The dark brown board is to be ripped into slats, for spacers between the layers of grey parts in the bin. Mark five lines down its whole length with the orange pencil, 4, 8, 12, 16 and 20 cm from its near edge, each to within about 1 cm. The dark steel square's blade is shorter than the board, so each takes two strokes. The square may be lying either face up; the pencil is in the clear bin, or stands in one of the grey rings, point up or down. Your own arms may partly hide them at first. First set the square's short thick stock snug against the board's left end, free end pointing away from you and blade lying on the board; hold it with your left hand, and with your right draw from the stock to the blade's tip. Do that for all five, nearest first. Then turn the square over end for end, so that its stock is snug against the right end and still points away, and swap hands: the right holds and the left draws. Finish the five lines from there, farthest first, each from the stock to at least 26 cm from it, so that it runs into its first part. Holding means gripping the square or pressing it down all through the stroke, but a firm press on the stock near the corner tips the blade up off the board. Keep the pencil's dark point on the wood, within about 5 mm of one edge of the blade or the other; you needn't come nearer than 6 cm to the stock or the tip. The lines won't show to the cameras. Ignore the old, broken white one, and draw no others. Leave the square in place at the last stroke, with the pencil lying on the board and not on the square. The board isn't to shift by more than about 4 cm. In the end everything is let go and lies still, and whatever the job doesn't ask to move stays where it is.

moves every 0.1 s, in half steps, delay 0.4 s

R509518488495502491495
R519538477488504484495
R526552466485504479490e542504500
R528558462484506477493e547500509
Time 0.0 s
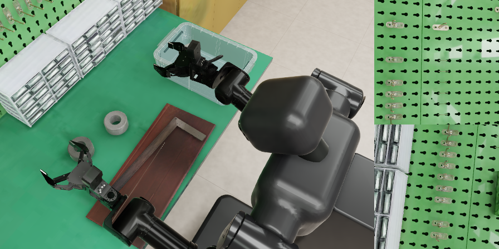C557 R475737484411499546546491588107e593751403 L404718369421471553556499583106e520752294

R524550467488504480495
R522548463486502481492
R526554463482504478493e526498508
R523548465484504482495e527496517
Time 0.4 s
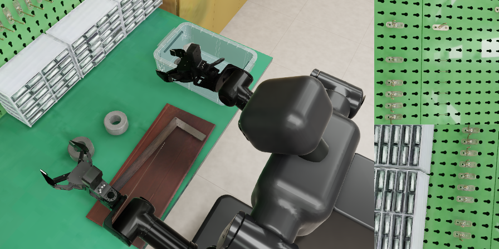C557 R480747479414516549549493587098e597752402 L404718369421471553556499583106e520752294

R525548468488504480492
R528554464485504476493
R521546466486504481495
R521546466484504482492e502498508
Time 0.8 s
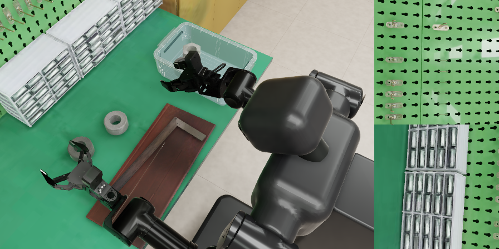C557 R484757472419533549551496586090e602752402 L404718369421471553556499583106e520752294

R526554463482506478493e502498511
R524546471488504480495
R521542469486504481492
R522550463482504478493
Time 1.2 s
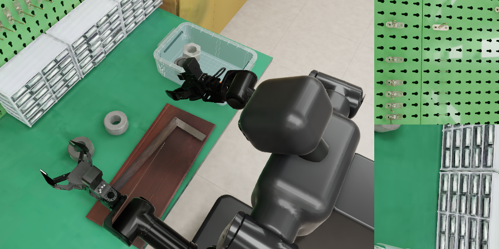C557 R490768465427550547553498585083e602752402 L404718369421471553556499583106e520752294

R518542468485504483495e487500501
R520544471485506483492e489500505
R527552472485504479493
R522546470486504481495
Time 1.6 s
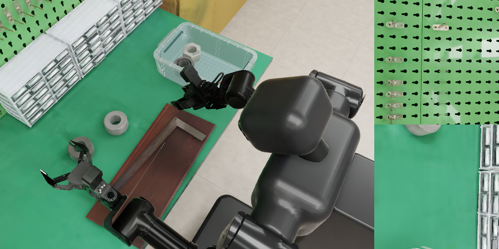C557 R495779458438566543556498583073e601752402 L404718369421471553556499583106e520752294

R510524482491504489500
R507518484493502493493e494498509
R511520487492502491493e499498514
R513524490494502490495
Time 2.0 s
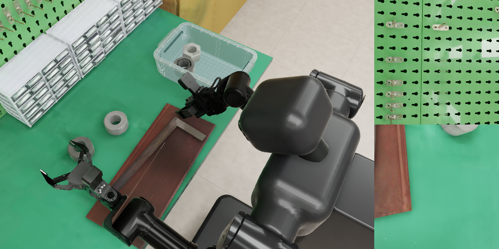C557 R500788452449578537558499581066e598752401 L404718369421471553556499583106e520752294

R509518492495502491500
R506514491496502493500
R505512492495502496500e503498512
R505512492495502496500e507496519
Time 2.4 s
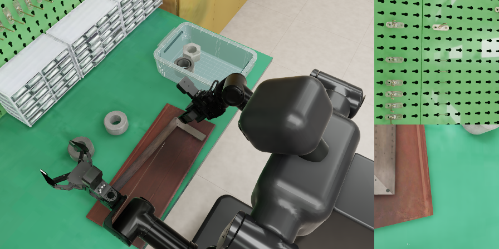C557 R502792450454582534559499581060e596752401 L404718369421471553556499583106e520752294

R508514498497502495500
R504510495497500495500
R501506495
Re507498515
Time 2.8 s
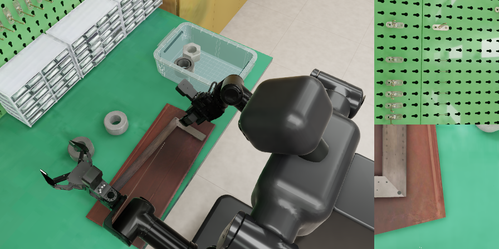C557 R504795447459585532561500580060e595752401 L404718369421471553556499583106e520752294

Re509498515
R502502503
hold
hold
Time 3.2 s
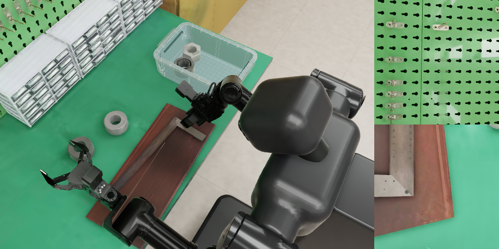C557 R504796446460587530561500580060e595752403 L404718369421471553556499583106e520752294

hold
hold
hold
hold
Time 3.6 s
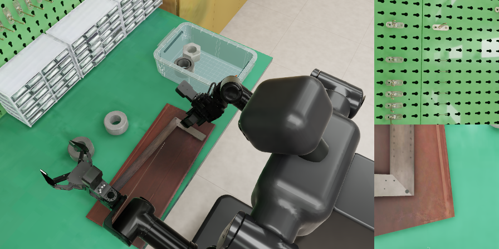C557 R504797447461587531561499579060e596751404 L404718369421471553556499583106e520752294

hold
R498516504497500495495
R495534508495500491495
R492544510493500488491
R492544510491498489493e483484545
R492536510492498491495e489482551
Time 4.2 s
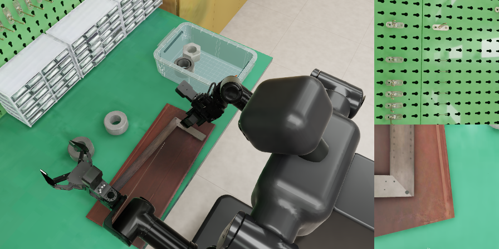C557 R504798447462587530561499579059e595751405 L404718369421471553556499583106e520752294

R501526513498500492500
R499520505
R497520502499500498500
R499520503e507488531
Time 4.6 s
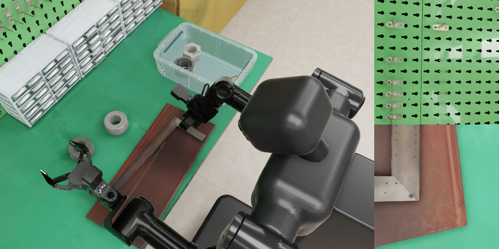C557 R503806448468592524560500580050e592749410 L404718369421471553556499583106e520752294

R499512503e510486536
R506512506
R503514501
R500516500
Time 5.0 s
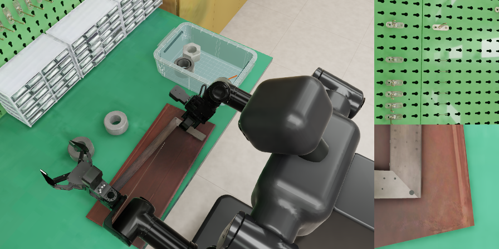C557 R502810449469592523560500580050e591748413 L404718369421471553556499583106e520752294

R502514499e502492515
R503508501499498498460e502494515
R502502503501498497460
R499498503500500500460
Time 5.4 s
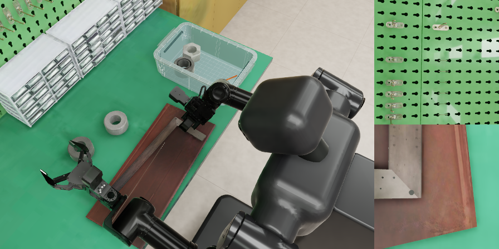C557 R502813449470592524560499580050e593746418 L404718369421471553556499583106e520752294

R500498500500500500469
R500500500500500500468
R500500500500500500468
R499500498
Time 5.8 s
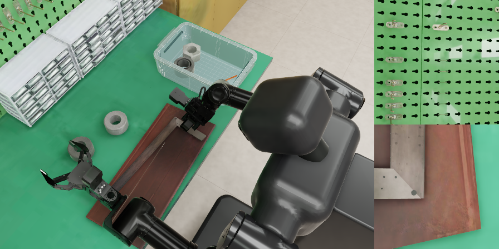C557 R503814449470593523560499580032e593746419 L404718369421471553556499583106e520752294

R500500500
R500500500
hold
R500486500
R500474500
R494460494498492501490
R491452489498484501490
R486460488501472502490e507474550
R484476486502464503490e509464565
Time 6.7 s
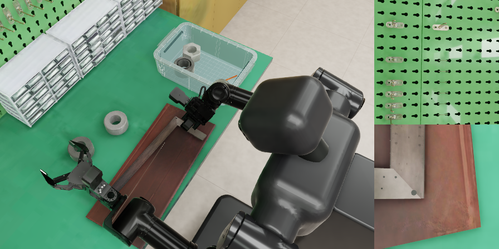C557 R503812449471593524560498580032e593745420 L404718369421471553556499583106e520752294

R489492486503460501490
R490494487502460499490
R488492484502460499490
R488492484503460501490
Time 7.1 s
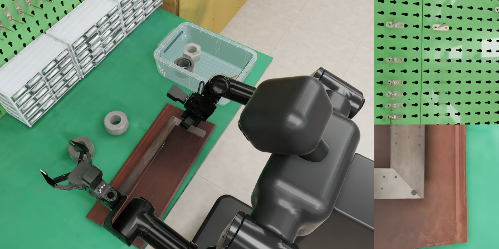C557 R501806446467593517547500588032e593743424 L404718369421471553556499583106e520752294

R488492484503460501490e495452553
R488494484503460501490e491450550
R487492489503460501490
R487492487503460501490
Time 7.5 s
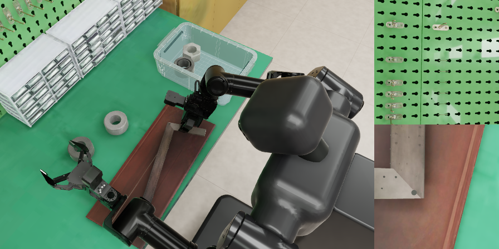C557 R499805441463593505517501599032e593735436 L404718369421471553556499583106e520752294

R485494483503460501490
R484494482503460501490
R485494483503462501490
R485494483501462502490
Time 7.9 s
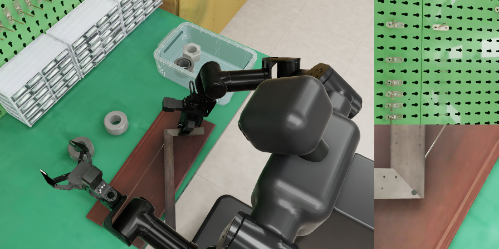C557 R497805436463593495488501599032e591727443 L404718369421471553556499583106e520752294

R485496483501460502490
R486498485503460501490
R486498485503460501490
R485496483501460502490
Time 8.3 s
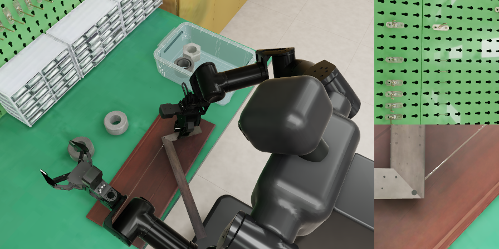C557 R495804432466593486464501593032e588721447 L404718369421471553556499583106e520752294

R486498481500462500490
R486500481502462499490
R485500479501460502490
R485500479501460502490
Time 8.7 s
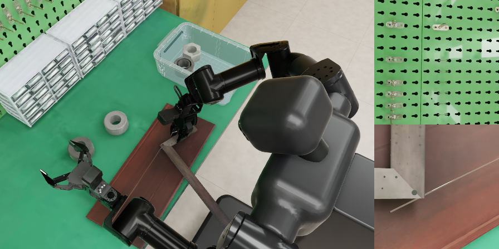C557 R492804427471593476436500577032e583716449 L404718369421471553556499583106e520752294

R487502482501462502490
R485502479501462502490
R485502479501460502490
R485502479500460500490
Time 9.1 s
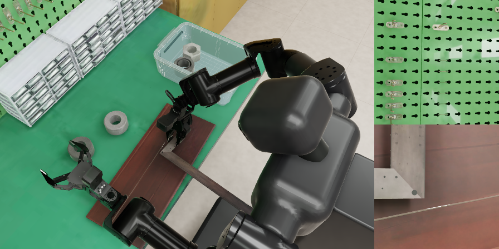C557 R490805422479593469417500556032e578714449 L404718369421471553556499583106e520752294

R484504482502462499490
R483504480503462501490
R484504477501460502490e462508472
R485504479501460502490e460510468
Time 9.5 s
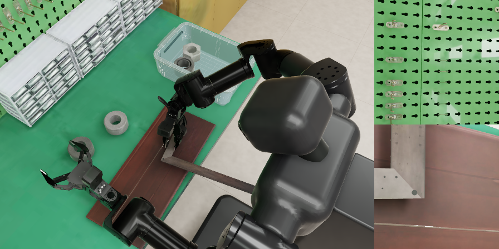C557 R487805417488592464405499530032e571713446 L404718369421471553556499583106e520752294

R486512481499468503490
R491518485500474500490
R494518490502480499490
R497510495500490500490
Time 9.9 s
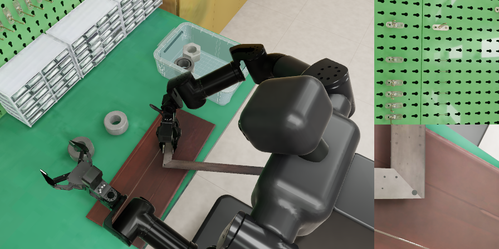C557 R484806413497593463400498502032e563714441 L404718369421471553556499583106e520752294

R499508498
R501512502
R502516499
R502516499
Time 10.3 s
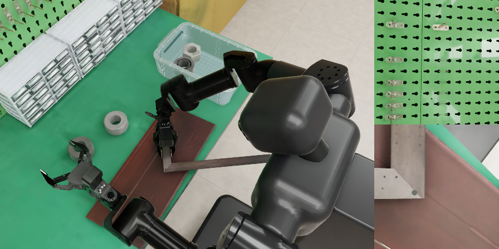C557 R483809410502593463401497488032e557716436 L404718369421471553556499583106e520752294

R500516500
R502510499
R502504499
hold
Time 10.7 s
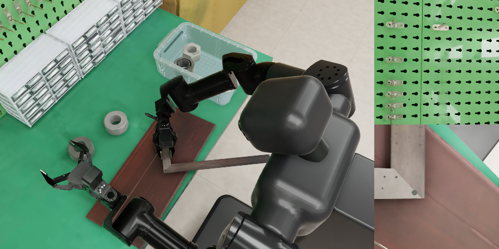C557 R483811411502593462401497488032e556716434 L404718369421471553556499583106e520752294

hold
hold
R487502510500510500490 L510510505496504498500
R475502520500522500490 L520522514490506495500
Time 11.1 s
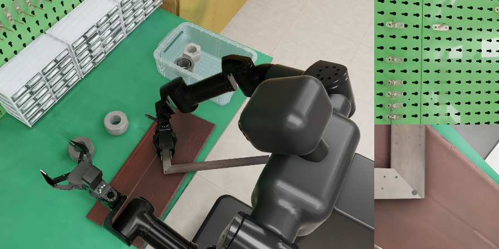C557 R483812410502593462401497488032e555717432 L404718369421471553556499583106e520752293

R472502519500524500490 L534536521484510493495e493496446
R475504513500520500490 L542542526481514493495e486492431
R485508507500510500490 L545546528477516493493
R494508501 L547546530478514490500
R499506498497500499517 L547544530479514489495
R499502498500500500517 L547542530480514491500e487490459
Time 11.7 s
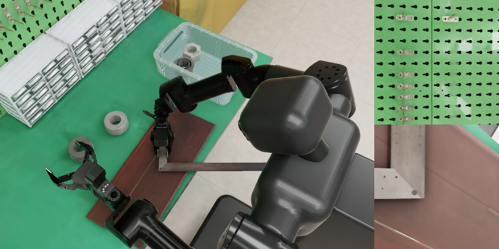C557 R478813414497593463400497502032e554718431 L409724372423480561561503579103e520752288

R501502497500502500516 L545542528480514491495e482488459
R501500497500500500506 L545546528479516492500
R502484503 L548544529480516491495
R501466502 L546544526480514491500
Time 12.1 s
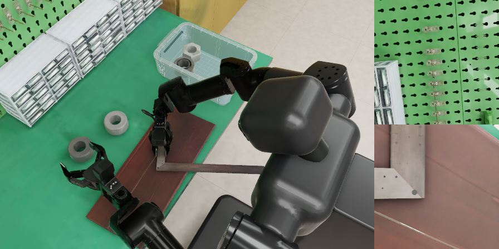C557 R477814414496593463400497503043e553718429 L417733378428495569569509572097e519750280

R499440503 L544542527480514491495
R499426505 L543542528480514491500
R499448505 L528522518488510496500
R508452516501504502500 L524516516491508496500
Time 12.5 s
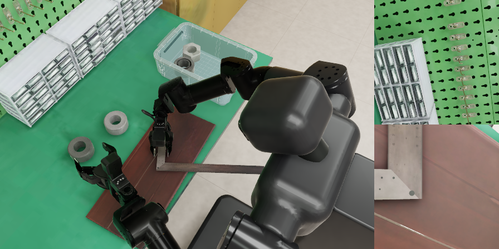C557 R478811414497593463400498503048e555717432 L426743383436510576576515563092e516749275

R520446525502506499500 L527522517490508495500
R520434532502506499500 L531524521488510496500
R520438537502508499500 L529524520488510496494
R525442541504508500500 L526524519487508494494
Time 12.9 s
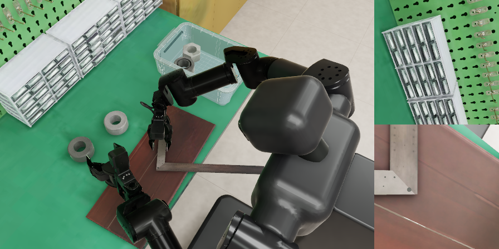C557 R478801415496593463400497504048e559712439 L432749387441520578581517556088e515748274

R530442545504508500500 L528524518487508494500
R520456530502506499500e535488523 L520512514493508497500
R523468538503510498500e538492519 L520514514493508497500
R533474543503514498500 L521522515490508495500
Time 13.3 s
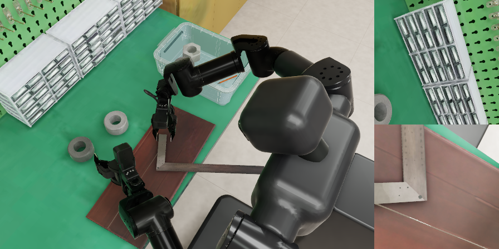C557 R482790421496593464400499509048e566707447 L437755390447530579585518550086e513747274

R543470556505516497500 L528526518487508494500
R528476539503510498500 L517516513491506496500
R528482542506512499500 L520516514493506497495
R537488550505516497500 L524520516491508496495
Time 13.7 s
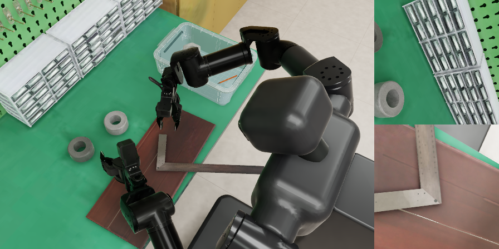C557 R488782430494594467401500516048e574703453 L442759393453538580588518543083e511747276

R545488562508520498500 L528528518487510494500
R532490544506514499500 L518516515491506496500
R529494541505514497500 L518516515492506495500
R536496551505518497500 L524522516490508495500
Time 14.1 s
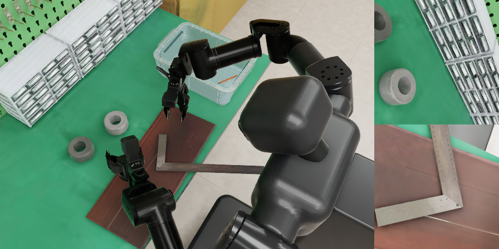C557 R494779438494595470403501524048e581701456 L446763395457544579590519539081e509746278

R545496562507522496500 L528526518488508496500
R532498544505514497500 L518516515492506498500
R532500541505514497500 L518516515492506495494
R538500552506518499500 L521522515490508495494
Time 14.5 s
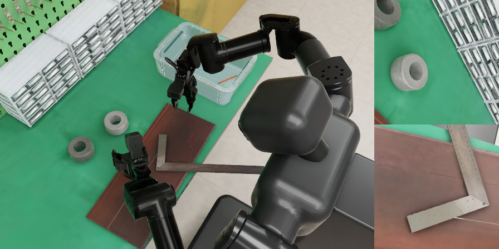C557 R502778449492597475407502537048e589698458 L450768398464552577593518532078e507745281

R547500562508522498500e542498503 L528526518487510494495
R534500540505514497500e529502501 L520518514491506496500
R535502537504514495500 L518516515492506495500
R539500549505518497500 L523522514490508495500
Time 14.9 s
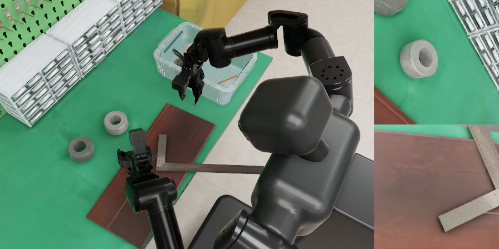C557 R509777459491598480412502547048e595696460 L455773401469559575595517526074e505745284

R547498562507522496500 L527526517488508496500
R533500543505514497500 L518516515492506498500
R532500541505514497500 L520518514492506495494
R538500552507518496500 L521522515490508495494
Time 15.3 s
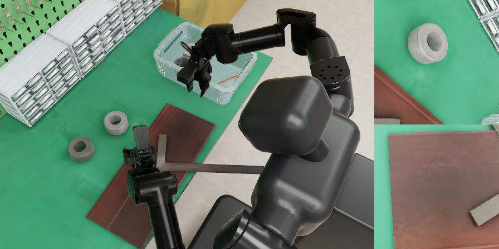C557 R516777469492599485418502557048e600695460 L459777403475565572597515521072e502744288

R548500564507522496500 L528526518487510494500
R533500543505516497500 L518516515491506496500
R533504543505516497500 L517516513491506496500
R537508550505516497500 L523522514490508495500
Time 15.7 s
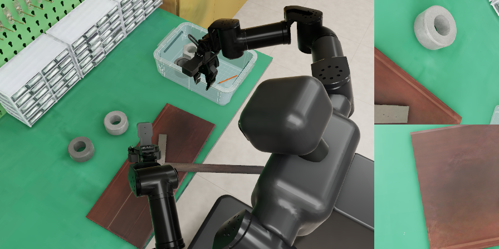C557 R522777477492599489424501565048e604694460 L463781405479570569598513516069e501743291

R547510562507520496500 L528526518488508496500
R533506543505514497500 L520518514491506496500
R530516538503514498500 L520518514491506496495
R534526545505514497500 L520522514490508495495
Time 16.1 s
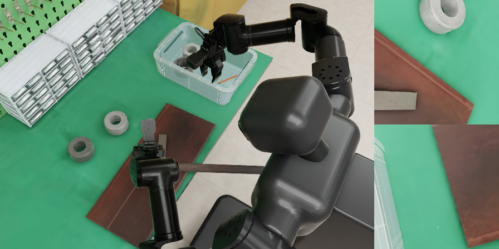C557 R530778489494600494433500574048e608693460 L467786408486576564599510509067e499741297

R544534553505516497500 L528526518489510493500e482480532
R530524533503510498500 L516518511491506496500e483482522
R527534528502508496500 L512516512490506499500
R524548532503508498500 L521522515489506497500
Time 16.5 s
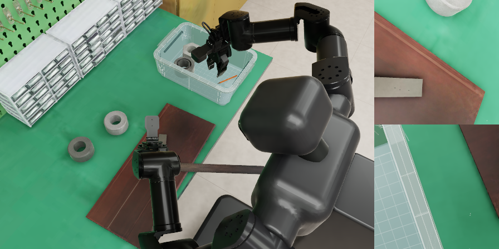C557 R537781499495600499442498581048e609693460 L472790411492581559600507504063e497739302

R532558534502510496500e487534494 L527524517488508496500
R525544522501506497500e491528494 L519518512491506496500
R518538515499504498496 L503506505
R514534515 Le486488499
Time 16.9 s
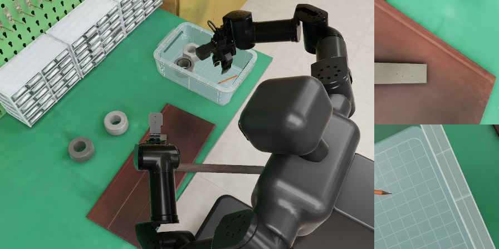C557 R543788507496600502447496585048e608695460 L476795413497585553600504499062e495737307

R511532514502504499500 Le484488496
R509528511 L493500497
R507522507
R509518506500502500500
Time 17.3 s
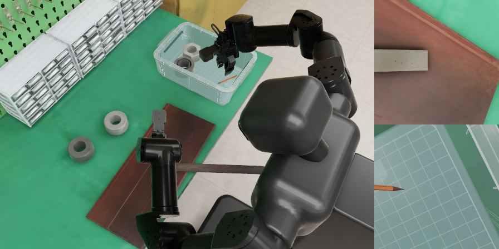C557 R547795512498600502450497587046e606700459 L479797415500587550600502496062e495735312

R508514505
R505514504499502498500
R503514505 Le489490497
R504514502502502499500 Le486488497
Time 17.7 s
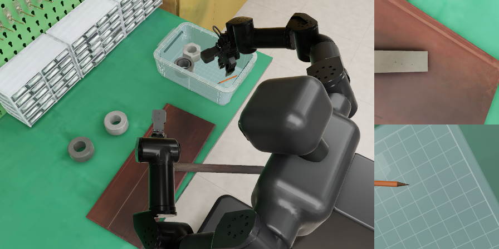C557 R548799514498600503452496587045e604702458 L478797415499587549600503496062e493734311

R504510502 L493500500
R502506499
hold
hold
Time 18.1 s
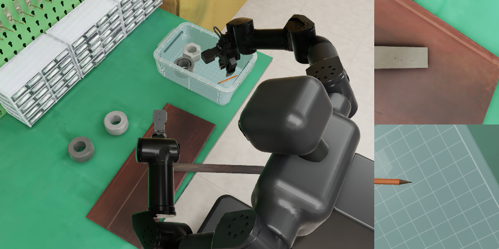C557 R549802515498600503453496588045e602704458 L479797415500587549600503496062e493733311

hold
hold
hold
hold
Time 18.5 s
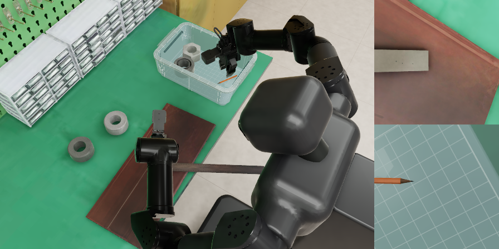C557 R550803515498600504453496588045e602704458 L479797415500587549600503496062e492733311

hold
hold
R503514501500500500489 L498516501500500500493
R504528500500502500489 L497534502500500500493
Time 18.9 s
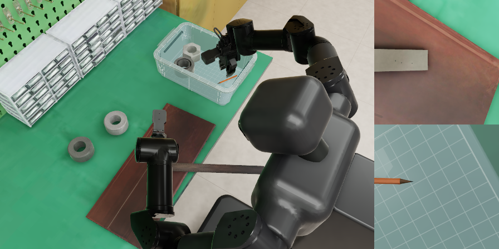C557 R550803515498600504453496588045e602704457 L479797415500587549600503496062e492733311

R505540497497502499482 L497558502500500500489
R502546496497502499487 L501570502499500498492
R501540497500502500491 L503562498499498498494
R501532497 L503546498
R501524497 L504536500
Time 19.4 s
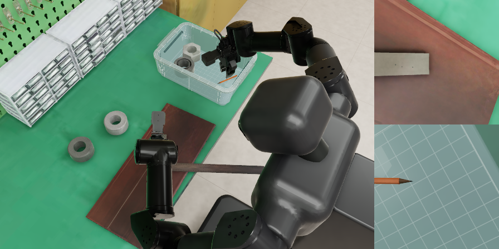C557 R550807515498600504454496589032e600706457 L477802416499586550600504496054e493733312

R500520500 L504532500e501496509
R499516498 L506520499499502498460e495494508
R500512500 L499506498498502501460
R500506500500500500476 L496500500498500501460
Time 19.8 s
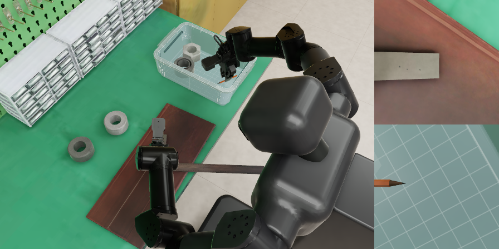C557 R550814515499600504455496589024e596710455 L476812416498586550600503498049e495735313

R500502500500500500476 L499502498498500501468
R500500500500500500485 L499502498498500501468
R500500500500500500493 L499502498500500500468
R500500500500500500493
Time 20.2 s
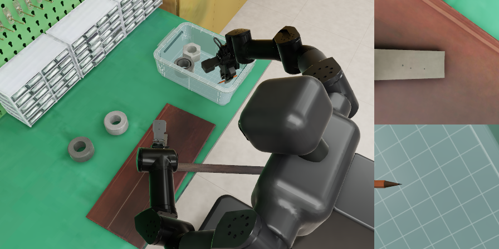C557 R550816515498600504455496589014e594712454 L478814416500587550600502497032e495734314

R500500500500500500493
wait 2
R500488500
R500478500
R501474502
R499482503
R499484503
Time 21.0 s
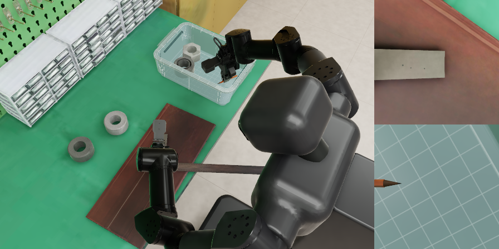C557 R550816515499600504455496589007e594712454 L477814416500587550600502496032e495734314

R499482503
R499480503 Le491492501
R498480501 Le489490502
R498480501
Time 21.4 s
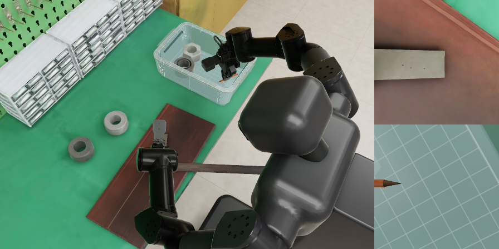C557 R551813515499600504454496589007e597709455 L477814416500587550600502496032e494734314

R497486502
R498492504
R498496501
R498496501
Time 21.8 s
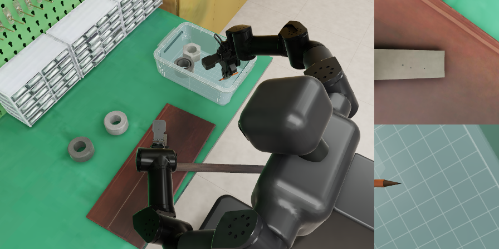C557 R551810515499600504454496589007e599708456 L477814416500586550600502497032e494733314

R498496501
R499496503
hold
hold
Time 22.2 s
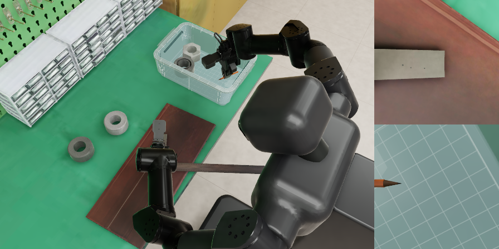C557 R550809515499600504454496589007e599707456 L477814416500587550600503497032e494733314

hold
hold
R498476497 L500490500
R495454496 L500478500
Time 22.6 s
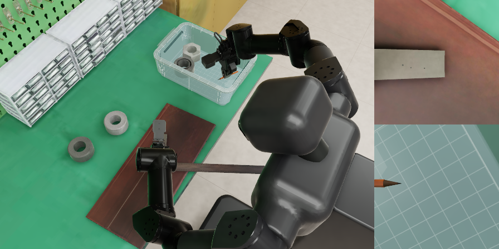C557 R550809515499600504455496589007e600706457 L477814416500587550600502497032e493733313

R489434493499498503493 L500466500
R487428489499498505493 L500454507503498501490
R487432489 L498450513
R481436481496500509493 L491460496507492500490
R475438471494500513493 L480472475507486500490
R477436470493500516493 L478482460503484498490
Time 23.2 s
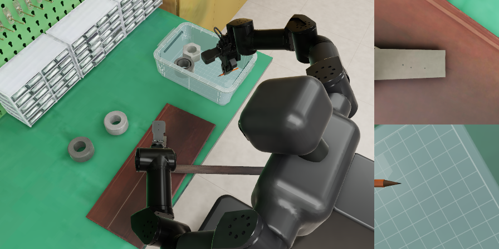C557 R549798513497600502454497589007e605701458 L477812412499588547600503498032e492733311

R486458481495498510493 L490484480503490498490
R484460477496500509493 L489482481506488499490
R476456461494500513493 L483486468506484499490
R468444456493500516493 L474490453503480498490e503510451
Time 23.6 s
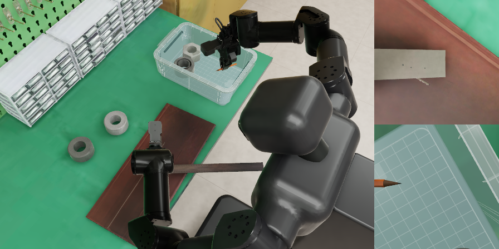C557 R545785508489599498455497589007e612695459 L473808406494588547600503506032e491733306

R483464473496500509493 L484490474503486498490
R481474465498502508493 L484486477504488500490
R475478447496506509493 L480486468504484500490
R469476434496506509493 L472490454504480500490
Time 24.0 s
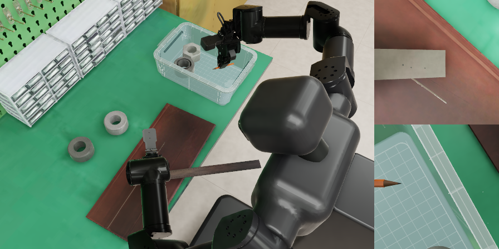C557 R541778502482598494455497589007e616692459 L470807399490588547599503515032e492735299

R482486455497502507493 L483490473504486500490
R483494452498504504493 L484490474504488500490
R481500441499508503493 L480488468506484499490
R473500425498506504493 L469488453504480500490
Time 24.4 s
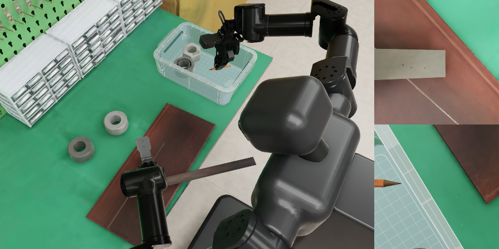C557 R536771492475596493459496591007e620689459 L464807389484588545596503528032e493737291

R482500448 L481488472504486500490
R480502449499504503493 L482488474504486500490
R477502439499510503493 L479488466504482500490
R472502423498508504493 L469490453505480501490
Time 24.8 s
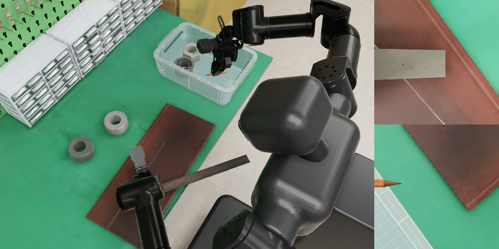C557 R532770483472596493463496593007e621688459 L461807382480588544593502537032e495738285

R480502449e490522499 L481490472505486501490
R482510448498504501493e485530498 L480490470504486500490
R482522436499510498493 L478488464504484500490
R479526419496510498493 L465490451503480501490
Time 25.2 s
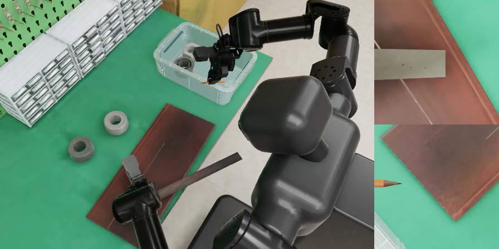C557 R528770472469595494469496595007e620689459 L457807373476588542588502547032e498740279

R484516447 L478490471504486500490
R486528454500506496493 L479490473505486501490
R488542453502512492493 L475488463505482501490
R485554434498510492493 L468490452503478501490
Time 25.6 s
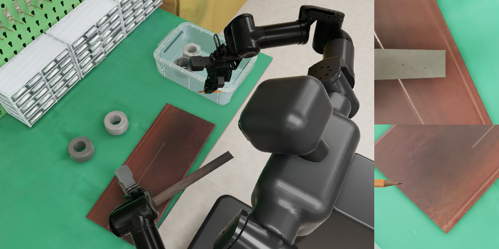C557 R524772460469595496476496597007e615695459 L452807362471588538581502558032e501740272

R492538456497506495493 L477490470503486501490
R495542461498508492493e468524494 L478490471505486501490
R494552464503512489493e459528490 L473490463505482501490
R491564451502510487493 L467490450503478501490
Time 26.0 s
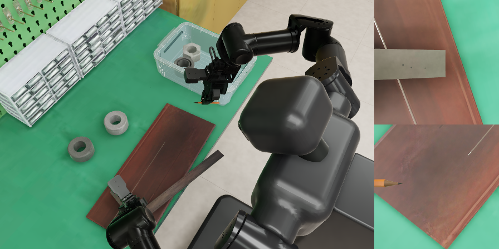C557 R521778452471596499482495598007e610702458 L448807355467588536575501566032e504740268

R493544465499506491493 L477490470503486501490
R495544461497506488493 L476492468504486502490
R490550457500508484493 L472492461504482502490
R485560441496508482493e431526479 L466492448503478501490
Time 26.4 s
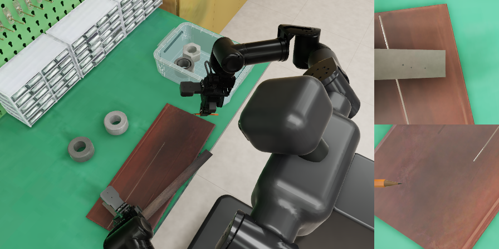C557 R520787445477597502489496599007e603709455 L444807346464587532567501574032e506740264

R491542459497504488493e450504491 L476490468503486501490
R488532472500502488493 L479494478504490502490
R483530473499504487493 L482498483504490502490e513506499
R487534463498502485493 L483500480503490501490e513508502
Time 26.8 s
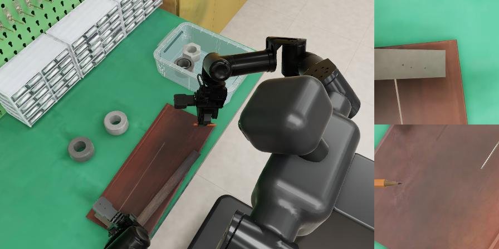C557 R518798435488599501495498600007e592716451 L439807336460588527557501582032e509740261

R490526471500502488493e454498486 L487498487504492500490
R491520477499502491493e464490494 L489496493503492501490
R493518493 L490500499504494502490
R496516498 L494504506
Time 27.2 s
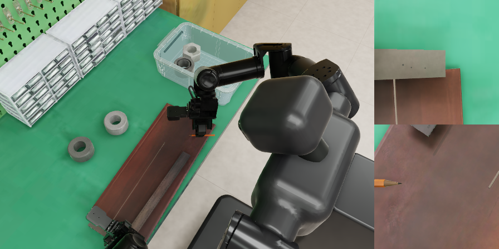C557 R516804431496600501497499600007e584718448 L436808330458587524552501585032e510740259

R500518496 L496506505
R500518496 L497506507
R501518495e488492500 L497506507
R501518495501500497493e487490501 L494504506
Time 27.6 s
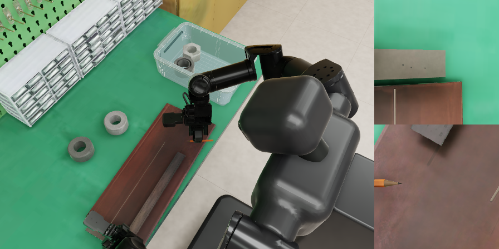C557 R515807427501600500499500600007e577718446 L435809328457587523549501587032e512741259

R500512500 L495500508
R497506499 L495496508
L495492508
L495492508
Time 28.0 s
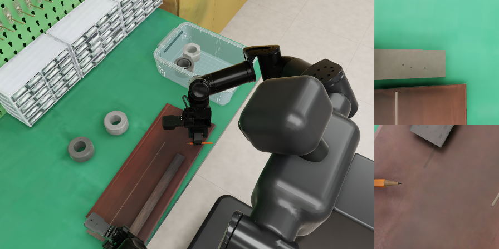C557 R515811426501600500499500600007e576718446 L435812328457587523549501587032e512741259

L494492509
L495494508
L497494507
L498496504
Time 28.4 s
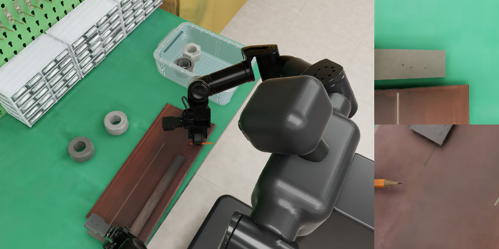C557 R515812426502600501499500600007e575717446 L435812328457587523549500587032e512741259

L498498501
hold
hold
hold
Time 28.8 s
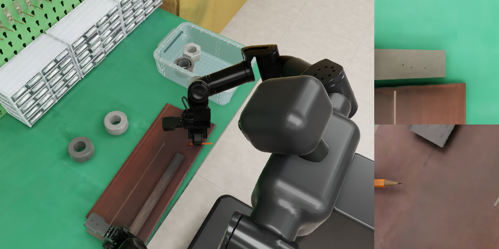C557 R515812426502600501499499600007e575717446 L434812328457587524549500587032e512741260

R500506500 L501504509499500498490
R500512500 L502510515497500495490
R500516500499502503493 L505516511
R502516499 L503516505
R504510500500500500517 L502512499500502500514
R503504501500500500517 L502506499500502500509
R502502499500500500514 L502504496498500501507
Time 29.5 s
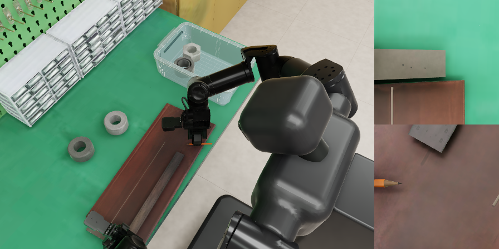C557 R514814426501600501499499600007e575718445 L434813330458588523549500587032e511742261

L504504495
L505506497
L505508497
L505506497
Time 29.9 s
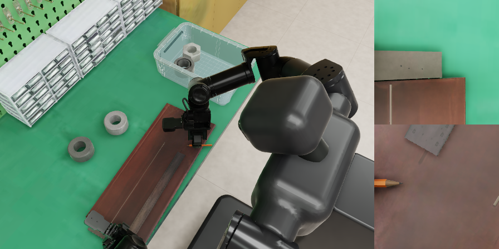C557 R514815427500600501499499600022e575718445 L434813331458587524549500587040e511742262

R502482499 L503504498
R500466500
R504448502500500507500
R505436504500500516500 L502502499502500503500
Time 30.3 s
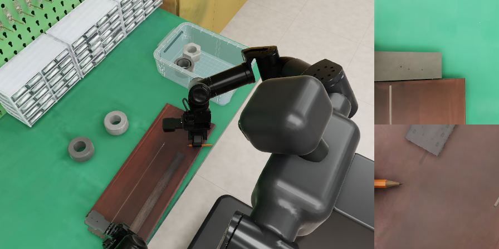C557 R514815426501600501499499600022e575718445 L434814330458587524549500587040e511742262

R516458504499500529500 L502502499502500503460
R525486503499500536500 L504502500500500500460
R542506503499500536507 L499500498500500500469
R539512499499500536507 L497500499501500502468
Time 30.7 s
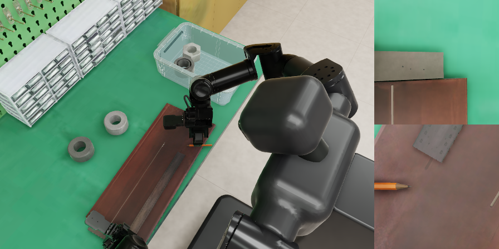C557 R515808426497600501499499600022e580716448 L434814330457587524549500587040e511742262

R541514498499500536508 L499500498501500502468
R543514497499500536500
R546516498499498533505
R547518497498498532500
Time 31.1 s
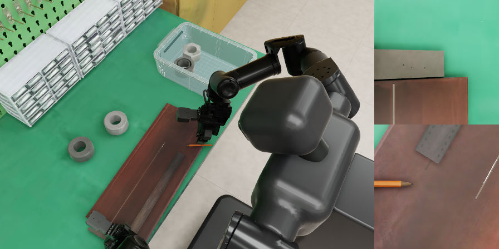C557 R518804427468595500499499600027e602713453 L435814331457587524549500587032e512742261

R545518496497500534505 L499496498502500503490
R546520498497500534500 L499492498502500508490
R548524499498500532505 L499494498501500506490
R545524501499500533500 L500496500
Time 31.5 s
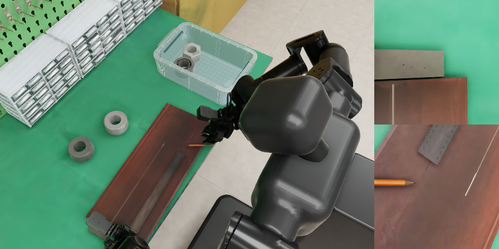C557 R522805427445584500499499600032e618710453 L435814331457587525549500587032e512742261

R541522498500500531505 L498496501
R537522496498500524500 L497496502
R527516495498500520500 L497496502
R517514497499500510500 L497496502
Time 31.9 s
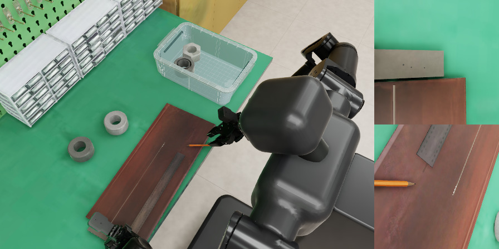C557 R528806427422562499499500600038e628710450 L435814330454585525549501587032e514742259

R514510496499500510500 L498496501
R511504498500498516500 L498496501
R518512499500498516500
R518512499499500517500
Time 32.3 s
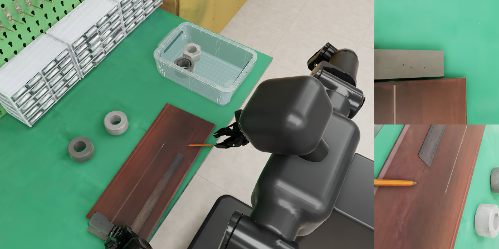C557 R534809427414551499499500600041e630715446 L435814330454585525549501587032e514742259

R511510498499500510500
R506508499
hold
hold
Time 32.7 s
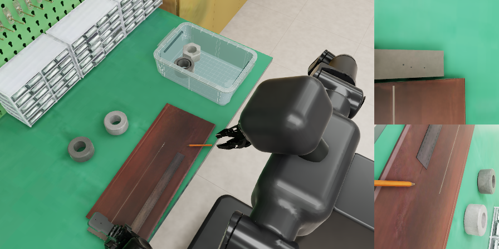C557 R536809427408539498498500600041e630719443 L435814330454585525549501587032e514742259

hold
R486506499501500502494
R474512499501502502494
R464514499498502501486
R465514500500502500489
R469510503500502500493
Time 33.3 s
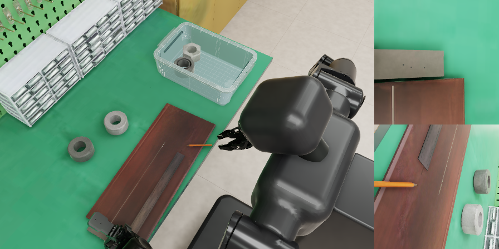C557 R536811427408538499498500600040e629722441 L435813330454585525549501587032e514742259

R476508503
R480506503
R482506501
R482506501
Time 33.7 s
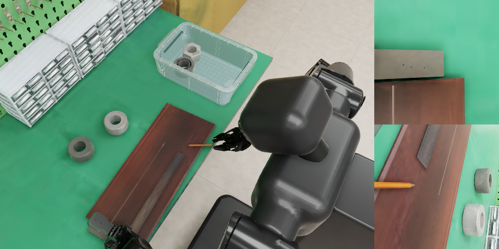C557 R530813426407538499500501600027e627726439 L435813330454585525549501587032e514742259

R483506503
R483506503
R487504501
R492500502500500500473
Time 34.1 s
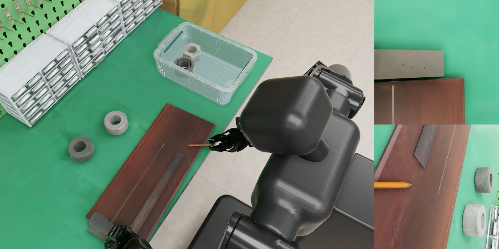C557 R528815426407538499500501600027e625727438 L435813330454585525549501587032e514742259

R497500502500500500473
R498500501502500499483
R499500503502500499493
R499500503500500500493
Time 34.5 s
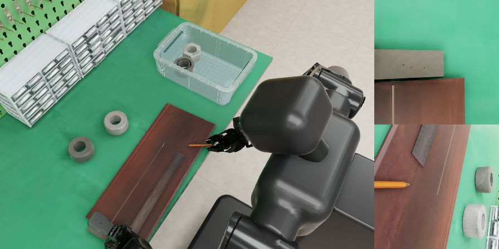C557 R525815426407538499500501600022e623729438 L435813330454585525549501587032e514742259

R499500503500500500493
hold
hold
hold
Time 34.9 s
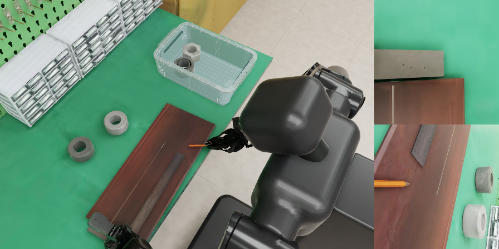C557 R525815426407538499500500600007e623729438 L435813330454585525549501587032e514742259

hold
R500482500 L501502502
R500464500 L505504504
R488456484511492503493 L507504507
R477460467522482505493 L509504511
R469470453527476507493 L505502509
R467482454530476507493 L503502505
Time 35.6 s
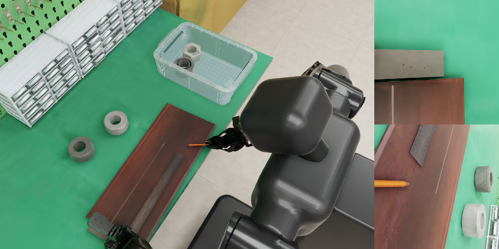C557 R525812427407538500500500600007e624727439 L435813330453585525549501587032e514742259

R465488451530474507493 L503502505
R462488448529474508493 L503502505
R461488451529476508493 L503502505
R462488448530476507493 L504502502
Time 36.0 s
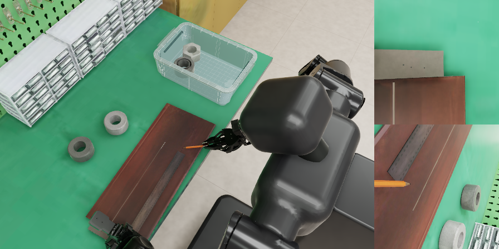C557 R521807420407536494488484598007e623724442 L435814331453585525549501587032e514742260

R463486447530474507493
R463484447530474507493e484510496
R464488449530474507493e482512494
R463486447529476508493
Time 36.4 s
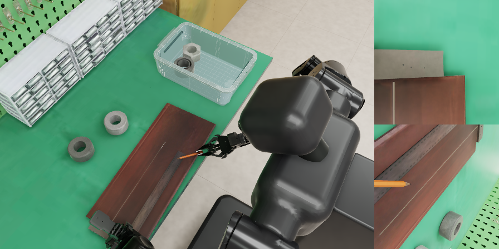C557 R514806411407534485472462588007e619725443 L436814331453585525549501587032e514742260

R463488447530474507493
R462486446530474507493
R463488447530474507493
R465486446529474508493
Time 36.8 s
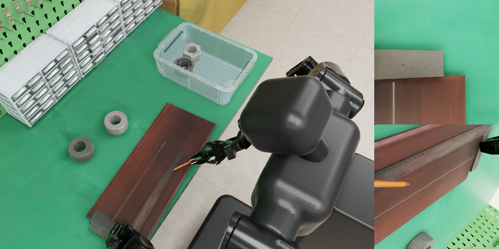C557 R506804400409534475459440569007e614727442 L436814331453585525549501587032e514742260

R465486446530474507493
R465488446529474506493
R464486445530474507493
R463488447530474507493
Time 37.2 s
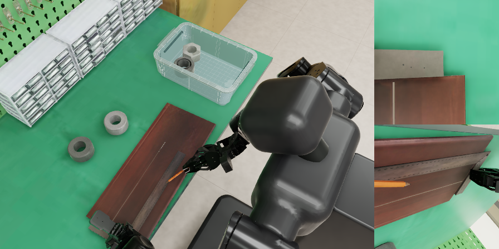C557 R500802391412536468452427548007e609728442 L436814331453585525549501587032e514742260

R465486446530474507493
R463486447530474507493
R465486446530474507493e457508487
R465488446530474507493e454508486
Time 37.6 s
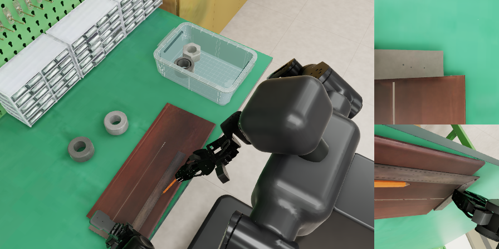C557 R493800380418541460449416518007e600730442 L436814331453585525549501587032e514742260

R464490449530476507493
R463488450530474507493
R464488449530474507493
R464488449530474507493
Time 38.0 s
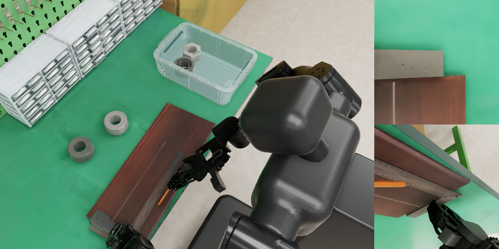C557 R486798370424547456452413490007e591730440 L436814331453585525549501587032e514742260

R466492448530474507493
R467494454526478505493
R474496465519482505493
R479500473511488503493
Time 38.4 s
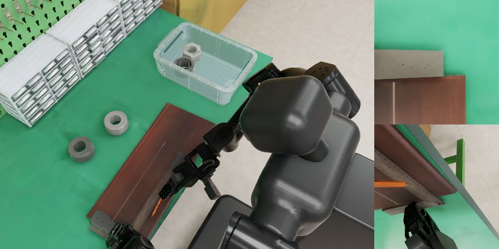C557 R479797360429554454460416463007e580730437 L436814331453585525549501587032e514742260

R481510481507494500493
R485510483
R489510486503498501493
R491510489503496501493
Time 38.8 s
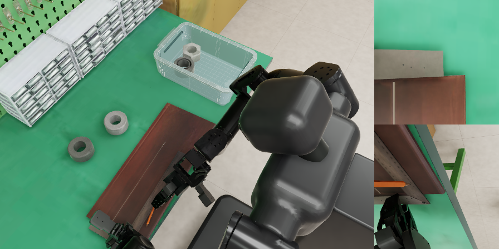C557 R474796353433558454468421447007e570729434 L436814331453585525549501587032e514742260

R493508488
R491506489503498501493
R492508486503498501493
R495506491
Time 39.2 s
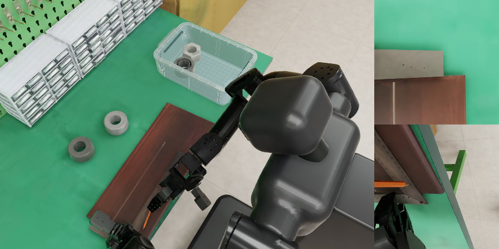C557 R471798351434559454469422445007e567729431 L436814331453585525549501587032e514742260

R498504497
hold
hold
hold
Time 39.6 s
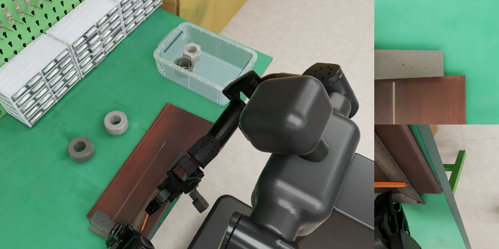C557 R469799349434559454470423444007e565729429 L436814331453585525549501587032e514742260

hold
R500504500
R499508505
R495512510502498499493
R494516513 L500500500
R497514518 L500498500
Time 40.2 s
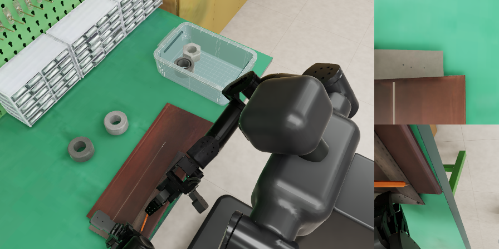C557 R469799349434559454470423444007e564729429 L436814332453585525549501587032e514742260

R505514523 L500498500
R515510536 L498500501
R520508549
R529508559
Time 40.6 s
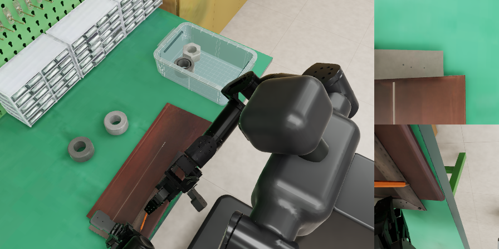C557 R468801351434559454471423443007e564729429 L436814332453585525549501587032e514742260

R534508564
R537508569
R539508572
R540508574
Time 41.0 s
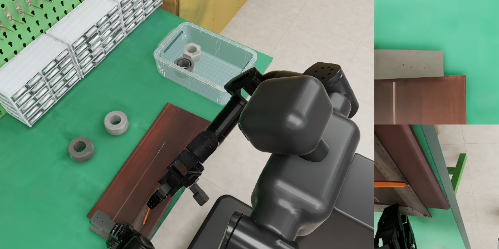C557 R471802358434559453471423443007e568727433 L436814332454585525549501587032e514742260

R540508574
R540506574
R540506574
R540506574
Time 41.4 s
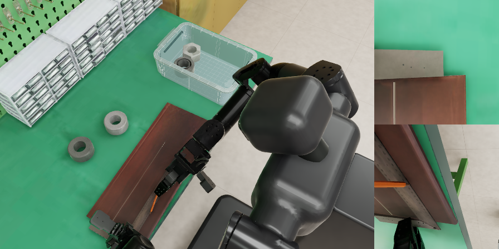C557 R478802371434559453472423444007e575724441 L436814332454585525549501587032e514742260

R540508574e548484525
R539508572e547484520
R539508572
R540506574
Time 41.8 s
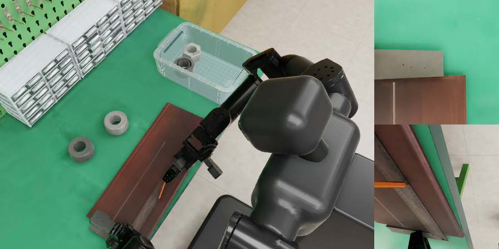C557 R484802382434559453472423443007e582720447 L436814332454585525549501587032e514742260

R541506576
R540506577
R540508574
R540508574
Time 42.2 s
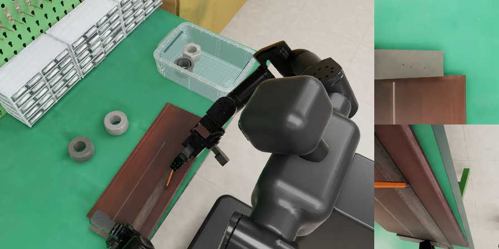C557 R492802396434559452472422444007e591716451 L436814332454585525549501587032e514742260

R540506574
R541502571
R542498568
R532478530
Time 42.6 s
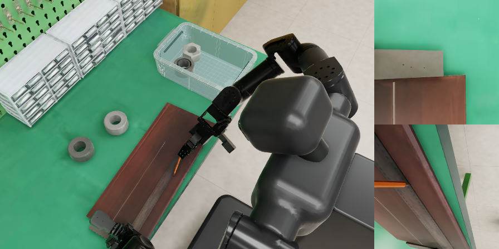C557 R500802410434558452472422444007e597711454 L436814332454585525549501587032e514742260

R521458496
R496460455 L500498500
R477476444 L500496500
R470486427 L499494498
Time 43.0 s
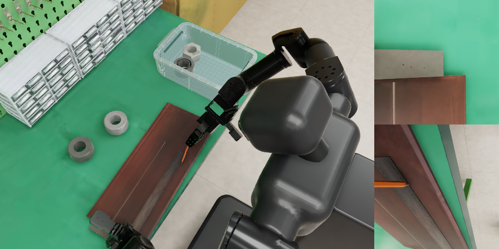C557 R507801421435560454470424443007e602707456 L436814332454585525549501587032e514742260

R481492446e495522491 L499494498
R474496450e488526488 L499492498
R467500445 L500492496
R458496432 L499490494
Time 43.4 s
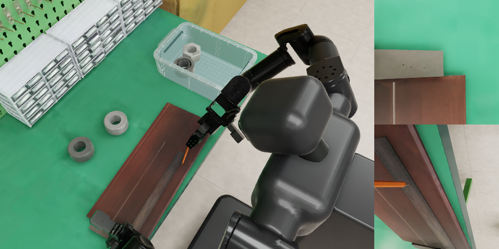C557 R505795411435560454470424442007e604706456 L436814332454585525549501587032e514742260

R471496452 L499494494
R467498454 L492494498
R458502451 L488496503
R451500439 L483494506
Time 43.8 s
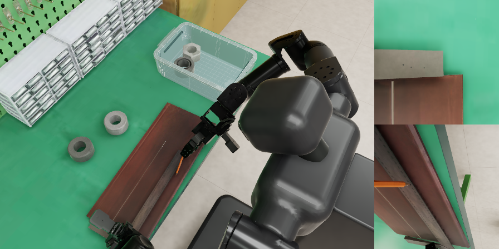C557 R498795400435560454470424442007e600711454 L436812332454585526549501587032e514742260

R465500458 L489496505
R467500457 L487498506
R457502453 L484500508
R451500439 L480498510
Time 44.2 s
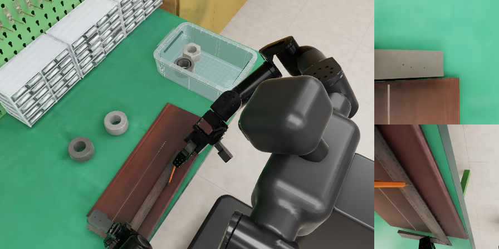C557 R491795391435560454471424442007e593715452 L434811332454585525549501587032e513742261

R465500458 L486498508
R467500457 L486500508
R457504453 L485502509
R451502439e456532459 L480502510
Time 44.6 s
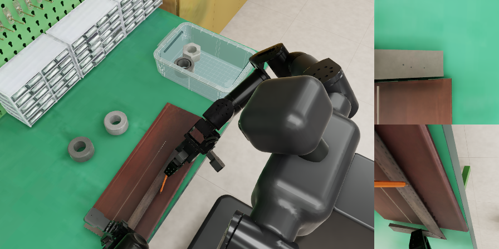C557 R483795382435560454471424442007e585719448 L431811333454585525549501587032e511742263

R468500459e474524469 L487500506
R472504458 L495504503
R465510454 L498510501
R459508445 L498512501
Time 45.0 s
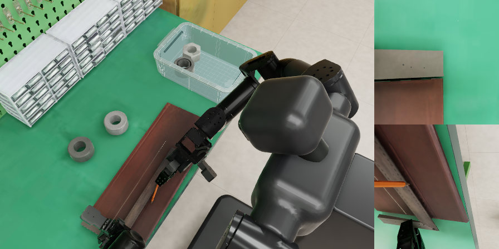C557 R475795373434560454471424442007e577723442 L428812335454585525549501587032e508742265

R475506466 L498508501
R482508474
R482510474 L501502502
R481508469
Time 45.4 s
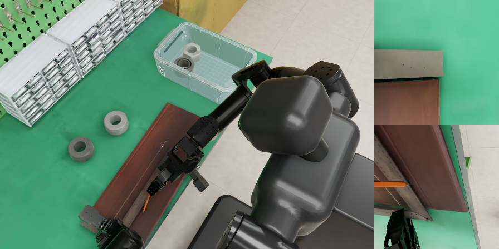C557 R469796365434560454471423443007e572727436 L427813335454585525549501587032e508742266

R485508476 L501502502
R488508484
R491506485
R492506486 L500502500
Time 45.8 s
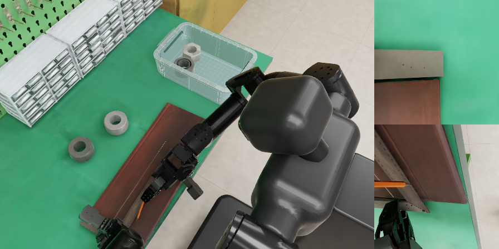C557 R464797358434559453471423443007e566729431 L427813336454585525549501587032e507742266

R492504486
R496504493
R500502496 L503500505
R500504500 L505500509
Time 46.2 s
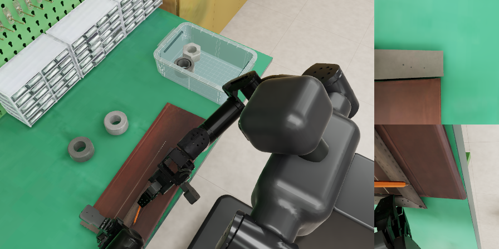C557 R462798355434560454471423443007e564729428 L427814336454585525549501587032e508742267

L504500507
L502500503
L502500503
hold
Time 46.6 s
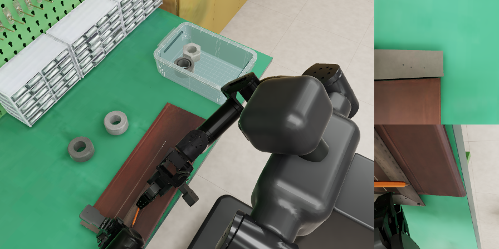C557 R461798354434560454471423443007e563730426 L427814336454585525549501587032e508742267

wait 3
R499504503
R497508507
R496514509
R495516510501498497493
R500516516
R503510524
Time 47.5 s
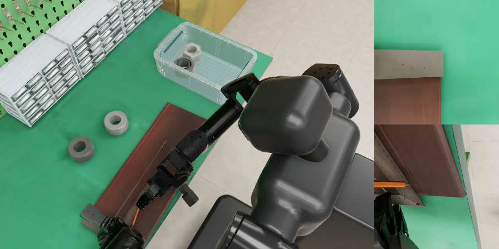C557 R461799355434560454471423443007e562730426 L428814337453585525549501587032e508742267

R514510538
R521510553
R530508564
R534508571
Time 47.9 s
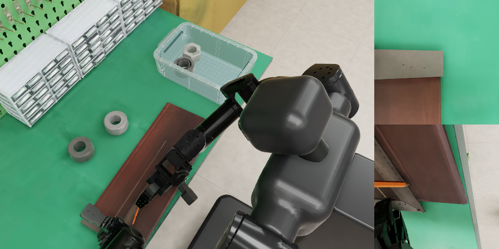C557 R460802357435560453471423443007e563729427 L428814337453585525549501587032e508742267

R537508576
R538508578
R538506578
R540506577
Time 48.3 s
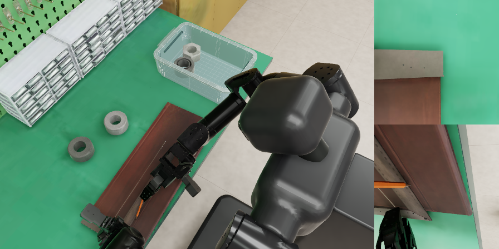C557 R465802366435559452471423444007e567728432 L428814337454585525549501587032e508742267

R540506577
R540508577
R540508577
R540508577
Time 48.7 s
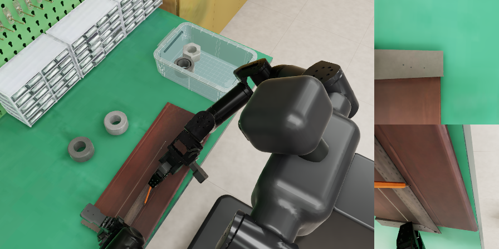C557 R471802378435559452471423444007e574725439 L428814337454585525549501587032e508742267

R541506576
R541506576
R541508576e539486518
R540508574e538488517
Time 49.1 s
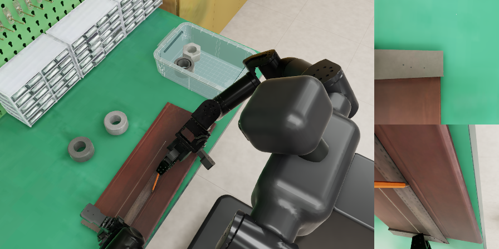C557 R479802392435559452471423444007e582721446 L428814337454585525549501587032e508742267

R541508576
R541508576
R541508578
R541508578
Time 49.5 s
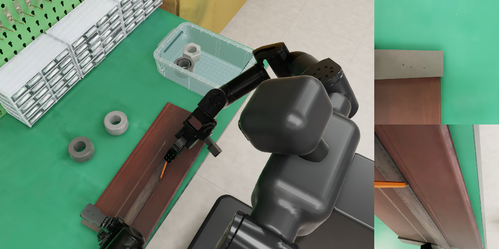C557 R486802405435559452471423443007e588717450 L428814337454585525549501587032e508742267

R540502574
R542496568
R532478530
R521458492
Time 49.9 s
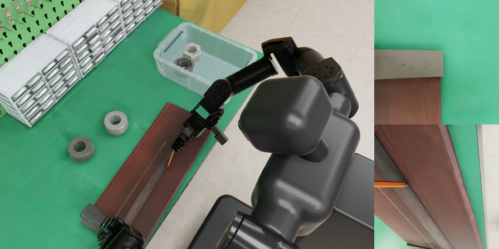C557 R493802418435559452471422444007e594714453 L428814337454585525549501587032e508742267

R495460454 L500498500
R476476442
R469486430 L499496498
R479490447 L499496498
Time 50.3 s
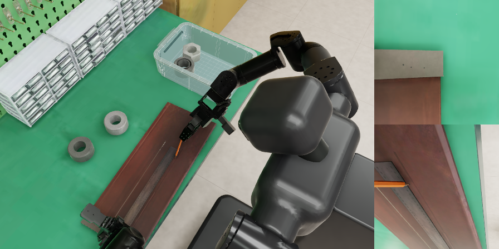C557 R500799423436561453469424443007e598710455 L428814337454585525549501587032e508742267

R474494453 L496492498
R463498450 L495490496
R455494434 L495488496
R469494453e481524484 L494490494
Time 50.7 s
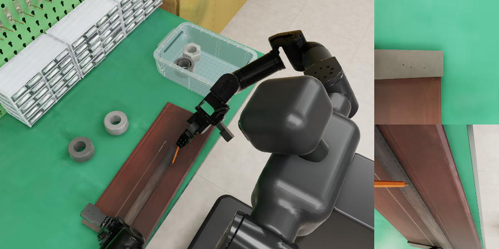C557 R496795414436561454470424442007e598711455 L428814337454585525549501587032e508742267

R467496457e478526483 L489492497
R459502452 L483494499
R449500440 L477494505
R463498459 L482496504
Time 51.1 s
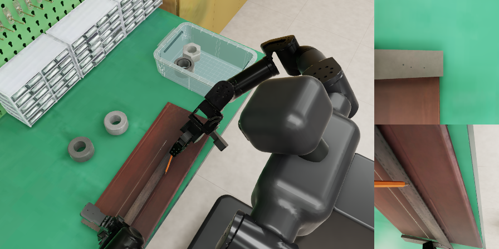C557 R489795404435561454470424442007e593714452 L428812337454585526550500587032e507742267

R463498459 L483496506
R457500456 L480498505
R447496441 L476498507
R462496460 L480498505
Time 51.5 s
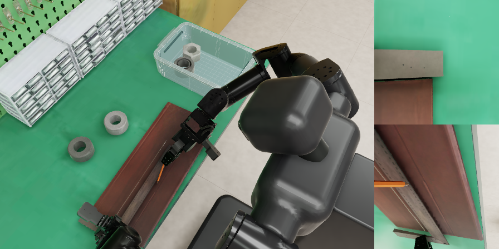C557 R481795393436560453470424443007e586720448 L425811338454585526549500587032e506742268

R463496462 L481498507
R457500456 L479498508
R449498440 L475498508
R467498461 L482496504
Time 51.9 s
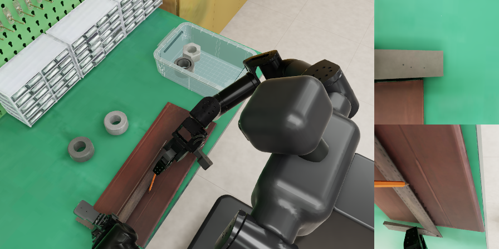C557 R473795384436560453470424443007e578723443 L422812339454585526549501587032e503741271

R468502463 L489502502
R461508458 L493508500
R457506444 L493510500
R473502467 L495506499
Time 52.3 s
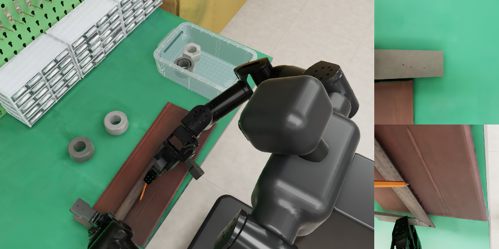C557 R465795375436560453470423443007e571726437 L419812341454585526549501587032e501740273

R479504478 L496502500
R479506480
R479504473 L497502499
R480504479
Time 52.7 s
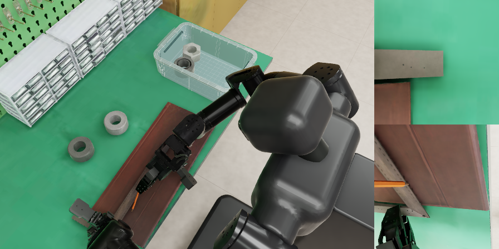C557 R459797367436560453470423443007e564727430 L419813341454585526549501587032e501740274

R483504484
R487502487 L497500499
R488500488
R489500490
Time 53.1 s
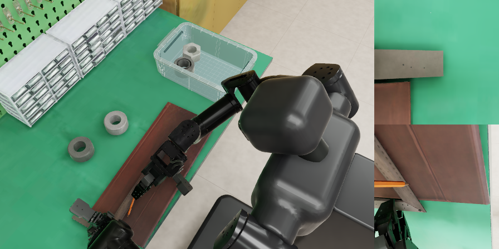C557 R455799363436561453470424443007e561728426 L419814341454585526549501587032e501740274

R491500494
R495498499 L500500504
R497498502 L503500510
R498498504 L504500507
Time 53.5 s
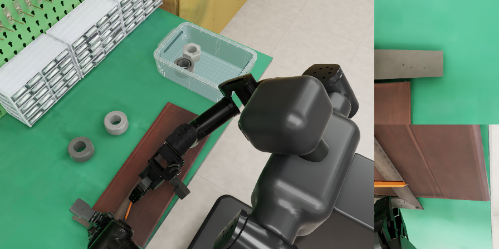C557 R453799360436561453470424443007e558728424 L419814341454585525549501587032e501741274

R498498504 L502500503
R498498504
hold
hold
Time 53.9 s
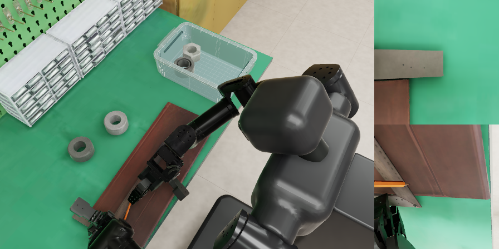C557 R453799359436561453470424443007e558729423 L419814342454585525549501587032e501741275

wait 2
R498504504
R497508507
R495512508
R495514508
R499514514
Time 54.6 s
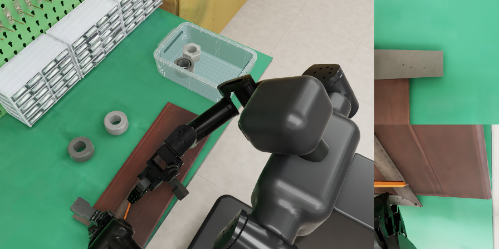C557 R453799360435560453470424443007e558728423 L419814342454585525549501587032e501741275

R505514520500498500493
R514512534
R522510548
R530510561
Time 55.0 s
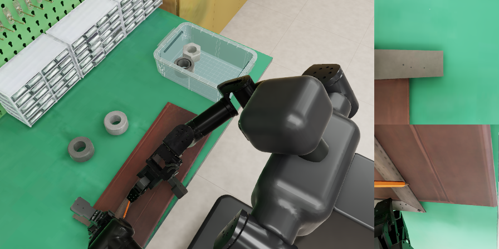C557 R452801362435560453470423443007e557728423 L419814342454585525549501587032e501741275

R536510567
R539510572
R539508572
R540508574
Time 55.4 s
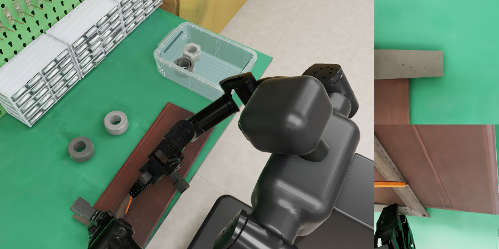C557 R455802369435559452472423443007e560727427 L419814342454585525549501587032e501741275

R539508575
R539508575
R540508574
R541508576
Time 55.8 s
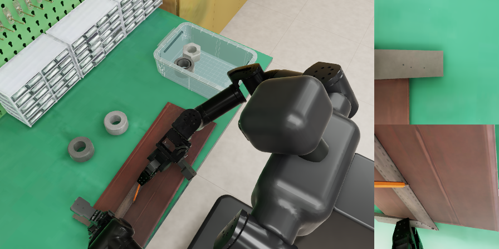C557 R462802382435559452472423443007e567725435 L419814342454585525549501587032e501741275

R540508574
R540510574
R542510573
R542510573
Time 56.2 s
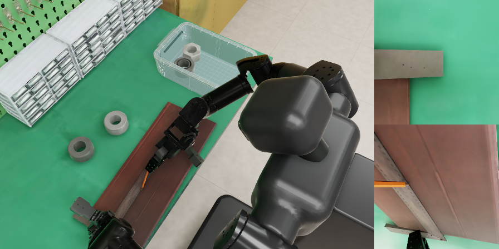C557 R469802395435559452472423443007e573722441 L419814342454585525549501587032e501741275

R542508573
R542508573
R542510573
R540510574
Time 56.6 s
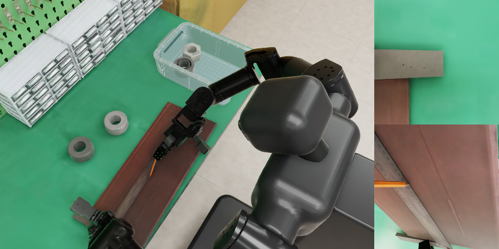C557 R475802406435559452472423443007e578719446 L419814342454585525549501587032e501741275

R542508573
R543504570
R542500566
R533480527
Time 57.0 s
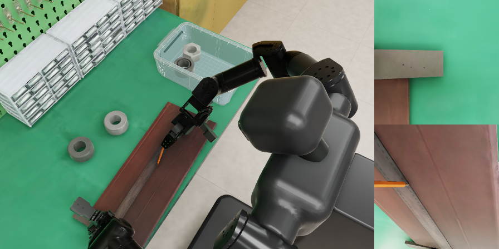C557 R483802420435559452472422443006e584716450 L419814342454585525549501587032e501741275

R523458491
R497460453
R478478441e507514493 L500498500
R471488426e494524487 L499496498
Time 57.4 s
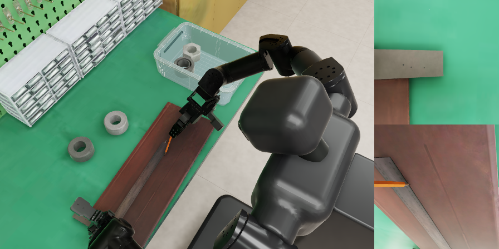C557 R490801432436561453470424442006e588713452 L419814342454585525549501587032e501741275

R482494443 L499496498
R475496447 L499492498
R462500446 L496490498
R455496429 L495488496
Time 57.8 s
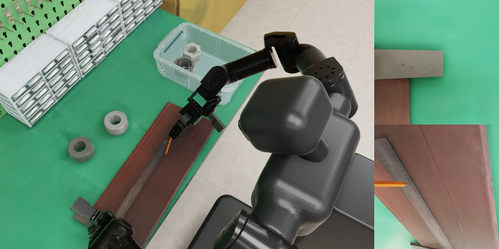C557 R488795422436561454470424442006e591712453 L419814342454585525549501587032e501741275

R472498449 L495492496
R469498453 L488492500
R460502450 L485494502
R449500435 L480492505
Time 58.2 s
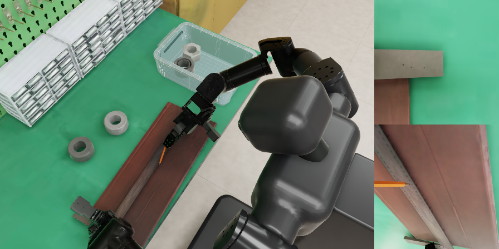C557 R482795413436561454470424442006e588715451 L419813342454585525549501587032e501741275

R463500455 L487494506
R464498456 L485498507
R456500452 L482500509
R450498437 L476498510
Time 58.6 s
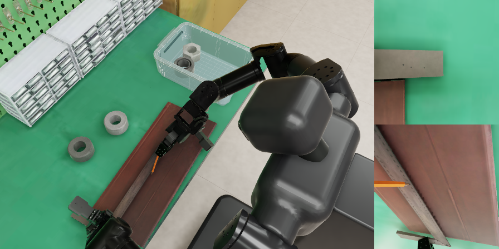C557 R474795402436561453470424442006e581718447 L417812342454585525549501587032e500740276

R466498455 L482496509
R467500457 L484496508
R458504451 L482500509
R450500434 L477498512
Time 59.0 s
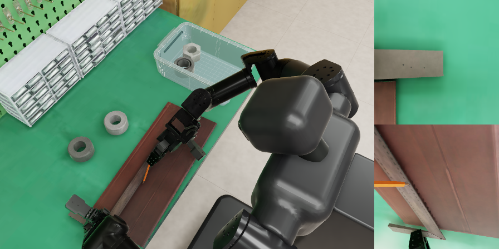C557 R466795392436560453471424442006e574721442 L414812344454585525549501587032e498739278

R467500457 L484496508
R468504459 L490502503
R463510455 L494510501
R459506441 L496512500
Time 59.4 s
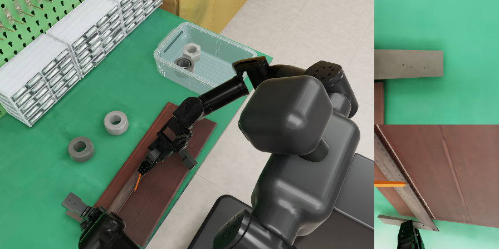C557 R458796383436560453471424442006e567723436 L411812345454585525549501587032e496738281

R475504463 L497504502
R481504472 L498500501
R480508475 L498500501
R479506469 L498502501
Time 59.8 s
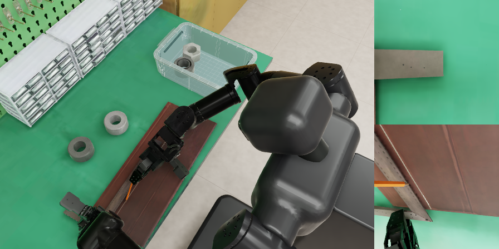C557 R451797375436560453471424443006e560725429 L410813346454585525549501587032e495738282

R482504474
R486504481 L498502501
R488502484
R489502486
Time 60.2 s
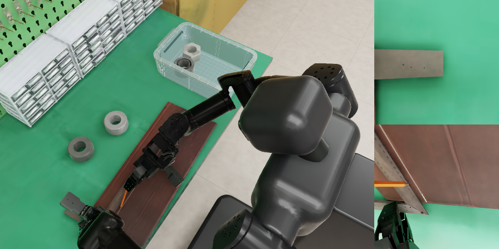C557 R448798370436560453470424442006e555725424 L410814346454585525549501587032e495738283

R491502485 L498500501
R495502489
R499500494 L500500504
L505500509
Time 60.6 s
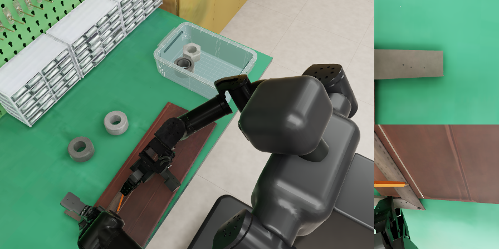C557 R445799367436560453470424442006e552725420 L410814346454585525549501587032e495738283

L504500507
L502500503
hold
hold
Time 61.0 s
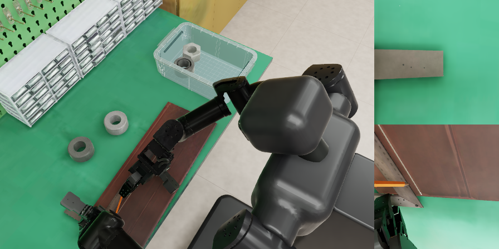C557 R445799365436560453471424442006e551725419 L410814347454585525549501587032e495738283

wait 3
R497506502
R496510505
R494514509 L502500503
R490514511499498498494
R497512518
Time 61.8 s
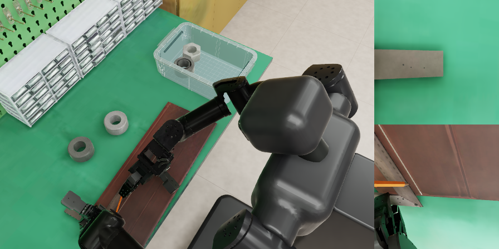C557 R444799365435560453471424443006e551725418 L410814347453585525549501587032e495738284

R504510526
R514510538
R522510552
R531510566
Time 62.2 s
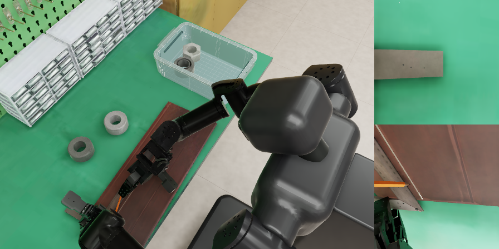C557 R443801367436560452471423443006e549725416 L411814348454585525549501587032e495738284

R537508571
R539508575
R540508577
R541508576
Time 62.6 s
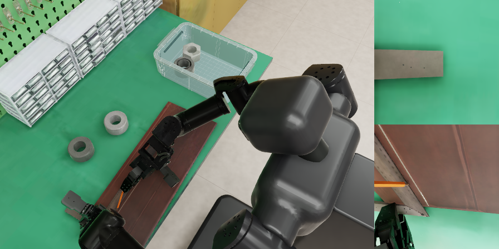C557 R446802374436559451472423443006e552724421 L411814348454585525549501587032e495738284

R540508577
R540508577
R540508577
R542508577
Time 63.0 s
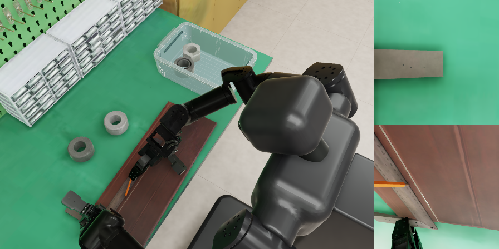C557 R452802385436559451471423443006e557723429 L411814348454585525549501587032e495738284

R541508576
R543508574
R543508574
R543508574
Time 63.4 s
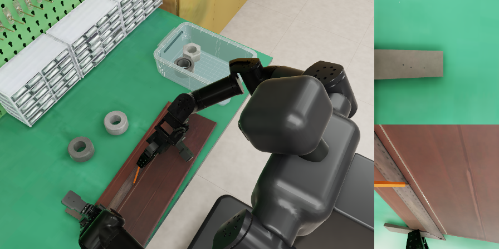C557 R460802400436559451472423444006e564721437 L411814348454585525549501587032e495738284

R541508576
R541508576
R542508577
R542508577
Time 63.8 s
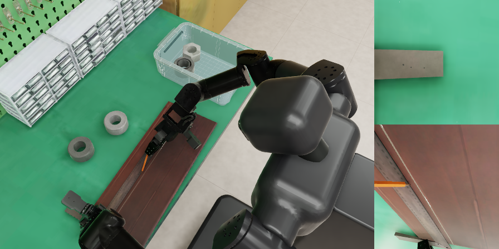C557 R466802411436559451472423443006e569719441 L411814348454585525549501587032e495738284

R541508576
R543502570
R542496566
R534476529
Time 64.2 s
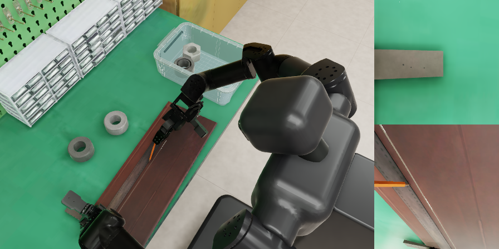C557 R474802425436559451472422444006e573716446 L411814348454585525549501587032e495738284

R521458492
R495460454 L499500498
R480478440 L499498498
R475488428 L499496498
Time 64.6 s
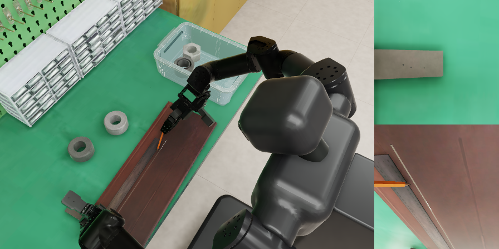C557 R482801436437561453470424442006e577713449 L411814348454585525549501587032e495738284

R481492450 L499496498
R475494452498502501494 L498494497
R466498448e490524483 L497490495
R459496429497502502494 L496490493
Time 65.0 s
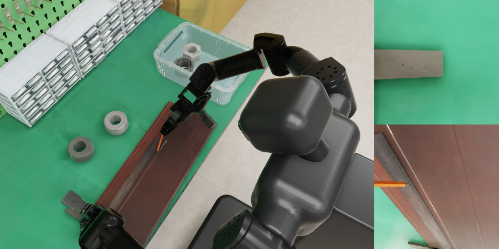C557 R479795426436561453470424442006e581713451 L411814348454585525549501587032e495738284

R473498451 L496494493
R472500454 L492496495
R461500451501502502494 L486496499
R452498436499504503494 L479496501
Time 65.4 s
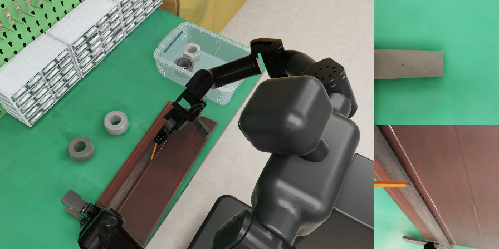C557 R472795416435561454469424443006e579715448 L411812348454585526550500587032e494738283

R469500453 L485498502
R470500455 L486498504
R460502454501504502494 L483500506
R453498438 L476500507
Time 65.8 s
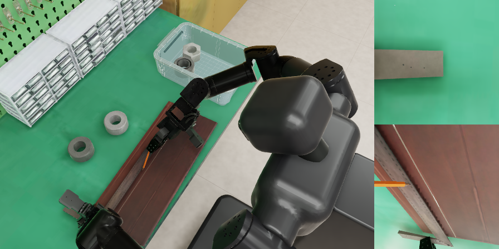C557 R465795406434560455469424443006e574719444 L409811348454585526549501587032e493737284

R469500453 L482498504
R470502458500502500494 L483500503
R460504454502506499494 L482502504
R456502435499504503494 L478502506
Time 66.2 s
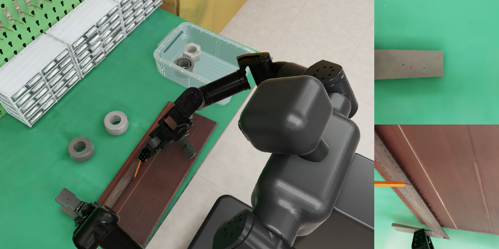C557 R458795396433559456469423443006e569722439 L406811349454585526549501587032e491735287

R473502456 L484498505
R475508459500504500494 L491504501
R467510454503506501494 L497510499
R465508439501504502494 L499514498
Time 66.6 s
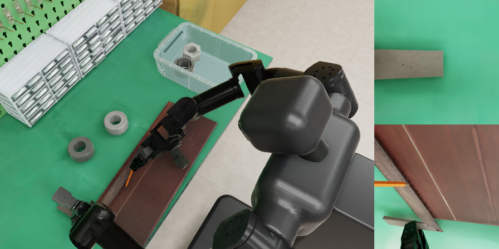C557 R450795387431559458468424444006e563724433 L402812351454585526549501587032e489734290

R482508462 L497508499
R486508473501502502494 L497504499
R485510476501504502494
R486510469501504502494 L499502498
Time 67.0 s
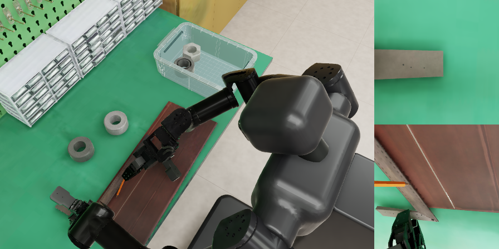C557 R444796378429559461468424444006e558726426 L402813351454585526549501587032e488733292

R489510474 L499504498
R492508479
R492506484500502500494
R493504488
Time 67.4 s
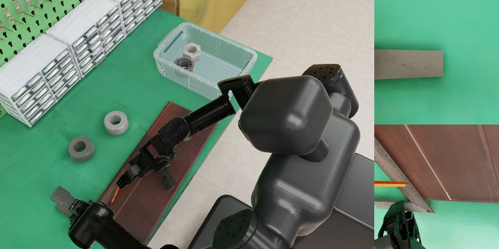C557 R441797373427558463467424444006e555728421 L401813351454585526549501587032e488733293

R494506487501502502494 L500502500
R496504493
R501504495 L503500505
L505500509
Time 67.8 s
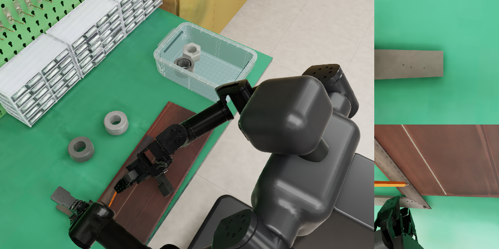C557 R439798369427558464467424444006e553728417 L401814351454585525549501587032e488733293

L504502507
L502502503
hold
hold
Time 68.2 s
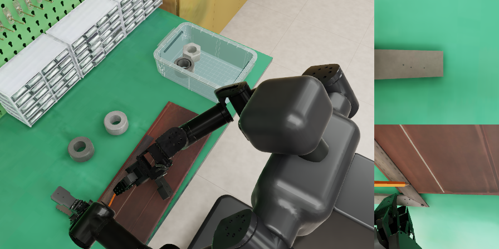C557 R439799368426557465467424444006e553729416 L402814352454585525549501587032e488733293

R499506505
R495508508
R494514509 L503500501
R494514509
R498512515
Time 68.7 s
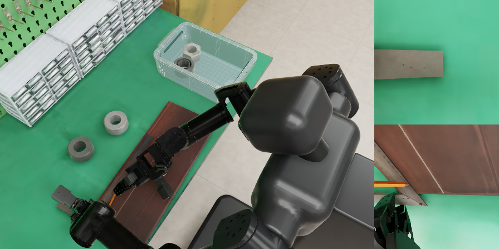C557 R438799369426557465467424444006e553729415 L402814353454585525549501587032e489733293

R502510522
R507510538500496496494
R512510554499492494494
R517508570499490494494
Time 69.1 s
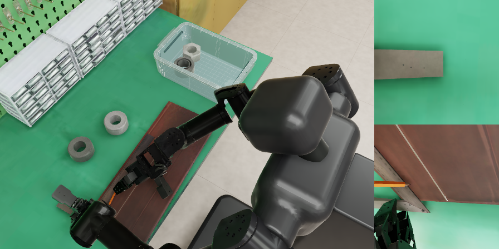C557 R438801370426557464468423445006e551728414 L402814353453585525549501587032e489733293

R520508575500490493494
R524508581500492493494
R528506584501492495494
R532508583502494496494
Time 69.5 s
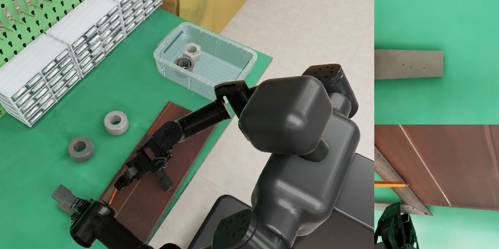C557 R439802377429557458470422445006e550726417 L402814353454585525549501587032e489733293

R531508582504494495494
R536508579502496496494
R537506580
R542508580
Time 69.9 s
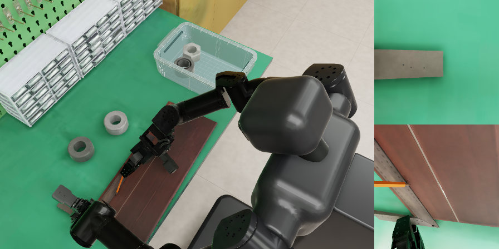C557 R444802390434558453471422444006e550722422 L402814353454585525549501587032e489733293

R541506576
R541506576
R541506576
R541508576
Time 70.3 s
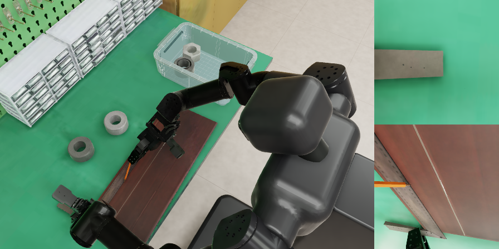C557 R451802404435558451472422444006e553719428 L402814353454585525549501587032e489733293

R541508576
R541506576
R541506576
R541506576
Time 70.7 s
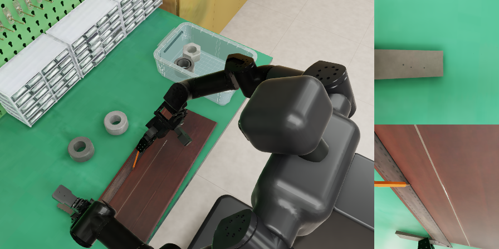C557 R458802417435558451472422444006e557718434 L402814353454585525549501587032e489733293

R541506576
R543506574
R540504569505504497494
R527504544e509494511
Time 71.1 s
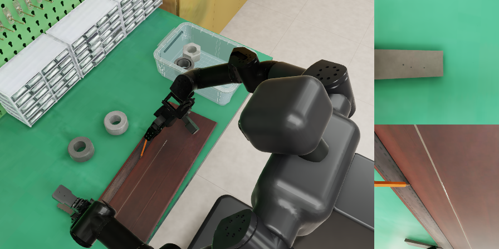C557 R465802430435558451472422444006e559716437 L402814353454585525549501587032e489733293

R527488521504506500494
R526474505503508501494
R532468502499510503494
R522472498499508503494
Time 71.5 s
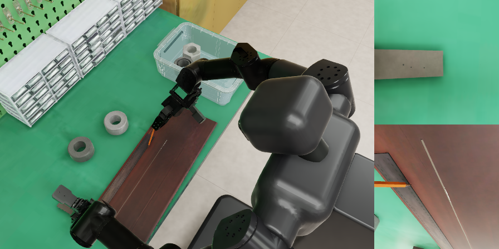C557 R471802441434559453471423444006e563714441 L402814353454585525549501587032e489733293

R517480490495508503494
R512486488492510502494
R511492487491510501494
R509492488491510501494
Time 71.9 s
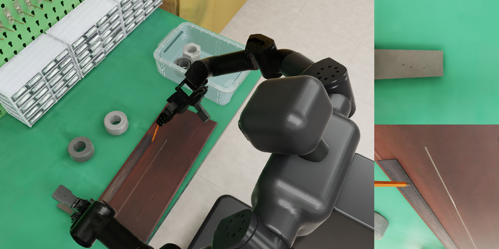C557 R476798442432560458468424444006e574713448 L402814353454585525549501587032e489733293

R508492490492508502494
R510492489492508502494
R506494491494508501494
R504496495
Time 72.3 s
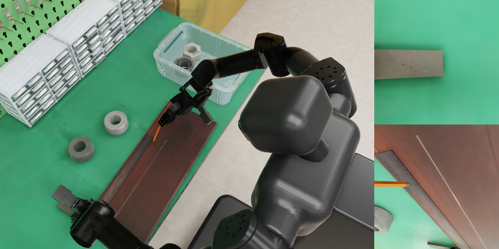C557 R478795440428557460466421449006e582713451 L402814353454585525549501587032e489733293

hold
hold
hold
hold
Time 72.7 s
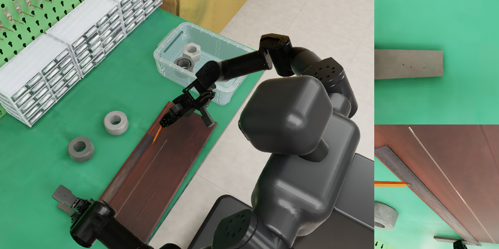C557 R479794438425554461465418455006e587713452 L402814353454585525549501587032e489733293

hold
R505496485487510501494
R509494469475522501494
R518500456469524500494
R521500454469524503494
R519498458469526503494
R520498455468526501494
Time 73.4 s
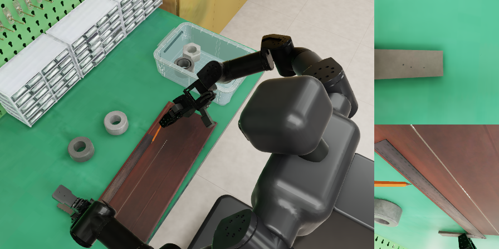C557 R479792436422550463462414465006e590715452 L402814353454585525549501587032e489733293

R518498456469524503494
R518500456469524503494
R516502457469526503494
R517500455469526503494
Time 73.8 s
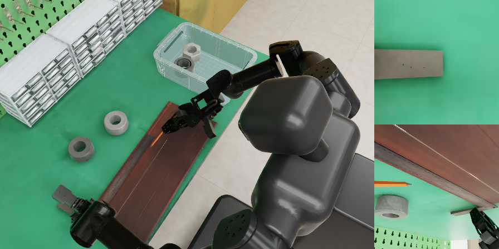C557 R482791428414540468460409492006e599719450 L402814353454585525549501587032e489733293

R517502455469524503494
R517504455469524503494
R513506457469526503494
R514508454467526504494
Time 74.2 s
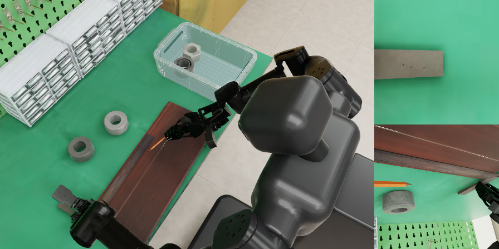C557 R484790421408532478463409520006e605723447 L402814353454585525549501587032e489733293

R514510454467524504494
R514512454468524501494
R512512458469526503494
R511510456467526504494e516540450
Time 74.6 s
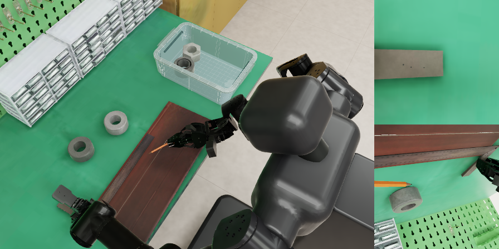C557 R486791414404527488470414542006e609727443 L402814353454585525549501587032e489733293

R513516457469526503494e516540446
R514516458469526503494
R514518458469526503494
R513518459467526504494
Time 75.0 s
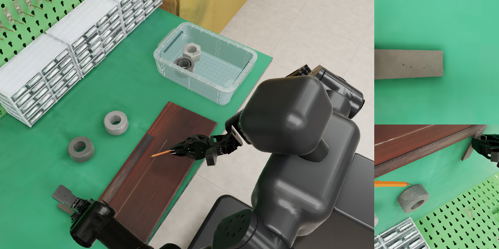C557 R489793406403523501484427567006e611735435 L402814353454585525549501587032e489733293

R513522459467526504494
R511524460469526503494
R511524460469526503494
R511522460467526504494
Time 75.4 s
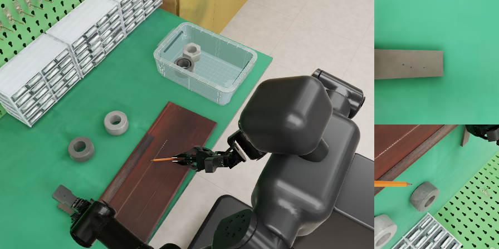C557 R491796400403522513498441581006e613741426 L402814353454585525549501587032e489733293

R512524462467526504494
R512524462469526503494
R514524461468528501494
R514524461469528503494
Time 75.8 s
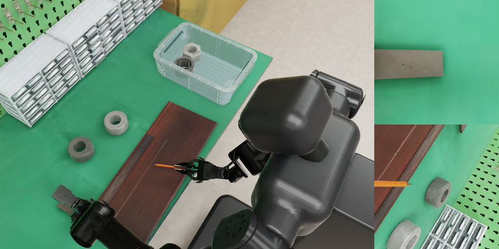C557 R494800393407524526515460591006e614747414 L402814353454585525549501587032e489733293

R510524463472524503494
R509524469475520501494
R507518477479518501494
R505518485487512501494
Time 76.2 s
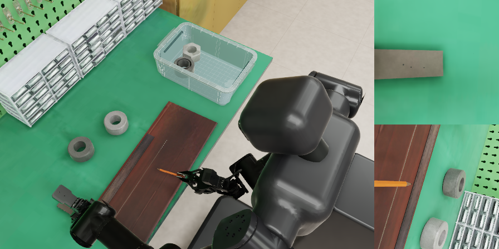C557 R496805386412530537533482593006e614751402 L402814353454585525549501587032e489733293

R502518492494506501494
R502518496
R500514496497502499494e484502505
R500512496e482502509
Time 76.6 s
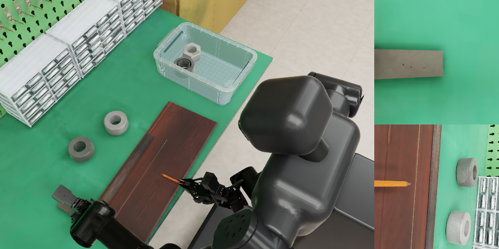C557 R498809381417535544545497589006e613752392 L402814353454585525549501587032e489733293

R496510498499502503494
R500510500
R498504497
R496498498
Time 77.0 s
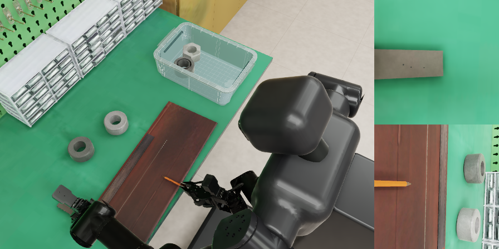C557 R499812380418537545548499588006e611753390 L402814353454585525549501587032e489733293

R497496499
R497496499
R497496499
hold
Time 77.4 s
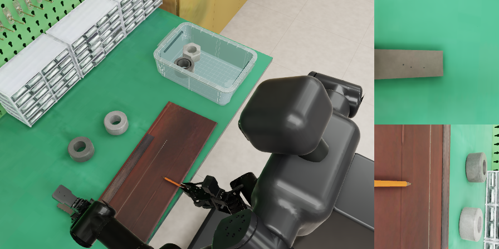C557 R499814380419536545549499587006e609753390 L402814353454585525549501587032e489733293

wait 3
R502504499498500497494 L499496498
R502510499496502493494 L498492497
R503508501497502495518 L497474499
R503504501499502498518 L499460503
R503502501499500498515e491500515 L507444515512500497490
R503504501e490500518 L516440523522500494490
R508486498 L524452528530500488490
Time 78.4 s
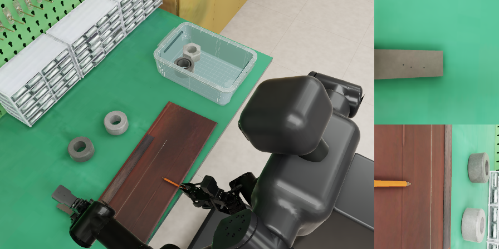C557 R498815379420539545549500587008e609753390 L402813352454585524549502587032e489733292

R518474491 L529466532536500485490
R525456487496498500500 L530476531536500485490
R527442486489496502500 L530478531536498485490
R499448503476492503505 L531476532537498484490
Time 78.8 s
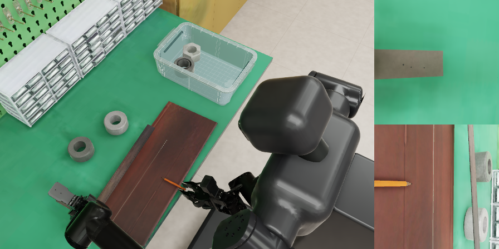C557 R499814379420539545549500587022e609753392 L405803355457584533549491587032e489733288

R473462517467486504505 L531474532537500484490
R455464534466486506507 L532474534537500484490
R450464537466488506505 L532474534537500484490
R451468535466486506507 L532476534536500483490
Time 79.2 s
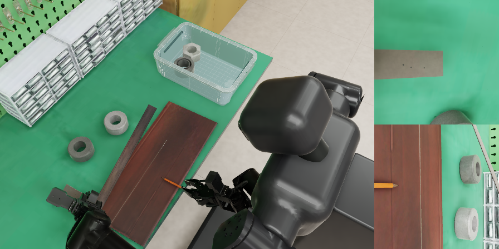C557 R501804376418542539546509588023e614751398 L412798362467576556546461580032e493736284

R449468536466486506505 L532476534536500483490
R450470537466488506507 L532476534537498484490
R449466536466488506505 L533476531537498484490
R450468533465486505506 L535478530536500483490
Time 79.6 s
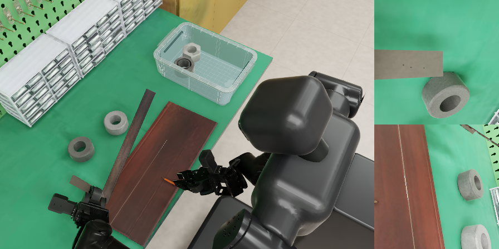C557 R491797382413545519536534587031e615749407 L419793369476563574541438567032e496739282

R449466536466486506500 L531476532536500483490
R448466538466488506506 L531474532536500483490
R450470537465488505505 L532474534537500484490
R449468536466486506507 L531476532537498484490
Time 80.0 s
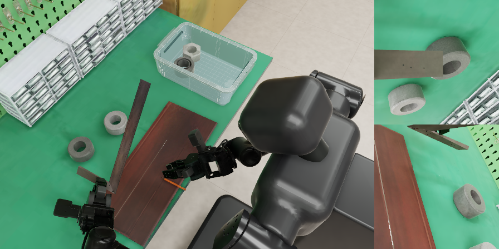C557 R481791387410543498526557578038e612747415 L425788375482544588533419548032e500741282

R447468537466486506505 L534476533536498483490
R447468537466488506507 L534476533536500483490
R446466538466488506505 L533474531536500483490
R467480523480492503500 L519486519522500489490
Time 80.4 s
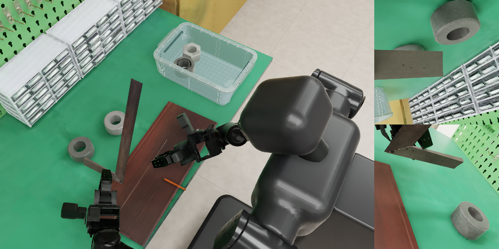C557 R471784393409535478515577563044e605745422 L432783382485522596523406525032e503744285

R470482523484494500500 L518488517520500490490
R470482512478490502500 L517482520524500490490
R465478524479492504500e455492504 L520480525524500490490
R478484514489496502500 L511486514513500494490
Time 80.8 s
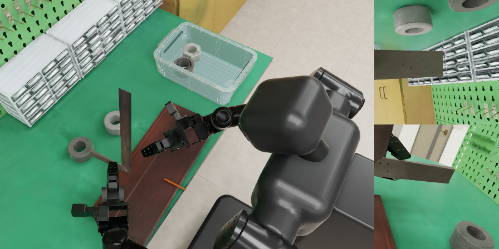C557 R463779399410526466507588547050e597743425 L437779387487504599514401506032e506746288

R483488510489498502507 L507486512511500495490e495498499
R484490505487496501507 L509486511513500494490e493496497
R483490510488496500505 L514494512511502495490
R485488509491496501500 L512492512511500495490
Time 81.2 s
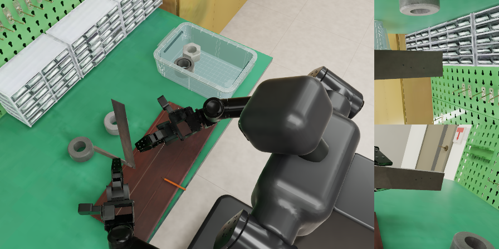C557 R458776402411519458503593536051e590741427 L441777390487492599508401493032e507746291

R486490508492496502500 L507488512510500497490
R485490507491496501500 L507488512510500497490
R487492506493496500500 L506488510510500497490
R489492505494496501500 L505488509510500497490
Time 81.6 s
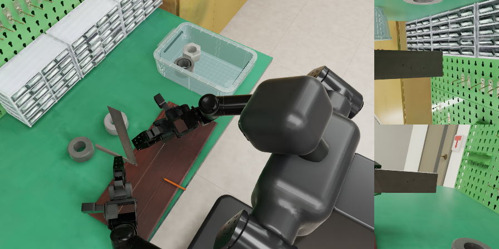C557 R455774403412514454501596528057e585740427 L443776392486484598505401485032e506746291

R494496501 L503490505505500497490e492496498
L500494504e491496494
L502498503
L502494503
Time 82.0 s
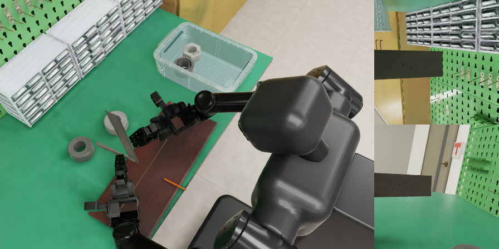C557 R453772405413511452499597523057e582739427 L444775393486480597503402481032e507746293

L498492501
L499494503
hold
hold
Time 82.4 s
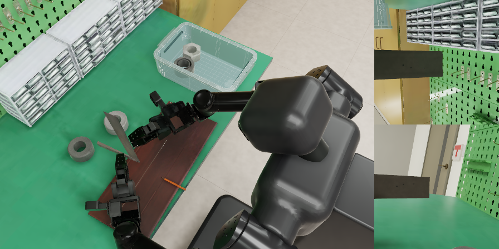C557 R452772405413510451499598522057e581738427 L444775394486480597502402480032e506746292

hold
hold
hold
R495504489500502500496
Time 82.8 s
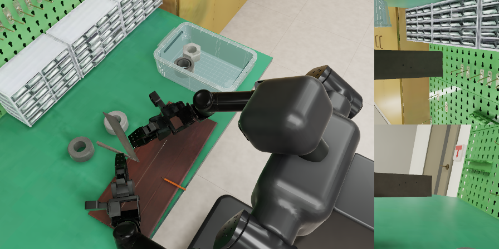C557 R452772405413510451499598522057e580738427 L444774394486479597502402479032e506746292

R489506478
R486506466497502499491
R487506468497502499493
R491508473498502501495
R495504484
R494504487
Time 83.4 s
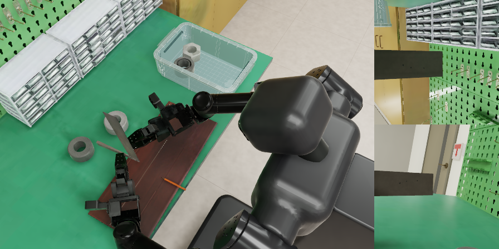C557 R450773402413510452500598522052e580739426 L444774394486479597502402479032e506746292

R493504488
R492502484
R493500485
R493500485
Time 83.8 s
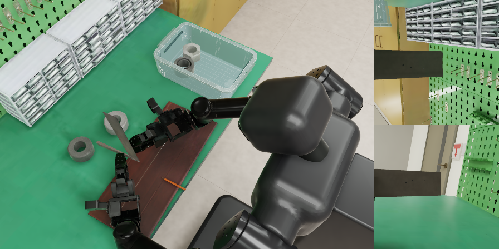C557 R449774398412510453500598521048e579740423 L444774394486479597502402479032e506746292

R493502485
R495502491500500500460
R498502497500500500460e497496507
R498500501500500500462
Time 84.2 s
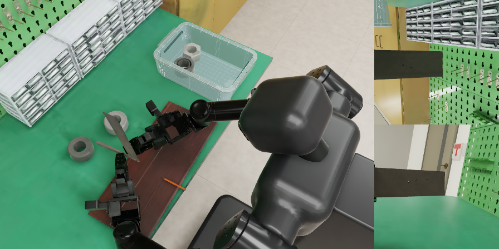C557 R448774396412510453499598521048e578740422 L444774394486479597502402479032e506746292

R500500500502500499468
R500500500500500500468
R500500500500500500468
hold
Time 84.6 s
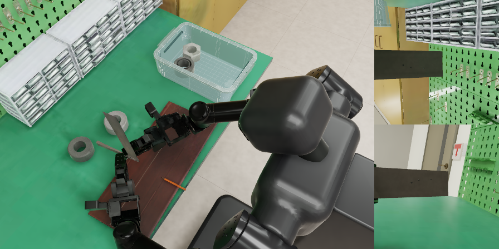C557 R447774394413510452500598521032e577740422 L444774394485479597502402479032e506746292

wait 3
L500500500500500500519
L500500500500500500519
L502500499500500500518
L499504498500500500506
R498496501 L499506498
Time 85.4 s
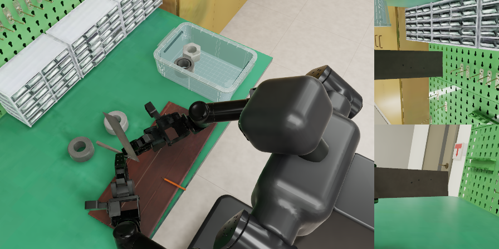C557 R447774394413510452500598521032e577740422 L444774394485479597502402479032e506746292

R498496501 L499506498
hold
hold
L497504490
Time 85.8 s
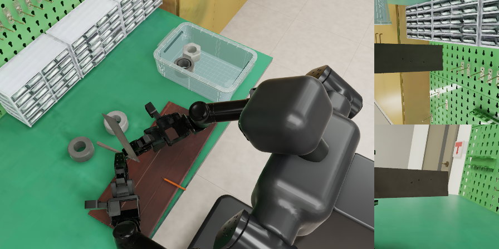C557 R447775394413511452500598521032e577740423 L444773394486478597502402478050e506746292

L490506480
R509508523510502497490 L485508467
R521516546518502491490 L482508462
R530522564522504486490 L483508464
R532524567524502485490 L486506466
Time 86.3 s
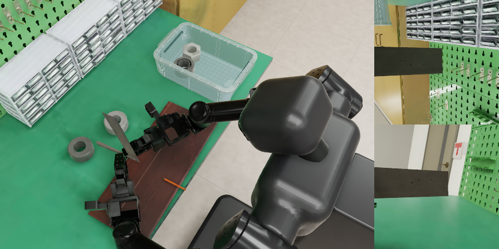C557 R447775395413510452500598521032e578740424 L443774392486478597502402478050e505745291

R531522566524502485490 L490504469
R530522568524502485490 L498502466497500502500
R530520568523502488490 L503502463
R530520568525502487490 L507498461497498502500
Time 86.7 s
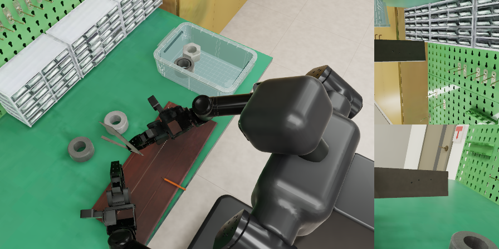C557 R451778403413522456507594533032e581738427 L441775386486478597502402478050e503744289

R530522568525502487490 L514496461495498503500
R529520567525502487490 L521492461495500503500
R529522567524504485490 L523492460495500503500
R531520566524502485490 L521492461495500503500
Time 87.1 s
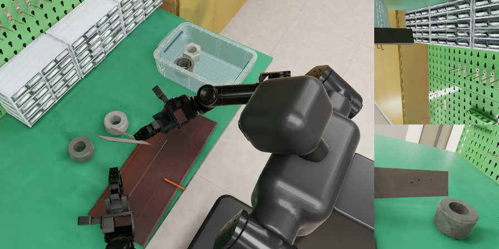C557 R457783417415537462517586547032e585735434 L440775380486480597503402480050e504744284

R531522566524502485490 L521492461493498504500
R530522568524502485490e510490513 L521492461493498504500
R529520567525502487490 L523490460495500503500
R528520569523504488490 L523492460495500503500
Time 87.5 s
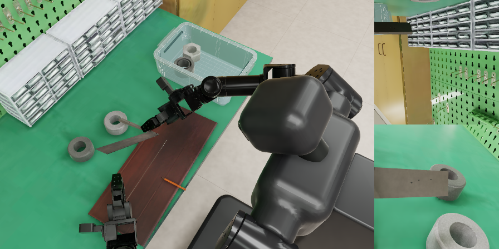C557 R463787430419551471525575561032e589731439 L444773373486483598506401484050e510746275

R532524567524504485490 L524492462495498503500
R531522570524504485490 L524492462493498504500
R531522570524504485490 L524492462493500504500e522486451
R531522570524504485490 L521490461495500503500e520484453
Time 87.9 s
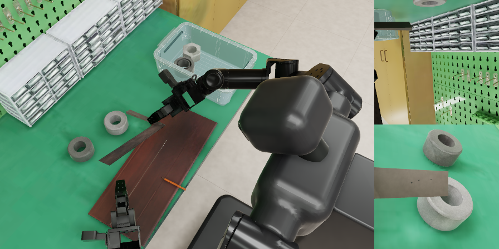C557 R469792445424563483534559573032e590728442 L449771365486487598509401489050e516745266

R532522567524502485490 L514498477
R531522570524502485490 L506500491
R532522572524504485490
R531522570524504485490
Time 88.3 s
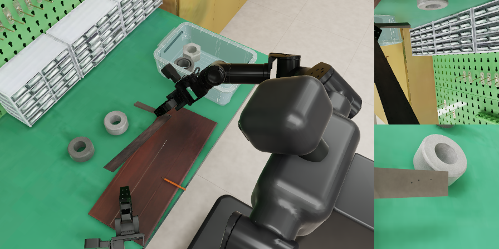C557 R475797458431572496541543581032e591726444 L453769358486491599511401493050e520744259

R533522569524504485490
R532520567524504485490
R520512544515502491490
R516512537512502493490
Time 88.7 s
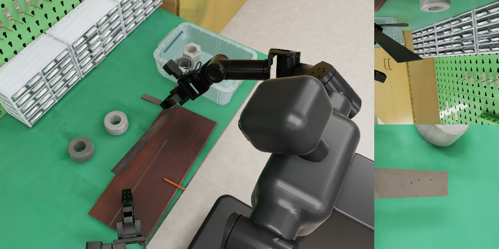C557 R481801471438578510545525586032e591723446 L454769358486492599511401493050e522743256

R517516539514502492490
R518518538514502492490
R513512529510502494490
R509508523508502498490
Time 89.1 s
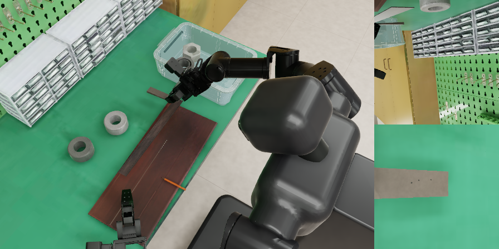C557 R486804481444580520548511587032e590722447 L453769357486492599511401493050e522743256

R505512516506500499490e495510491
R504516507
R505520501
R505518504
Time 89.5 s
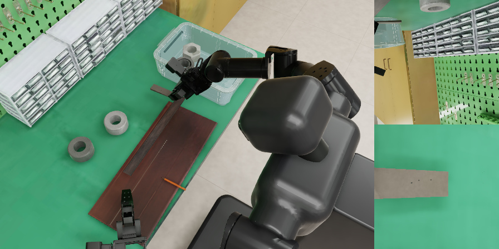C557 R488807487448581527549503587032e588722446 L453769357486492599511401493050e522743256

R504518507503502498490
R503518505
R501512502
R501504502
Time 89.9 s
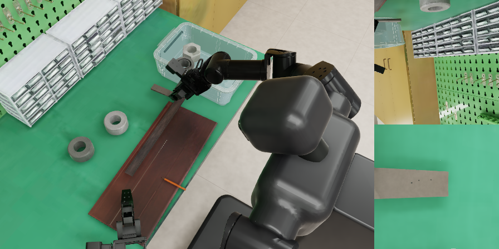C557 R489809488448581527548502588032e588724445 L453769357486492599511401493050e522743256

hold
hold
hold
hold
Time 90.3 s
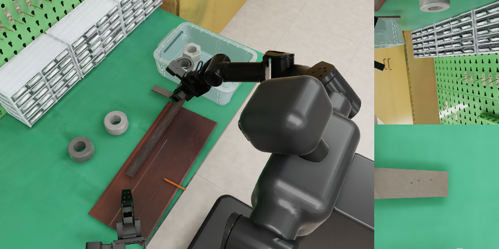C557 R489812488449581529549500587032e586724444 L453769357486492599511401493050e522743256

hold
L511510503491496505500
L521518508486494511500
L539528514480492517500
L547534516476488522500
L553536517474488523500
L553536517474488523500
L554534519474490523500
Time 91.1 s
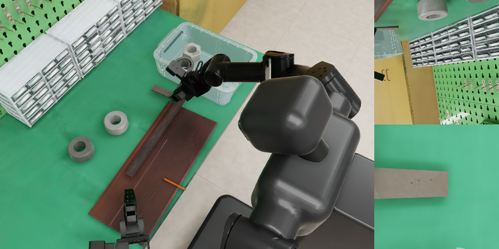C557 R489812489449581529549500587032e586724444 L456772358483498599517402501050e526743255

L556534519475490520500
L555534518475490520500
L555534521476488522500
L555534521476488522500
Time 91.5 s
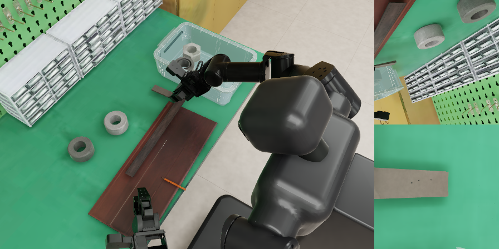C557 R489812489449581529549500587032e586724444 L464779361473514595534409523050e538744253

L557534521475490520500
L556534522475490520500
L556534522475490520500
L556536522476490519500e527500514
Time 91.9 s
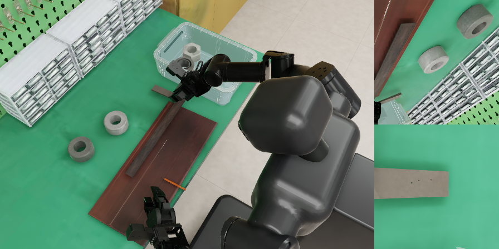C557 R489812489449581529549500587032e586724444 L474787364459528587547424546050e551745254

L556536522475488520500e517502513
L558540523473490521500
L558536526476492522500
L554536523475490520495
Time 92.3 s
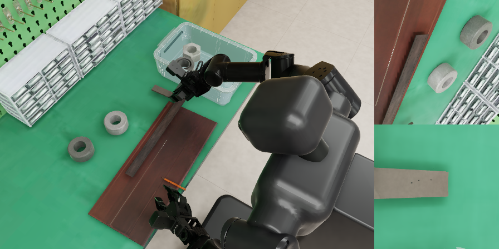C557 R489812489449581529549500587032e586724444 L481793367448535578552441562050e559745258

L553538522475488520495e498514532
L550534524478490518500e483516527
L543528525480496517500
L536522520485496514500
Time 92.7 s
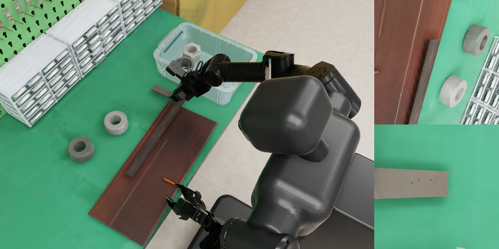C557 R489812489449581529549500587032e586724444 L491800369435540565555464576049e563746262

L520512514493498507500e477510512
L515512509491498505500e466512506
L512508512492500510500
L518508515494500509500
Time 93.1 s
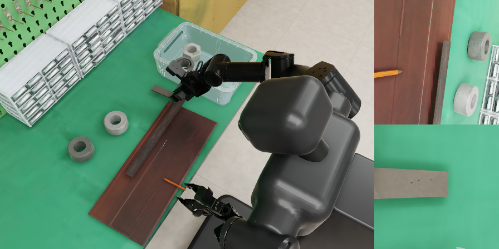C557 R489812489449581529549500587032e586724444 L500807372425539553552486584045e563748268

L515510509493498507500
L512508509494496506500e472510512
L512508509494498506500e465512512
L513506513493502507500
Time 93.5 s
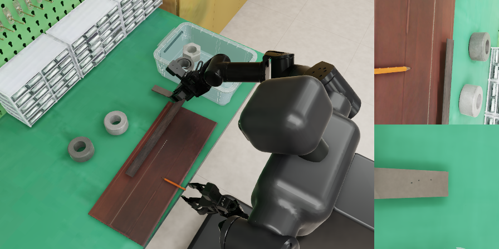C557 R489812489449581529549500587032e586724444 L502809373422539549551493586045e559750271

L510504508496500505500
L506502506
L500500504e484504500
L500498504e484504500
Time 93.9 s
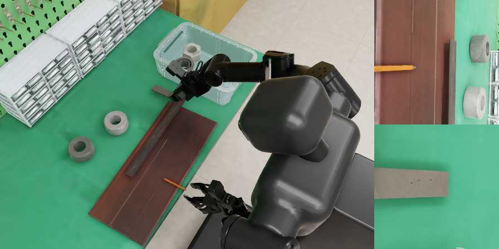C557 R489812489449581529549500587032e586724444 L504811374419538545549500587045e557751273

L500496504
hold
hold
hold
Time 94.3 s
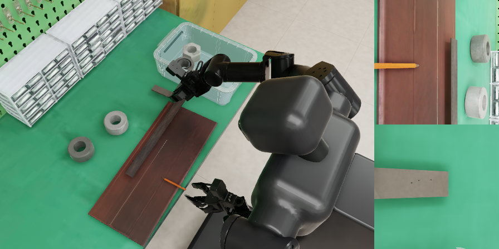C557 R489812489449581529549500587032e586724444 L505811374419538545548500588045e556752274

hold
R500508500 L485506509500500500481
R499516498 L467514518500500500481
R500520496 L465512519500500500485
R500516496 L469508514500500500495e463508516
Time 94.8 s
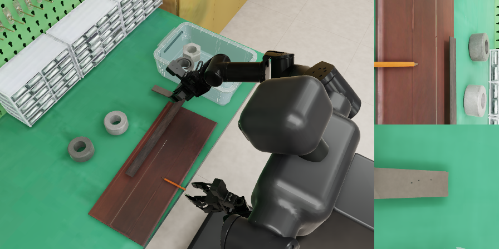C557 R489812489449581529549500587032e586725444 L505811375419537545549500587045e555752275

R501510497500500500514 L477510512e459508513
R501504497499500498509 L476506515
R499502498499500498507 L487504510499500503474
L495502503500500500474
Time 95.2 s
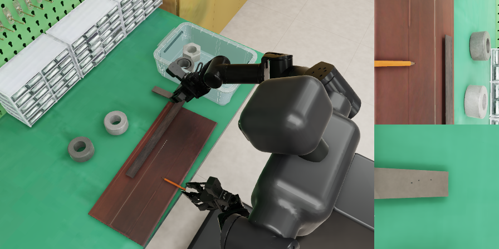C557 R489814489449581529549500587032e585725443 L500814377419539545548499588026e552753277

R503504498 L500500500500500500483
R503504498 L500500500500500500494
R503504498 L500500500500500500494
R502504499 L500500500500500500494
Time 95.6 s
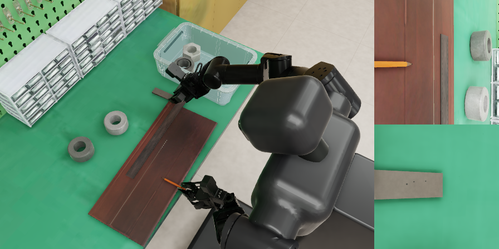C557 R488814489449581529549500587040e584725443 L497815379419538545549500587006e548754279

R493502504
R485498507
R484494508 Le478502499
R489500505 Le473502498
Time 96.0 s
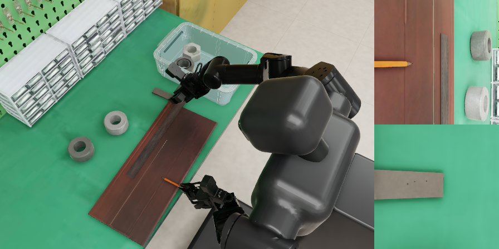C557 R489815489449581529549500587040e584725443 L497815379419538545549500587006e548754279

R495504503
R497502502501500502460
R498500501501500502460
R500502500500500500468
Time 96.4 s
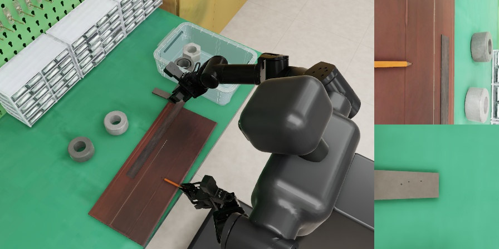C557 R487815490449581529549500587040e581725442 L497815379419538545548500588006e546754279

R500502500500500500468
R500500500500500500468
hold
hold
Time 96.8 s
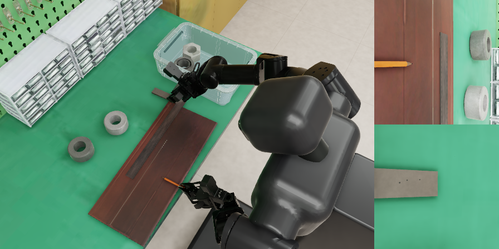C557 R486815490449581529549500587032e581725442 L497815379419538545549500587006e545754279

hold
hold
hold
hold
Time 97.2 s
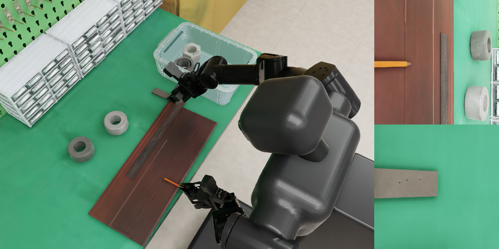C557 R486815490449581529549500587032e581725442 L497815379419538545549500587006e545754279

R500496500
R501490502502500503490
R501486502
R500484504502500503490 Le481500500
R498486504 Le481500500
R497490502
R497494502
R496494505
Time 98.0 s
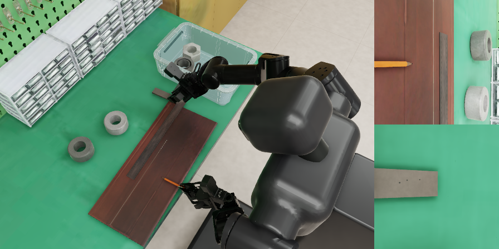C557 R487814490448580530549499587032e583725443 L497815379419538544548500588006e544754279

R496494505
R495494503
R494492501
R497494502
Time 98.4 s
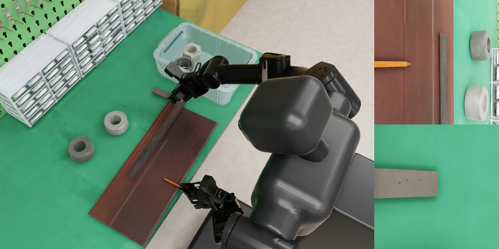C557 R487813490448580530549499587032e583725443 L497815379419538545549500587006e542754279

R497496502
hold
hold
hold
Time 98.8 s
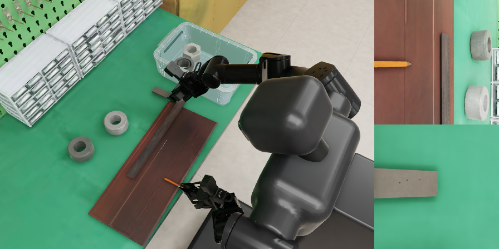C557 R486813490448580530549499587032e583725443 L497815379419538545549500587006e542754279

hold
R496498500 L499482498
R492494502 L499466498
R479496508 L498450515494508509494
R471498513 L495446531486516516494
R470504512 L488450545485522521494
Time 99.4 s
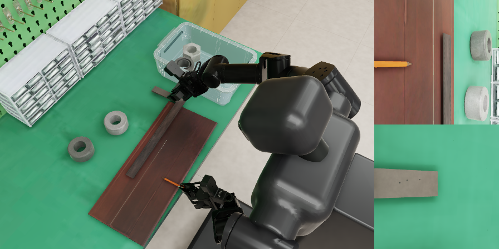C557 R486813490448580530549499587032e582725443 L497814379419538545549501587006e541754279

R475508508 L484458547484524524494
R488514503 L485466549482526525494
R497514499 L485466549481526526494e445496517
R496508493 L485466549481526526494
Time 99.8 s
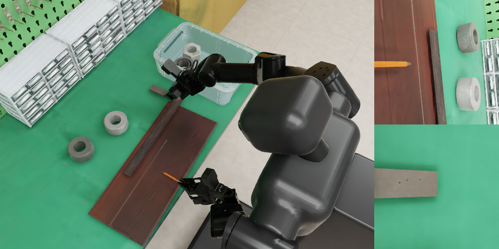C557 R482812493447579530549499587032e577724442 L496805384420535549556513582006e536753277

R493504488 L485464552481526526494
R491502485 L486466551481524523494
R492502484 L485466549482524525494
R493504481 L487468548481526526494
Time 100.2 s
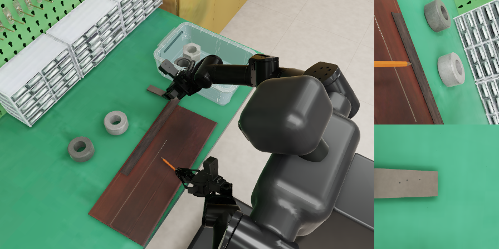C557 R480814493447580530549499587032e572724440 L493800392424529558565535567006e527753280

R494506478 L486470546481526526494
R493506476 L488470545482526525494
R493506476 L488474545482526525494
R494504483 L489478544481526526494
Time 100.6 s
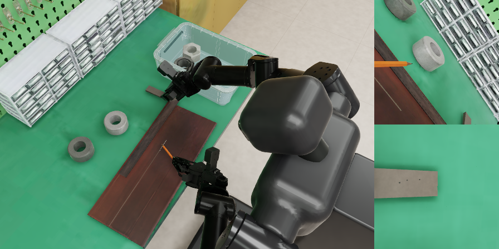C557 R479814492447579531549499587032e572724439 L491795401430527566568552551006e519751284

R497504488 L488480542481524526494
R499504491 L490482541480526524494
R499504491 L492484540481526523494
R499506491 L489486540482526525494
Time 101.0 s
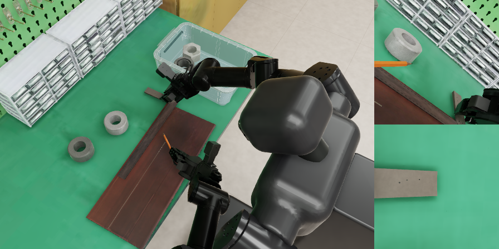C557 R477814489447579531549499587032e572725439 L488791410440525575564572527006e508747290

R500504493 L490492537481526526494
R501504497 L491492536481526526494
L494492536481526526494
L493498535481526526494
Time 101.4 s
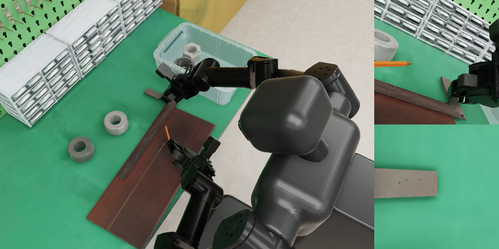C557 R477814488447579531549499587032e572725439 L487789418450528582555584505006e499741296

L492500533481528526494
L492502533481528526494
L491502531481526526494
L494504532481526523494
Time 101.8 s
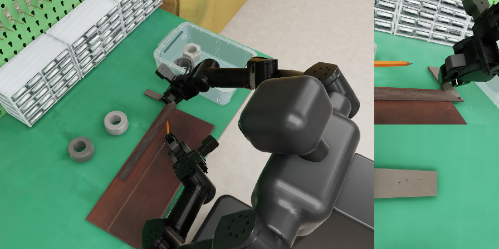C557 R477815488447580530549499587032e572725438 L486788424460532586539591484006e491734302

L494506529481526523494
L492506529481526526494
L494508529481528526494
L493508530481528526494e494472532
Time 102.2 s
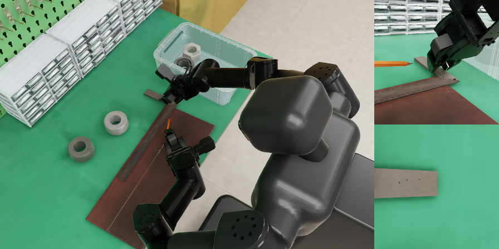C557 R477815488447580530549499587032e572725438 L485790430471539587519592465006e486726310

L492508529480526524494e498476532
L491510531481524523494
L493508535481526523494
L493506523489516516494
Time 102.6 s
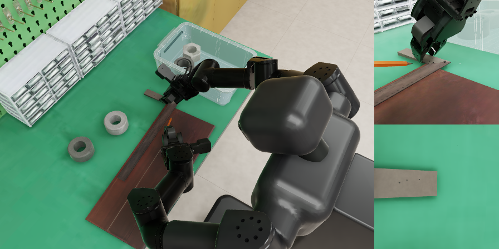C557 R477815488447580530549499587032e572725438 L484792435480546587498588453006e483720316

L494504520496506509494
L501512518498504504494
L505512520e519520512
L502512515497504502494e518522506
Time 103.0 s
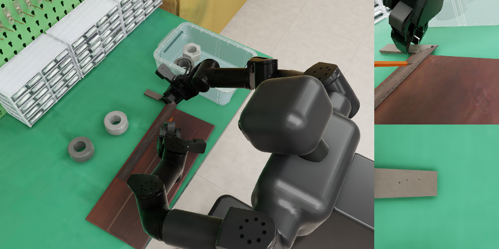C557 R477815488447580530549499587032e572725438 L482794441487555583475579444006e484715324

L503512512
L505508516498502501494
L505508516
L504508514
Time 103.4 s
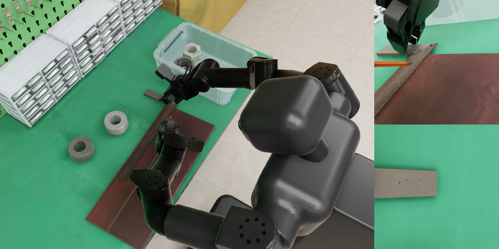C557 R477815488447580530549499587032e572725438 L482796444487556582471577443006e486715327

L504506507
L505504501
L504502500
L504502500
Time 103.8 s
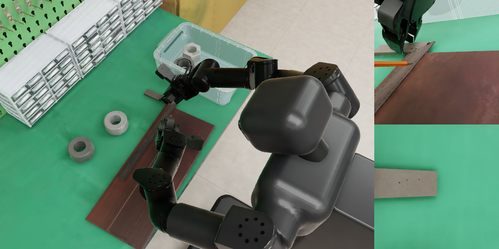C557 R477815488447580530549499587032e572725438 L482798447488557582470576443006e488717329

L505502501
L504502500
L504502500e502508496
hold
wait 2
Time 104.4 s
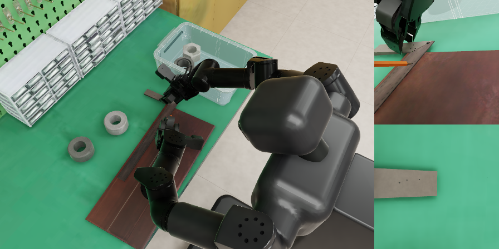C557 R477815488447580530549499587032e572725438 L482798447488557582470576443006e489718330

hold
hold
hold
hold
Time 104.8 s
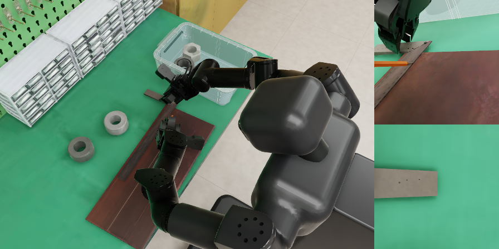C557 R477815488447580530549499587032e572725438 L483798447488557581470576443006e489718329

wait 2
R499500498 L491502496497506499494
L480504494496510498494
L469506495
L470510497
R499500498 L484514496
L488516491e509516495
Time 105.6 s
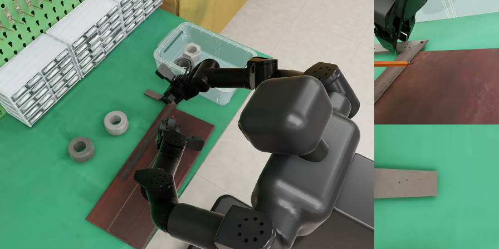C557 R477815488447580530549499587032e572725438 L483799447492558581469576443006e489718329

L481512481498504497494e499512487
L472508473498506492494
L460506461497508495494
L453504454497508495494
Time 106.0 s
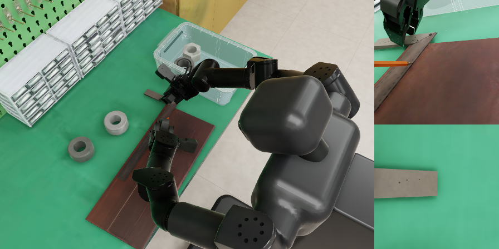C557 R477815488447580530549499587032e572725438 L478801446492558581467575443006e489718329

L450504444496506498494
R501500497 L450504437497504502494
L455504434
L459504433498504501494
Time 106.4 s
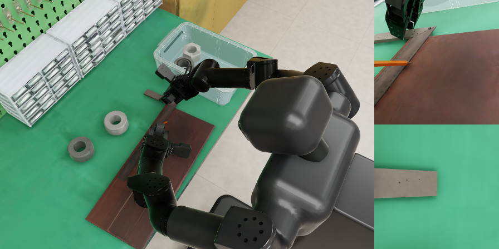C557 R477815488447580530549499587032e572725438 L473802439501559581468577445006e487718326

L461504432e477500446
L461504432e479500443
L464506433
L466506432
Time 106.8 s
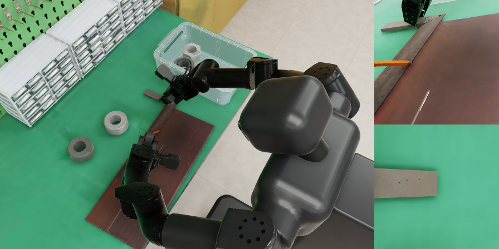C557 R477815488447579530549499587032e572725438 L465801429503559581467577445006e482716319

L463506431
L463506431
L463506431
L462506430
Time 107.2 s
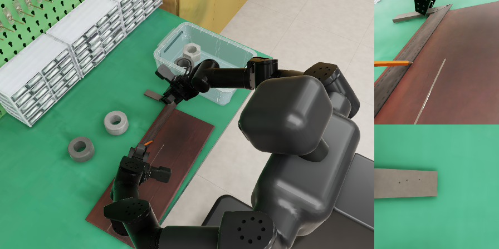C557 R477815487447580530549499587032e572725438 L457801415504559581467577445006e477714308

L480486440
L497468453
R500498500 L533466489
R501496502 L558470518
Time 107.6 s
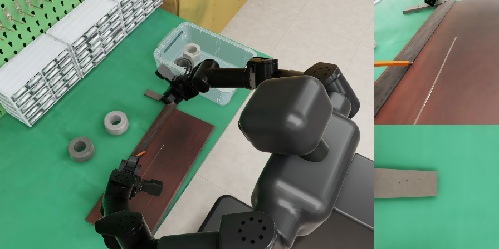C557 R477815487447580530549499587032e572725438 L450801403504559581467577445006e474712299

R499494503 L572476529
R500492504 L566484532
R500490504 L564490540
R501488506 L570492546
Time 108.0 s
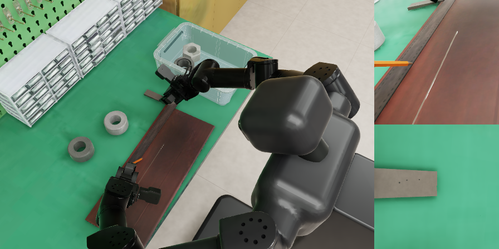C557 R477815487447580530549499587032e572725439 L454797398502561579466575444006e472709291

R500492504 L549494531e509520506
R507494500 L542498538e510522517
R511496495 L537500553
R516496495 L548498567
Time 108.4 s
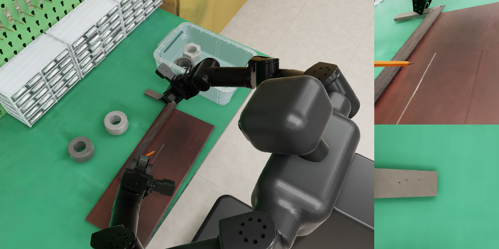C557 R477813488447580530549499587032e573725439 L466794405502560580466575444006e473710291

R512498497 L530498542
R516498495 L526502543
R518498491 L527504556
R522500489 L541502571
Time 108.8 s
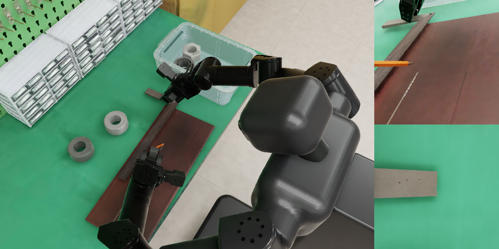C557 R479812487447580530549499587032e576725441 L474794414503560580466576444006e475714296

R515502493 L524502544
R516502495 L519506542
R518502491 L521510553
R521502492 L531506563
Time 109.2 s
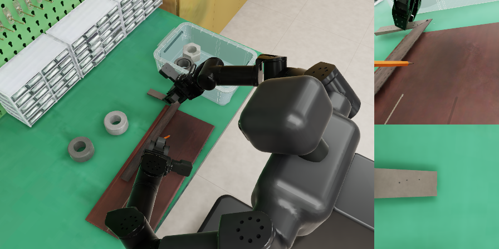C557 R482812486447580530549499587032e581725442 L479795423503560580466576444006e477716304

R513504494 L523508554
R504506500 L516508542
R498504501 L515508536e526516531
R498504501 L512506528e523514523
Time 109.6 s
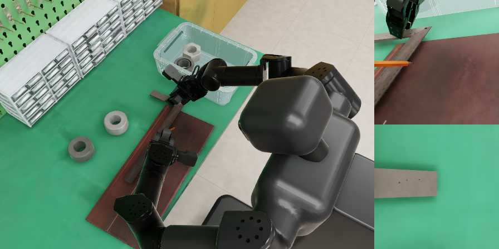C557 R486812484448580530549499587032e585726443 L484796434504560580466576445006e481718314

R497504499 L509506523
R499504498 L507504519
R499504498 L506502517
L505500511
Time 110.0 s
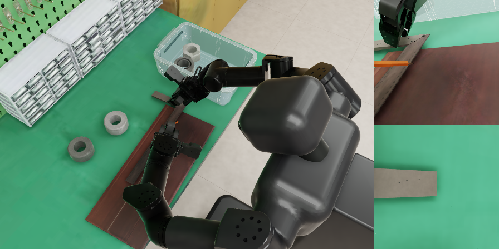C557 R487813484448580530549499587032e586727443 L487797441503560580466576444006e486720321

R496504498 L505500504
R495506496 L504500502
R495504491
R491500489
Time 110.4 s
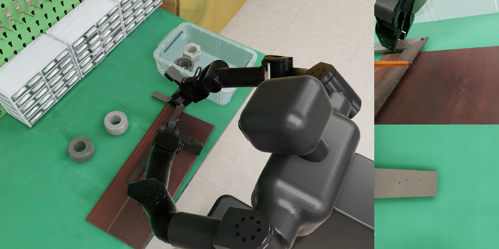C557 R487814484448580530549499587032e586727442 L488798444503560580466576444006e488721324

R492500491
R496500493
R498500497
hold
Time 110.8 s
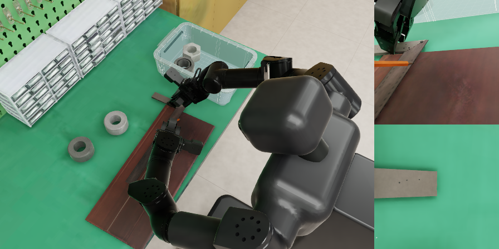C557 R486815483448580530549499587032e585727442 L488798444503560580466576444006e488721325

hold
hold
L496504500
L493508500
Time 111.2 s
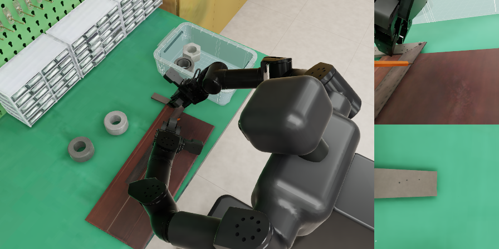C557 R486815482448580530549499587032e585727442 L488798444503560580466576444006e489721325

R498500497 L490514499501498502494
R498500497 L489518497
R498500497 L487518489
L482514483
L476510468
L471506457
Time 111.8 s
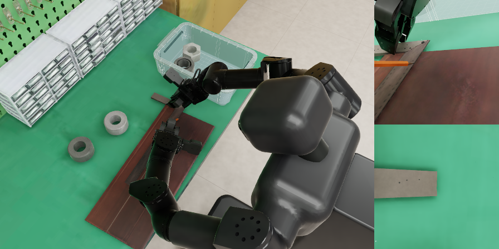C557 R486815482448580530549499587032e585727442 L486800445502559581466576445006e489722325

L467506445
L463504439
L461504432
L461504432e478500436
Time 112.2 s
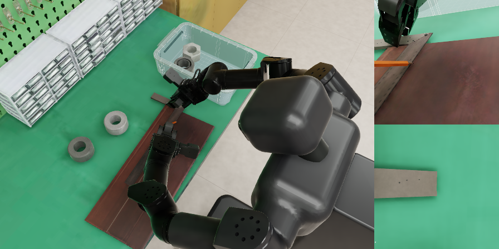C557 R485815482447579530549499587032e585728441 L483801440503559581467577445006e487722322

L463504431e481500439
L463506431
L463506431
L463506431
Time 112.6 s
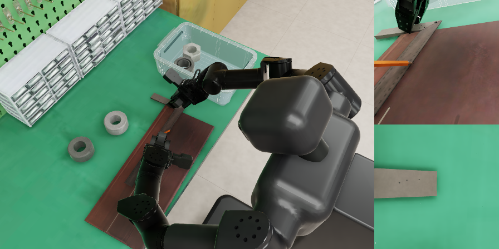C557 R485815482447579530549499587032e585728441 L476801428503559581466576446006e482721311

L462504430
R499500498 L462504430
L463504431
L463506431
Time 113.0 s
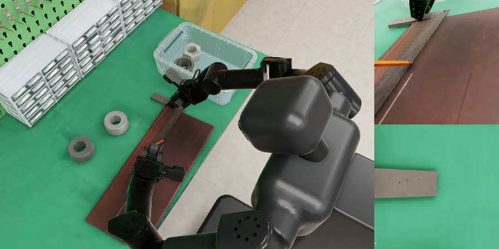C557 R485815482447579530549499587032e585728441 L469801416503558581467577446006e479720300

L463506431
L462506430
L481486441
L497466453
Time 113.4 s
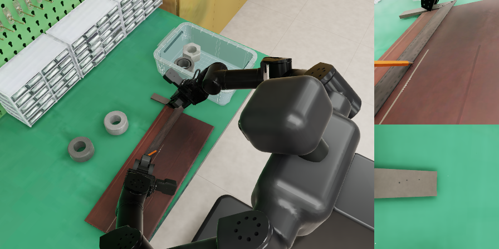C557 R485815482447579530549499587032e585728441 L463801405503558581467577446006e477717292

R501498502 L533464489
R501496502 L555470518
R502494503 L571478527e511514487
R502492508 L567488529e512520497
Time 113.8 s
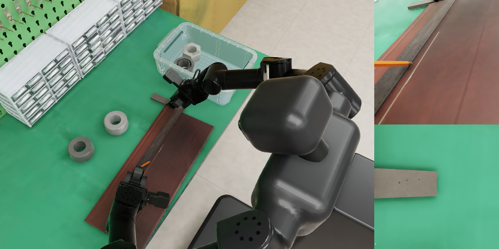C557 R485815482447580530549499587032e585728441 L458800393502560580467576444006e475714284

R503490510 L562490537
R503488512 L568490545
R503490512 L547494530
R510490508 L536498536
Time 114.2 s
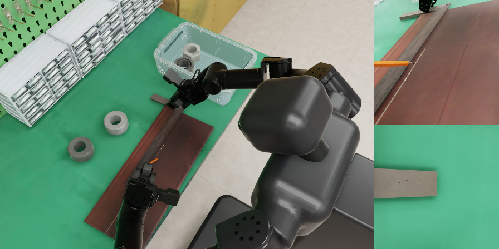C557 R485814481447580530549499587032e585727442 L468795395502560580466576444006e476714279

R514490503 L533500550
R518494503 L545498566
R515496505 L529498541
R518496503 L523500542
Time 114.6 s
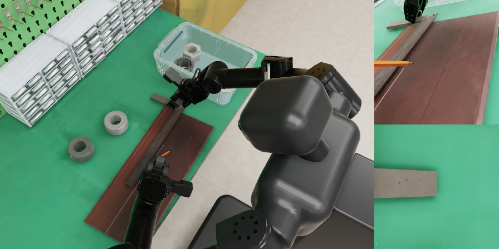C557 R486813481447580530549500587032e587727442 L478794403502560580467576444006e478718284

R522496501 L523504554
R525500499 L537502569
R525500499 L533506566
R525498499 L528510565
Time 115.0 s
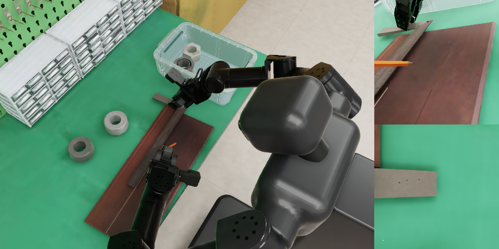C557 R488812480447580530548500587032e590727443 L484794412502560580466576445006e479721291

R523498500 L525508560
R514502503 L519508550
R506504506 L513508541e523516538
R502504508 L511508533e520514530
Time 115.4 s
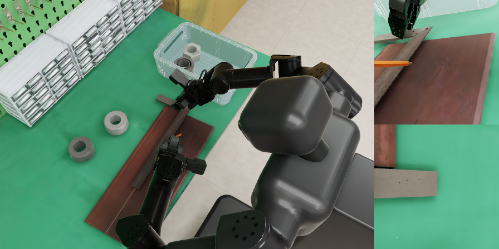C557 R492812478447580529548500587032e594727444 L491795425502559580466576445006e482724301

R502504508 L508508525
R501504506 L506506522
R501502506 L503504517
R501502506 L507502515
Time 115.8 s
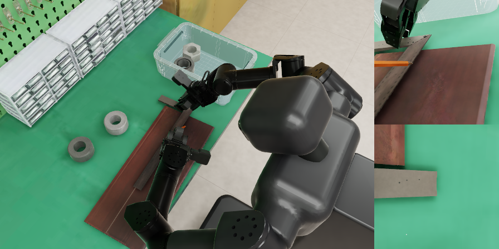C557 R495813478448580530549500587032e597727444 L495797435502559580466576445006e486726311

R501502506 L503502510
R500502504 L502500503
R498504501
R496502498
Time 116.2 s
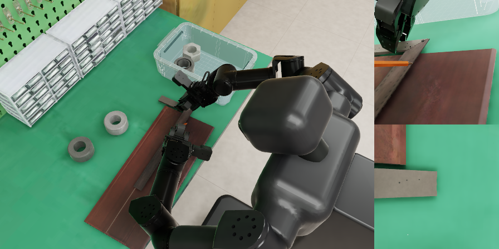C557 R495814478448580530549500587032e596728443 L496798439502559580466576445006e489727315

R495500496
hold
hold
hold
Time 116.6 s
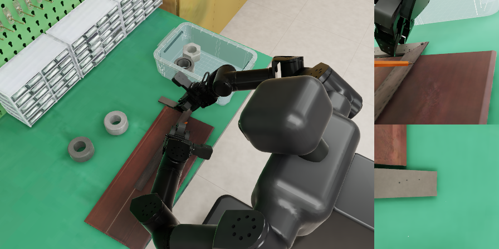C557 R494815477448580530549500587032e596728443 L496798439502559580466576445006e489727316

hold
hold
hold
L497504499
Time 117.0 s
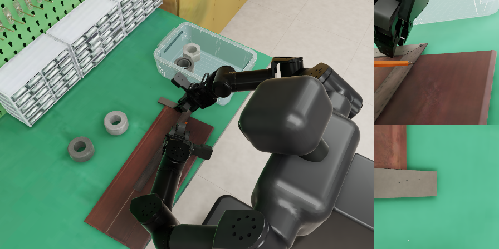C557 R494815476447580530549499587032e596728443 L496798439502559580466576445006e489727316

R501500502 L492508498
R500500500 L486512497
L486516497
L486516492
L486516485498498501494
L480512470
L476508461
L469506449
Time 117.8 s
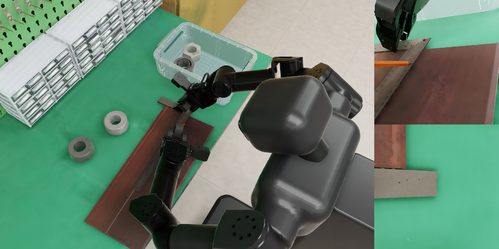C557 R494815477447580530549499587032e596728443 L494800438502559581466576445006e489727316

L467506443
L463506436
L462506434
R499500498 L460506431
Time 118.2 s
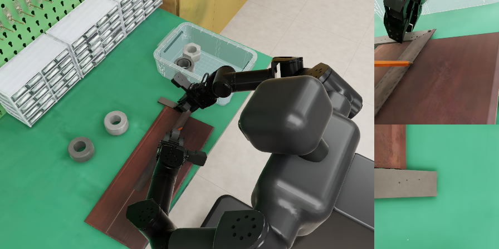C557 R494815477447580530549499587032e596728443 L490801433502559581467576445006e487727311

L462506430
L463506431
L463506431
L463506431
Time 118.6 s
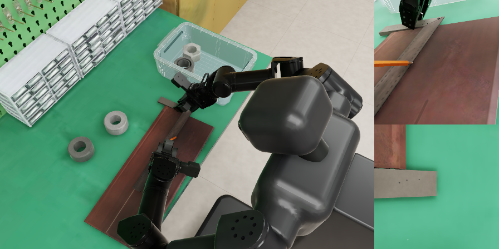C557 R494815477447580530549499587032e596728443 L483801420502559581467576445006e482725299

L463506431e497490445
L463506431e498490447
L463506431
L463506431
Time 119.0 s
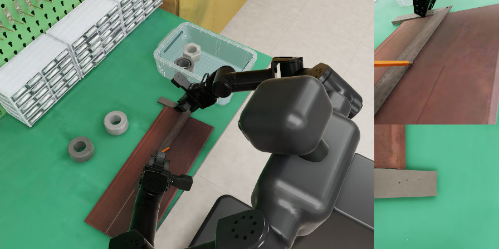C557 R494815477447580530549499587032e596728443 L476801408502559581467576445006e480723290

L463506431
L478488441
L494470452
R500498500 L532466487
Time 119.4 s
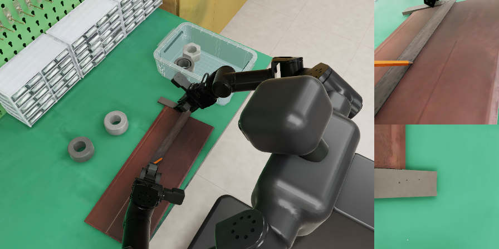C557 R494815476447580530549499587032e596728443 L469801394502559581467576445006e479719279

R501496502 L554472516
R501496502 L568478527
R502492503 L565488530
R501490506 L564492540
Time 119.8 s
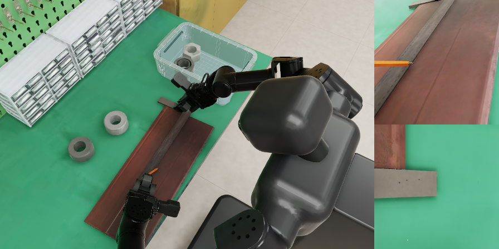C557 R494815476447580530549499587032e596728443 L467798385500561580467575443006e479716271

R501488506 L570494546
R501490506 L548496529
R507490503 L541500536
R513494499 L536502551
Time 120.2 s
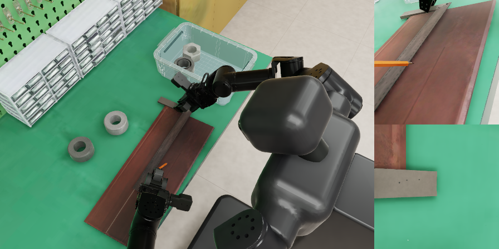C557 R494814476448580530549499587032e596728443 L479794391500560580466575443006e480717271

R517494497 L548500564e516536549
R512496497 L532502541e513528529
R512496497 L526504543
R517496494 L526506554
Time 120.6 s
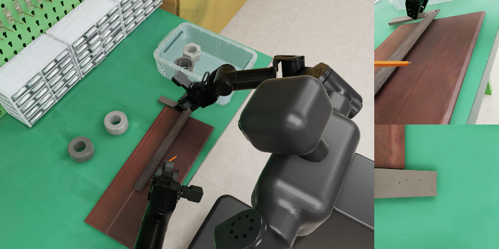C557 R495812476448580530549499587032e598727444 L488794400501560580466576444006e481722277

R523498491 L535502570
R514498496 L523502545
R514500496 L519506542
R517498494 L521512553
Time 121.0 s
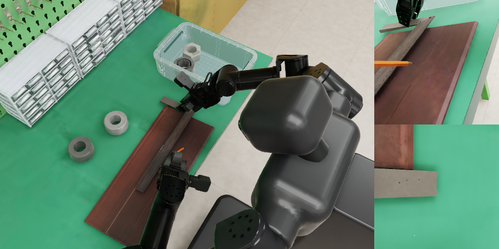C557 R498812474448580530549499587032e601727444 L494794409501560580466576444006e483726285

R521500492 L530510561
R512504497 L522510552
R504504502 L514512543
R502504503 L512510535
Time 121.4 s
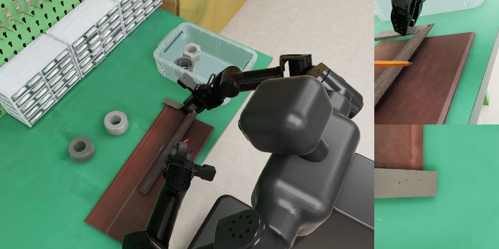C557 R501812473448580530549499587032e604727444 L499795420501560580467576444006e486730294

R500504500 L509506527
R500504500 L506504522
R500504500 L505504520
L504504518
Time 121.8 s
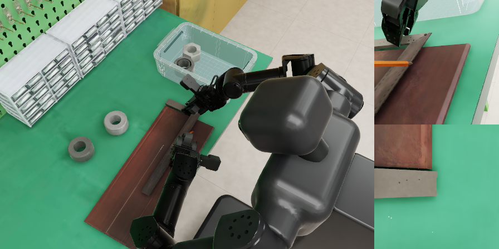C557 R503813472448580530549499587032e606727444 L503797428501560580466576444006e489732303

L503502512
R497504499 L500500504
R496506498
R496504493
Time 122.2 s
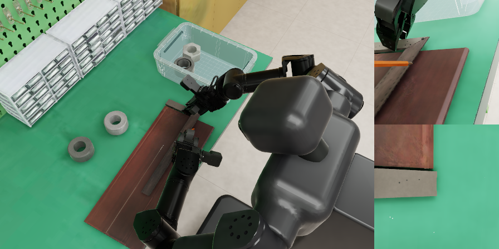C557 R503814472448580530549499587032e606727444 L504798432501560580467576444006e490732307

R494500490
R496500493
R496500493
R498500497
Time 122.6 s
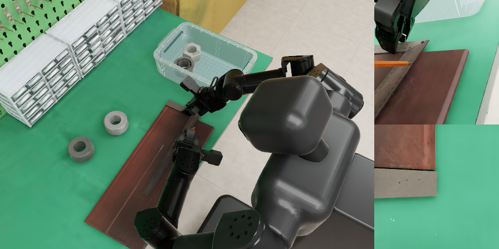C557 R503815471448580530549499587032e605727444 L504798433501560580467576444006e491732308

R498500497
R498500497
R498500497
hold
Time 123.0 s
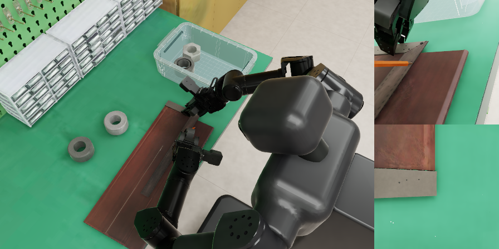C557 R502815471448580531549499587032e605728443 L504798433501560580466576444006e491732308

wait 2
L498504501
L494506501
R498500497 L488512500
L486516499
L483516492
L483512484
L477510470
L472506458
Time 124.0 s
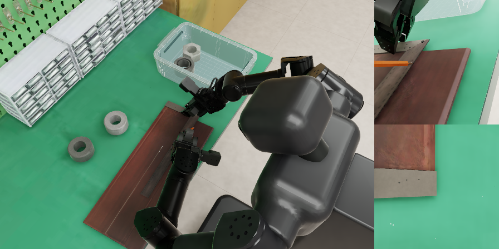C557 R502815470447580530549499587032e605728443 L502800433501560580466576444006e491732308

L467506445
L464506440
L460506435
L461504432
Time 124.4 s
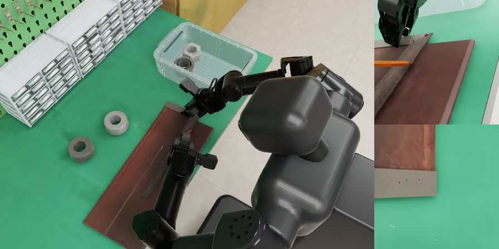C557 R502815470447580530549499587032e605728443 L499801429502559581466576445006e489732305

L460504431
L461506432
L463506431
R500500500 L462506430
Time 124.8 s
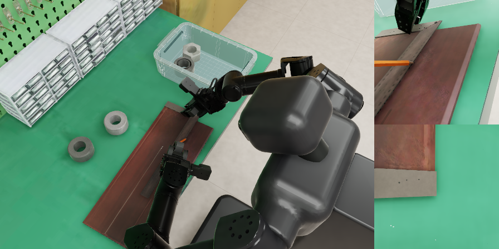C557 R502815470447580530549499587032e605728443 L492801417502559581466576445006e486729295

L462506430
L462506430
L462506430
L462506430
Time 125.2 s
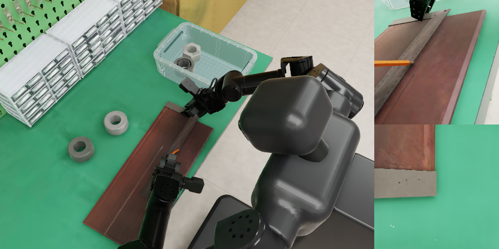C557 R502815470447580530549499587032e605728443 L486801404502559581467576445006e483726284

L462506430
L462506430
L478486441e507480449
L497468453e508478448
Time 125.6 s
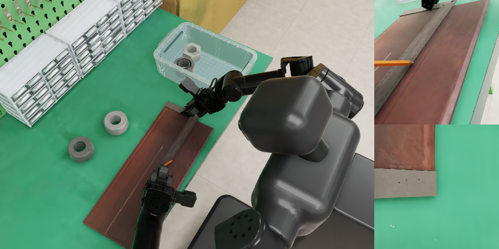C557 R502815470447580530549499587032e605728443 L479801392502559581467577445006e482722274

R500498500 L534466486
R501496502 L559474513
R501494502 L571482525
R502492503 L568488531
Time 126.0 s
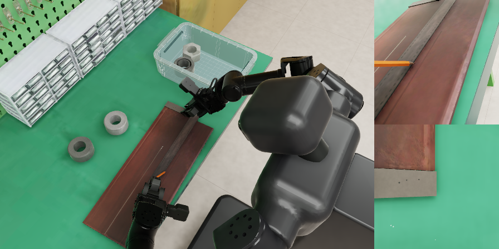C557 R502815470447580530549499587032e605728443 L474799380501560580466575444006e482718266

R503492505 L568494538
R504490507 L571494543
R503494505 L549496526
R507496500 L541498533
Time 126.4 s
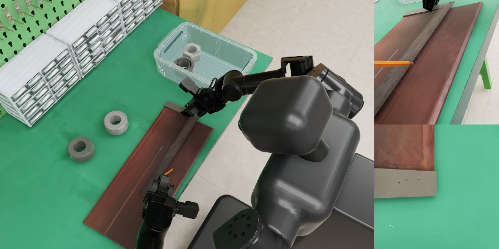C557 R502814470447580530549499587032e605727444 L484795384500560580466575443006e483719264

R514496496 L536504548
R518496496 L550502563
R513498499 L533502539
R517500497 L528504539
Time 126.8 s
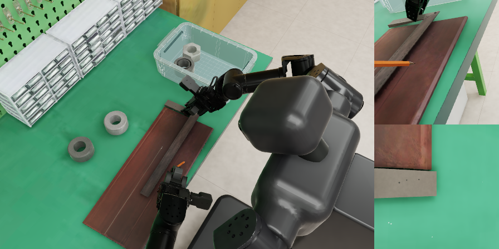C557 R502812470447579530549499587032e606727444 L494794391500560580466575443006e485723269

R519500493 L527508552
R525502492 L541504567
R517502494 L524504539e517524532
R518502496 L521506539e518522533
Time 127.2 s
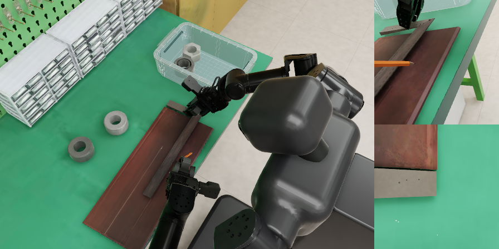C557 R505812469447579530549499587032e609726444 L500794401501560580466575444006e486728278

R519500493 L520512551
R522502494 L529506562
R514506496 L521510550
R507508500 L512510539
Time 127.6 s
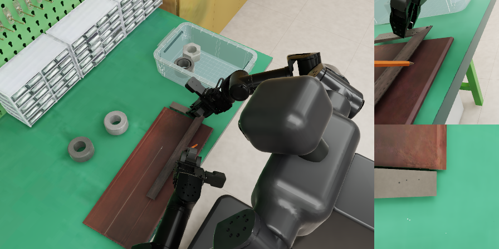C557 R508812467447579530549499587032e612725445 L506795411501560580466575444006e489733287

R504508502 L511508533
R503508501 L508506528
R503508498 L506506522
R502506499 L505504516
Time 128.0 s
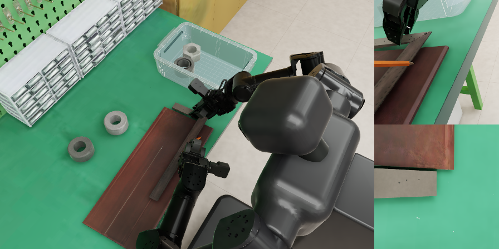C557 R511812467447580530549499587032e614725445 L511797422502560580467576444006e492736296

R502506499 L506504513
R502504499 L503502510
R501506497 L500502504
R500508496
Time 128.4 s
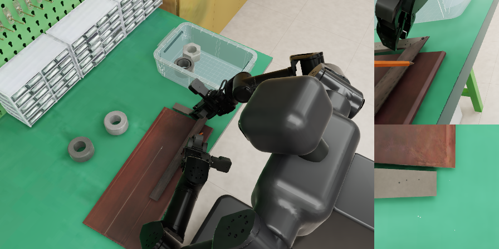C557 R511813467448580530549499587032e614725444 L512798426501560580466576444006e494737301

R497508490
R495504489
R498502492
hold
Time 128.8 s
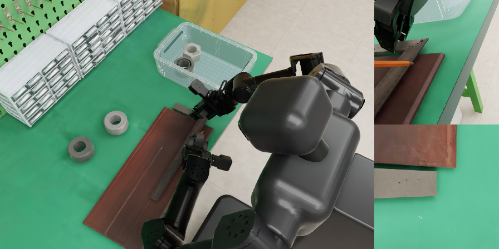C557 R511814466448580530549499587032e614725444 L513798427501560580466576444006e494737302

hold
hold
hold
L497504499
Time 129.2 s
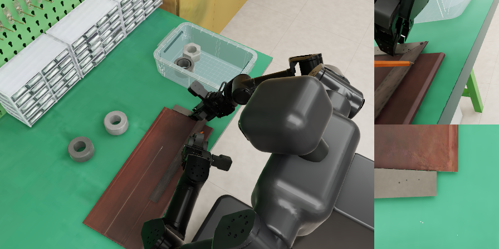C557 R510814465448580530549499587032e613726444 L513798427501560580466576444006e494737302

L493508500
R498502497 L489512497501498502494
L486514497
L486516488501498502494
L484518482
L479514469
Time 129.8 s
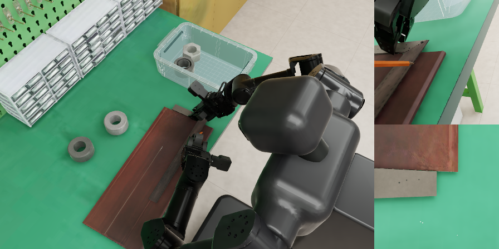C557 R510814465448579530549499587032e613726444 L511799428501559580466576444006e494737302

L475510459
L468506447
L465506439
L462506434
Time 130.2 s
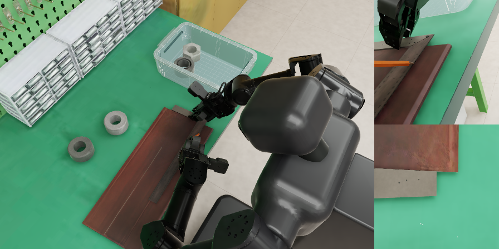C557 R510815465447579530549499587032e613726443 L508801425500558581466576445006e493737299

L464506433
L463506431
L465506430
L463506429
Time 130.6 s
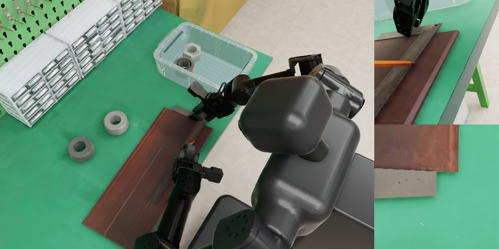C557 R510815465447580530549499587032e613726443 L502801414500558581466576445006e490734290

L463506429
L463506431
L463506431
R500500500 L463506429
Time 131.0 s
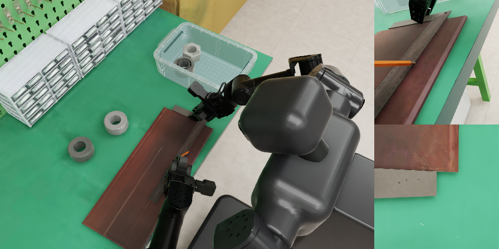C557 R510815465447580530549499587032e613726443 L495801402500558581466576445006e488730279

L463506429
L462506430
R499500498 L462506430
L478484441e508474448
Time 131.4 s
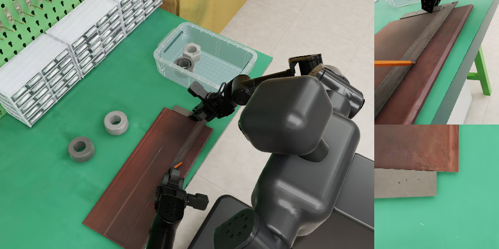C557 R510815465447580530549499587032e613726443 L488801389500558581466577445006e486725269

L497460453e510470447
L503460475499492487494
L498472489498486473494
L488490500496484467494
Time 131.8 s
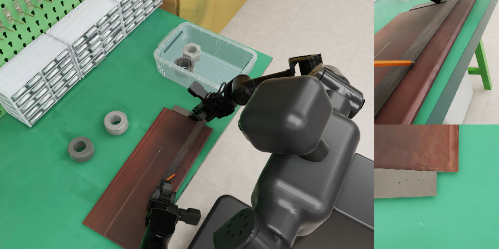C557 R510815465447580530549499587032e613726443 L482801378500558581466576445006e486720261

L483502506496484467494
L476508510496482467494
L477510509496484467494
L477510509496484467494
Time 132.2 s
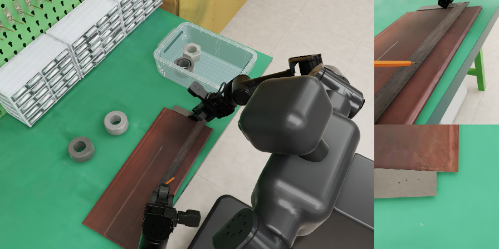C557 R510815465447580530549499587032e613726443 L482795373503560580484579441006e486717256

L476510507495482468494
L479510508495482468494
L479510508496484467494
L479510508496484467494
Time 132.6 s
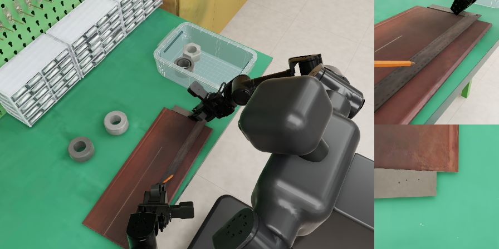C557 R510815465448580530549499587032e613726443 L479797375509561579512578438006e486718259

L476510507496482467494
L479510508496482467494
L481512507496484467494
L483514506495484465494
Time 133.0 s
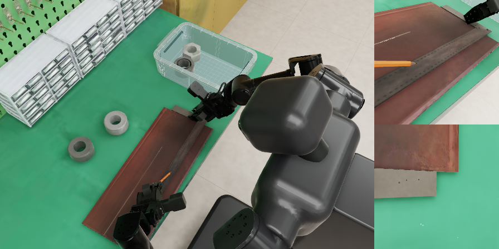C557 R510815465448580530549499587032e613726443 L476799376514561578535571439006e485720262

L483514506495482465494
L483514506495482465494
L484514505495484465494
L483514506496484467494
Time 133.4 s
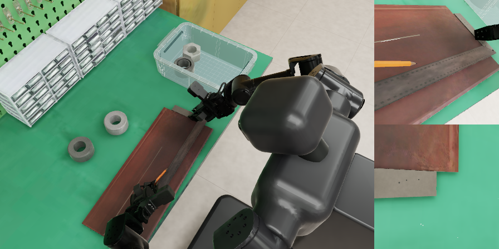C557 R510815465448580530549499587032e613726443 L472801378519558579558558443006e485723267

L483514506496482467494
L484514508495482465494
L483514506495482465494
L483514506495482465494
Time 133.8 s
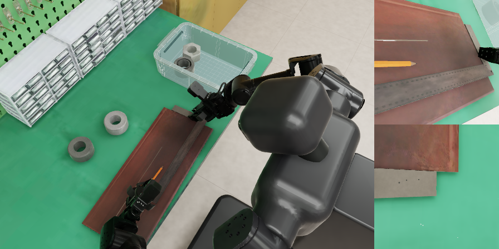C557 R510815465448580530549499587032e613726443 L468803380525555580579536451006e487727272

L484518505495484465494
L490514503497490480494
L496514500499496494494
L497516499498498497494
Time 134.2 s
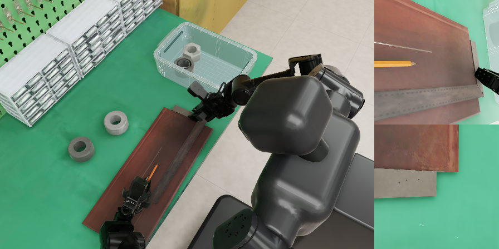C557 R510815465448580530549499587032e613726443 L465805382528550582591513461006e488730277

L500518500500498496494
L500516500500498496494
L499518498
L497516499500498496494
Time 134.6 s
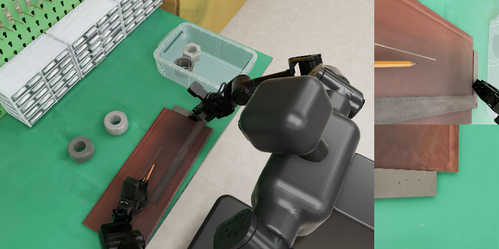C557 R510815465448580530549499587032e613726443 L463808382529549582594504465006e489732280

L499510498
L501506497
hold
hold
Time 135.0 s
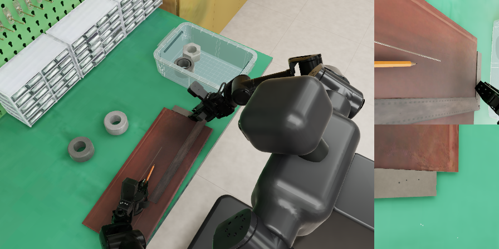C557 R510815465448580530549499587032e613726443 L463811383529548583594501466006e490734283

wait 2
L500506500497500502494
L500510500492498502494
R500500500500500500515 L501506502496500500518
R500500500500500500515 L500500500498502501518
R500500500500500500514 L497500499501500502515
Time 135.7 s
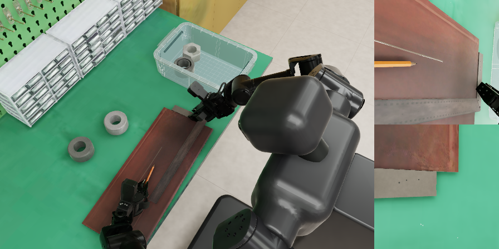C557 R510815465448580530549499587032e613726443 L463812382529548583594500467006e491734284

R504500502500500500505
R504502502
hold
hold
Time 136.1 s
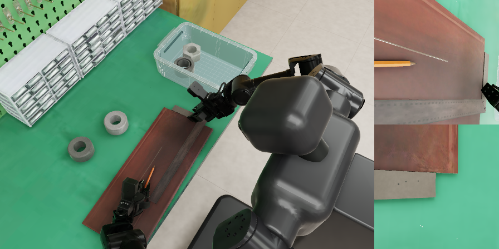C557 R510814464447579530549499587045e613726443 L463813383528550582594500467022e490734284

R503490501 L497486490
R501476502 L494472483
R501458502 L487450468
R504446502 L488436461
R516422504501500502506 L483420445500500500515
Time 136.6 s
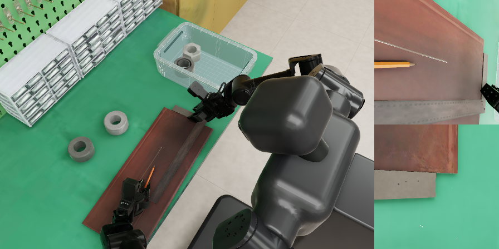C557 R510814464447579530549500587045e613726444 L463813382528550582594501467022e490734283

R531406505501500502506 L484412435500500500515
R544394503502500499511 L479408426501502502526
R549390503502498499508 L480406425501502502518
R530432503502498499505 L486442454501500502512
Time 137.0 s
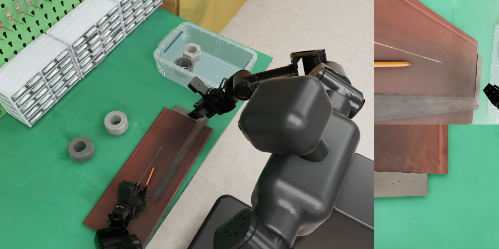C557 R511803464447579530549500587047e618719447 L461801374528551581595500467026e487726269

R513478506 L494476487
R505504497 L505496504
R503502498 L504498502
L504498502
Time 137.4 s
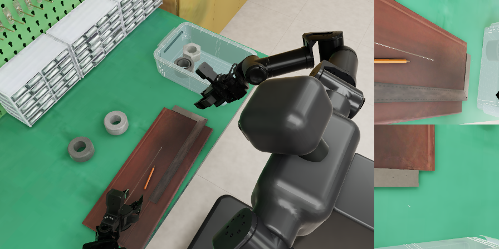C557 R518786464447579530549500587056e625708452 L457787361528551581595500467050e486717256

hold
hold
hold
hold
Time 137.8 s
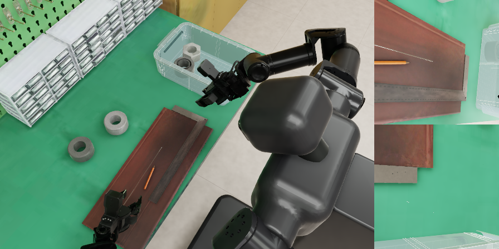C557 R519784465447579530549500587057e626705452 L457785360528551581594501467052e486715255

hold
hold
hold
hold
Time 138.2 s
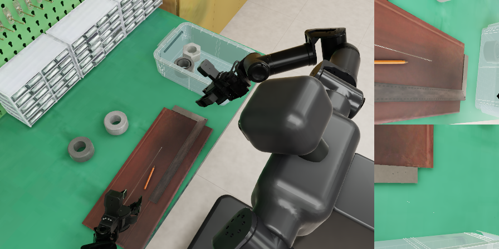C557 R519784465447579530549500587057e626705452 L457785361528551581594501467052e486715255

hold
hold
hold
hold
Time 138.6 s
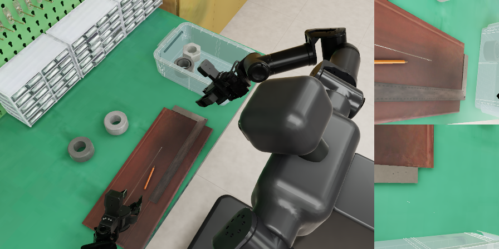C557 R519784465447579530549500587057e626705452 L457785361528551581594501467052e486715255

hold
hold
hold
hold
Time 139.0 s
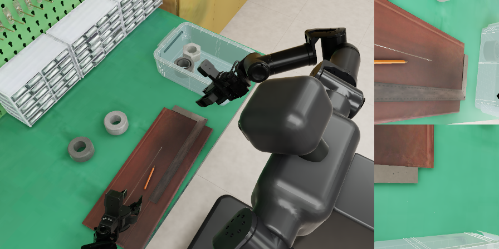C557 R519784465447579530549500587057e626705452 L457785361528551581594501467052e486715255

done
